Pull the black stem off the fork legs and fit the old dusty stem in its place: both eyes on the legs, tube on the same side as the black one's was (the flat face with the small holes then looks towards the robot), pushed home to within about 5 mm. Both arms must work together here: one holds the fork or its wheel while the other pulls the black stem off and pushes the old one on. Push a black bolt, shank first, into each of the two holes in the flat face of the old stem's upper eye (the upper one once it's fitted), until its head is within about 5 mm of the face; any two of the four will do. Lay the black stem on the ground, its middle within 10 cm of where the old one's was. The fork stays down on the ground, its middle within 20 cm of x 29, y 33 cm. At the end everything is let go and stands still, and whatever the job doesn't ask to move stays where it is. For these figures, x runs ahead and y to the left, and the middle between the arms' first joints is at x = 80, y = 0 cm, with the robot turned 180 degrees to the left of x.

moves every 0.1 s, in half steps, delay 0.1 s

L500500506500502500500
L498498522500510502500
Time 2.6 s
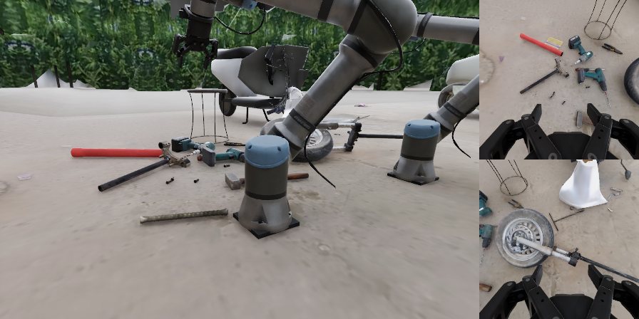C516 R648496599478589540586499551088 L457490492473587541586503551087

L498496550498522504500
L500494580498536506500
L506498609498546506500
L516502638497554508500
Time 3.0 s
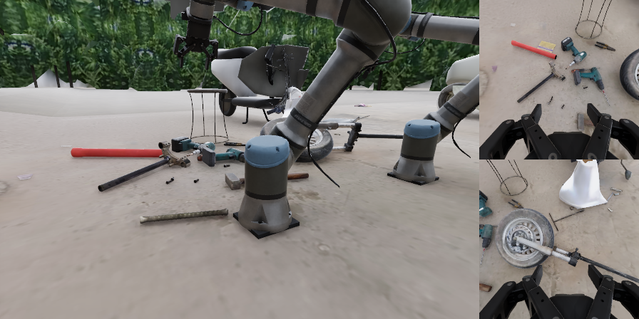C516 R648496599478589540586499551088 L457489502477587544593506537087

L536510667497562510500
L561520691497570512500
L591534709499574514500
L629548720499578514500
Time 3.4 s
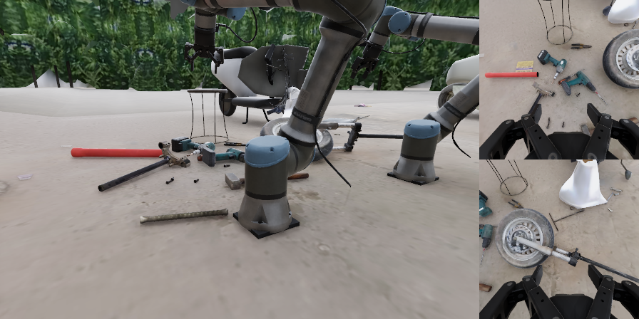C516 R648496599478589540586499551088 L465492533491587549599512497087

L670562725501580514500
L709576717501582514500
L645554635501552508500
L668562622501552508500
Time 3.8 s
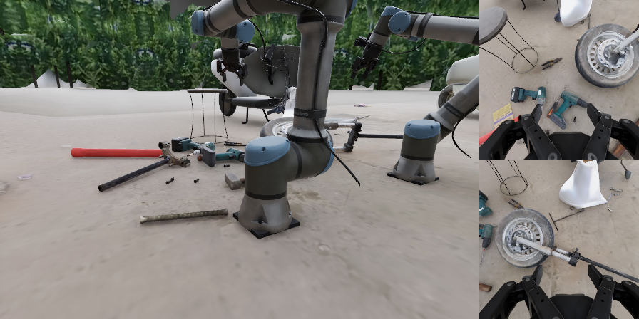C516 R648496599478589540586499551088 L496503572508587549585520451087

L710576621503558508500
L689568606503552508500
L695572578505548508500
L726584568505552508500
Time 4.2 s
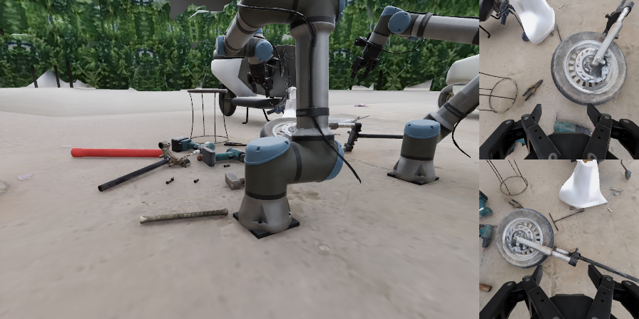C516 R648496599478589540586499551088 L528515591519586547564525427087

L702576557504546506500
L688572533504542506500
L701576518506542506500
L760600513508554507500
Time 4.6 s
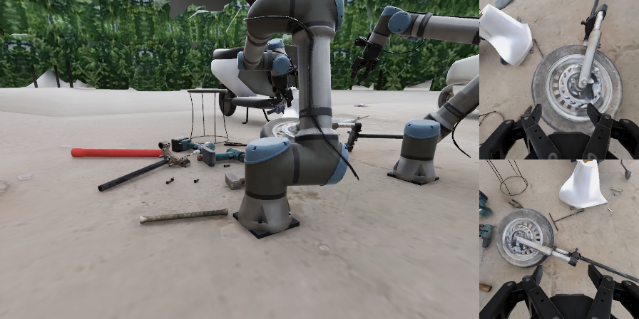C516 R648496599478589540586499551088 L565529600528586542539530413087

L711586495506542504500
L659566489504532504500
L597540489502518502500
L540518495500508502500
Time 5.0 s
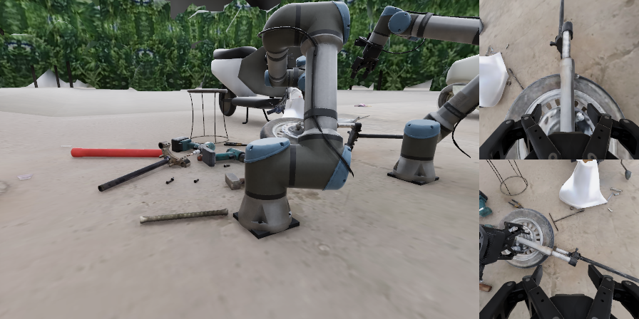C516 R648496599478589540586499551088 L602544600536586537515533407087

L510504499
hold
hold
hold
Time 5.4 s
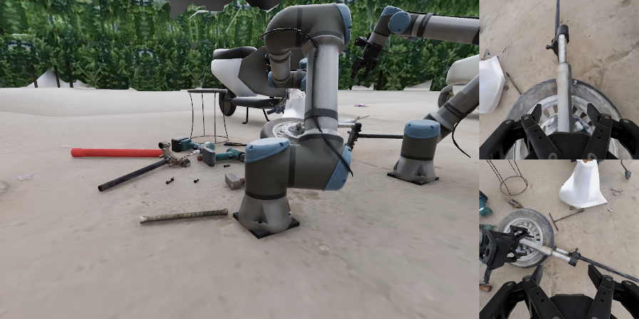C516 R648496599478589540586499551088 L605545599536586536513533407087

hold
R500502502
R500506506498496496500
R501512512495492490500
R503518518491486483500
R504524526489484479500
R506532532486478475500
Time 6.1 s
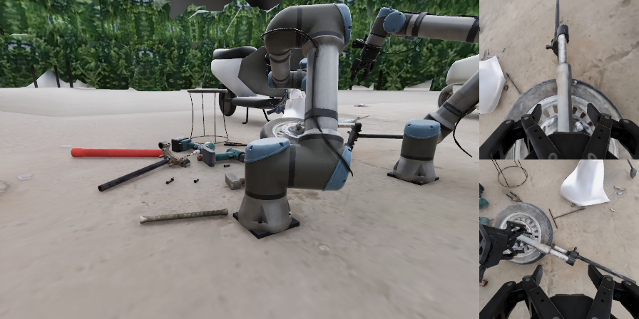C516 R648498602482592536583494556088 L605545599536586536513533407087

R507538537482476473500
R511546541478470472500
R515552543474468472500
R519558547470466474500
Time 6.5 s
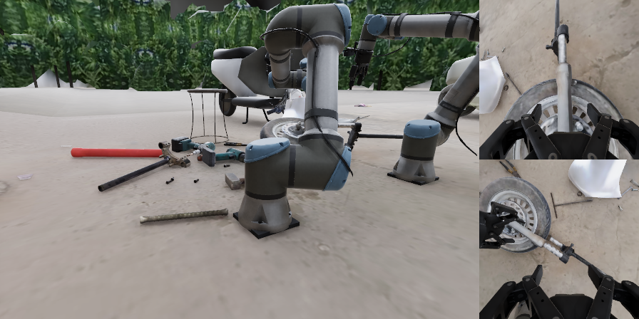C516 R649506608494597522571489570088 L605545599536586536513533407087

R523562548466464475500
R528568550461462479500
R535574549459460483500
R539580547455462487500
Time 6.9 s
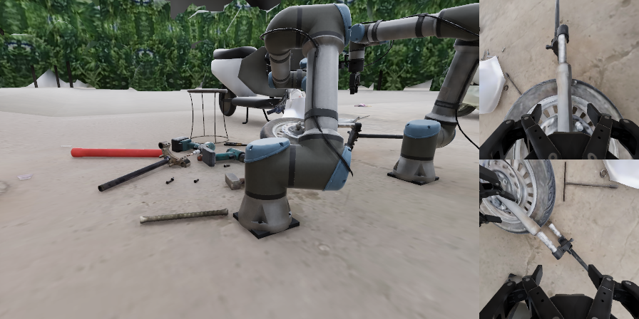C516 R654517617506600500551497586088 L605545599536586536513533407087

R543582545452462493500
R545584541452464499500
R549586538452464505500
R550586532451468509500
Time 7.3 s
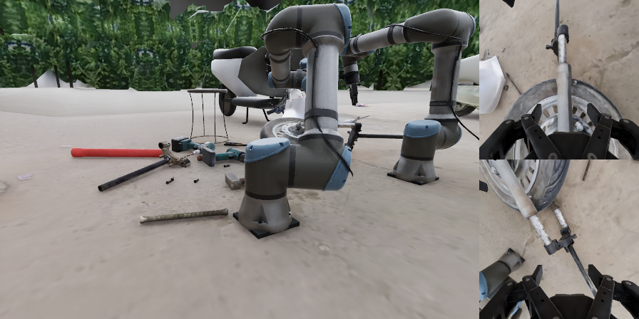C516 R662533625513595473529522593088 L605545599536586536513533407087

R552584530451470511500
R552582524453474515500
R553580520457476519500
R549574514460482521500
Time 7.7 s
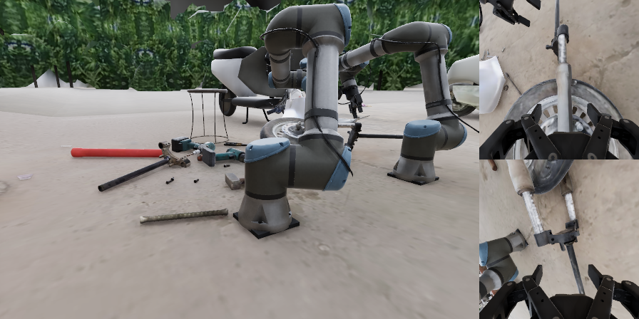C516 R671548630514584448509551585088 L605545599536586536513533407087

R545568511464484522500
R542560507469488520500
R536552505473490518500
R528542502479492515500
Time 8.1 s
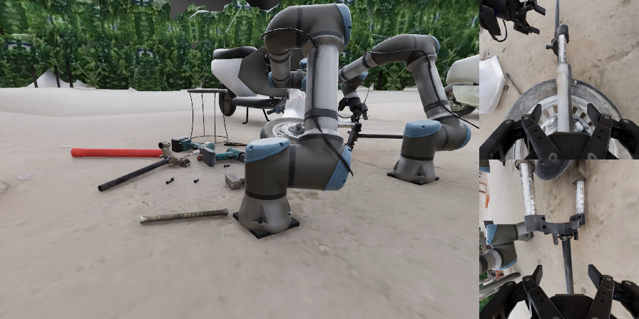C516 R679560632510572432493569572088 L605545599536586536513533407087

R520530501485494511500
R514518501491498507500
R506508500
hold
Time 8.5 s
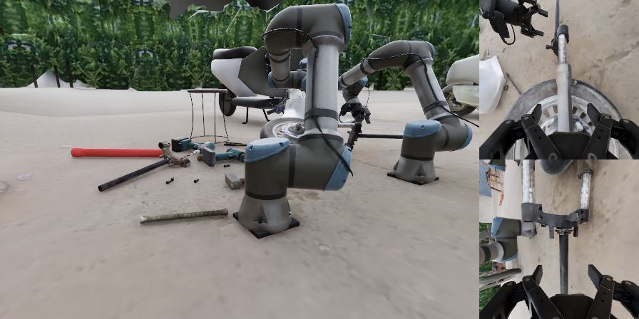C516 R683565632507566426486574565088 L605545599536586536513533407087

hold
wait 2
R502504496500500500490 L502504502500500500492
R503508492500500500490 L506508504500500500492
R505514484500500500473 L510514507502500500481
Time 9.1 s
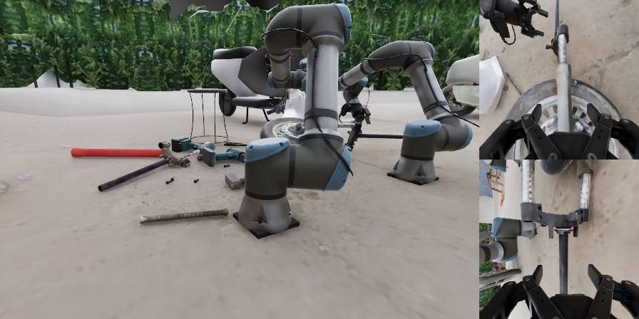C516 R683566632507566425486575565082 L605545600536586536513533407084

R505514482500500500483 L512516507502500500488
R505514480500500500473 L512520507500500500482
R505514480500500500488 L512522507500502500492
R503514480502500500487 L511520509500500498491
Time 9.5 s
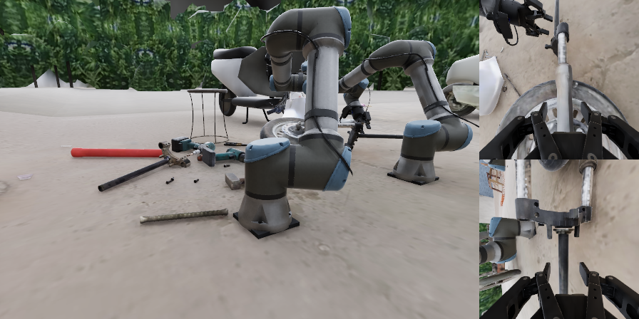C516 R684569629507566425486575565055 L607549601536586536513534407065

R503514482 L511518509
R501512482 L510518507
R501512482 L510518507
R501512484 L508516507
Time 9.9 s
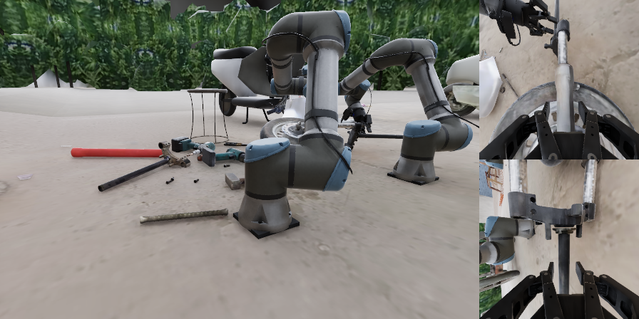C516 R684572625507566425486575565047 L609552602537586536513534407059

R501510486 L507516509
R501508488 L506512506
R501506490 L506512504
R498502496 L502506502
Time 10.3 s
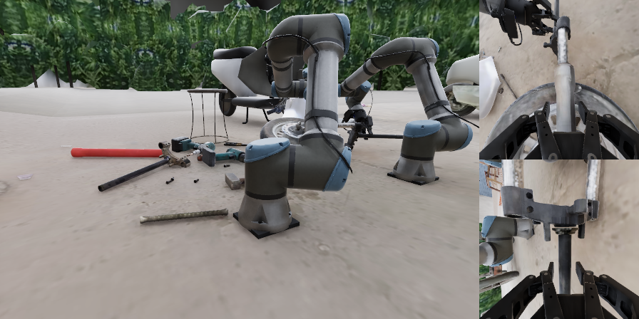C516 R685574623507566425486575565047 L610555603537586536513534407059

R498500498
R498498500500500500460 L500498502500500500460
R500498500500500500460 L500498502500500500460
R500496500500500500460 L500500500500500500460
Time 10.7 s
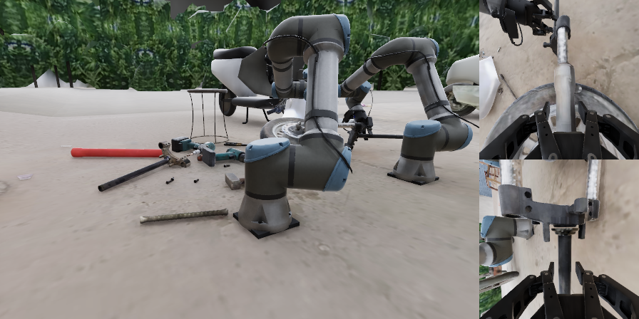C516 R685574622507566425486575565037 L611555604537586536513534407051

R500498500500500500471 L500502500500500500460
R500498500500500500476 L498500500500500500465
R500498500500500500475 L498498500500500502465
R500498500500500500476 L498498500500500500465
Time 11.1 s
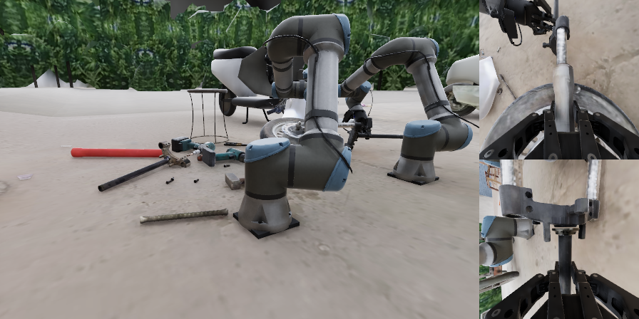C516 R685574622507566425486575565025 L611555603537586536513533407035

hold
hold
hold
hold
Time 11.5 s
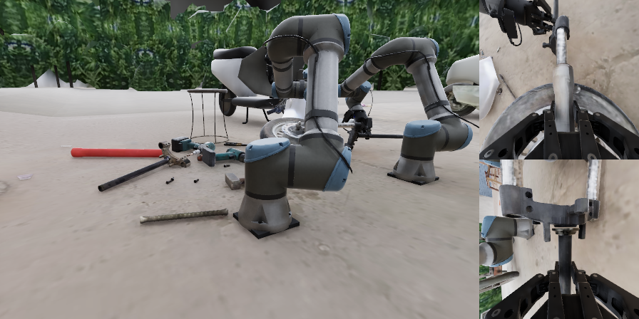C516 R685574622507566425486575565025 L611555603537586536513533407035

R504500500
R506500500
R514500501
R520500503
R530500504
R530500504
R532502502
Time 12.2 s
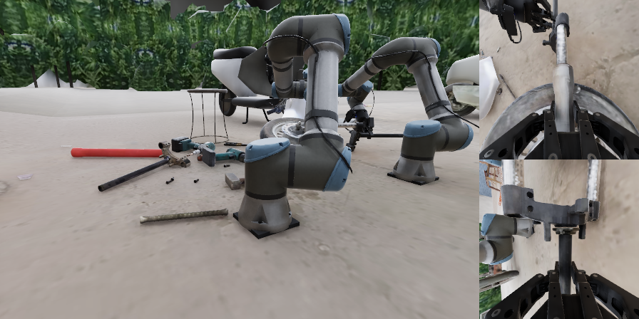C516 R688574623507566425486575565025 L611555603537586536513533407035

R532504502
R532504502 L498498500
R532504504 L498498500
R530502504 L498496500502500500525
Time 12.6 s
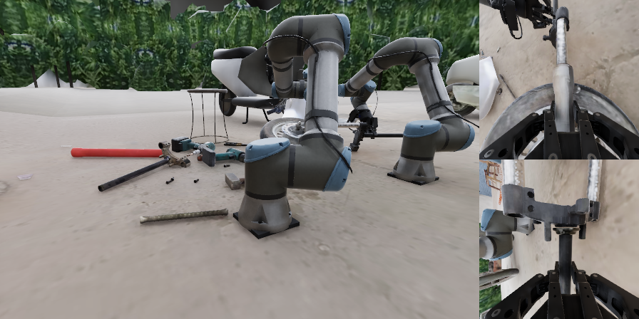C516 R694574623507566425486575565025 L611555603537586536513533407035

R530502504 L496496500502500500525
R526500502 L496494500500500502525
R526498502 L498492500500500500519
R518478501508504499490 L489470491500500500507
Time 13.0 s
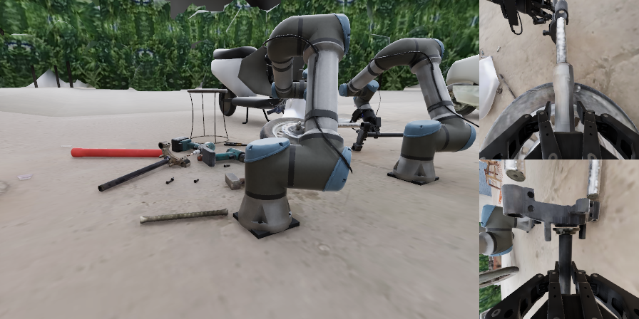C516 R698573624507566425486575565025 L610555603536586536512533407056

R514458503514508497490 L479452480
R510428503526514496490 L450426470500496502500
R512414503530516496490 L430418467500490504500
R512406503534516494490 L408414465500486506500
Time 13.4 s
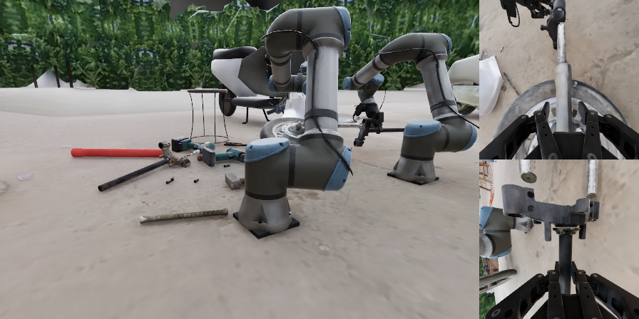C516 R701564625504574433491567573025 L605547600535586536514533407060

R512408503532516494490 L402418467500484506500
R512412503532516494490 L400422469500484506500
R514412503532518496490 L400422469498484506500
R506412502532518496490 L400424467498484506500
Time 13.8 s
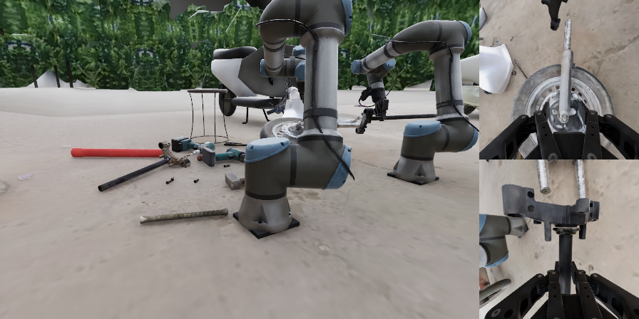C516 R703547625501586449502551586025 L587532594528588538521533408060

R502410500534518494490 L400424467498484506500
R486414495536518495490 L404426469500484504500
R476420492538520495490 L408428471500484504500
R459430487538520495490 L414434474500484504500
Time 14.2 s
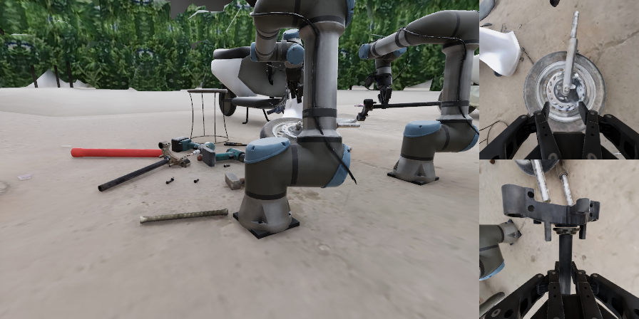C516 R702531625499595470514530594025 L569519588522589540530533410060

R449436484539520493490 L418438474498486506500
R437444479539518493490 L421438476500488506500
R433446479538520495490 L424438474500488506500
R431448477538520495490 L426440475500488504500
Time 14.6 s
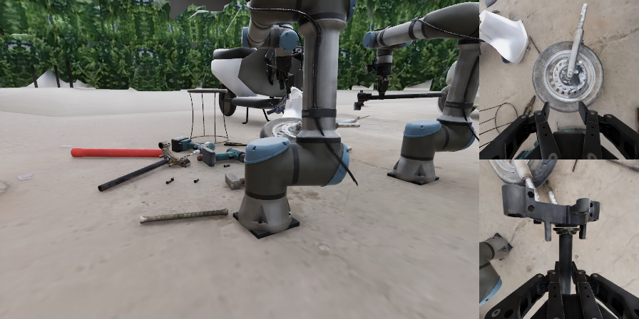C516 R693519621501600494526506596025 L554508583515590540536533413060

R431446479540520495490 L423440476500486504500
R457466487526512496490 L451462484500492502500
R480486497512504499490 L480482493
R502502504
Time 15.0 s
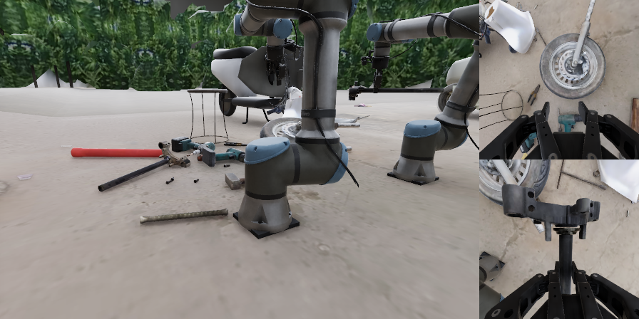C516 R682511618504599514536486592025 L543499580510591540542533415060

hold
hold
hold
hold
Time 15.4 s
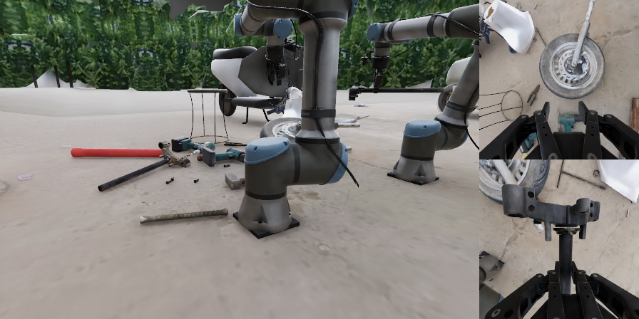C516 R683511618504599514536486592025 L543499580510591540541533415060

hold
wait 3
L477512506500496502500
L412544522498486504500
L319594533493474510500
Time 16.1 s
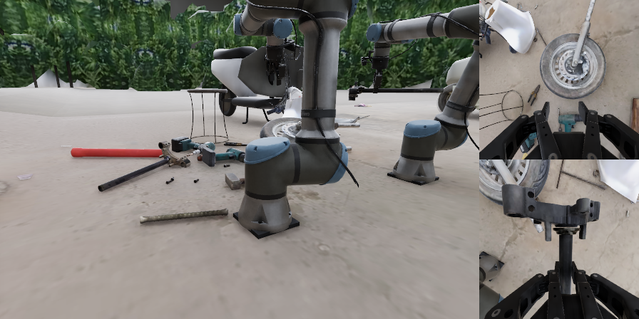C516 R683512618504599514536485592025 L540500581509591541542534416060

L229644529489462511500
L305606512493472510500
L270624488491466509500
L223650452487458511500
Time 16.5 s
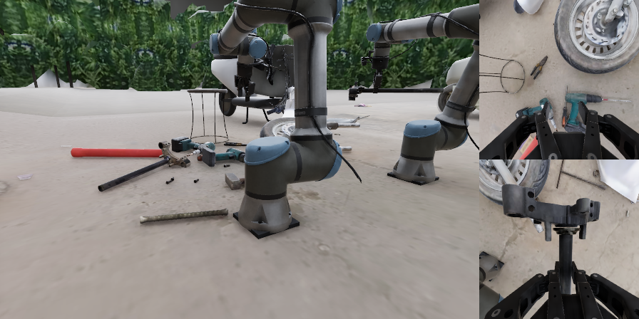C516 R683512618504599514536485592025 L502519585496593538556533424060

L255632452487464509500
L265632417487464509500
L252646376485460509500
L282628386487464507500
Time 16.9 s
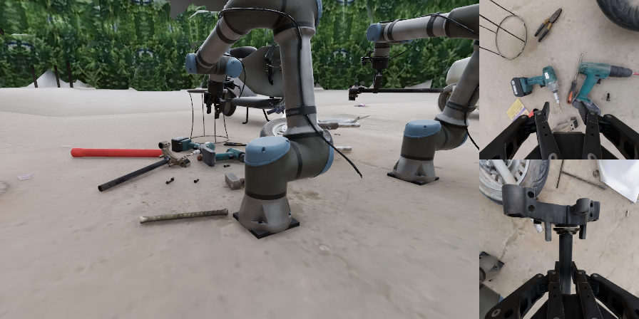C516 R683512618504599514536485592025 L457543573482594528571532437060

L324610377488468503500
L341606364488470503500
L364594378488474503500
L413566406492482501500
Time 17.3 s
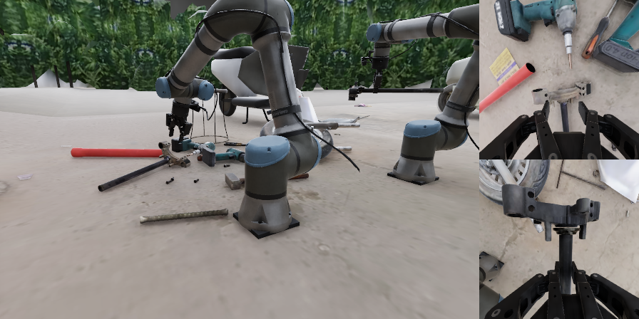C516 R683512618504599514536485592025 L421565549474595516582530451060

L446544438494488500500
L456538447496490500500
L491514487
L500506496
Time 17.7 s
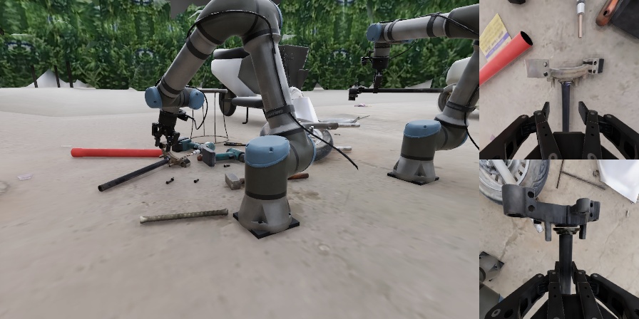C516 R683512618504599514536485592025 L411572539473596511585529457060

L500504496
L500504498
hold
hold
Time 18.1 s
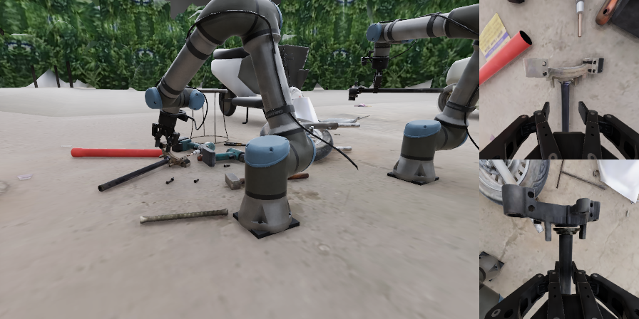C516 R683512618504599514536486592025 L411572538473596511585529456060

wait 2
R492502497
R471506492500494500490
R439512482500486498490
R410518468502478498490
R387526454504472498490
R372534439504466498490
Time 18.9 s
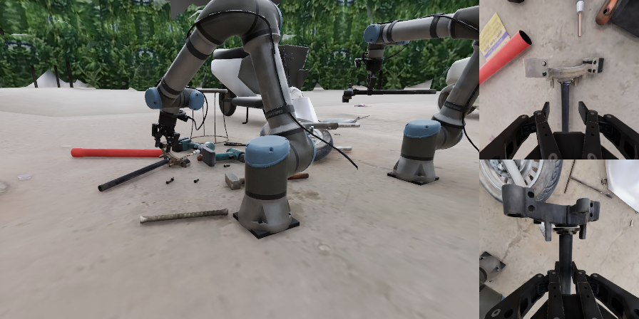C516 R671515614503599515527485595025 L411573538473596511585529456060

R363540424504462498490
R362544410504460498490
R365550396506458500490
R376552387506454500490
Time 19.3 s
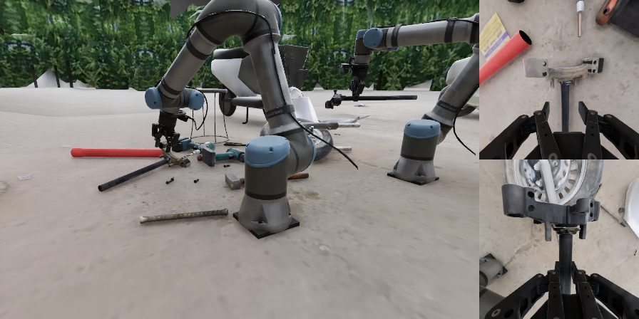C516 R646522600500598517503483598025 L411573538473596511585529456060

R388556380506454502490
R402556379506454502490
R416556380506458502490
R432554387506460502490
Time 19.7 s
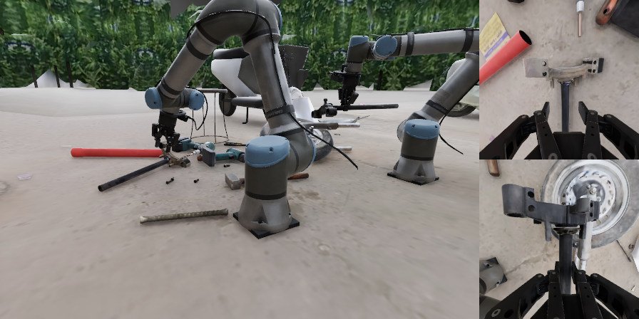C516 R626533578494598520475479594025 L411573538473596511585529456060

R445550396504464502490
R460546411504468502490
R471538428504472502490
R480528446504480502490
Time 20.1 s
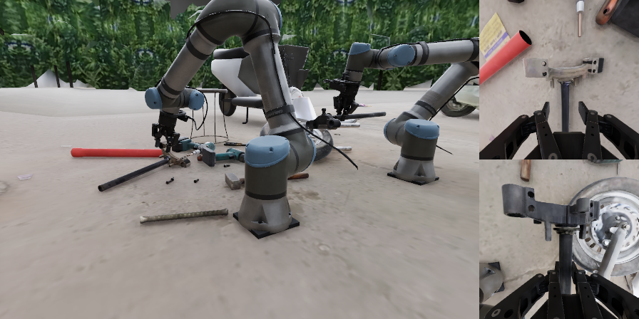C516 R617542559488597520454477586025 L411573538473596511585529456060

R488516467502488502490
R495506486
hold
hold
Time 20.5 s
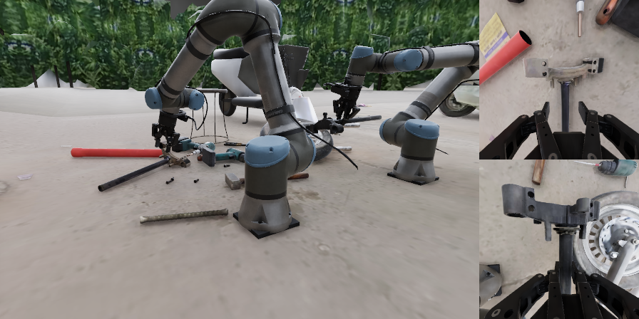C516 R615545554486597520448475582025 L411573538473596511585529456060

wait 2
R492502493500496500490
R470510476500488502490
R442524448502476502490
R416538414502464504490
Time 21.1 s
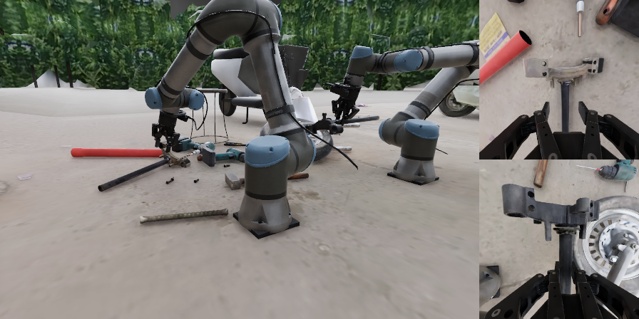C516 R611546551484597520445475580025 L411573538473596511585529456060

R404548381502454506490
R403556349502446506490
R413564321502440506490
R430568301501436508490
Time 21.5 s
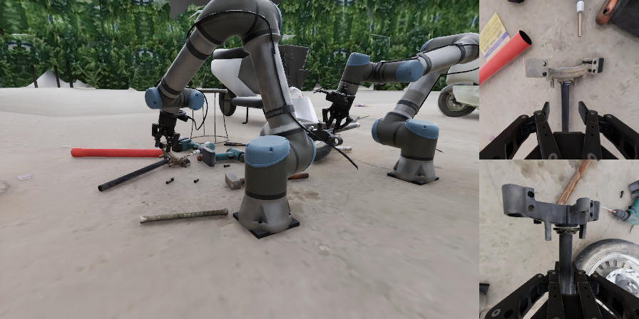C516 R594555528475596515425471560025 L411573538473596511585529456060

R455570290499434508490
R483568286499436508490
R509564294499438508490
R530558312499442508490
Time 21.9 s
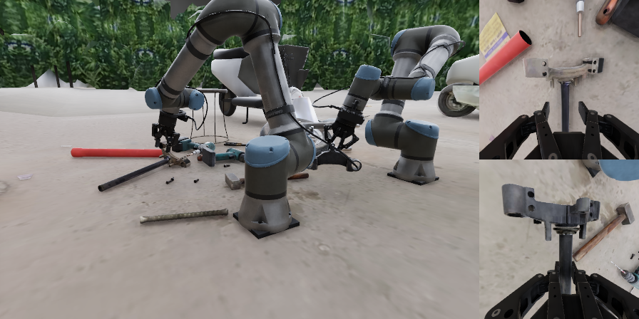C516 R587567490466594502409467525025 L411573538473596511585529456060

R542552339499448508490
R547544369498456506490
R543532403498468504490
R528518442500480502490
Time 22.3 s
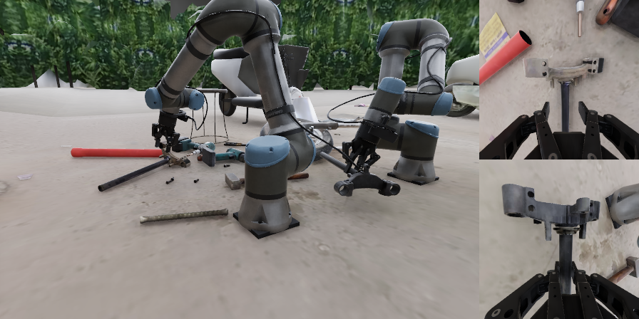C516 R594576461463592490407463497025 L411573538473596511585529456060

R514508475500492500490
R502502496
hold
hold
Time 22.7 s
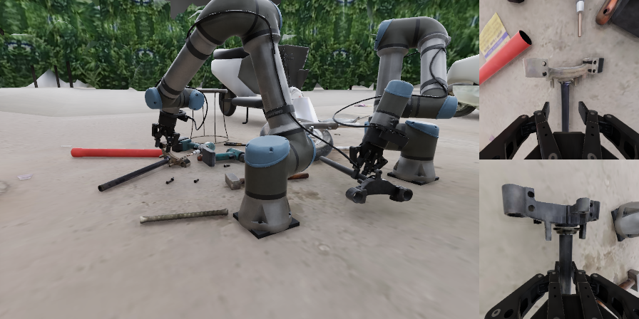C516 R597578456463592487408462491025 L411573538473596511585529456060

hold
R500504500 L498506500
R500508500 L498512500
R500512500 L498520500500500500495
R500512502 L498526500500500500495
R500514502 L496530500500500500492
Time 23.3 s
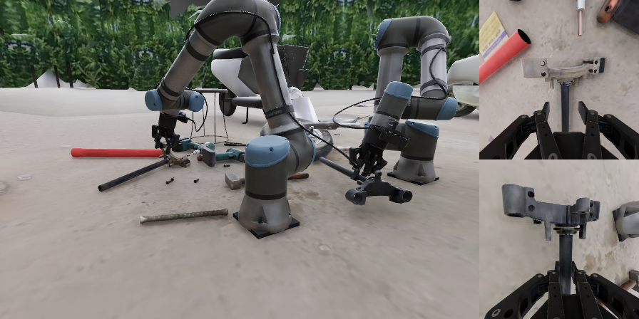C516 R597579456463592487408462491025 L411575538473596511585529456058

R500514500 L496530502
R502516500 L496530500500500500494
R502516500 L496530502
R502516500 L496530500500500500495
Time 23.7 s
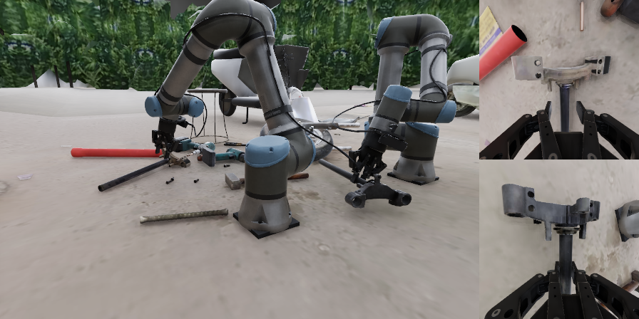C516 R597582456463592487408462491025 L410580539473596511585529456051

R500516500502500500490 L496528502
R500516500 L496528502
R500516500 L496526502
R500514500 L494526502
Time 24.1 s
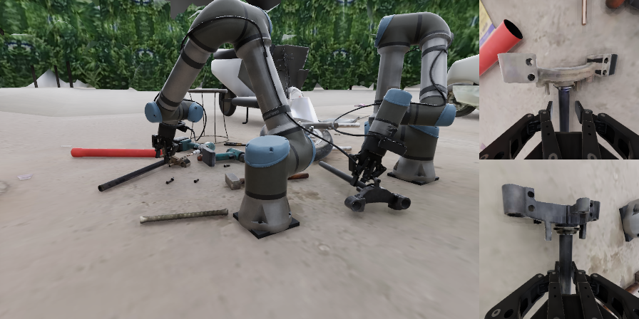C516 R597585456464592488408462491025 L409585539473596511585529456047

R500512500 L494524502
R500510500 L494522502
R500508500 L494520502
R500508500 L494516502
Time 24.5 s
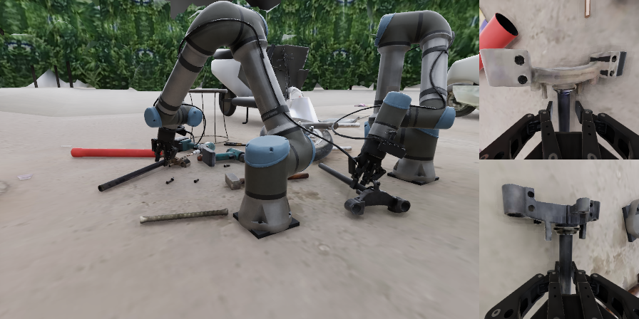C516 R597587456464592488408462491025 L408589539473596511585529456047

R500508500 L496514502
R500506500 L498506502
hold
R500500500500500500526 L500500500500500500460
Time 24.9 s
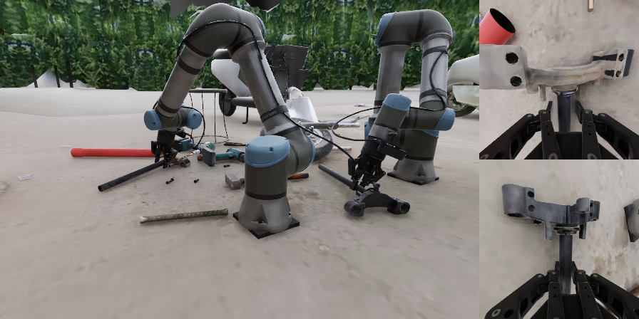C516 R597588456464592488408462491025 L408591540473596511585529456047

R500500500500500500526 L500500500500500500460
R500500500500500500526 L500500500500500500460
R500500500500500500517 L500500500500500500469
R500500500500500500505 L500500500500500500475
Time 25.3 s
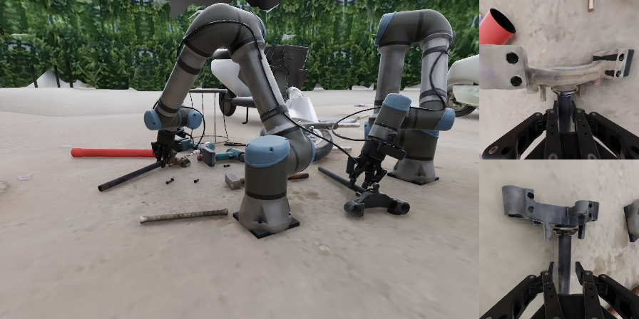C516 R597588456463592488408462491048 L408591540473596511585529456026

L500500500500500500475
L500500500500500500475
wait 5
R508482503 L502482504506500496490
R516464505 L503464508513500493490
R499426518492504503500 L507422517525500486490
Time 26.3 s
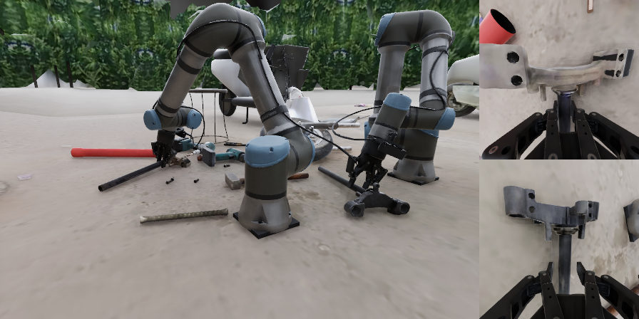C516 R598586457464592488408462491050 L408591540474596513586529457026

R476406530485508507500 L508396523533500482490
R441400544477512510500 L510384525535500480490
R422414549473514512500 L508392523533500480490
R408424552469514512500 L509396521531502480490
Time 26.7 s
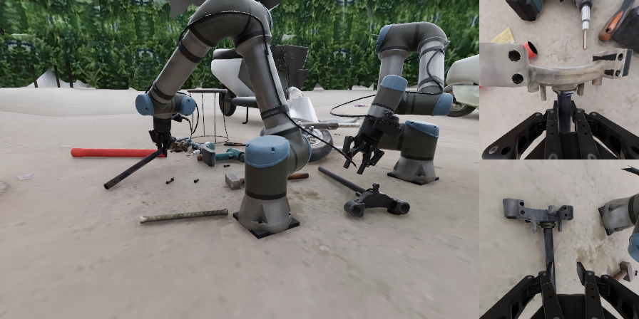C516 R592570462458589481409458500050 L410574543486594531589526462026

R408424550469514512500 L509396521532502478490
R408426550471514512500 L510396523532504478490
R408426550471516512500 L508396523534504476490
R410428550471514512500 L509400521534506474490
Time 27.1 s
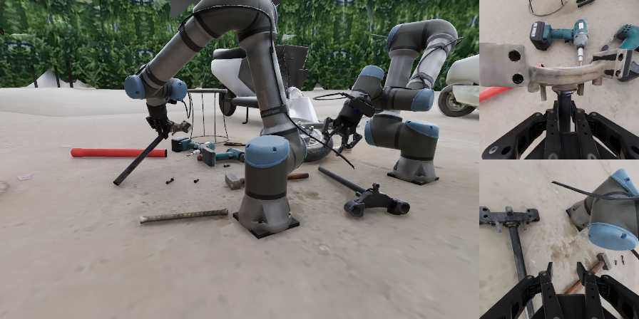C516 R575556471449580468414452517050 L412557547500587549592519465026

R412430548471514512500 L509402519534508474490
R421436544473512510500 L511408519532510474490
R425440543475512510500 L509412517532510474490
R431444537477510508500 L509420517532512472490
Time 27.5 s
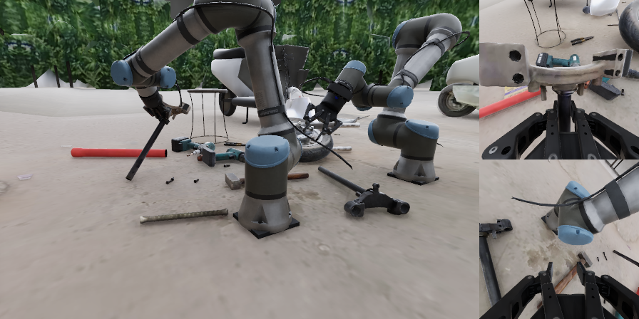C516 R559543480441570460420451533050 L414541551517574565593510464026

R435450535479510509500 L507426515532514472490
R444456530481510507500 L507436513532516474490
R452462529483510507500 L505442510530516476490
R462470521488506505500 L505454508528514478490
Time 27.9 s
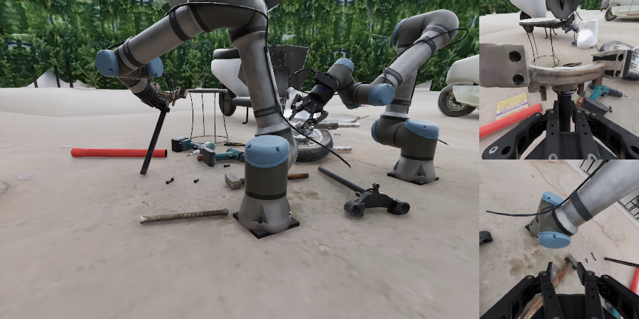C516 R548534486434561455425451544050 L416528553535555576590502457026

R469476518490504503500 L503462508526514480490
R475482512492504501500 L504472506523514484490
R479484513494504502500 L502474504521514485490
R483488509496504502500 L502478504519512487490
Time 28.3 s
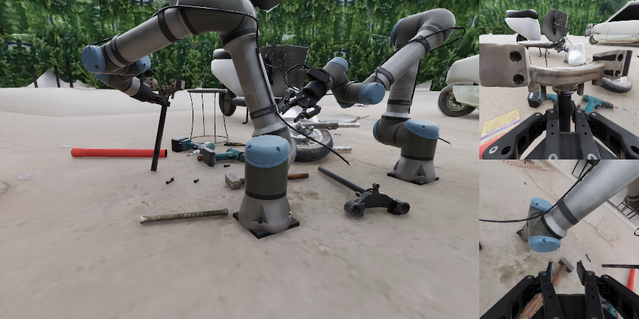C516 R542529489432556453427453550050 L417522554548538579586498449026

R485490509496502502500 L502480504519512487490
R483488509494502502500 L502480502517512489490
R481486513494502504500 L502478500515514489490
R469476518490506505500 L504464498513514491490
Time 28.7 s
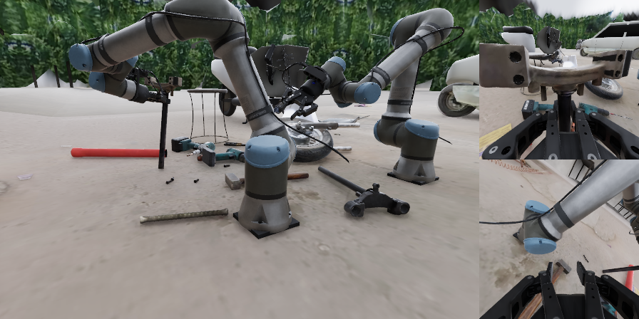C516 R539527490430554453429453552050 L417518554557525578581497441026

R458468523486508505500 L506454496513516493490
R433448537477510508500 L527434484513518493490
R418436546473512510500 L544424473511520493490
R408426552469514512500 L565418461509518493490
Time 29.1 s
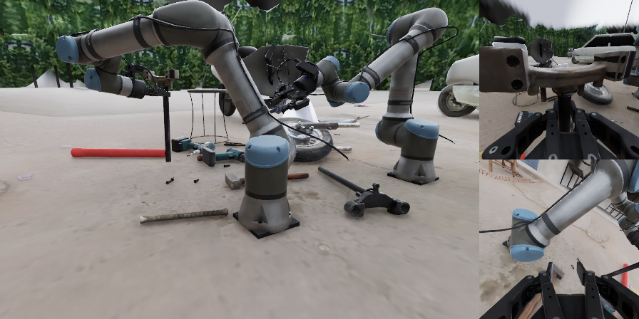C516 R530519495425545451434456561050 L420509552567516573574498433026

R410428550469516512500 L569420457508516495490
R408426552469516512500 L576420451508516495490
R408428554471516512500 L576418451508516495490
R408426554471514512500 L578418449508516495490
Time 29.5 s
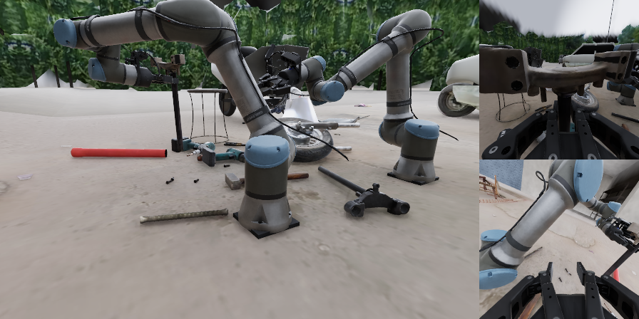C516 R513505504417529452444465575050 L433495545575509566566498425026

R408428554469514512500 L578418449508514495490
R408428554469514512500 L578418449508514497490
R408428554469516512500 L578418449508514495490
R408428552469516512500 L580418450508516495490
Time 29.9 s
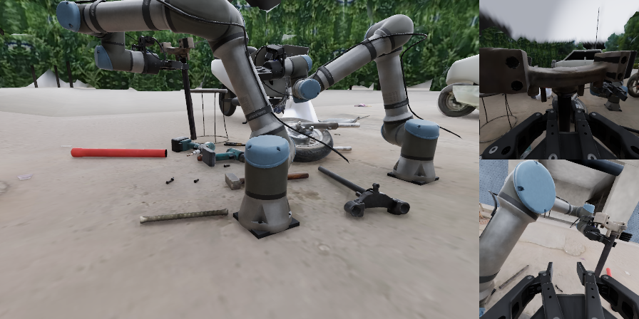C516 R497491514412513455453476585050 L446481536581503559559500419026

R406428553469516512500 L580420450508516495490
R406428553469514512500 L580420450508516495490
R408428556471514512500 L580420450508516495490
R441458536481510507500 L552448468504510496490
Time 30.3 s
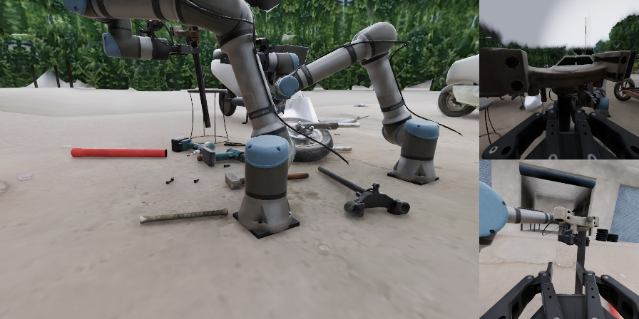C516 R480477523407498463463490593050 L460467527586496551551502414026

R475486518492504501500 L525476486
R500504502 L504496500
L504496500
R500504502 L504496498
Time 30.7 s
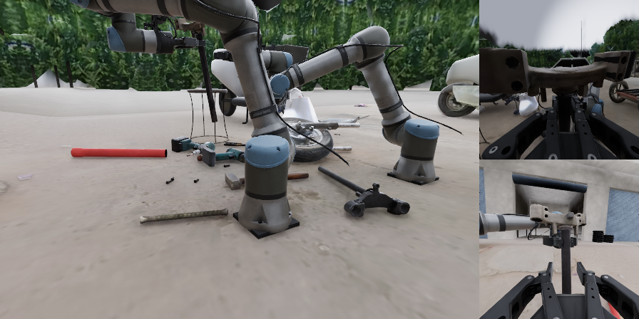C516 R474473526406494466466495594050 L465462524588495548548503412026

L502498498
hold
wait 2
R480498495
R439490484502500496500
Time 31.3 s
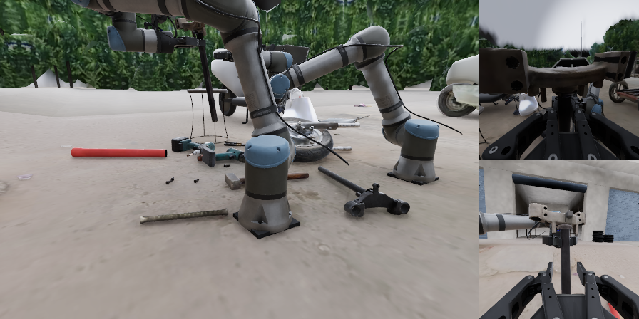C516 R474473526406494466466495594050 L465462524588495548548503412026

R404480473504500494500
R412482472504500494500
R453492485
R486498493
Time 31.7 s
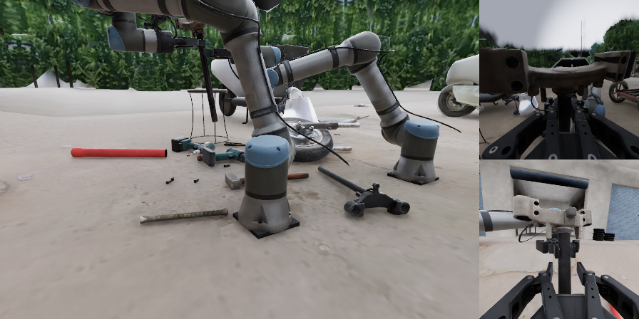C516 R460470523406498466466495594050 L465462524588495548548503412026

hold
hold
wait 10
R500500500500500500460
R500500500500500500460
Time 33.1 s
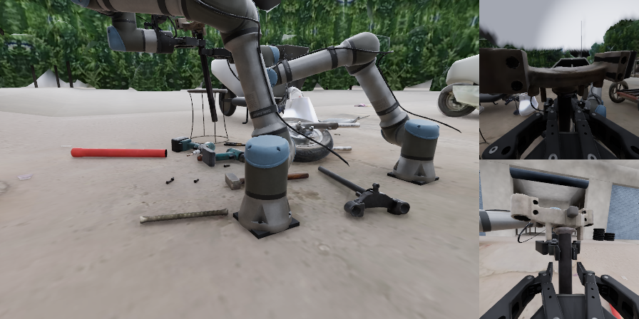C516 R460470522406498466466494594049 L465462524588495548548503412026

R500500500500500500460
R500500500500500500468
R500500500500500500475
R500500500500500500475
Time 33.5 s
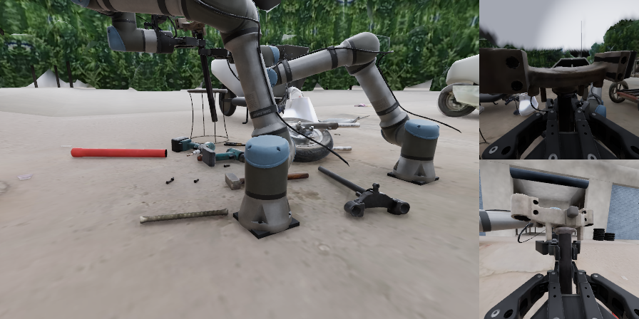C516 R460470522406498466466494594026 L465462524588495548548503412026

R500500500500500500475
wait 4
L500500500500500500533
L500500500500500500533
L500500500500500500533
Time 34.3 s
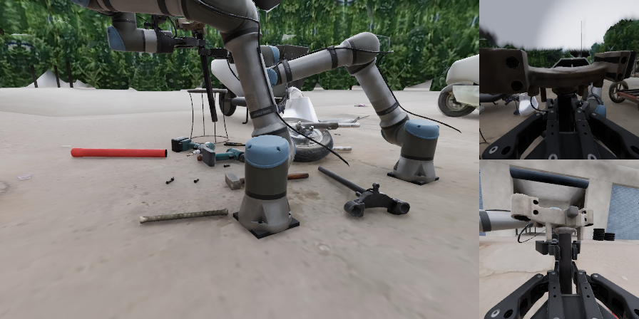C516 R459470522406498466466495594026 L465462523588495548548503412030

R502496500 L500500500500500500524
R504494500 L498500500500500500512
R502494500 L496500500
R520480507502500500490 L482486493
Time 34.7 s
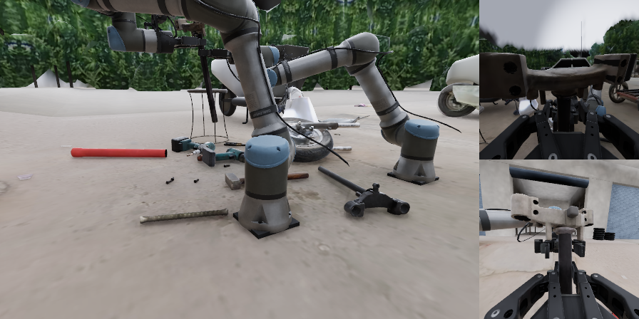C516 R459471522406498466466495594026 L465462523588495548548503412058

R537462513 L471474486
R559448522510498497490 L461460487493492510500
R562446529519496493490 L460456493486486521500
R554454526523496492490 L468462504482480529500
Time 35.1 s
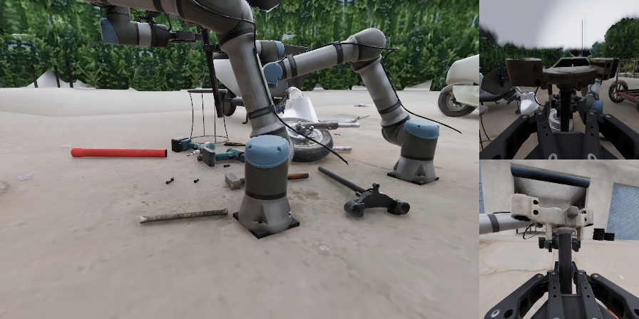C516 R466465524406501465465491593026 L460457522587499550550502413058

R543464521521496493490 L481468511482480529500
R535474517519496493490 L489476515480478529500
R535474519521496493490 L489474515480478531500
R535474517521496491490 L489476515480478531500
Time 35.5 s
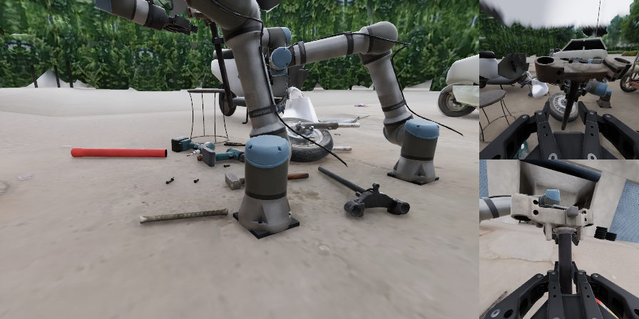C516 R474459528408510463462481590026 L456451523578521560561502420058

R533474516521496493490 L489474515482480529500
R533472518521494493490 L491474515482480529500
R533470518521494493490 L491474515480480529500
R535470519521496493490 L491474515480478531500
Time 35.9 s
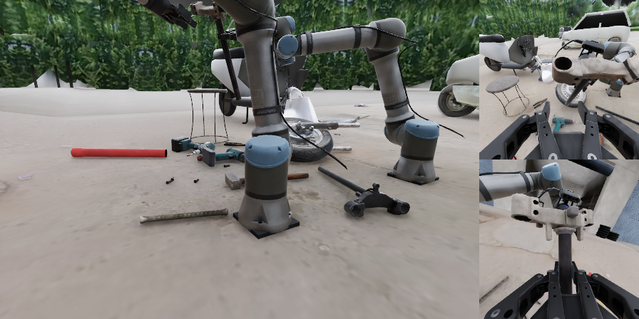C516 R479455531409520462458471586026 L454447526563542565570505429058

R535470517521496493490 L489476513480478529500
R535470519521496493490 L491476513482480529500
R533470518521496493490 L489476513480480529500
R535470517521496493490 L489476513480480529500
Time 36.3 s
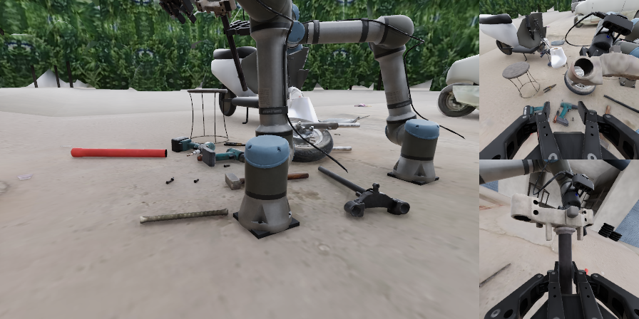C516 R485450534412529463454462580026 L451443529544561566577511438058

R535470519521496493490 L489474513480480529500
R523480514512498497490 L495484510489488519500
R510490507 L500492504495494510500
hold
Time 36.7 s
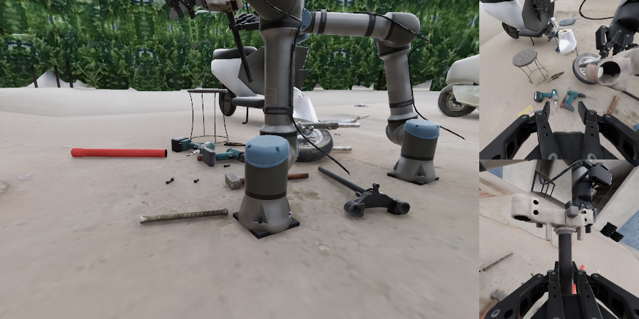C516 R490446537414535464451456575026 L449439531528573562582517445058

hold
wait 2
R501506514500500498490
R498526550503506490490
R498556608507514482490
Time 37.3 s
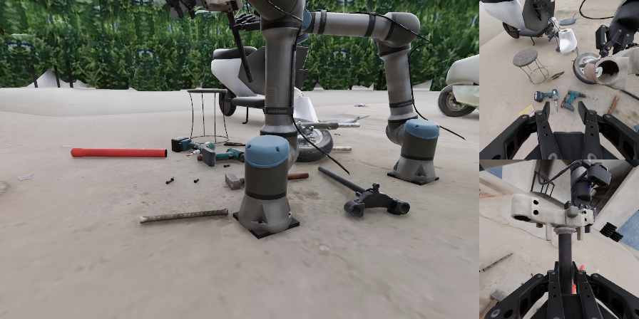C516 R490447538414536465451456575026 L450439531527573563582517445058

R500590666510522473490
R517618716511526465490
R544638752511530457490
R580656776510532451490
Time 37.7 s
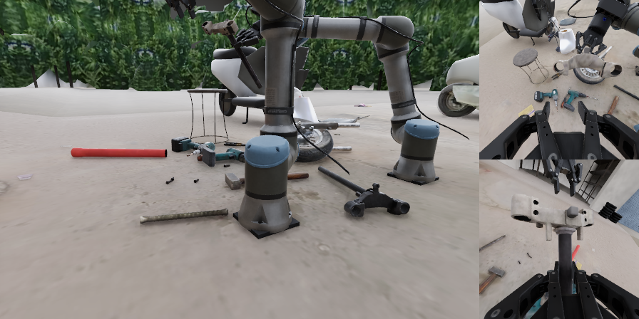C516 R492463569418553479454460579026 L450439531527573563582517445058

R563604683506520466490
R589608685501518464490
R628624704497520458490
R617612687499520462490
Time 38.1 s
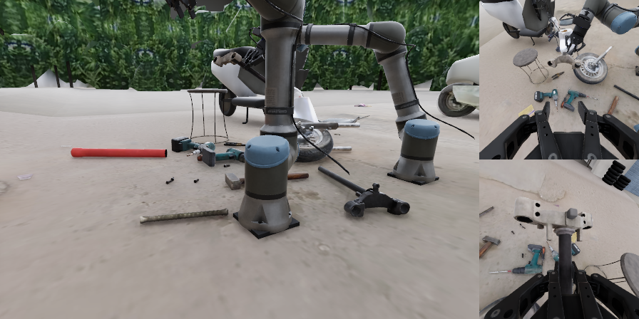C516 R507485607432573492457469584026 L450439531527573563582517445058

R636608666497518464490
R673612665491516459490
R660602652493516463490
R662592622488512467490
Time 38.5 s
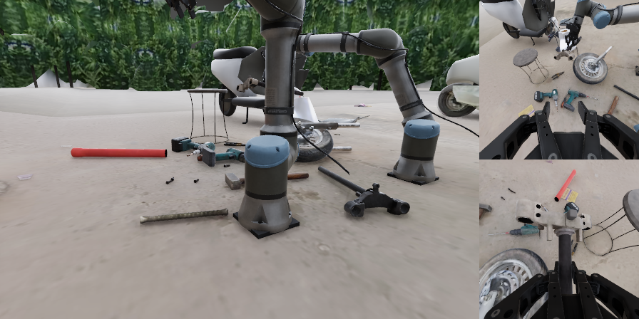C516 R536506642453588497461482591026 L450439531527573563582517445058

R683592609482512467490
R667582602486512469490
R653566571484510475490
R654560559484508477490
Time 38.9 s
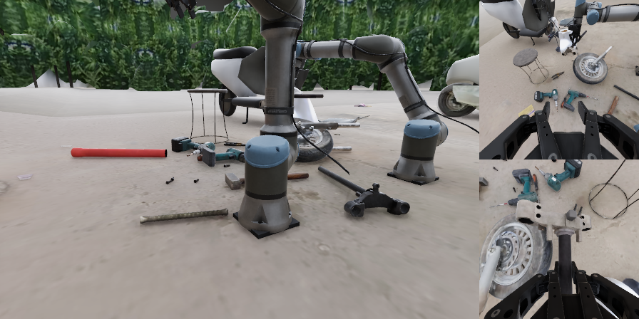C516 R565520660469595492466497594026 L450439531527573563582517445058

R699574570478510472490
R647554543481506481490
R591534521487504487490
R539516509494502494490
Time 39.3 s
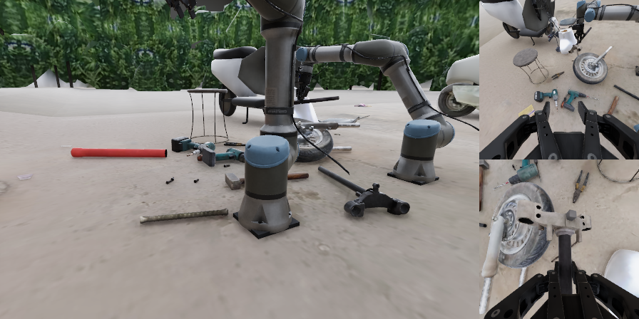C516 R594530670482597482471512595026 L450439531527573563582517445058

R510508501
R502504500
R502504500
hold
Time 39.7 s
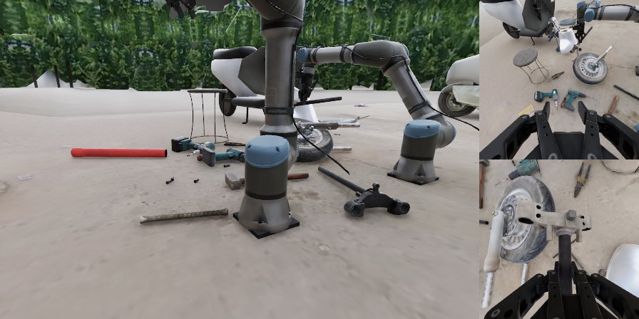C516 R597531670484597481472514595026 L450439531527573563582517445058

hold
R536518501494502496490
R631556497483506487490
R756600480466510475490
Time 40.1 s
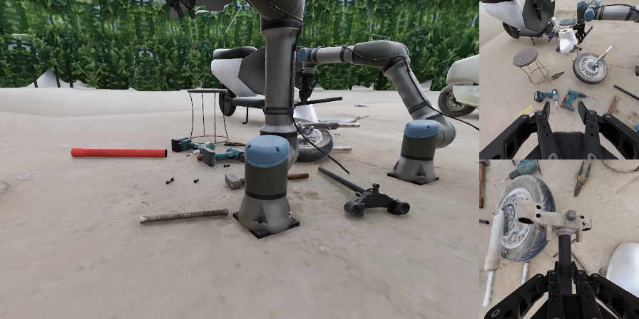C516 R601533670485597479473516595026 L450439531527573563582517445058

R708578481473508480490
R751576446463510481490
R794580397449512484490
R768572403453512485490
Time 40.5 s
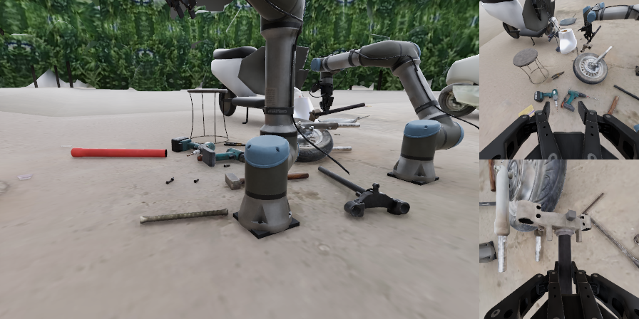C516 R645549664495591459482539590026 L450439531527573563582517445058

R735552376454512493490
R719540349452512499490
R698532364456510499490
R628514389468508504490
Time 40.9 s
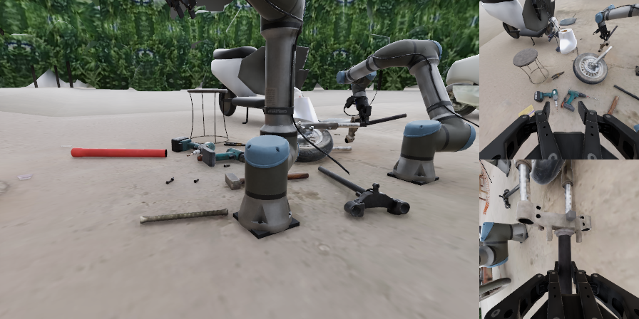C516 R693560639496574432492567574026 L450439531527573563582517445058

R578506423478506504490
R567504433482504503490
R513498485
hold
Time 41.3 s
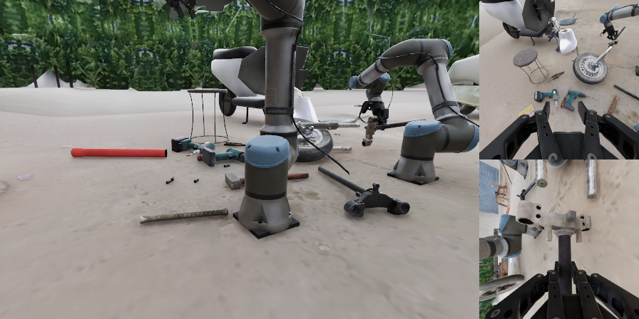C516 R707561626492564424492576565026 L450439531527573563582517445058

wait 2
L502504506500502500500
L504516522498506500500
L511536549496512502500
L519560578492516503500
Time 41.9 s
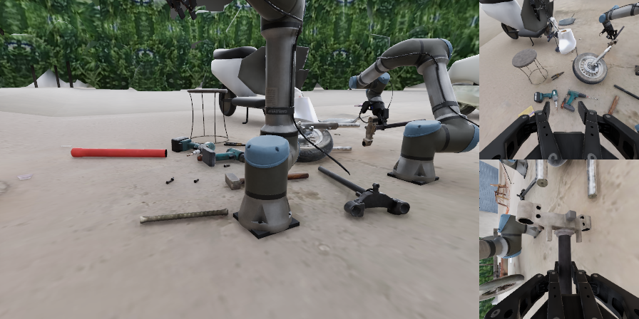C516 R707561626492564424492576565026 L450441533528573562580517443058

L533580605491520507500
L551598628489524507500
L578616650489528509500
L607630664489530511500
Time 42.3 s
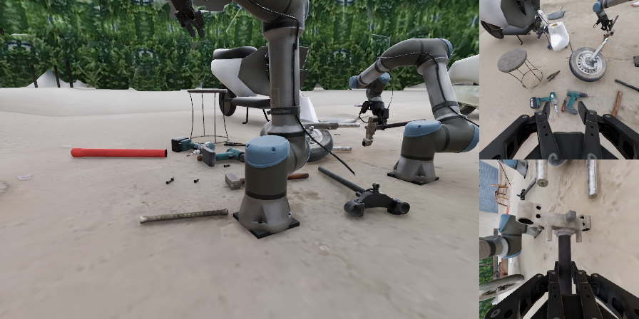C516 R707561626492564424492576565026 L458455553533578554571517432058

L640642672493532514500
L674652671493534516500
L711660663495534516500
L643606598497520510500
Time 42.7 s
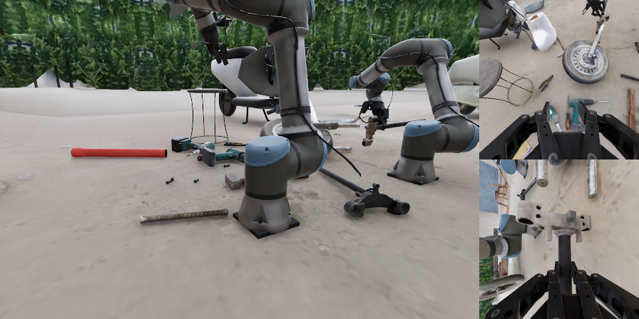C516 R707561626492564424492576565026 L485481584535583543554519418058

L662606586499520510500
L701620583501522512500
L681606571501520510500
L683604549503518508500
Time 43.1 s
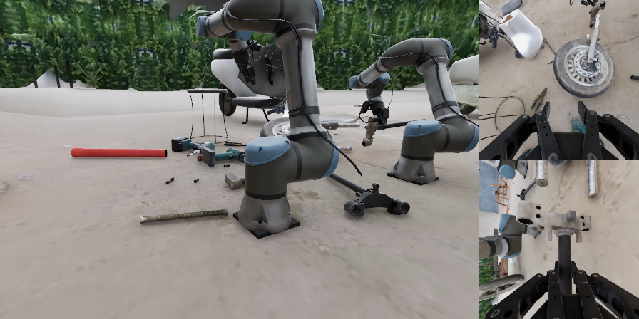C516 R707561626492564424492576565026 L519502601535586538540523411058

L712612537503520508500
L691600528503518508500
L678592509504516506500
L693596494506516506500
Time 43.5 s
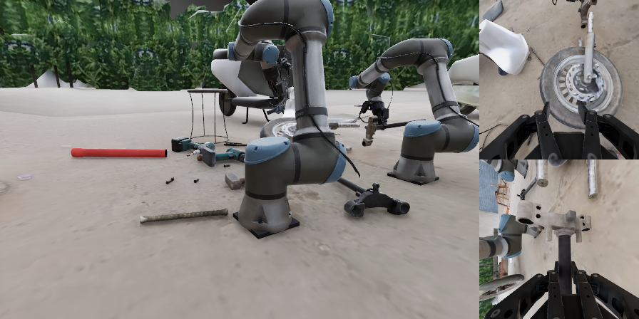C516 R707561626492564424492576565026 L552519607535587536528527408058

L754618478508522507500
L717604465508518505500
L677584461506514502500
L629564465504510502500
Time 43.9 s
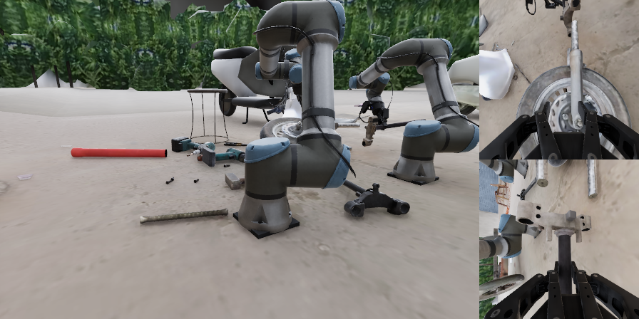C516 R707561626492564424492576565026 L592537603536586536516532407058

L578540475502506502500
L531520488
L506508496
L498506500
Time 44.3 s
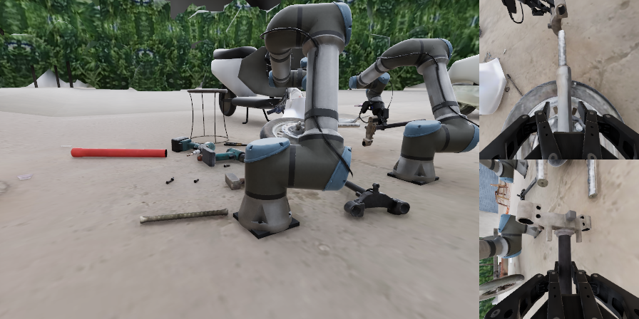C516 R707561626492564424492576565026 L606543599537586536512534407058

L500504502
L500504502
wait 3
R498502500 L502506502
R494506500500502502490 L504512504
R488510499500504502490 L507520509
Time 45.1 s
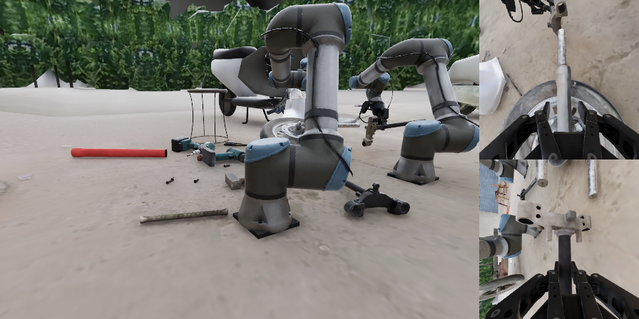C516 R707561626492564424492576565026 L606545599536586536513534407058

R484512501500506504490 L511522511
R490510499 L510516507
R490512501 L508514507
R490514499498502502490 L508516507
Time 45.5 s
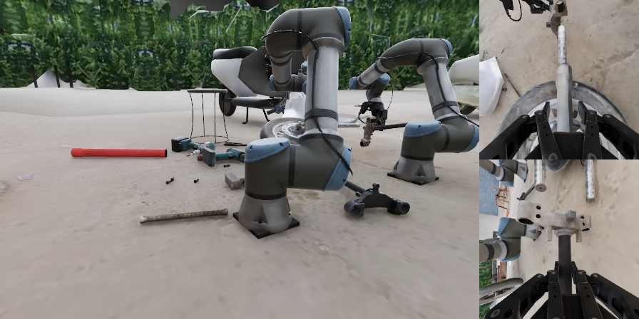C516 R704562626489564424492575565026 L607548601536586536513534407058

R488512501 L508516507
R488512499500504504490 L508514507
R490514499 L508512507
R488514499500504504490 L508514507
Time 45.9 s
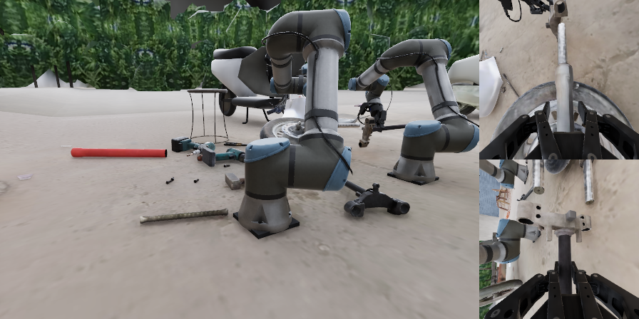C516 R702564626487564424492576565026 L608551602536586536513534407058

R490510499 L508512507
R490510499500504502490 L506512504
R490512499500504502490 L506510504
R492510499 L506508504
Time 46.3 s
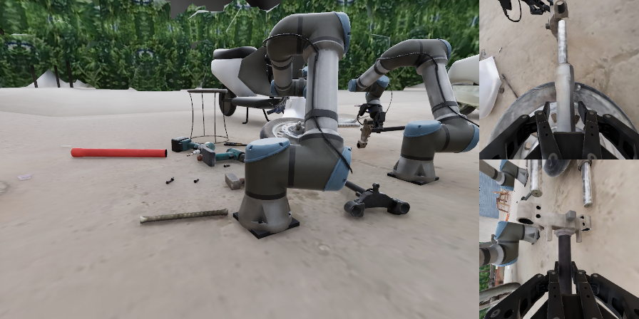C516 R701566626485564425492575565026 L610553603536586536513534407058

R492510499 L504508502
R494510500498502502490 L504506502
R492510501 L504504502
R494508500498504502490 L504506502
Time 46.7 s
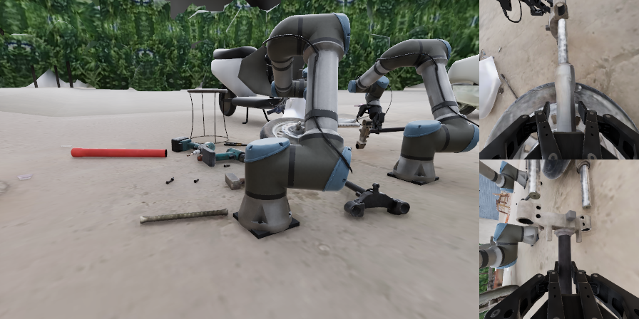C516 R699567626483563425492575565026 L610555603536586536513534407058

R494508500 L502502502
R496508500 L502502500
R498506502
hold
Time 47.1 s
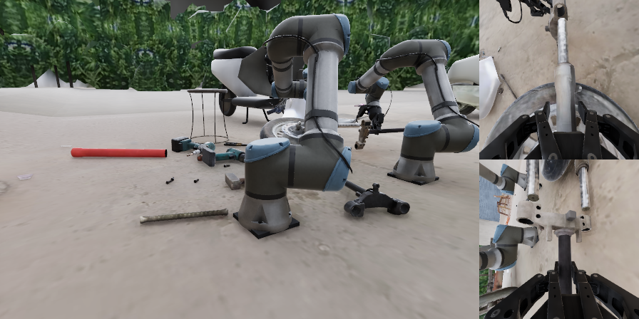C516 R698568625482563425493576565026 L610555604536586536513534407058

L500500500500500500460
L500500500500500500460
L500500500500500500460
L500500500500500500460
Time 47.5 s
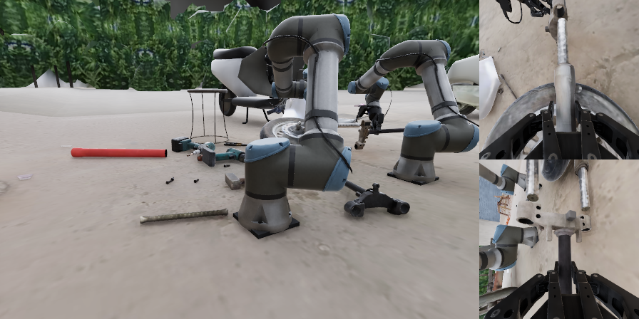C516 R698568626482563424493576565026 L611555604536586536513534407039

L500500502500500500465
L500500502500500500465
L498500502500500500465
hold
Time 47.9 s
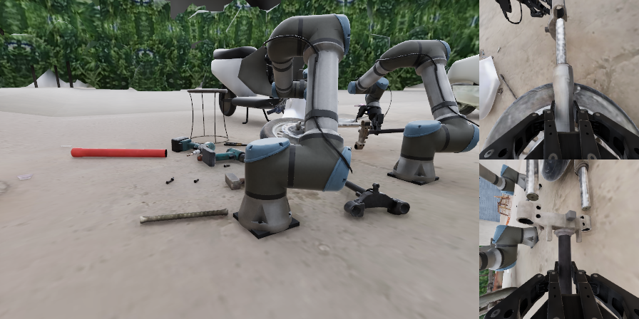C516 R698568626482563424493576565026 L611555604537586536513534407035

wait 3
L498500500
L496498500
L496496500500500498490
L494496500500500496490
L492494499
L490492501502500496490
L490492503
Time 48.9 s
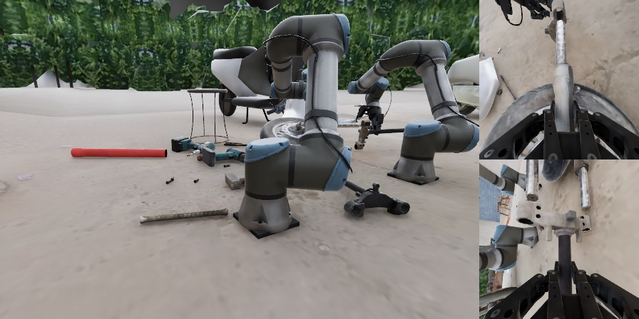C516 R698568626482563424493576565026 L611555603539585536513533407035

L488490503
L488490503500498498490
L488488503
L488490503502498496490
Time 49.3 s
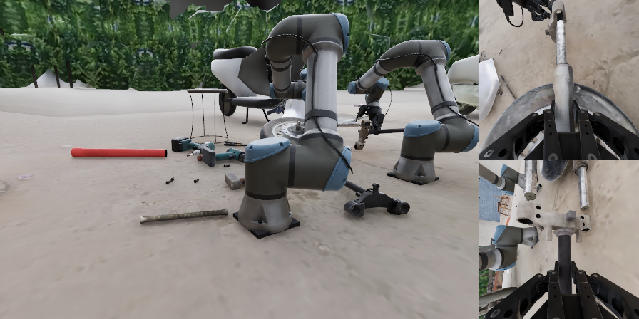C516 R698568626482563424493576565026 L610555603540584536513533407035

L490492501
L492492503
L492494503
L492494503
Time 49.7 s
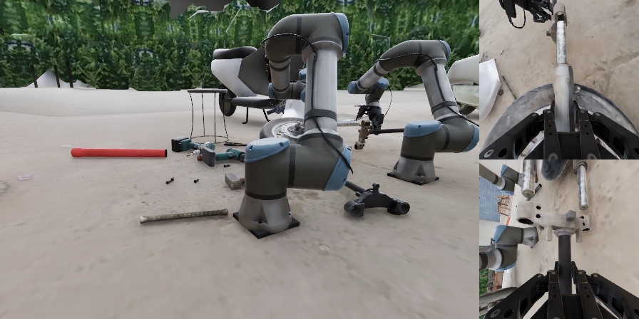C516 R698568626482563424493576565026 L610554603541584536514534407035

L492494503
L492494503
L492494503
L492494503
L492494503
R496500500 L492494503
R492500499 L492494503
R484500499 L492494503
R480500497500500502490 L492494503
R478498496 L492494503
R480496499 L492494503
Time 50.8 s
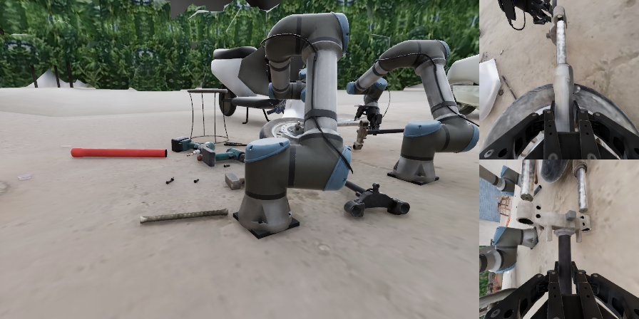C516 R695569626481563424493576565026 L610554603541584536514534407035

R482496499 L492494503
R484498497 L492494503
R486498495 L492494503
R488496497 L492494503
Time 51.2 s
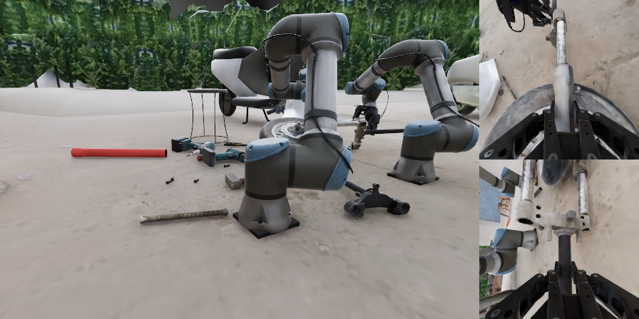C516 R692569625481562424492576565026 L610554603541584536514534407035

R488496497 L492494503
R488496497 L492494503
R486496497 L492494503
R484496497 L492494503
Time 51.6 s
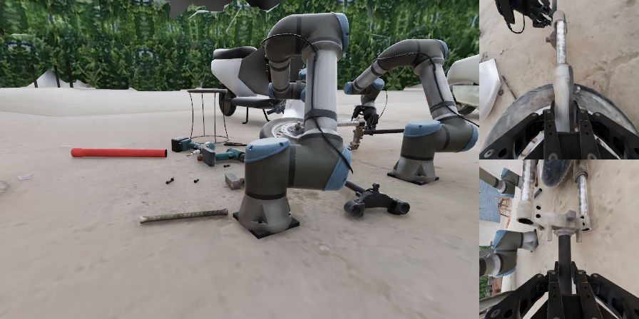C516 R690569625481562424492576565026 L610554603541584536514534407035

R480498497 L492494503
R482498497 L492494503
R486498499 L492494503
R488496499 L492494503
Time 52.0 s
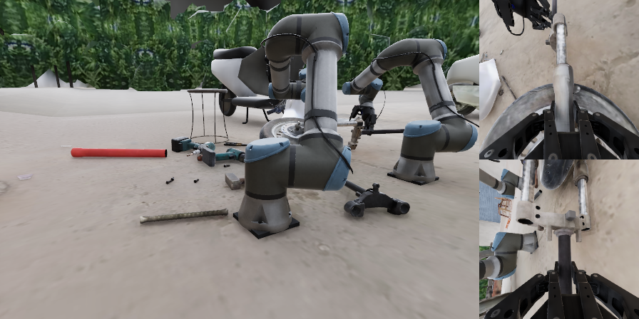C516 R687569624481562424492576565026 L610554603541584536514534407035

R488496497 L492494503
R486498497 L492494503
R490498497 L492494503
R490498499 L492494503
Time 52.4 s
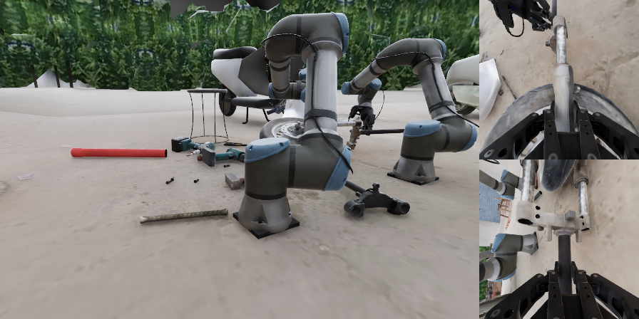C516 R685569624481562424492576565026 L610554603541584536514534407035

R492496497 L492494503
R492496497 L492494503
R492496497 L492494503
R494498500 L492494503
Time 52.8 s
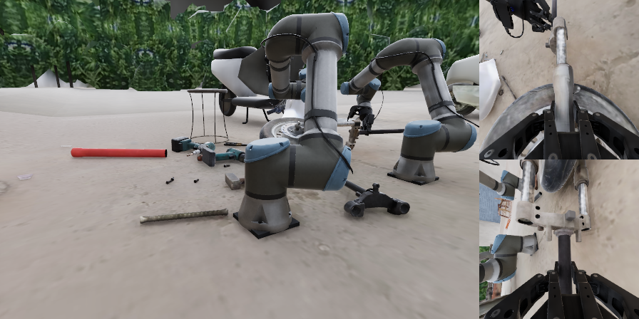C516 R683569624481563424492576565026 L610554603541584536514534407035

R494498500 L492494503
R494498500 L492494503
R492498497 L492494503
R492498497 L494494504
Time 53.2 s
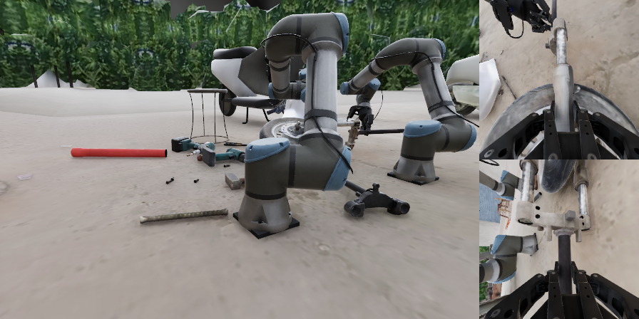C516 R683569624481563424492576565026 L610554603541584536514534407035

R494496498 L494492504
R496496500 L494492504
R496496500 L494492504
R494496498 L494492504
R494496498 L494492504
R492496497 L494492504
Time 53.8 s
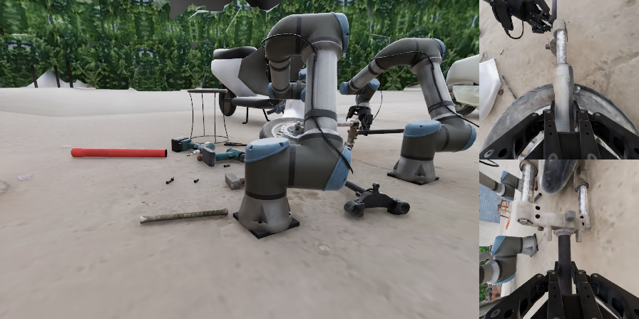C516 R682569624481563424492576565026 L609554603541584536514534407035

R492496499 L494492504
R490496499 L496492504
R492496497 L496492504
R492496497 L498492504
R494496498 L498492504
R494496500 L498492502
R494496500 L498492502
R494496500 L498492502
R494496498 L498492504
R494496498 L498492504
R494496498 L498492504
R494498500 L500494504
R494500498500500504490 L500494504
R494504498500502506490 L500494504500500502490
R496508498499502508490 L502496504
R496512498497502508490 L504498504
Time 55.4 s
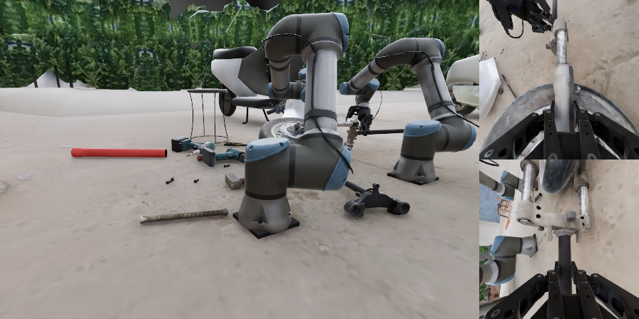C516 R681569624480563425491576565026 L609555603540584536514533407035

R498512498497502508490 L506498502502500502490
R498512498497502508490 L506498502502500504490
R498510498497502508490 L506498502
R498506498500502506531 L504496502502500502521
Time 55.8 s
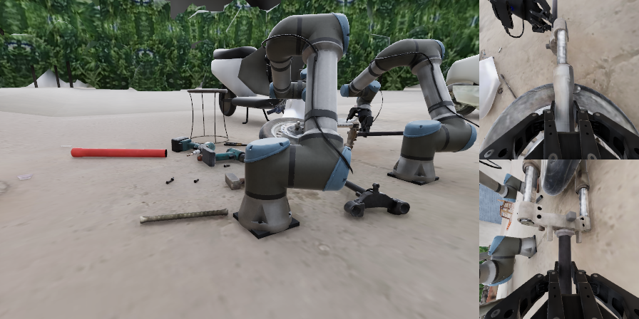C516 R681571624477561424489576564026 L609555603538585536513533407035

R496502498500502504531 L504496502500500500521
R496500498500500502531 L504496502500500500521
R500498500500500500521 L502498500500500500516
R502498500500500500509 L500498498
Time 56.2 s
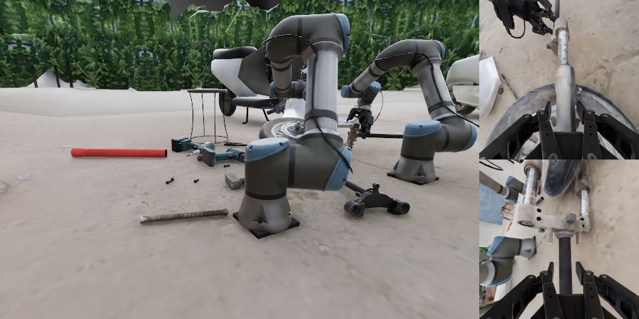C516 R681572623475560424487576564052 L610555604538585536513534407054

R502498502
R515486519 L493478491
R525472538 L485462485
R544454535514502505500 L478442466500506502500
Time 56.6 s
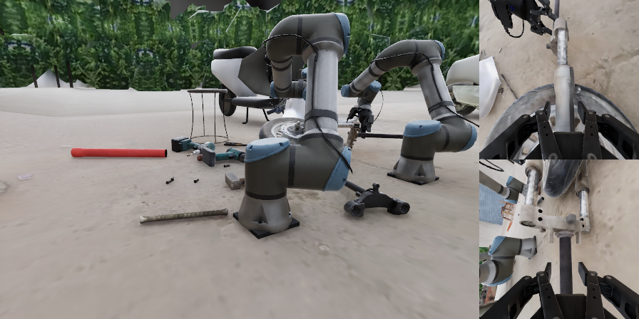C516 R682570625475560424487576564056 L609553603538585536513534407056

R553444518528504508500 L479436454500508504500
R547448487539506513500 L483442451500510504500
R532458470541506513500 L489454457500510504500
R521468455541506515500 L493466461500510506500
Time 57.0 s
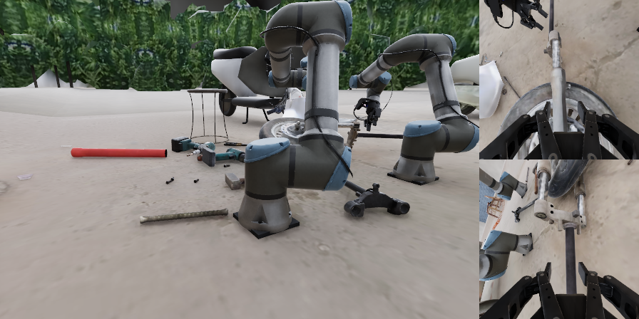C516 R690561627470571436485563576056 L606543595538586534508534406056

R521468455541506513500 L495464458500512506500
R523470456539508513500 L497466456502512506500
R523468458539508513500 L497466456502512506500
R523468458539506515500 L497466456500512506500
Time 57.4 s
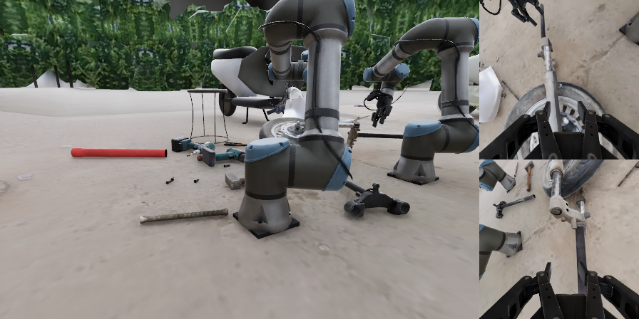C516 R694556619461582458485540590056 L605537588537588531500534406056

R521468457541506515500 L497466456500512506500
R521468455541506513500 L497466454500512506500
R523468456541508513500 L499468454500512506500
R514480473526504508500 L498478472500508504500
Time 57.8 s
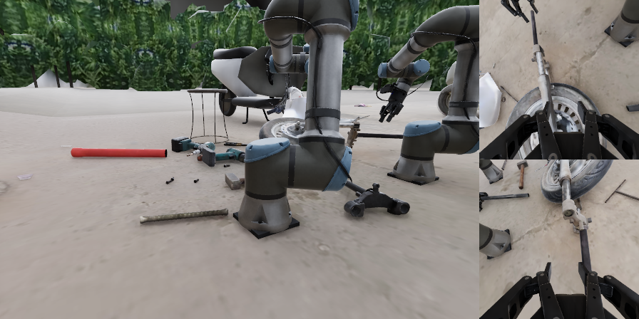C516 R698550611452586481486514598056 L605531579536589528491533406056

R507492488510502505500 L499490488
hold
hold
hold
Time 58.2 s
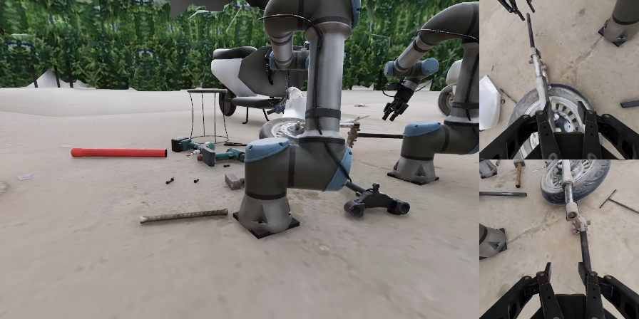C516 R699548609449586488487506599056 L605530577535590527488533406056

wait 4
L505506484500504502500
L520520441499516508500
L539544376499536516500
L552566311496554524500
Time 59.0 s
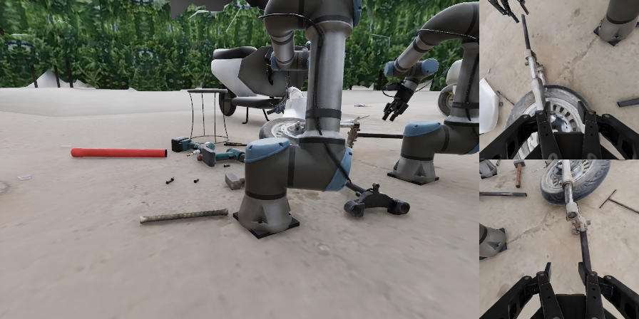C516 R699548609449585488487506599056 L607532570534591525482532407056

L547584259496570528500
L532596224496580530500
L505608204496588532500
L496570309497556520500
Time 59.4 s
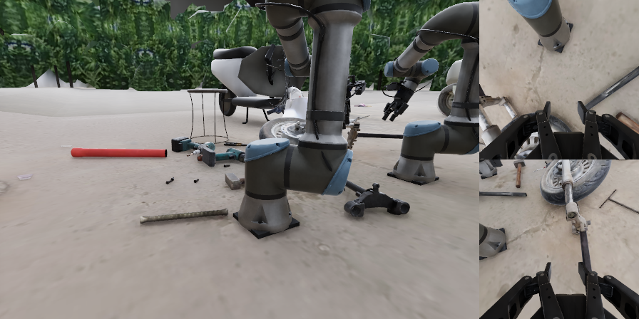C516 R699548609449585488487506599056 L614548526525596509438523425056

L477572310495556520500
L459580295494564522500
L435606237492584526500
L427590284494572522500
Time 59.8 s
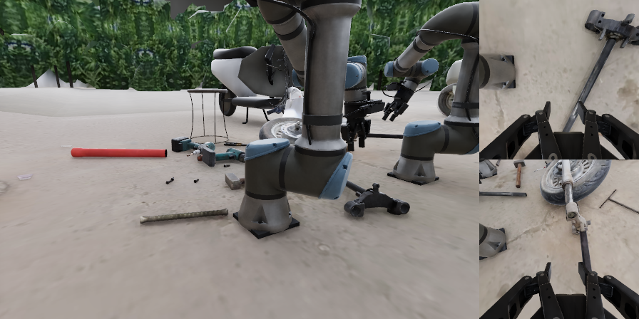C516 R699548609449585488487506599056 L609563486513599497410510457056

L433570339493556516500
L453542402497536510500
L479520458498516504500
L495506490
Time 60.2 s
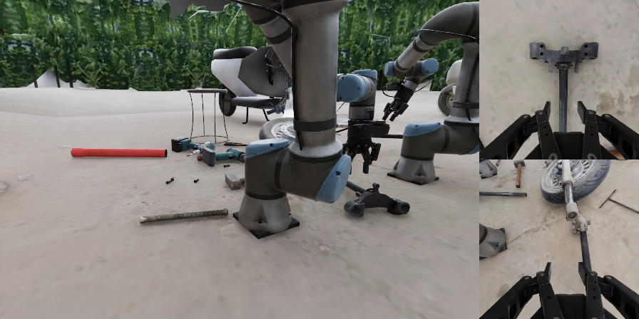C516 R699548609449585488487506599056 L598575458502600492401501488056

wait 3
L500506500
L502512498
L502522498500500500494
L502526496500500500494
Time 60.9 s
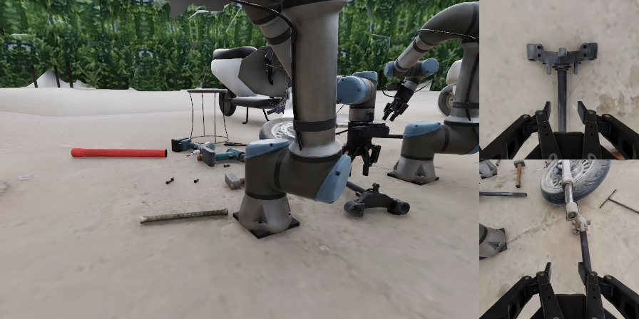C516 R699548609449585488487506599056 L598576458502600492401501489056

L502530498500500500491
L502530496
L502530498
L502528496
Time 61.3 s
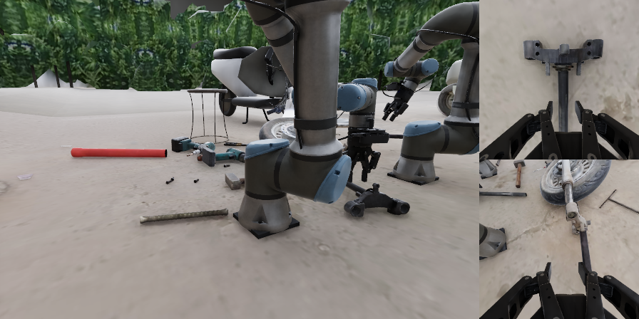C516 R699548609449585488487506599056 L598581457502600492401501489047

L500526498
L500526496
L500524498
L500522498
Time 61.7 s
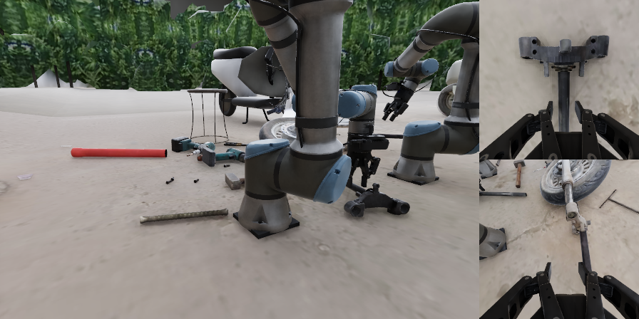C516 R699548609449585488487506599056 L598586457502600492401501489047

L500518498
L500516498
L500510498
L500504498
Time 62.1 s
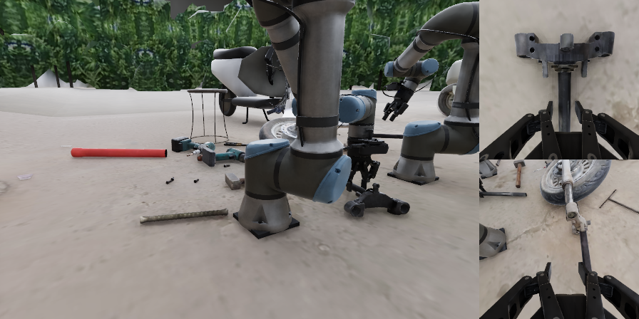C516 R699548609449585488487506599056 L599589457502600492401501489047

L500500498500500500460
L500500498500500500460
L500500500500500500460
L500500500500500500469
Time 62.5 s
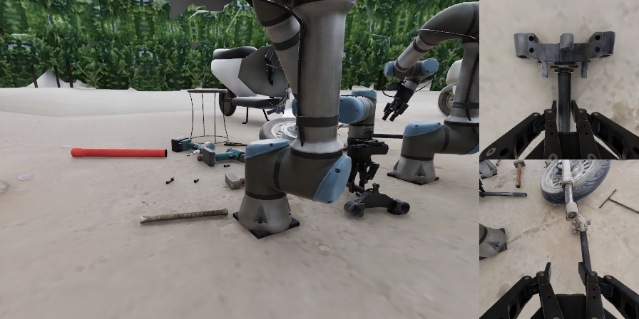C516 R699548609449585488487506599056 L599589457502600492401501489028

L500500500500500500476
L500500500500500500476
L500500500500500500476
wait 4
L500482500
L500466500
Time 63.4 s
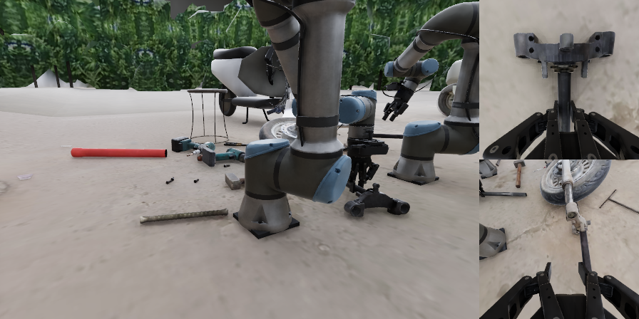C516 R699548609449585488487506599056 L598589456501600492401501489024

L500444502
L500436504
L471424514500488500490
L446418524500478500490
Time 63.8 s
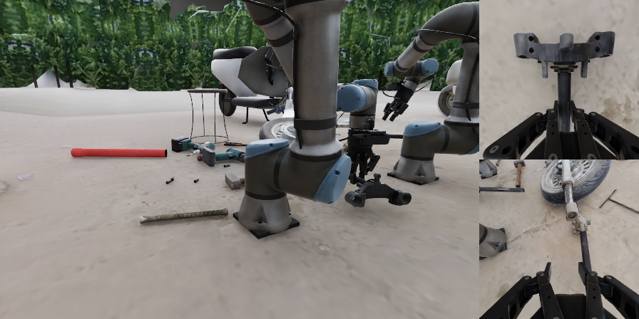C516 R699548609449585488487506599056 L598580456501600492401500488024

L419418534500470500490
L415424538502470498490
L411428538502468498490
L411428538502468500490
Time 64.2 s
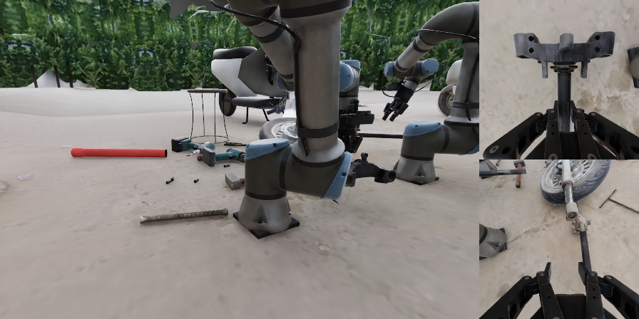C516 R699548609449585488487506599056 L584566462503600492404500471024

L411426538500468500490
L409428538502468500490
L411428538502466500490
L411428536502466500490
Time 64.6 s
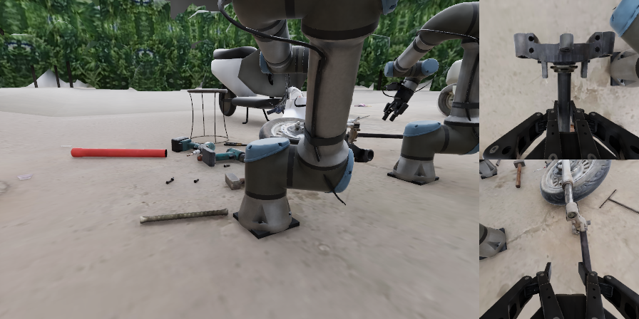C516 R699548609449585488487506599056 L567553468504600493412500452024

L409428538500468500490
L409428536502468500490
L442454524502480500490
L475478510502490500490
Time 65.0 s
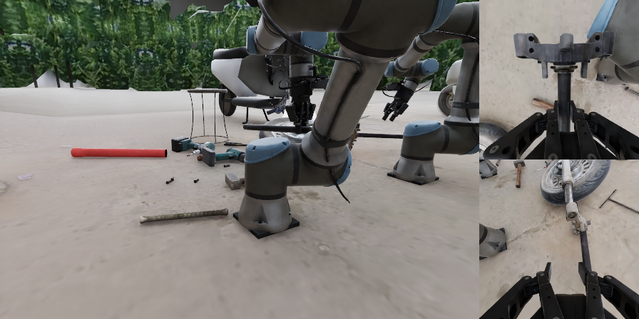C516 R699548609449585488487506599056 L551541475506600494424500435024

hold
hold
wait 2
L495496512500496500490
L483490537500486500490
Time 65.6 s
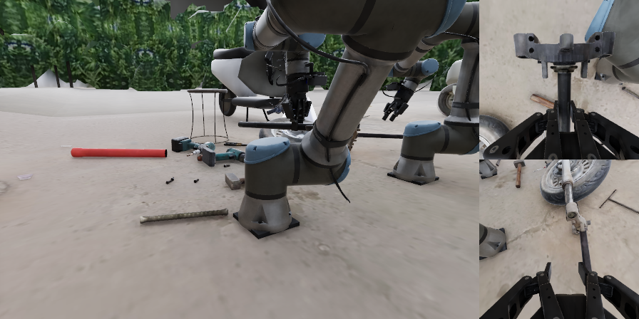C516 R699548609449585488487506599056 L550539475506600494426501433024

L460482577500468500490
L432476615500452500490
L397476647500436500490
L362482669500424500490
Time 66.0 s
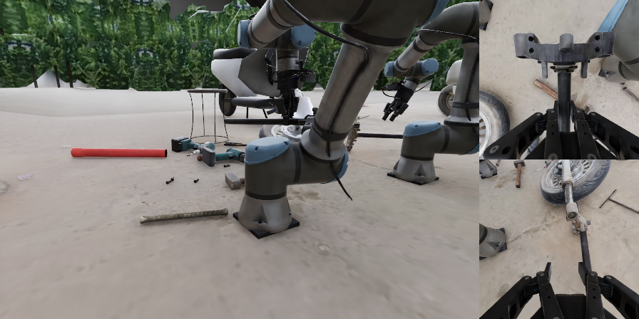C516 R699548609449585488487506599056 L541536490507600496442501419024

L321492682500414500490
L281506681500408500490
L239524668500404500490
L324522600500438500490
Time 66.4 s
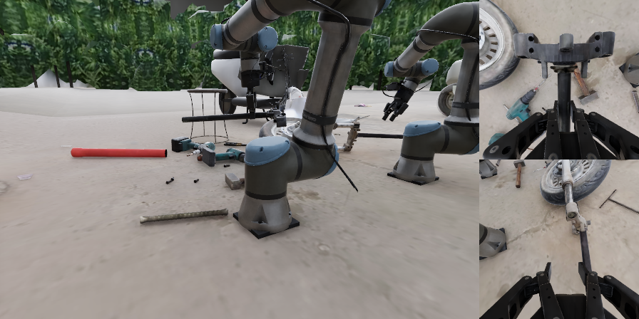C516 R699548609449585488487506599056 L507535523508600500493501400024

L306536580500436500490
L269554568498428498490
L287546561500436500490
L295556531498442500490
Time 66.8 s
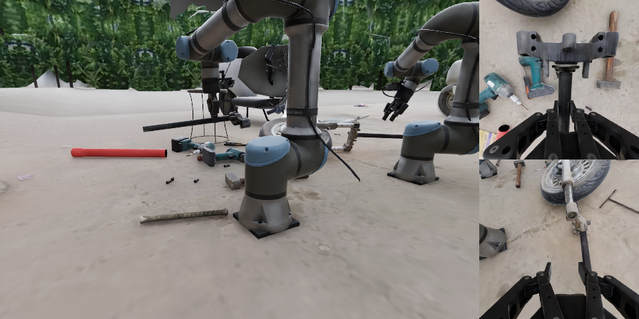C516 R699548609449585488487506599056 L466542539507600504538501407024

L275570512500436500490
L295562509500444500490
L322566487500450498490
L500500500500500500490
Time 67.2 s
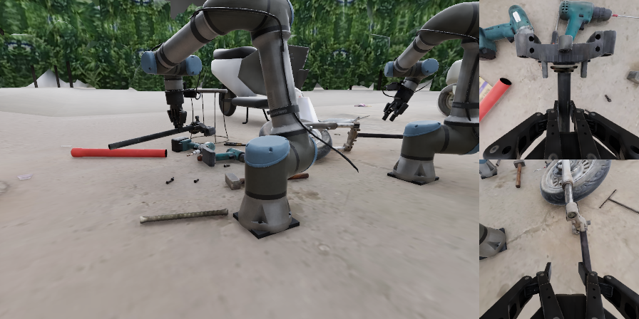C516 R699548609449585488487506599056 L431553542506600505567500426024

L500500500500500500490
L554484506500516498490
L570474505500518500490
L557474510500516500490
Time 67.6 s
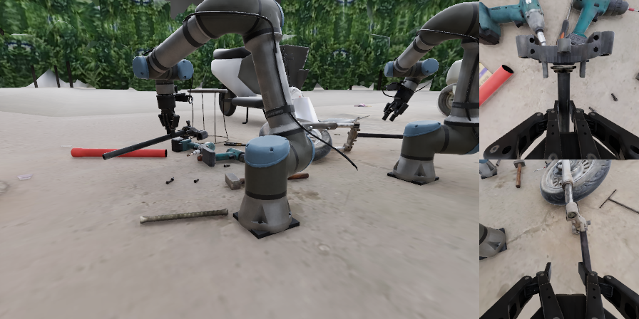C516 R699548609449585488487506599056 L426555541506600506571500429023

L506496498
hold
hold
hold
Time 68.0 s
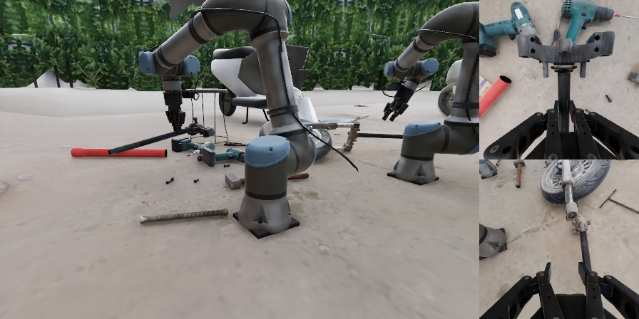C516 R699548609449585488487506599056 L430553542507600505568499427023

L490508499500498502490
L482516497500496502490
L474522494500492502490
L474522492500492500490
L474522494500492500490
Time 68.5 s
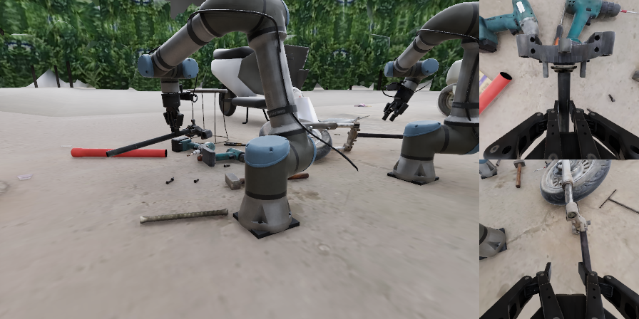C516 R699548609449585488487506599056 L427556541505600506570500429023

L478520494
L478520496500494502490
L478520494500494502490
L474522494500492502490
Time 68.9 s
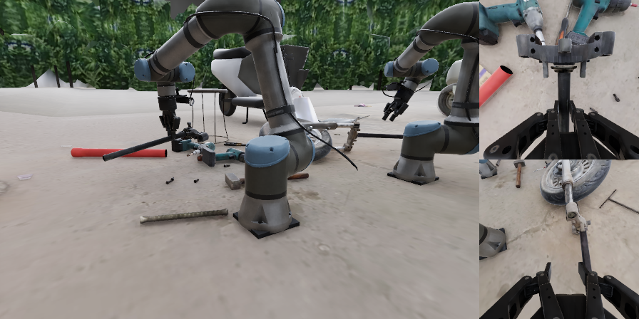C516 R699548609449585488487506599056 L423559540504600506573501431023

L478520494500494500490
L478520494500494500490
L476520494500494500490
L474522494500492502490
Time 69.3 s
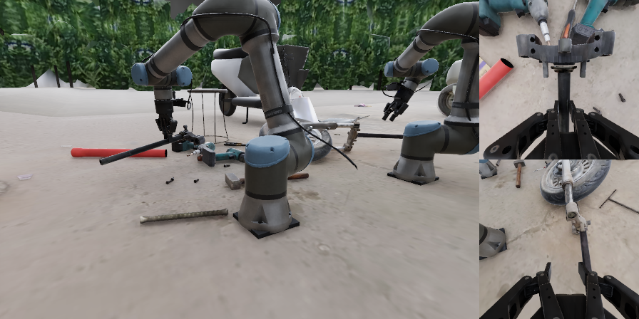C516 R699548609449585488487506599056 L419563539504600506575501434023

L478520496500494502490
L478518496500494502490
L476520494500494500490
L472522494500492500490
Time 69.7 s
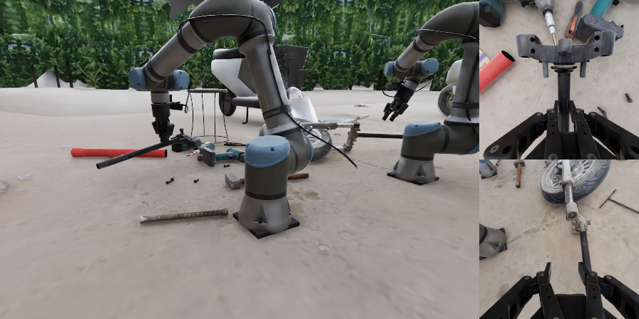C516 R699548609449585488487506599056 L415566539502600506578502437023

L476518494500494502490
L476518496500494502490
L476518494500494502490
L474522494500492500490
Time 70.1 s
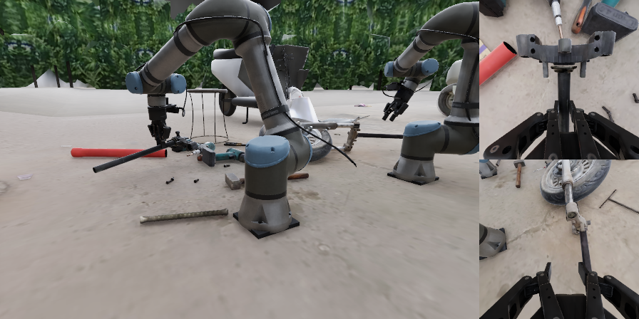C516 R699548609449585488487506599056 L410569538501600506580503441023

L478516496500494502490
L476518496500494502490
L476518494500494502490
L474520494500492500490
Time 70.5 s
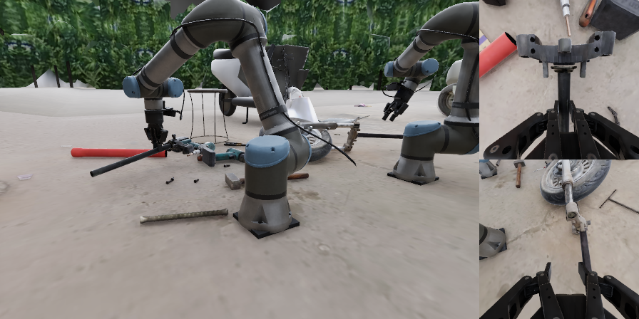C516 R699548609449585488487506599056 L406573537500600506583503444023

L476518496500492500490
L478516496500494500490
L480514497500496502490
L482512497500496502490
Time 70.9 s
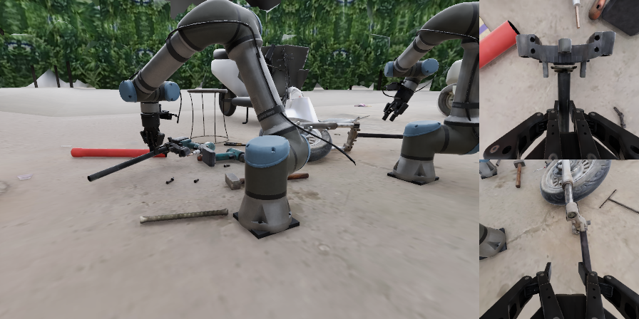C516 R699548609449585488487506599056 L402576536500600506585503447023

L482512497
L484512497500496500490
L486510497
L490508497500496500490
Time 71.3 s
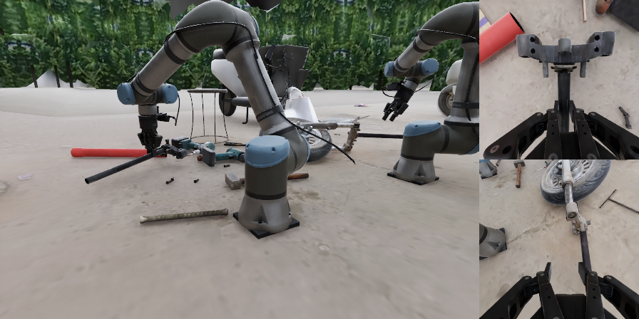C516 R699548609449585488487506599056 L400578536499600506586504449023

L490506497
L490508499500496502490
L488508499
L490506497
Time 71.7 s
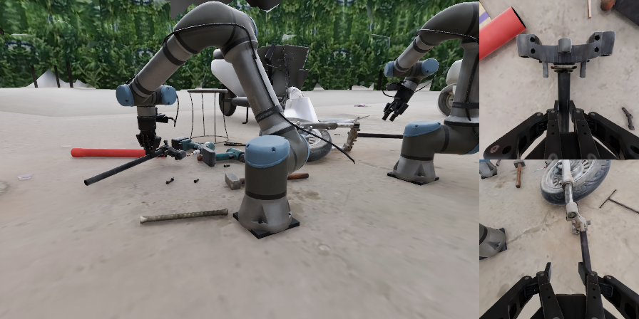C516 R699548609449585488487506599056 L398579535498600506587504451023

L494506498
L492504497500498500490
L492506499
L492504499
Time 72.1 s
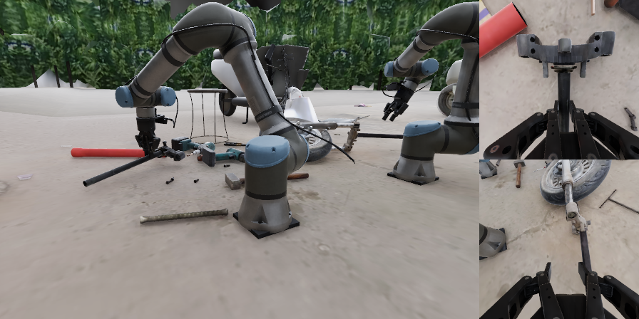C516 R699548609449585488487506599056 L397580535498600506587504451023

L494504500
L494504500500498500490
L494504498
L494504498
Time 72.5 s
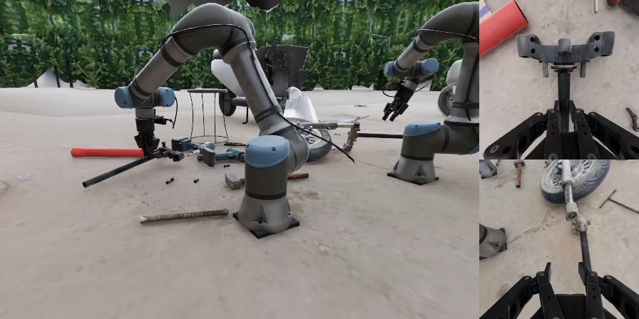C516 R699548609449585488487506599056 L396581535498600506588504452023

L494504498
L494504500500498502490
L494504500
L494504500
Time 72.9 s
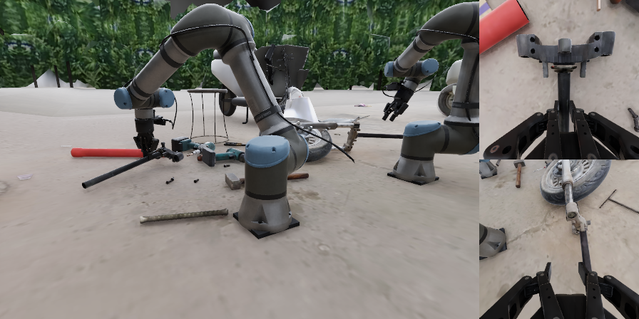C516 R699548609449585488487506599056 L395581535498600506588505453023

L496506500
L496504500
L496502500
hold
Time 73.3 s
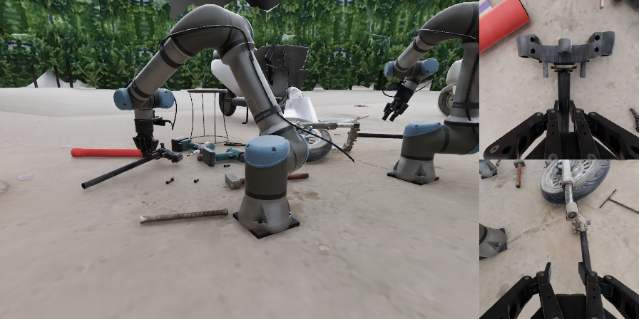C516 R699548609449585488487506599056 L395582535497600506588505453023

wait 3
L498506500500498500490
L500510498
L500518498
L502520498500498498490
L500520498
L502514498
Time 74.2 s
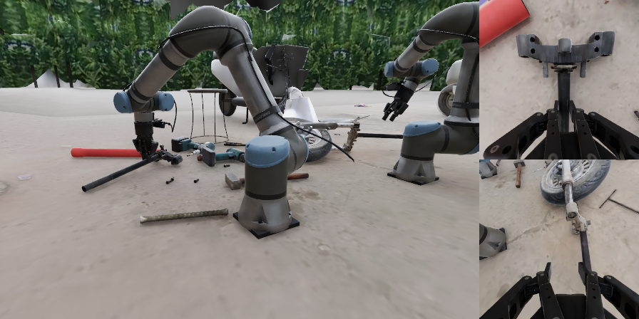C516 R699548609449585488487506599056 L394585534498600506589505454023

L502508500500500500521
L502504500500500500521
L502502500500500500521
L504502498500500498513
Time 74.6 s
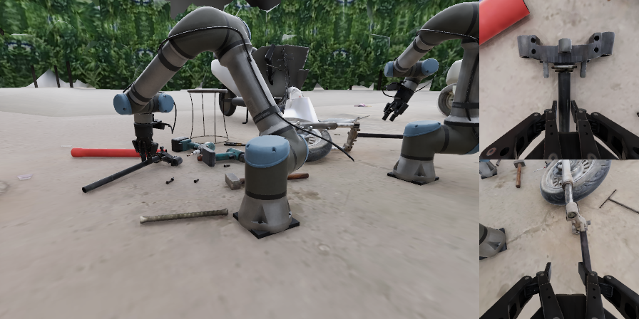C516 R699548609449585488487506599056 L394586534497600506589505455036

L504504498
L504502498
hold
hold
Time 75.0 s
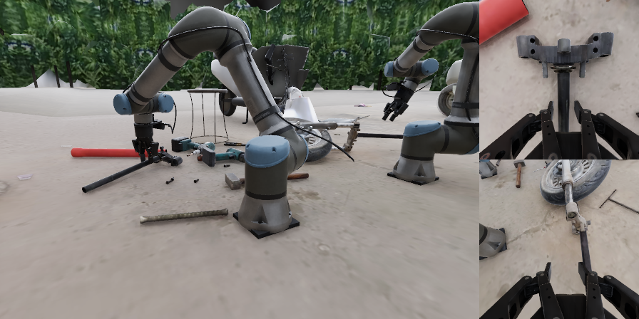C516 R699548609449585488487506599056 L395586534498600506589504455044

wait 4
L500486500
L500472500
L498450498
L498436498
L498448498500500502495
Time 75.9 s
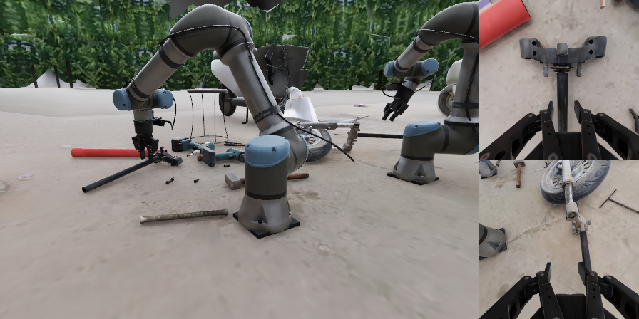C516 R699548609449585488487506599056 L395581534499600506589504455044

L500470502500500502495
L504478494500500500485
L509470491500498500490
L525448464502496498490
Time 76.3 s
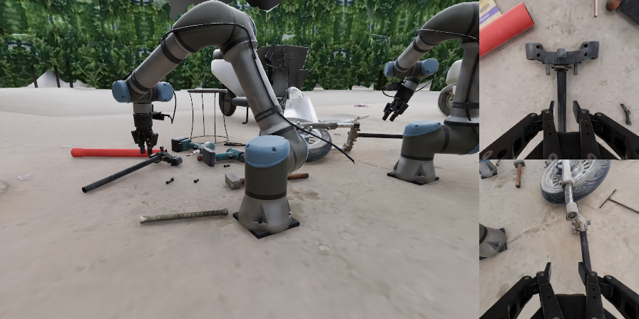C516 R699548609449585488487506599056 L395575533498600506589504455034

L542440441502494496500
L534454450
L513480481
hold
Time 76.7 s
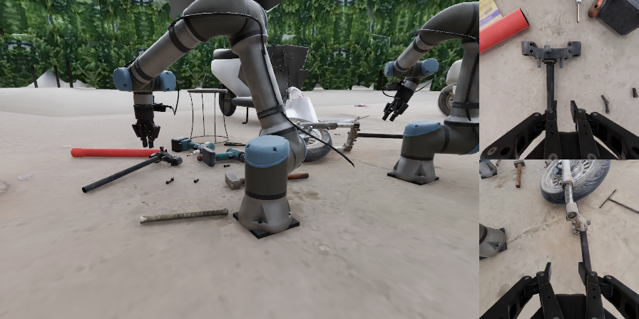C516 R699548609449585488487506599056 L401566525500600507590503457029

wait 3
L506502494
L528506478502496500500
L557510456502492498500
L585514434504488498500
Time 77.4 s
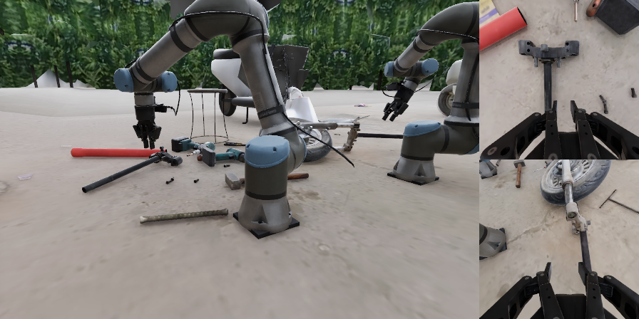C516 R699548609449585488487506599056 L404567523500600507591503458029

L608522419504488496500
L629530409506486496500
L639538408506484496500
L643544412504484496500
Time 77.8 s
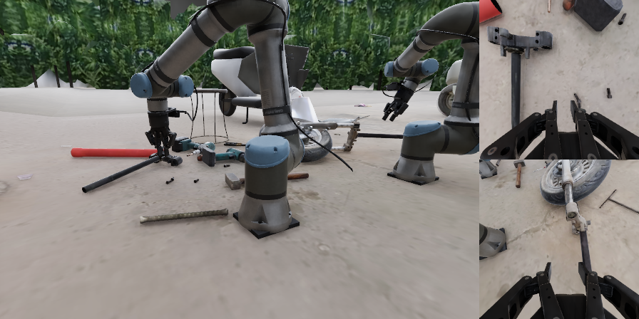C516 R699548609449585488487506599056 L424572508502599510594501466029

L636548419504486498500
L623544433504488498500
L598538447504490498500
L560524468502494498500
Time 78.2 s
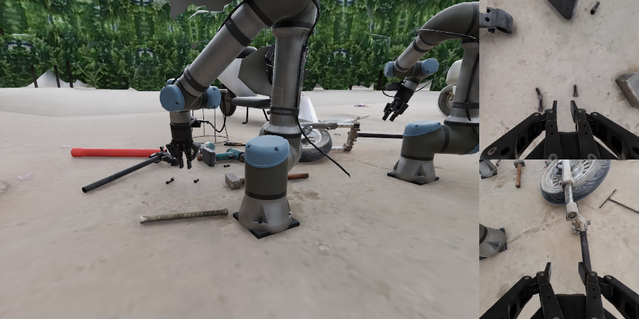C516 R699548609449585488487506599056 L449581494503599513597501474029

L525510486
L504502498
L500498500
hold
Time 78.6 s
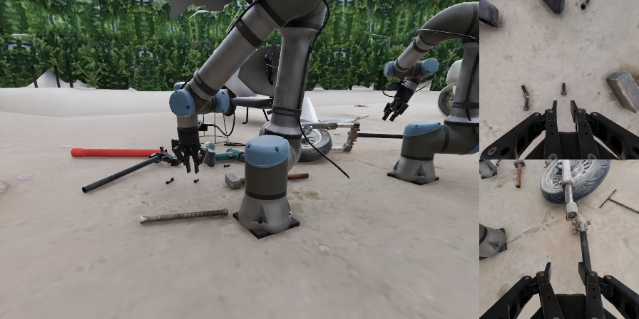C516 R699548609449585488487506599056 L454583491503599513597500476029

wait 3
L500518502
L504550506
L508564507
L508542503
L504514500
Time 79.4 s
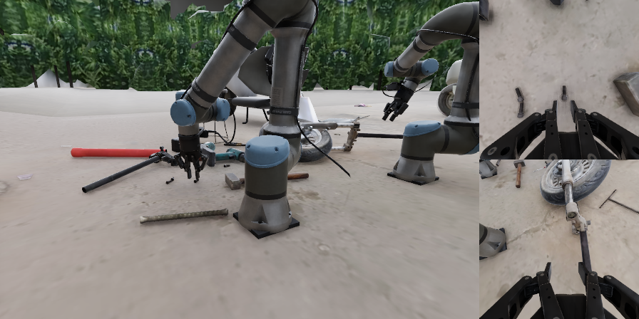C516 R699548609449585488487506599056 L454590492503599514597500476029

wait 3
L500504500
L500506500
L502510500
L502510502
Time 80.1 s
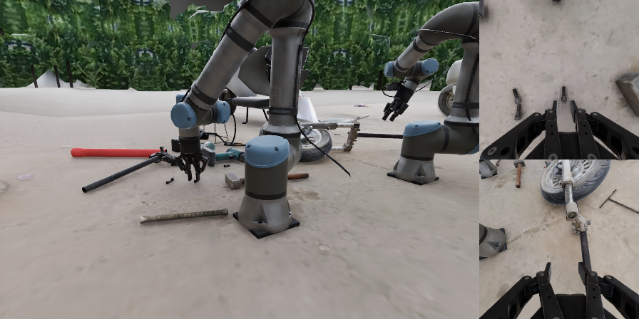C516 R699548609449585488487506599056 L455592492503599514597500476029

L502512502
L500512502
L500508500
hold
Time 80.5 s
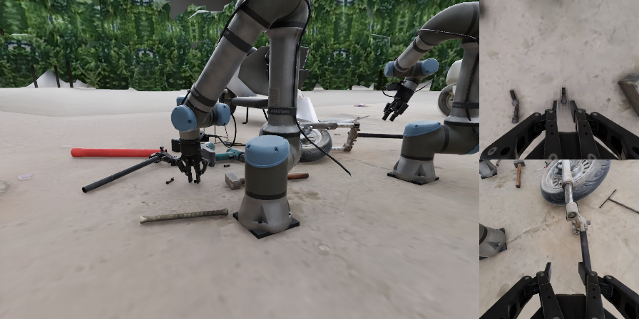C516 R699548609449585488487506599056 L455594492503599514597500476029

L500500500500498500471
L500500500500498500471
L500500500500500500472
L500500500500500500487
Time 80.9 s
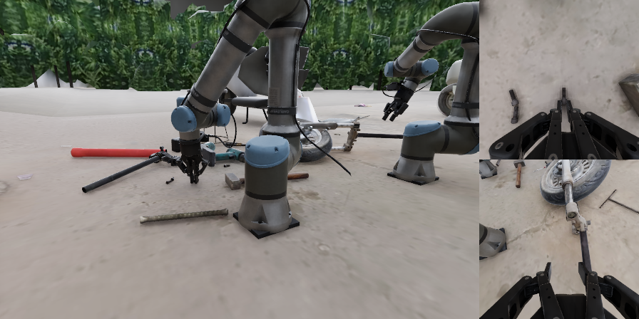C516 R699548609449585488487506599056 L455594492503599514597500477012

L500500500500500500488
L500500500500500500488
L500500500500500500488
hold
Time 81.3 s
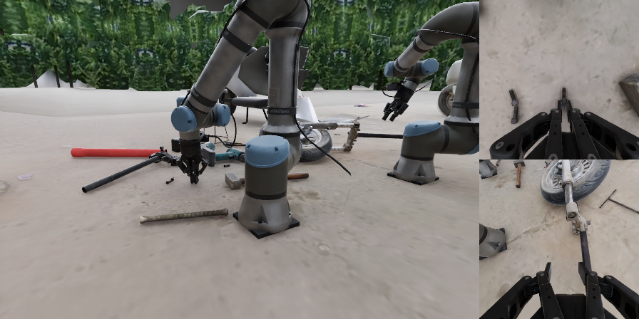C516 R699548609449585488487506599056 L455594492503599514597500476012

hold
hold
hold
L500490498
L500478496
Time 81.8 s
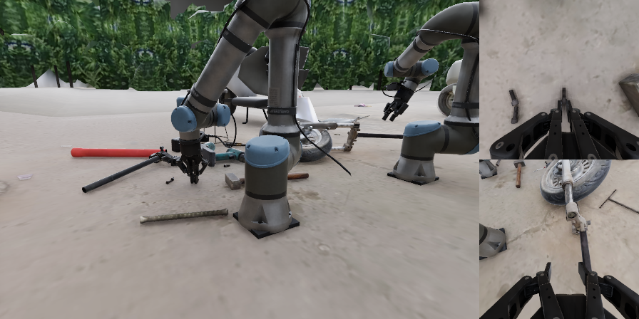C516 R699548609449585488487506599056 L455594492503599513597500477012

L504458498
L508446501
L539434515504498502490
L564428527508496503490
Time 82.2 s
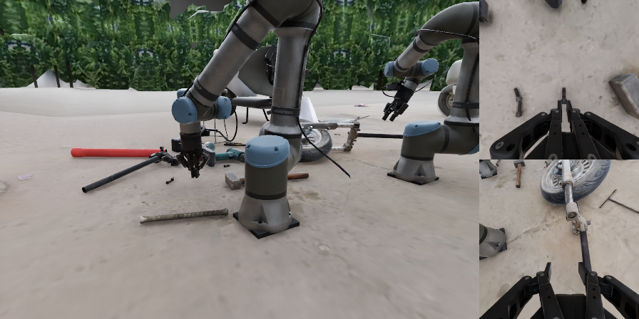C516 R699548609449585488487506599056 L457587492503599514597500477012

L586428536510494503490
L588430536510494501490
L590432536508494501490
L587430538508496501490
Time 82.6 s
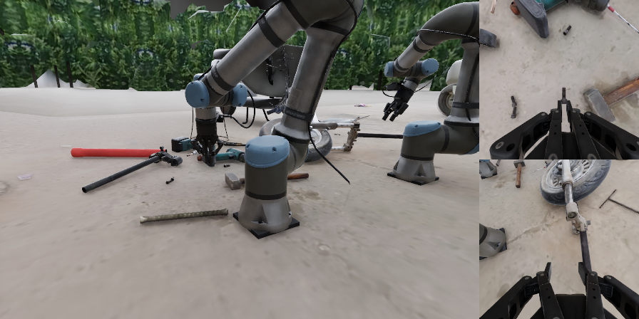C516 R699548609449585488487506599056 L471574498502598519598502480012

L585430538508496503490
L587430538510496503490
L587430538510494503490
L587428538508494501490
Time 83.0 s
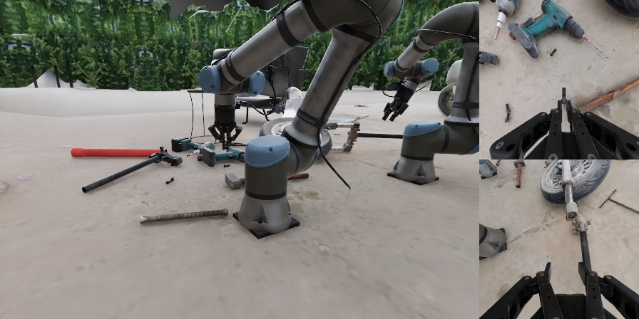C516 R699548609449585488487506599056 L488561505500597524598504483012

L587430538508494501490
L588430536508494501490
L588430536508494503490
L586428536508494503490
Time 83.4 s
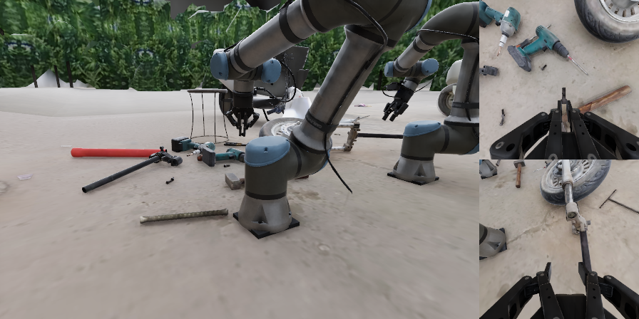C516 R699548609449585488487506599056 L504549512498596529599506487012

L554454524506498502490
L521482510
hold
hold
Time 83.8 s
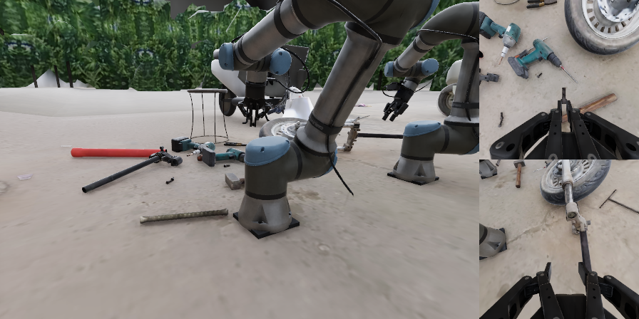C516 R699548609449585488487506599056 L513541516497595532599507488012

hold
L503498508
L510492529504498498490
L522484560508496495490
L535478593513496491490
L558476620517496489490
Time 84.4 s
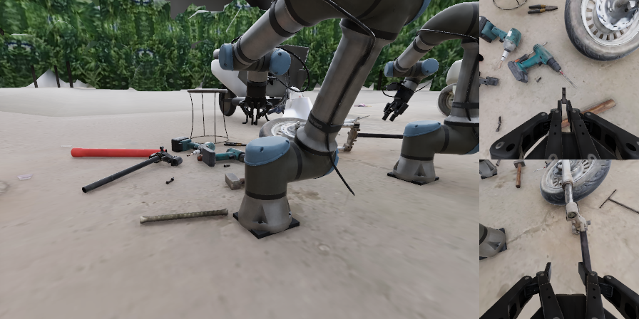C516 R699548609449585488487506599056 L515540522498594535599506490012

L582478644519494485490
L611484660519494481490
L640492670520494475490
L674504673520496471490
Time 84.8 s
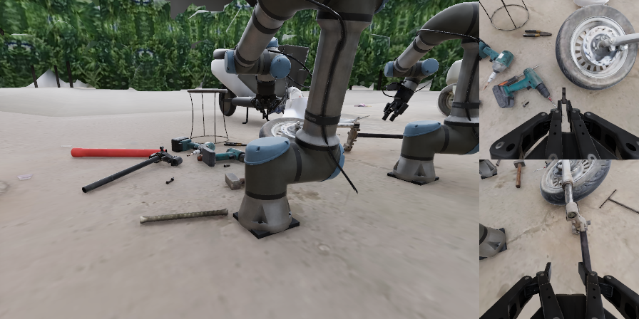C516 R699548609449585488487506599056 L531536549506589546600497494012

L707518663519498465490
L738534647515500463490
L762550621511500461490
L780566592509502459490
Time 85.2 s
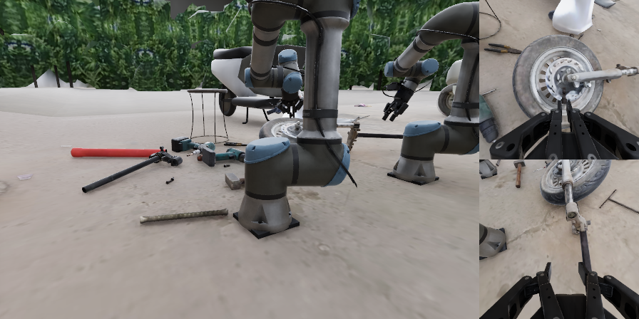C516 R699548609449585488487506599056 L570540578523580556597476494012

L785578558505504458490
L781584524501506458490
L767588493497506462490
L743588469495508464490
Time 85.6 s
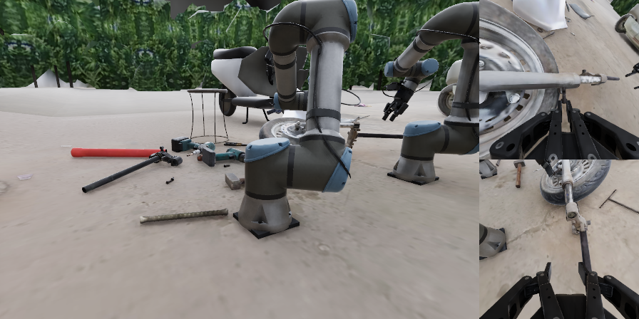C516 R699548609449585488487506599056 L621553588545569557587452490012

L712584455494508470490
L670572450494506475490
L626556455493504481490
L574536469495504488490
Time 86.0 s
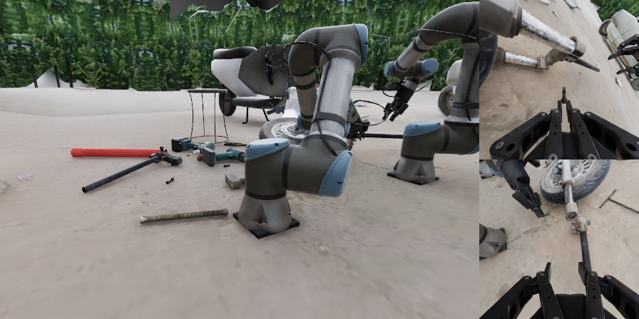C516 R699548609449585488487506599056 L658567580559561553576436489012

L533518486498502494490
L508506497
hold
hold
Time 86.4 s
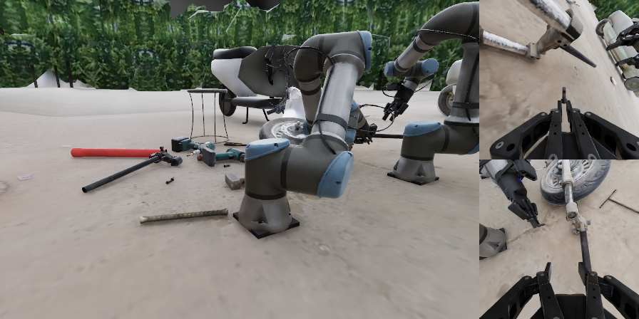C516 R699548609449585488487506599056 L665570578562559551573433489012

hold
L499490540
L490464612498496500490
L484452641
L485468591
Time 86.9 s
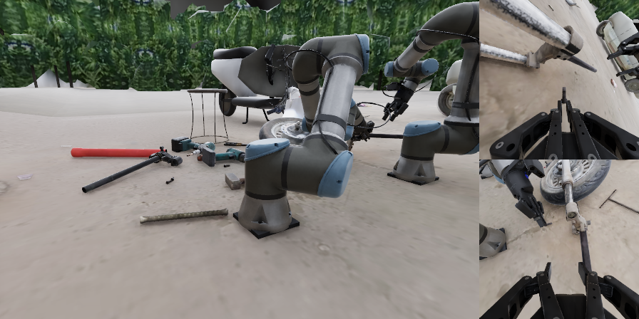C516 R699548609449585488487506599056 L664567589562559552573433490012

L494494526
L500502498
hold
hold
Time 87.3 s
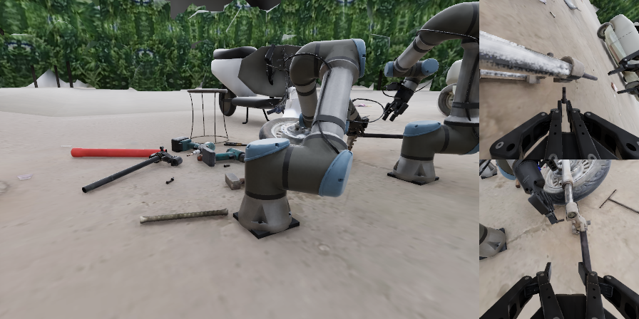C516 R699548609449585488487506599056 L663564596561560552573433491012

L500498500
L500498502498502502490
L500498504
L500494506
L498494504
L498496504
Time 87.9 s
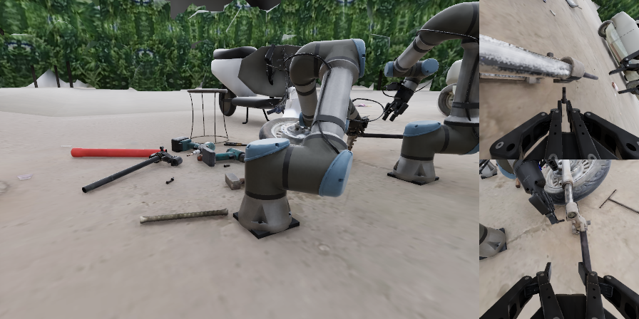C516 R699548609449585488487506599056 L663564597561561551574433491012

L498496506
L500496506
L500496506
L500500504
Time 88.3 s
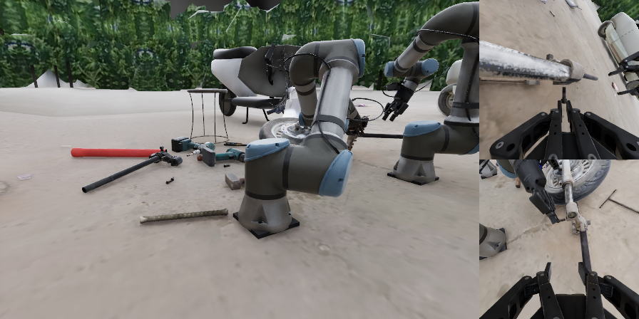C516 R699548609449585488487506599056 L662564597561561551574433491012

L500500504
hold
hold
hold
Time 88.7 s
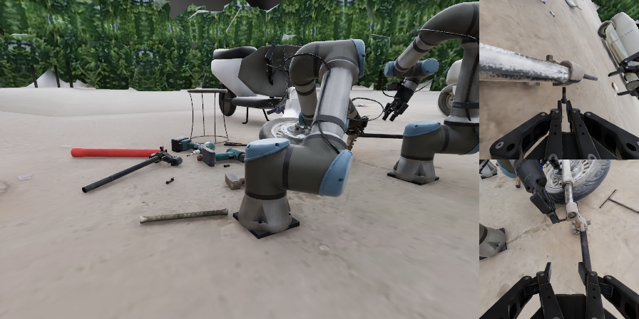C516 R699548609449585488487506599056 L662564598561561551574433491012

hold
L498500506
L497498510
L497496516
L499494518
L499494520
L499494518
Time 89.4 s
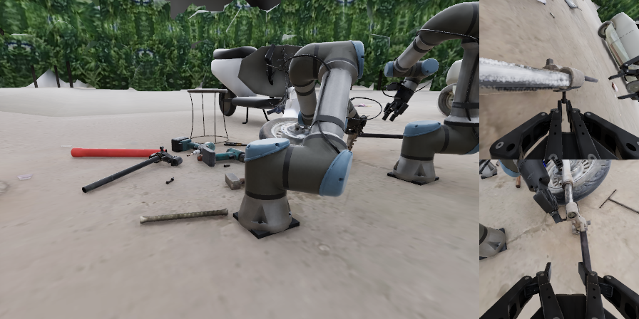C516 R699548609449585488487506599056 L662563601561561551574433491012

L499496512
L499498508
L500500504
hold
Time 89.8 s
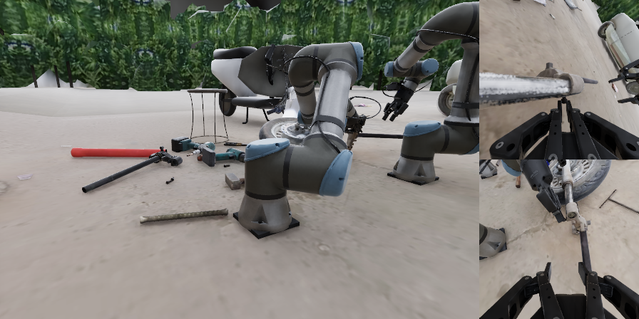C516 R699548609449585488487506599056 L662562603561561551574433491012

L498500502500500500514
L498500502500500500513
L498500502500500500513
L500500500500500500506
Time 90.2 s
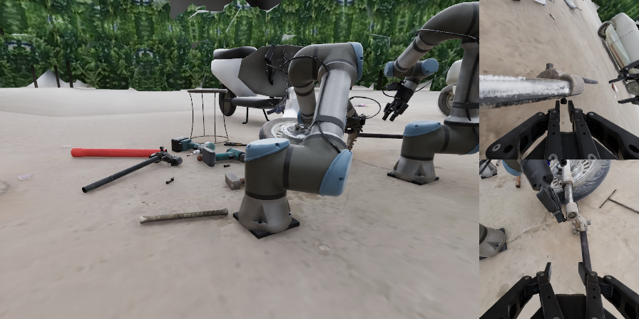C516 R699548609449585488487506599056 L662562603561561551574433491022

hold
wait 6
L501490486
L504480472
L505454458
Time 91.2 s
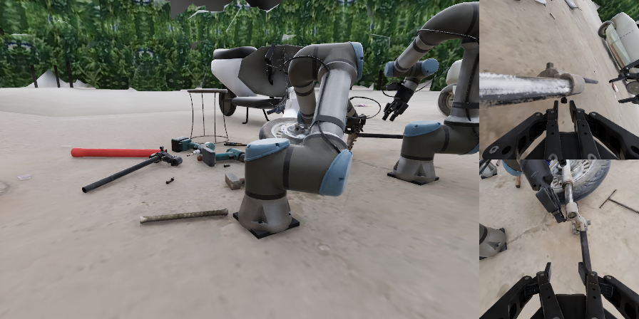C516 R699548609449585488487506599056 L662562602561561550574433491025

L505432456
L501428456
L499432460
L471430460502498506500
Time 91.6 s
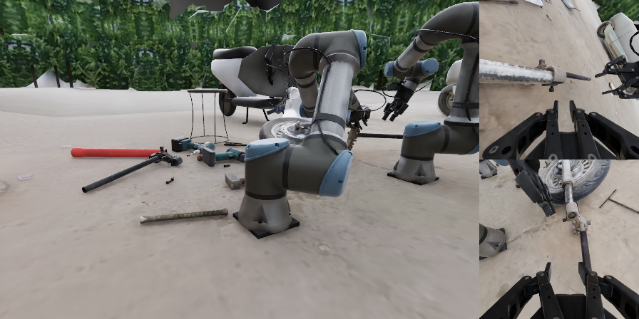C516 R699548609449585488487506599056 L662552594561561550574433491025

L443420456503498512500
L417416456503498516500
L411420460503498516500
L407422461505496518500
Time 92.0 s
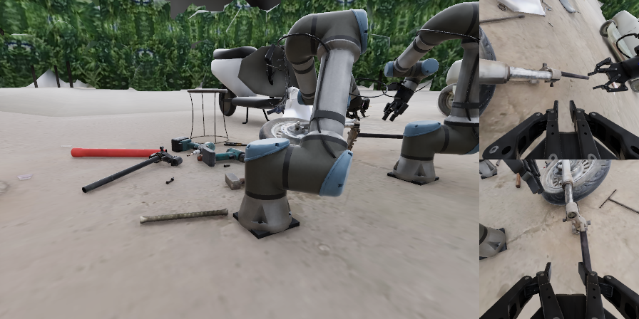C516 R699548609449585488487506599056 L652539586556565552579439491025

L407424461505496518500
L407424461505496518500
L407424461503498518500
L407424459505498518500
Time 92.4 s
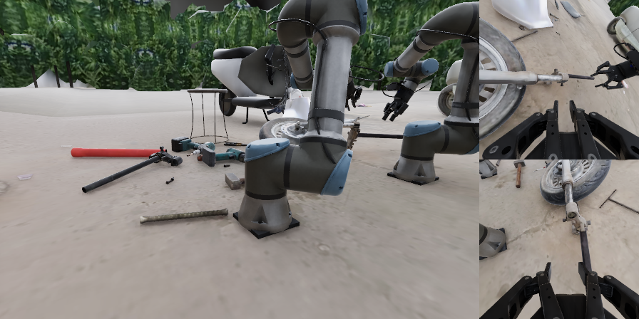C516 R699548609449585488487506599056 L635526579547570554586449492025

L407422461505498518500
L407424461505496518500
L407424461503496518500
L407426459503496518500
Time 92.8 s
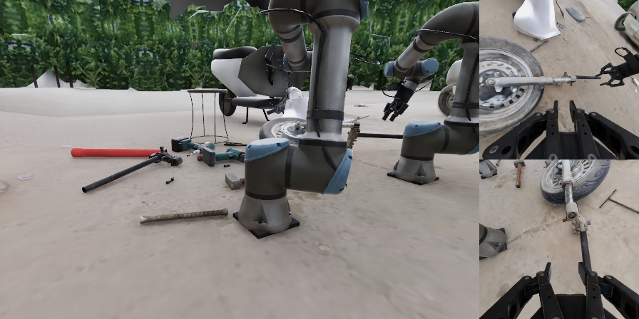C516 R699548609449585488487506599056 L618513572537574556591460492025

L407424459505498518500
L440450474503498512500
L475478488
hold
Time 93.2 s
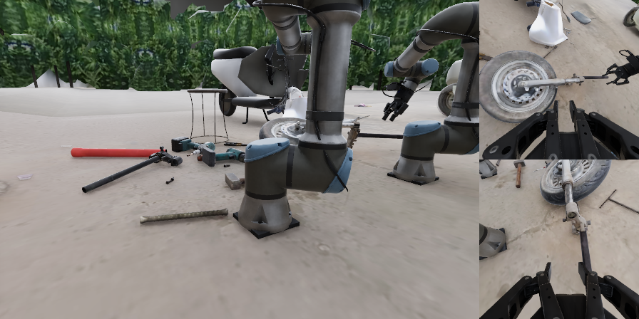C516 R699548609449585488487506599056 L605502566529576558595469493025

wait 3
L494500504
L475508510500500502500
L446520522499500508500
L414534532499500512500
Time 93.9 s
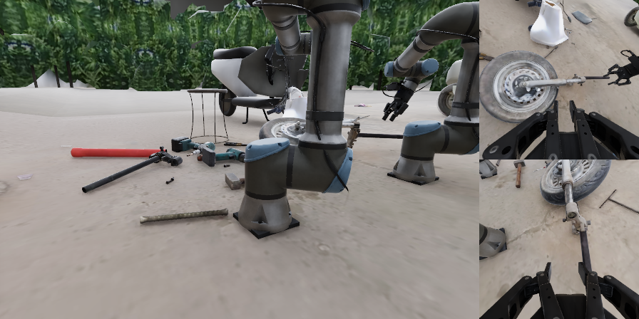C516 R699548609449585488487506599056 L602503567528576558595470493025

L385544538499500516500
L359556542497500520500
L335562540494500524500
L311570535492502526500
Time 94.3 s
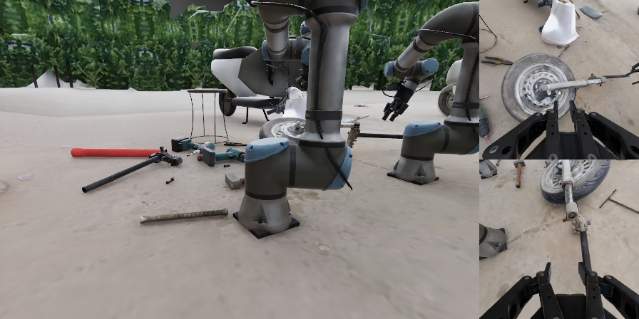C516 R699548609449585488487506599056 L580512574520580557598480493025

L292580523490502525500
L279584510488504525500
L268588491486504523500
L259590473482504523500
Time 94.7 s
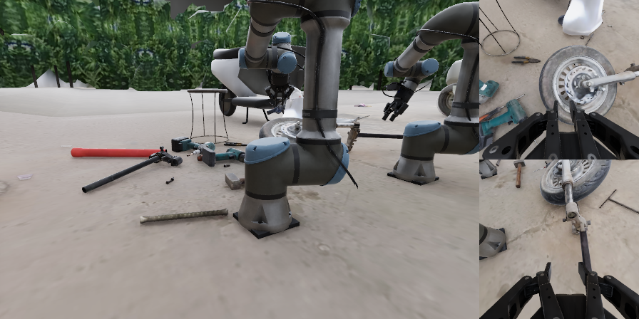C516 R699548609449585488487506599056 L542526578507585552600496493025

L259592453480504521500
L260590433481506519500
L268594411479508517500
L281592392479508513500
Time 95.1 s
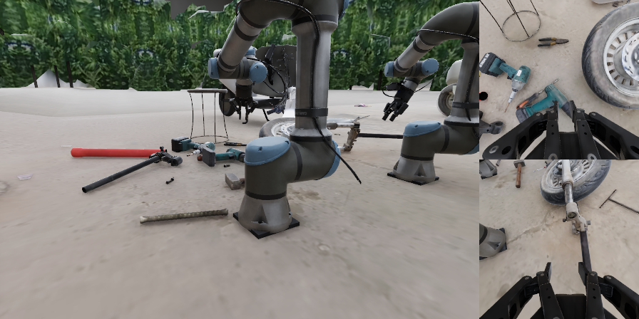C516 R699548609449585488487506599056 L498543569497591541599508489025

L296588377477508508500
L313586362480508505500
L334582354480510503500
L355578347482510501500
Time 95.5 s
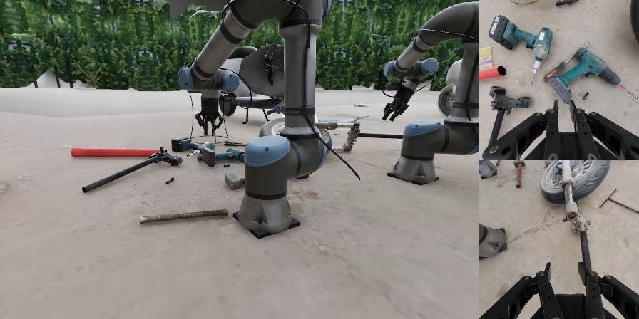C516 R699548609449585488487506599056 L461559546494596528598511482025

L375570347484510499500
L397566348486510495500
L416562354488510493500
L435554365490508493500
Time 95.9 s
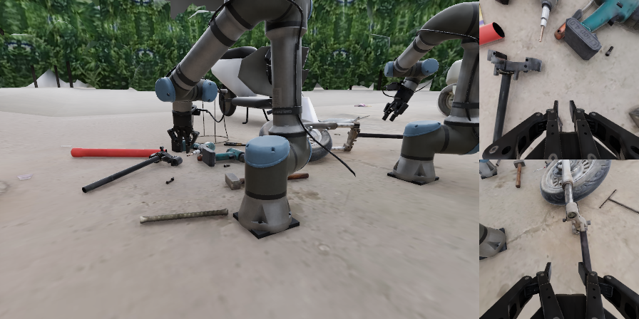C516 R699548609449585488487506599056 L438572518497598519596508475025

L451548376492506493500
L464540391494506494500
L474534408496506494500
L483528427496506494500
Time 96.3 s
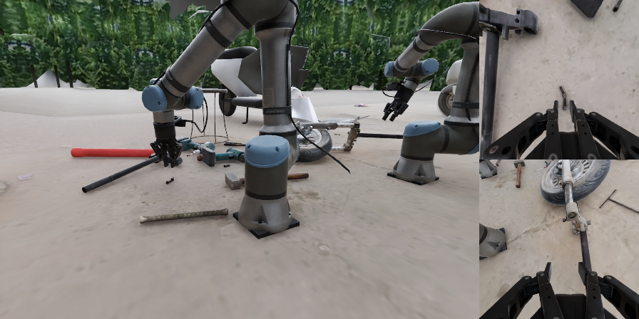C516 R699548609449585488487506599056 L429580496502599514596503470025

L490520447
L494512468
L499506486
hold
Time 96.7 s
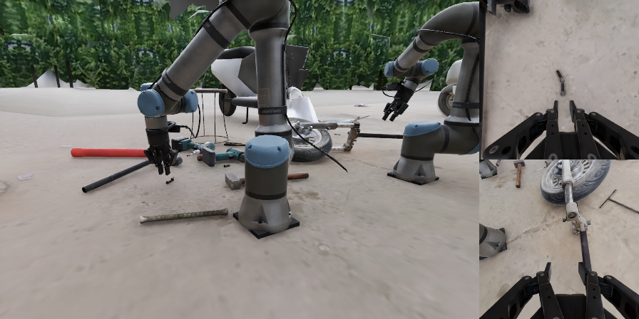C516 R699548609449585488487506599056 L427584487504599513595500469025

hold
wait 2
L500514502
L501544508
L503558510
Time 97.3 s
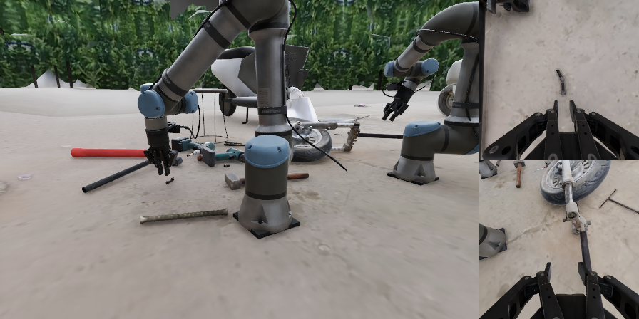C516 R699548609449585488487506599056 L427585487504599513595500469025

L503540508
L502512502
hold
hold
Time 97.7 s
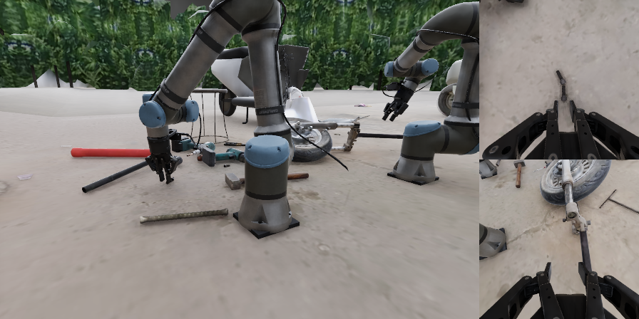C516 R699548609449585488487506599056 L428591488504599513595500469025

hold
L500504500
L500506502
L500510502
L502512502
L502512502
L502512502
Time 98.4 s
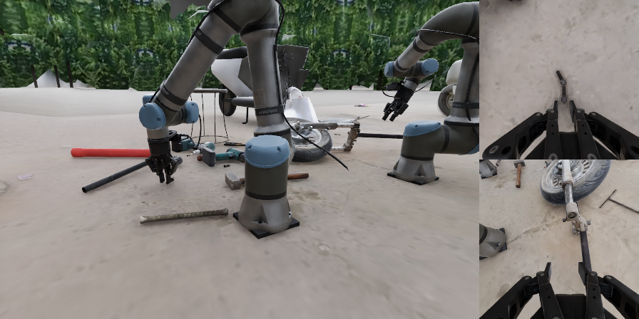C516 R699548609449585488487506599056 L428593489504599513595500469025

L502508502
L502506500
L500502500500500500475
L500502500500500500475
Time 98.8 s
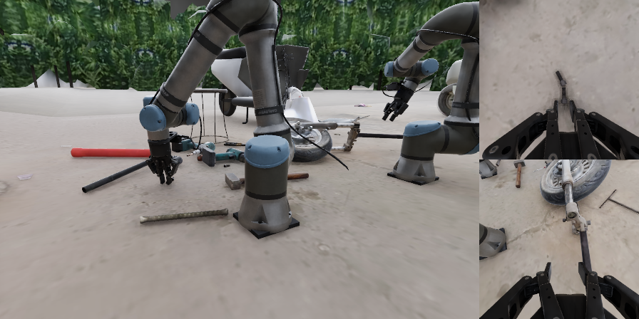C516 R699548609449585488487506599056 L428594489504599513595500469025

L500500500500500500476
L500500500500500500488
L500500500500500500488
L500500500500500500488
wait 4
L500490498
L500480496
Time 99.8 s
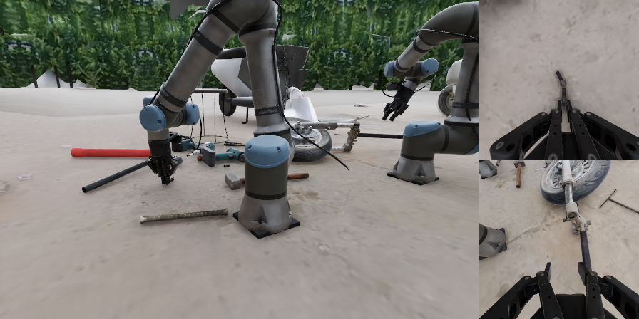C516 R699548609449585488487506599056 L428594489504599513595500469012

L504458498
L510442501
L541428515504498500490
L570424527508496501490
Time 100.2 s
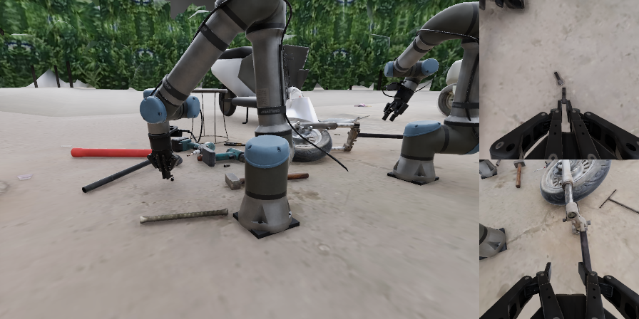C516 R699548609449585488487506599056 L430586489504599513595500469012

L594424537510494501490
L594426537508494501490
L594426537508494501490
L594426537508494501490
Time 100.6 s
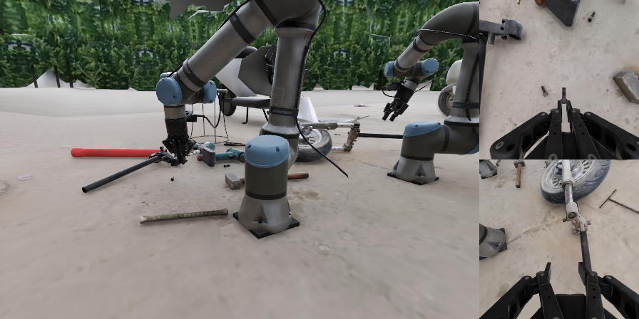C516 R699548609449585488487506599056 L445573495504598518596502472012

L596426537508494501490
L595426539508494501490
L593426539508494501490
L591424539510494503490
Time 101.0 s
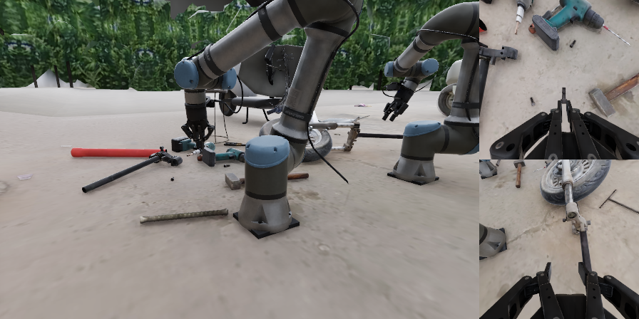C516 R699548609449585488487506599056 L463560502503597523597503476012

L594426537508494503490
L596426537508494501490
L594426537508494501490
L592426537510494501490
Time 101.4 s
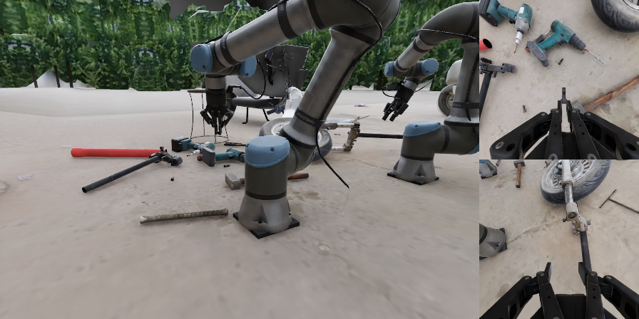C516 R699548609449585488487506599056 L480546508501596528598505480012

L594424537510494501490
L594424537508494501490
L594426537508494501490
L594426537508496503490
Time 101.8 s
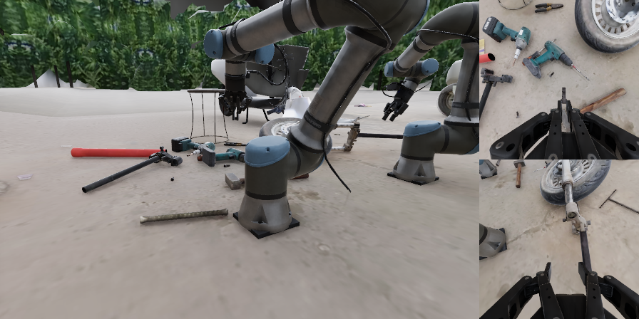C516 R699548609449585488487506599056 L497533515500594533599506484012

L596426537508496501490
L596424537508494501490
L559454522504496500490
L525480510
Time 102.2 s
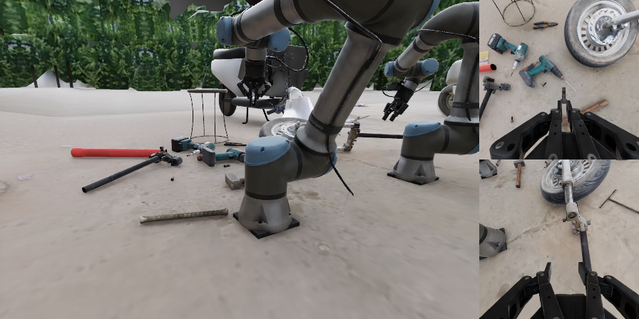C516 R699548609449585488487506599056 L514520522498593538599507488012

hold
hold
hold
L501498508502498498490
L512496533506498496490
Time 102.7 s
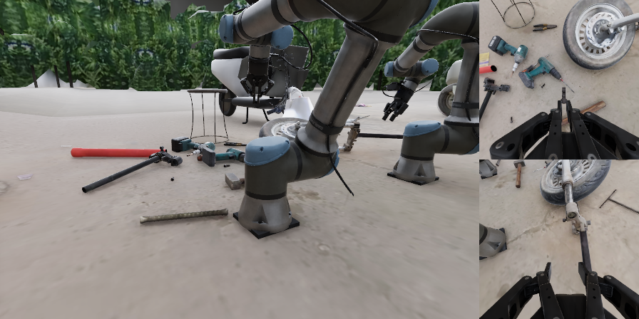C516 R699548609449585488487506599056 L516519522498593538599508488012

L529494572511498493490
L552496610513496489490
L578502642515496483490
L609510662518494479490
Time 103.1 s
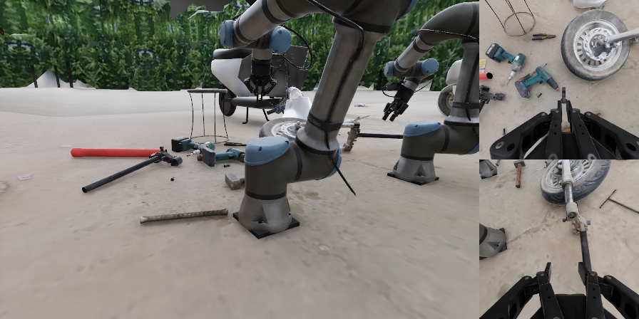C516 R699548609449585488487506599056 L522518537501590544599503490012

L644522677520496473490
L684540678518496467490
L721558668517498463490
L754578646513500459490
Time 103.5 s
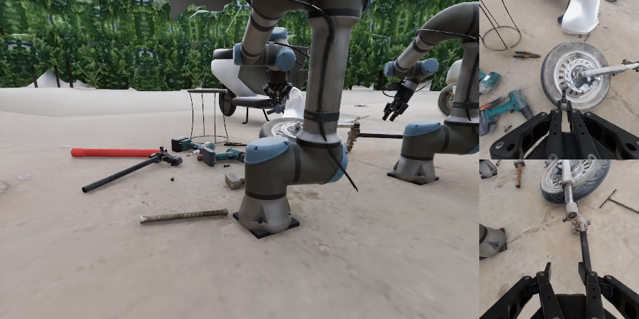C516 R699548609449585488487506599056 L549523568515582554599487493012

L779594614509500457490
L682566561504502472490
L688574535500502472490
L715588519500504468490
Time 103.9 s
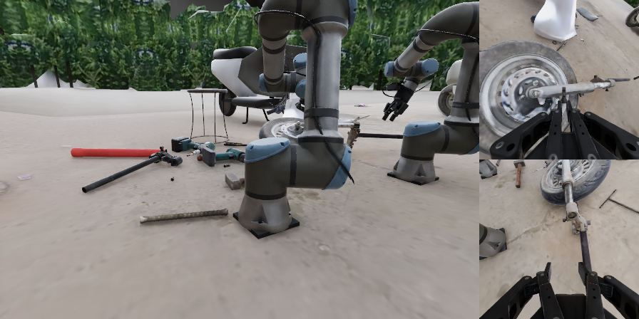C516 R699548609449585488487506599056 L591537587533574559593465491012

L692580512498504472490
L677580489498504474490
L683588471496506472490
L734616449492508465490
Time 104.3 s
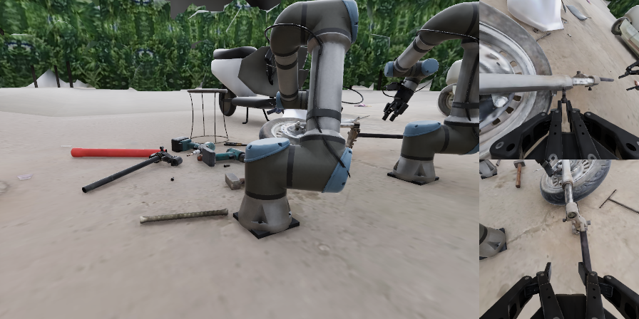C516 R699548609449585488487506599056 L626552588547567557585449490012

L687600441492508471490
L638578446491504479490
L581548462495502488490
L535522482496502494490
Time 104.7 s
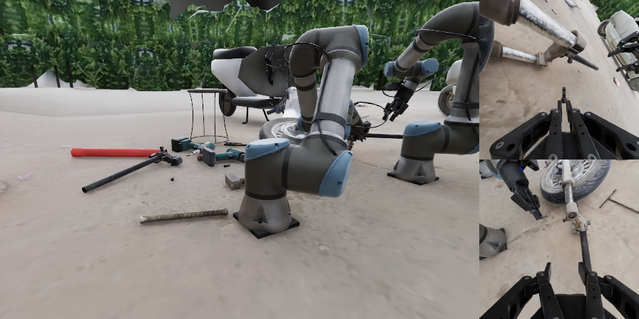C516 R699548609449585488487506599056 L658569579560560552575435489012

L508506495
hold
hold
hold
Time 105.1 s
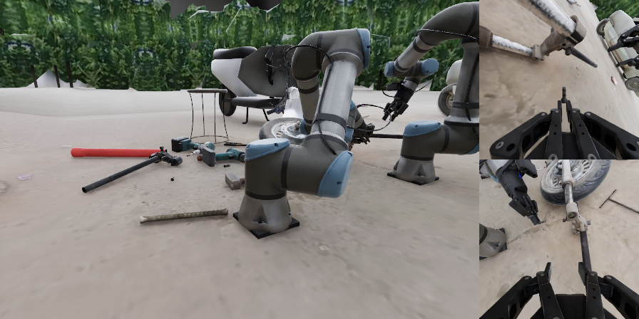C516 R699548609449585488487506599056 L661570577562560551574433489012

L495488540
L484464611500496500490
L476454639
L484470587
L494492524
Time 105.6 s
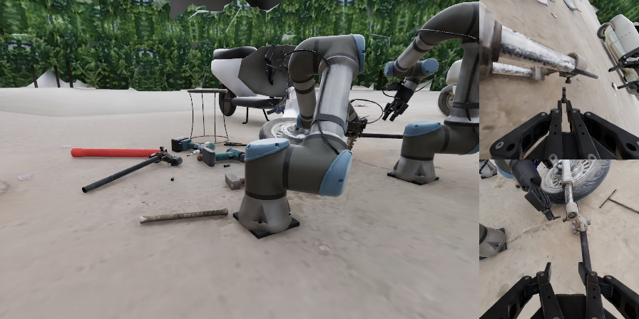C516 R699548609449585488487506599056 L658564594561560552574433490012

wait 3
L500502500
L500500502498502500490
hold
L500498506
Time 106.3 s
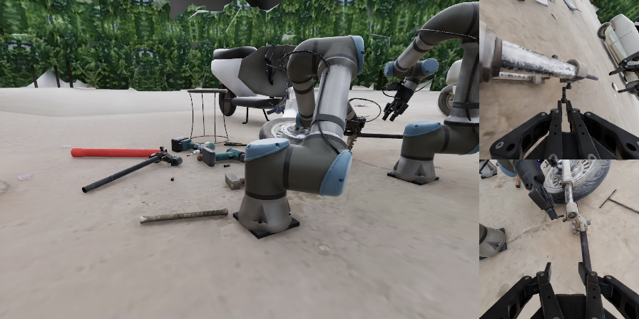C516 R699548609449585488487506599056 L658564596561560552574433490012

L500498506
L498498506
L498500506
L498500506
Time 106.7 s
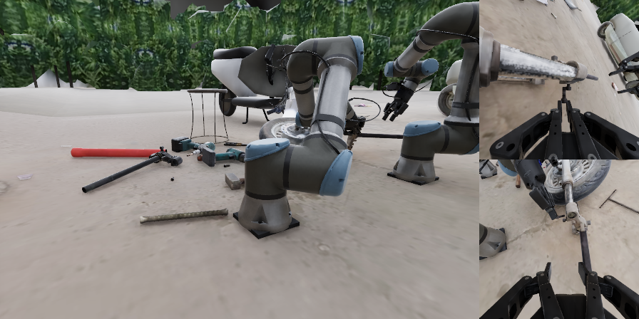C516 R699548609449585488487506599056 L658564596561560551574433490012

L500498506
L500498506
L500498506
L498500504
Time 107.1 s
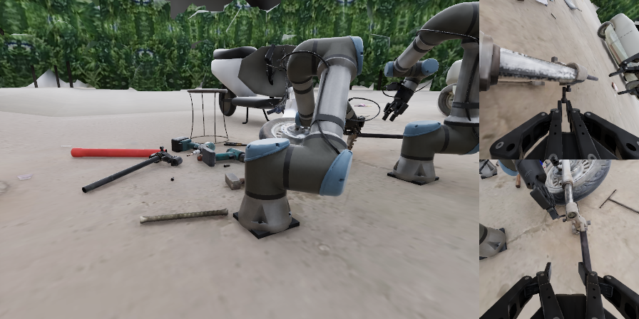C516 R699548609449585488487506599056 L658563597561560551574433490012

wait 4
L500500504
L499498510
L499496516
L497494520
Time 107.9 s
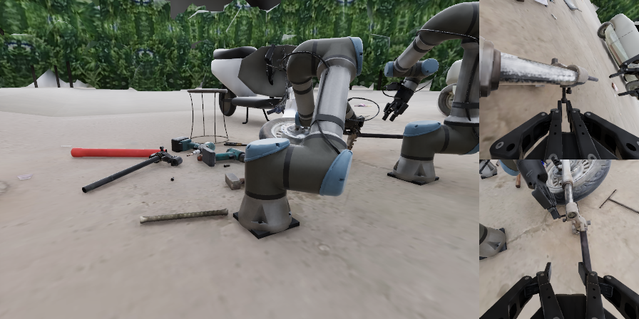C516 R699548609449585488487506599056 L658563598561560551574433490012

L497494518
L499494516
L499496512
L499498510
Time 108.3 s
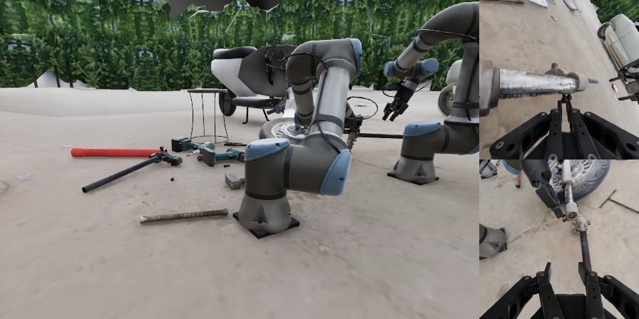C516 R699548609449585488487506599056 L657562601561560551574433490012

L500498504
L500500502
L500500502500500500514
L500500502500500500511
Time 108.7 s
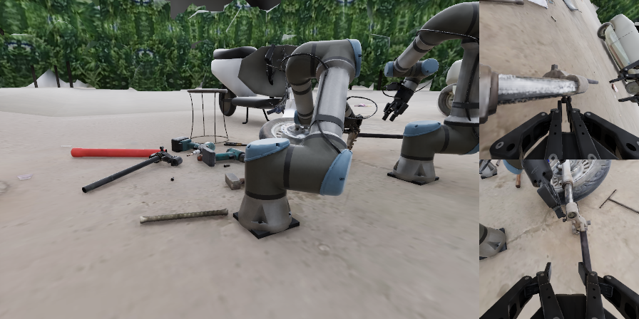C516 R699548609449585488487506599056 L657562602561560551574433490012

L500500502500500500511
L498500500
hold
hold
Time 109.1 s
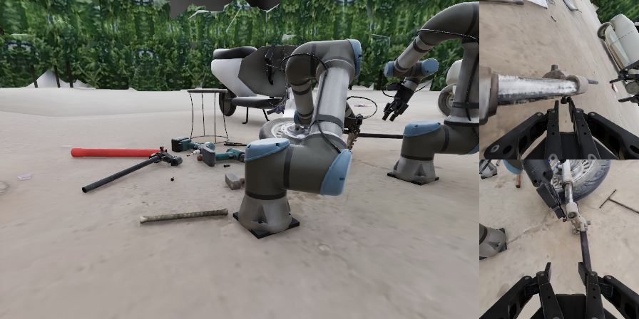C516 R699548609449585488487506599056 L657562602561560551574433490022

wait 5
L502498496
L503500490
L503502484498500500500
L505504480498502502500
L513506489490510503492
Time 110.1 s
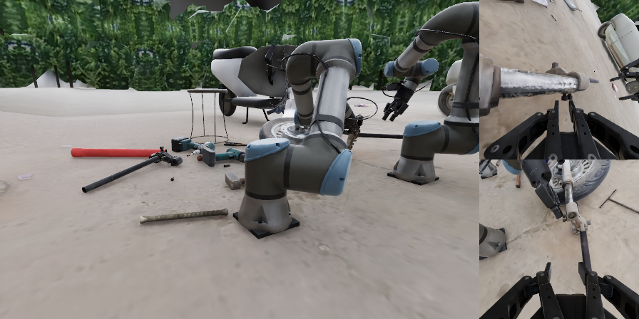C516 R699548609449585488487506599056 L657563601561560551574433491022

L518508497484518505492
L522506506480524505485
L520514505480524505492
L512510507488516501493
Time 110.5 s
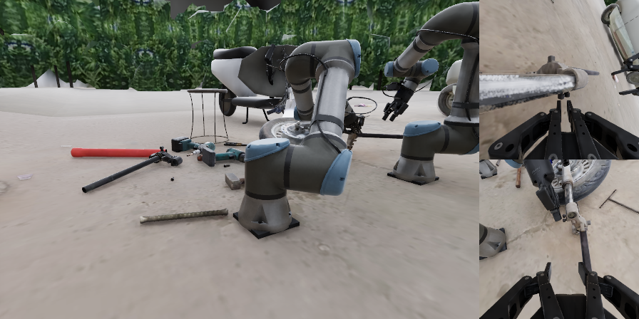C516 R699548609449585488487506599056 L661564600565566537574434489011

L503506508496506500500
L497504508
L499504508
L500504506
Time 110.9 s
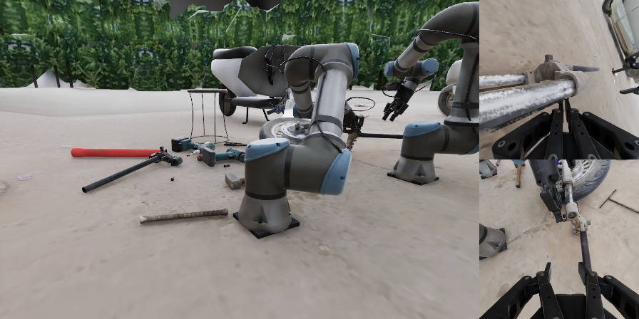C516 R699548609449585488487506599056 L661564601566568532574434487007

L500504506
L500504504
L500504504
L501490486
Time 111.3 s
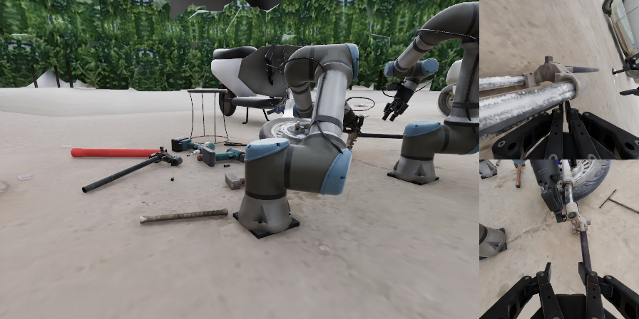C516 R699548609449585488487506599056 L662564602566568532574434487007

L502478470
L503454454498500502520
L507438452500500500520
L506428450500500500536
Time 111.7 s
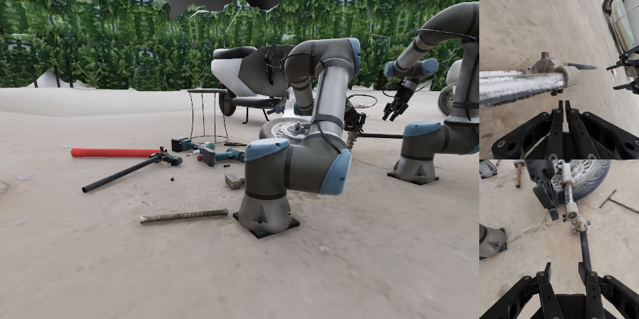C516 R699548609449585488487506599056 L662559596566568532574434488014

L506430450500500500524
L506428450500500500533
L508430450500500500524
L504454468500500500516
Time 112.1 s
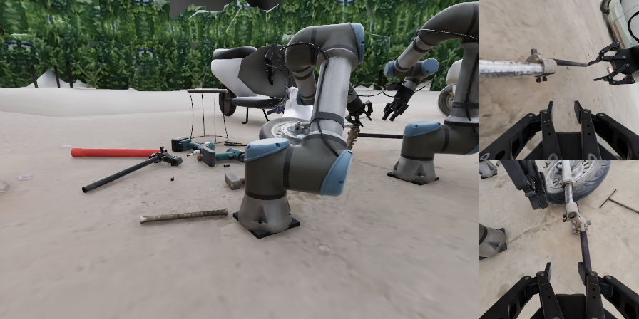C516 R699548609449585488487506599056 L663546587566568532574434488048

L501480486500500500507
hold
hold
hold
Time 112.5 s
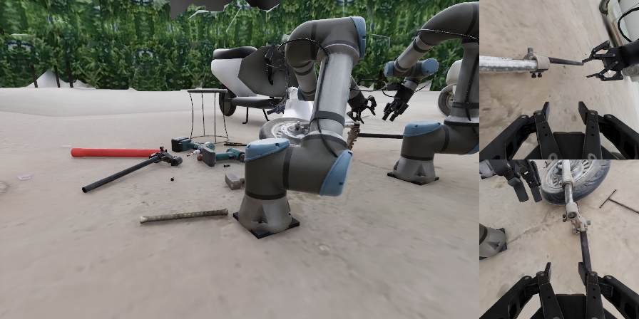C516 R699548609449585488487506599056 L663542585566568532574434488060

hold
hold
hold
hold
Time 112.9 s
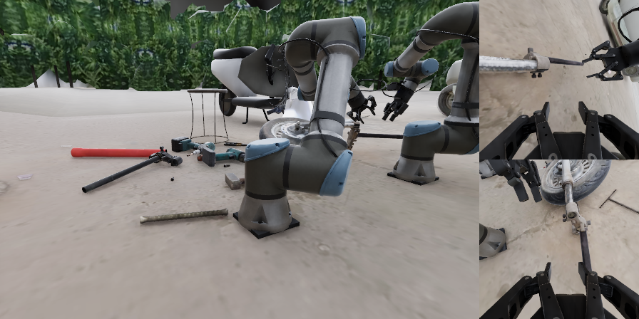C516 R699548609449585488487506599056 L663542585566568532574434488060

hold
hold
hold
hold
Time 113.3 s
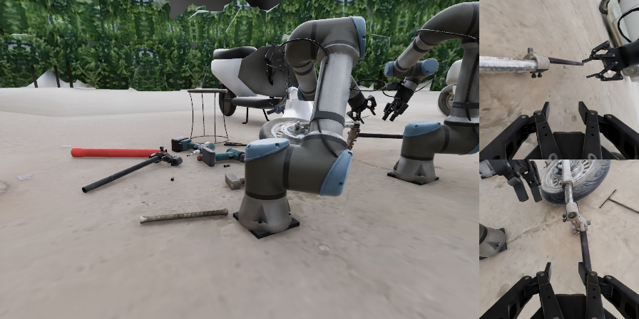C516 R699548609449585488487506599056 L663542585566568532574434488060

hold
hold
hold
hold
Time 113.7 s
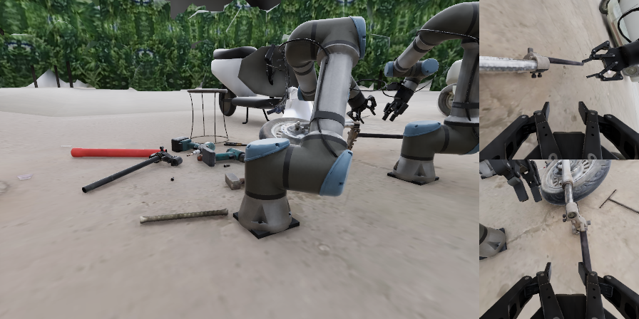C516 R699548609449585488487506599056 L663542585566568532574434488060

done
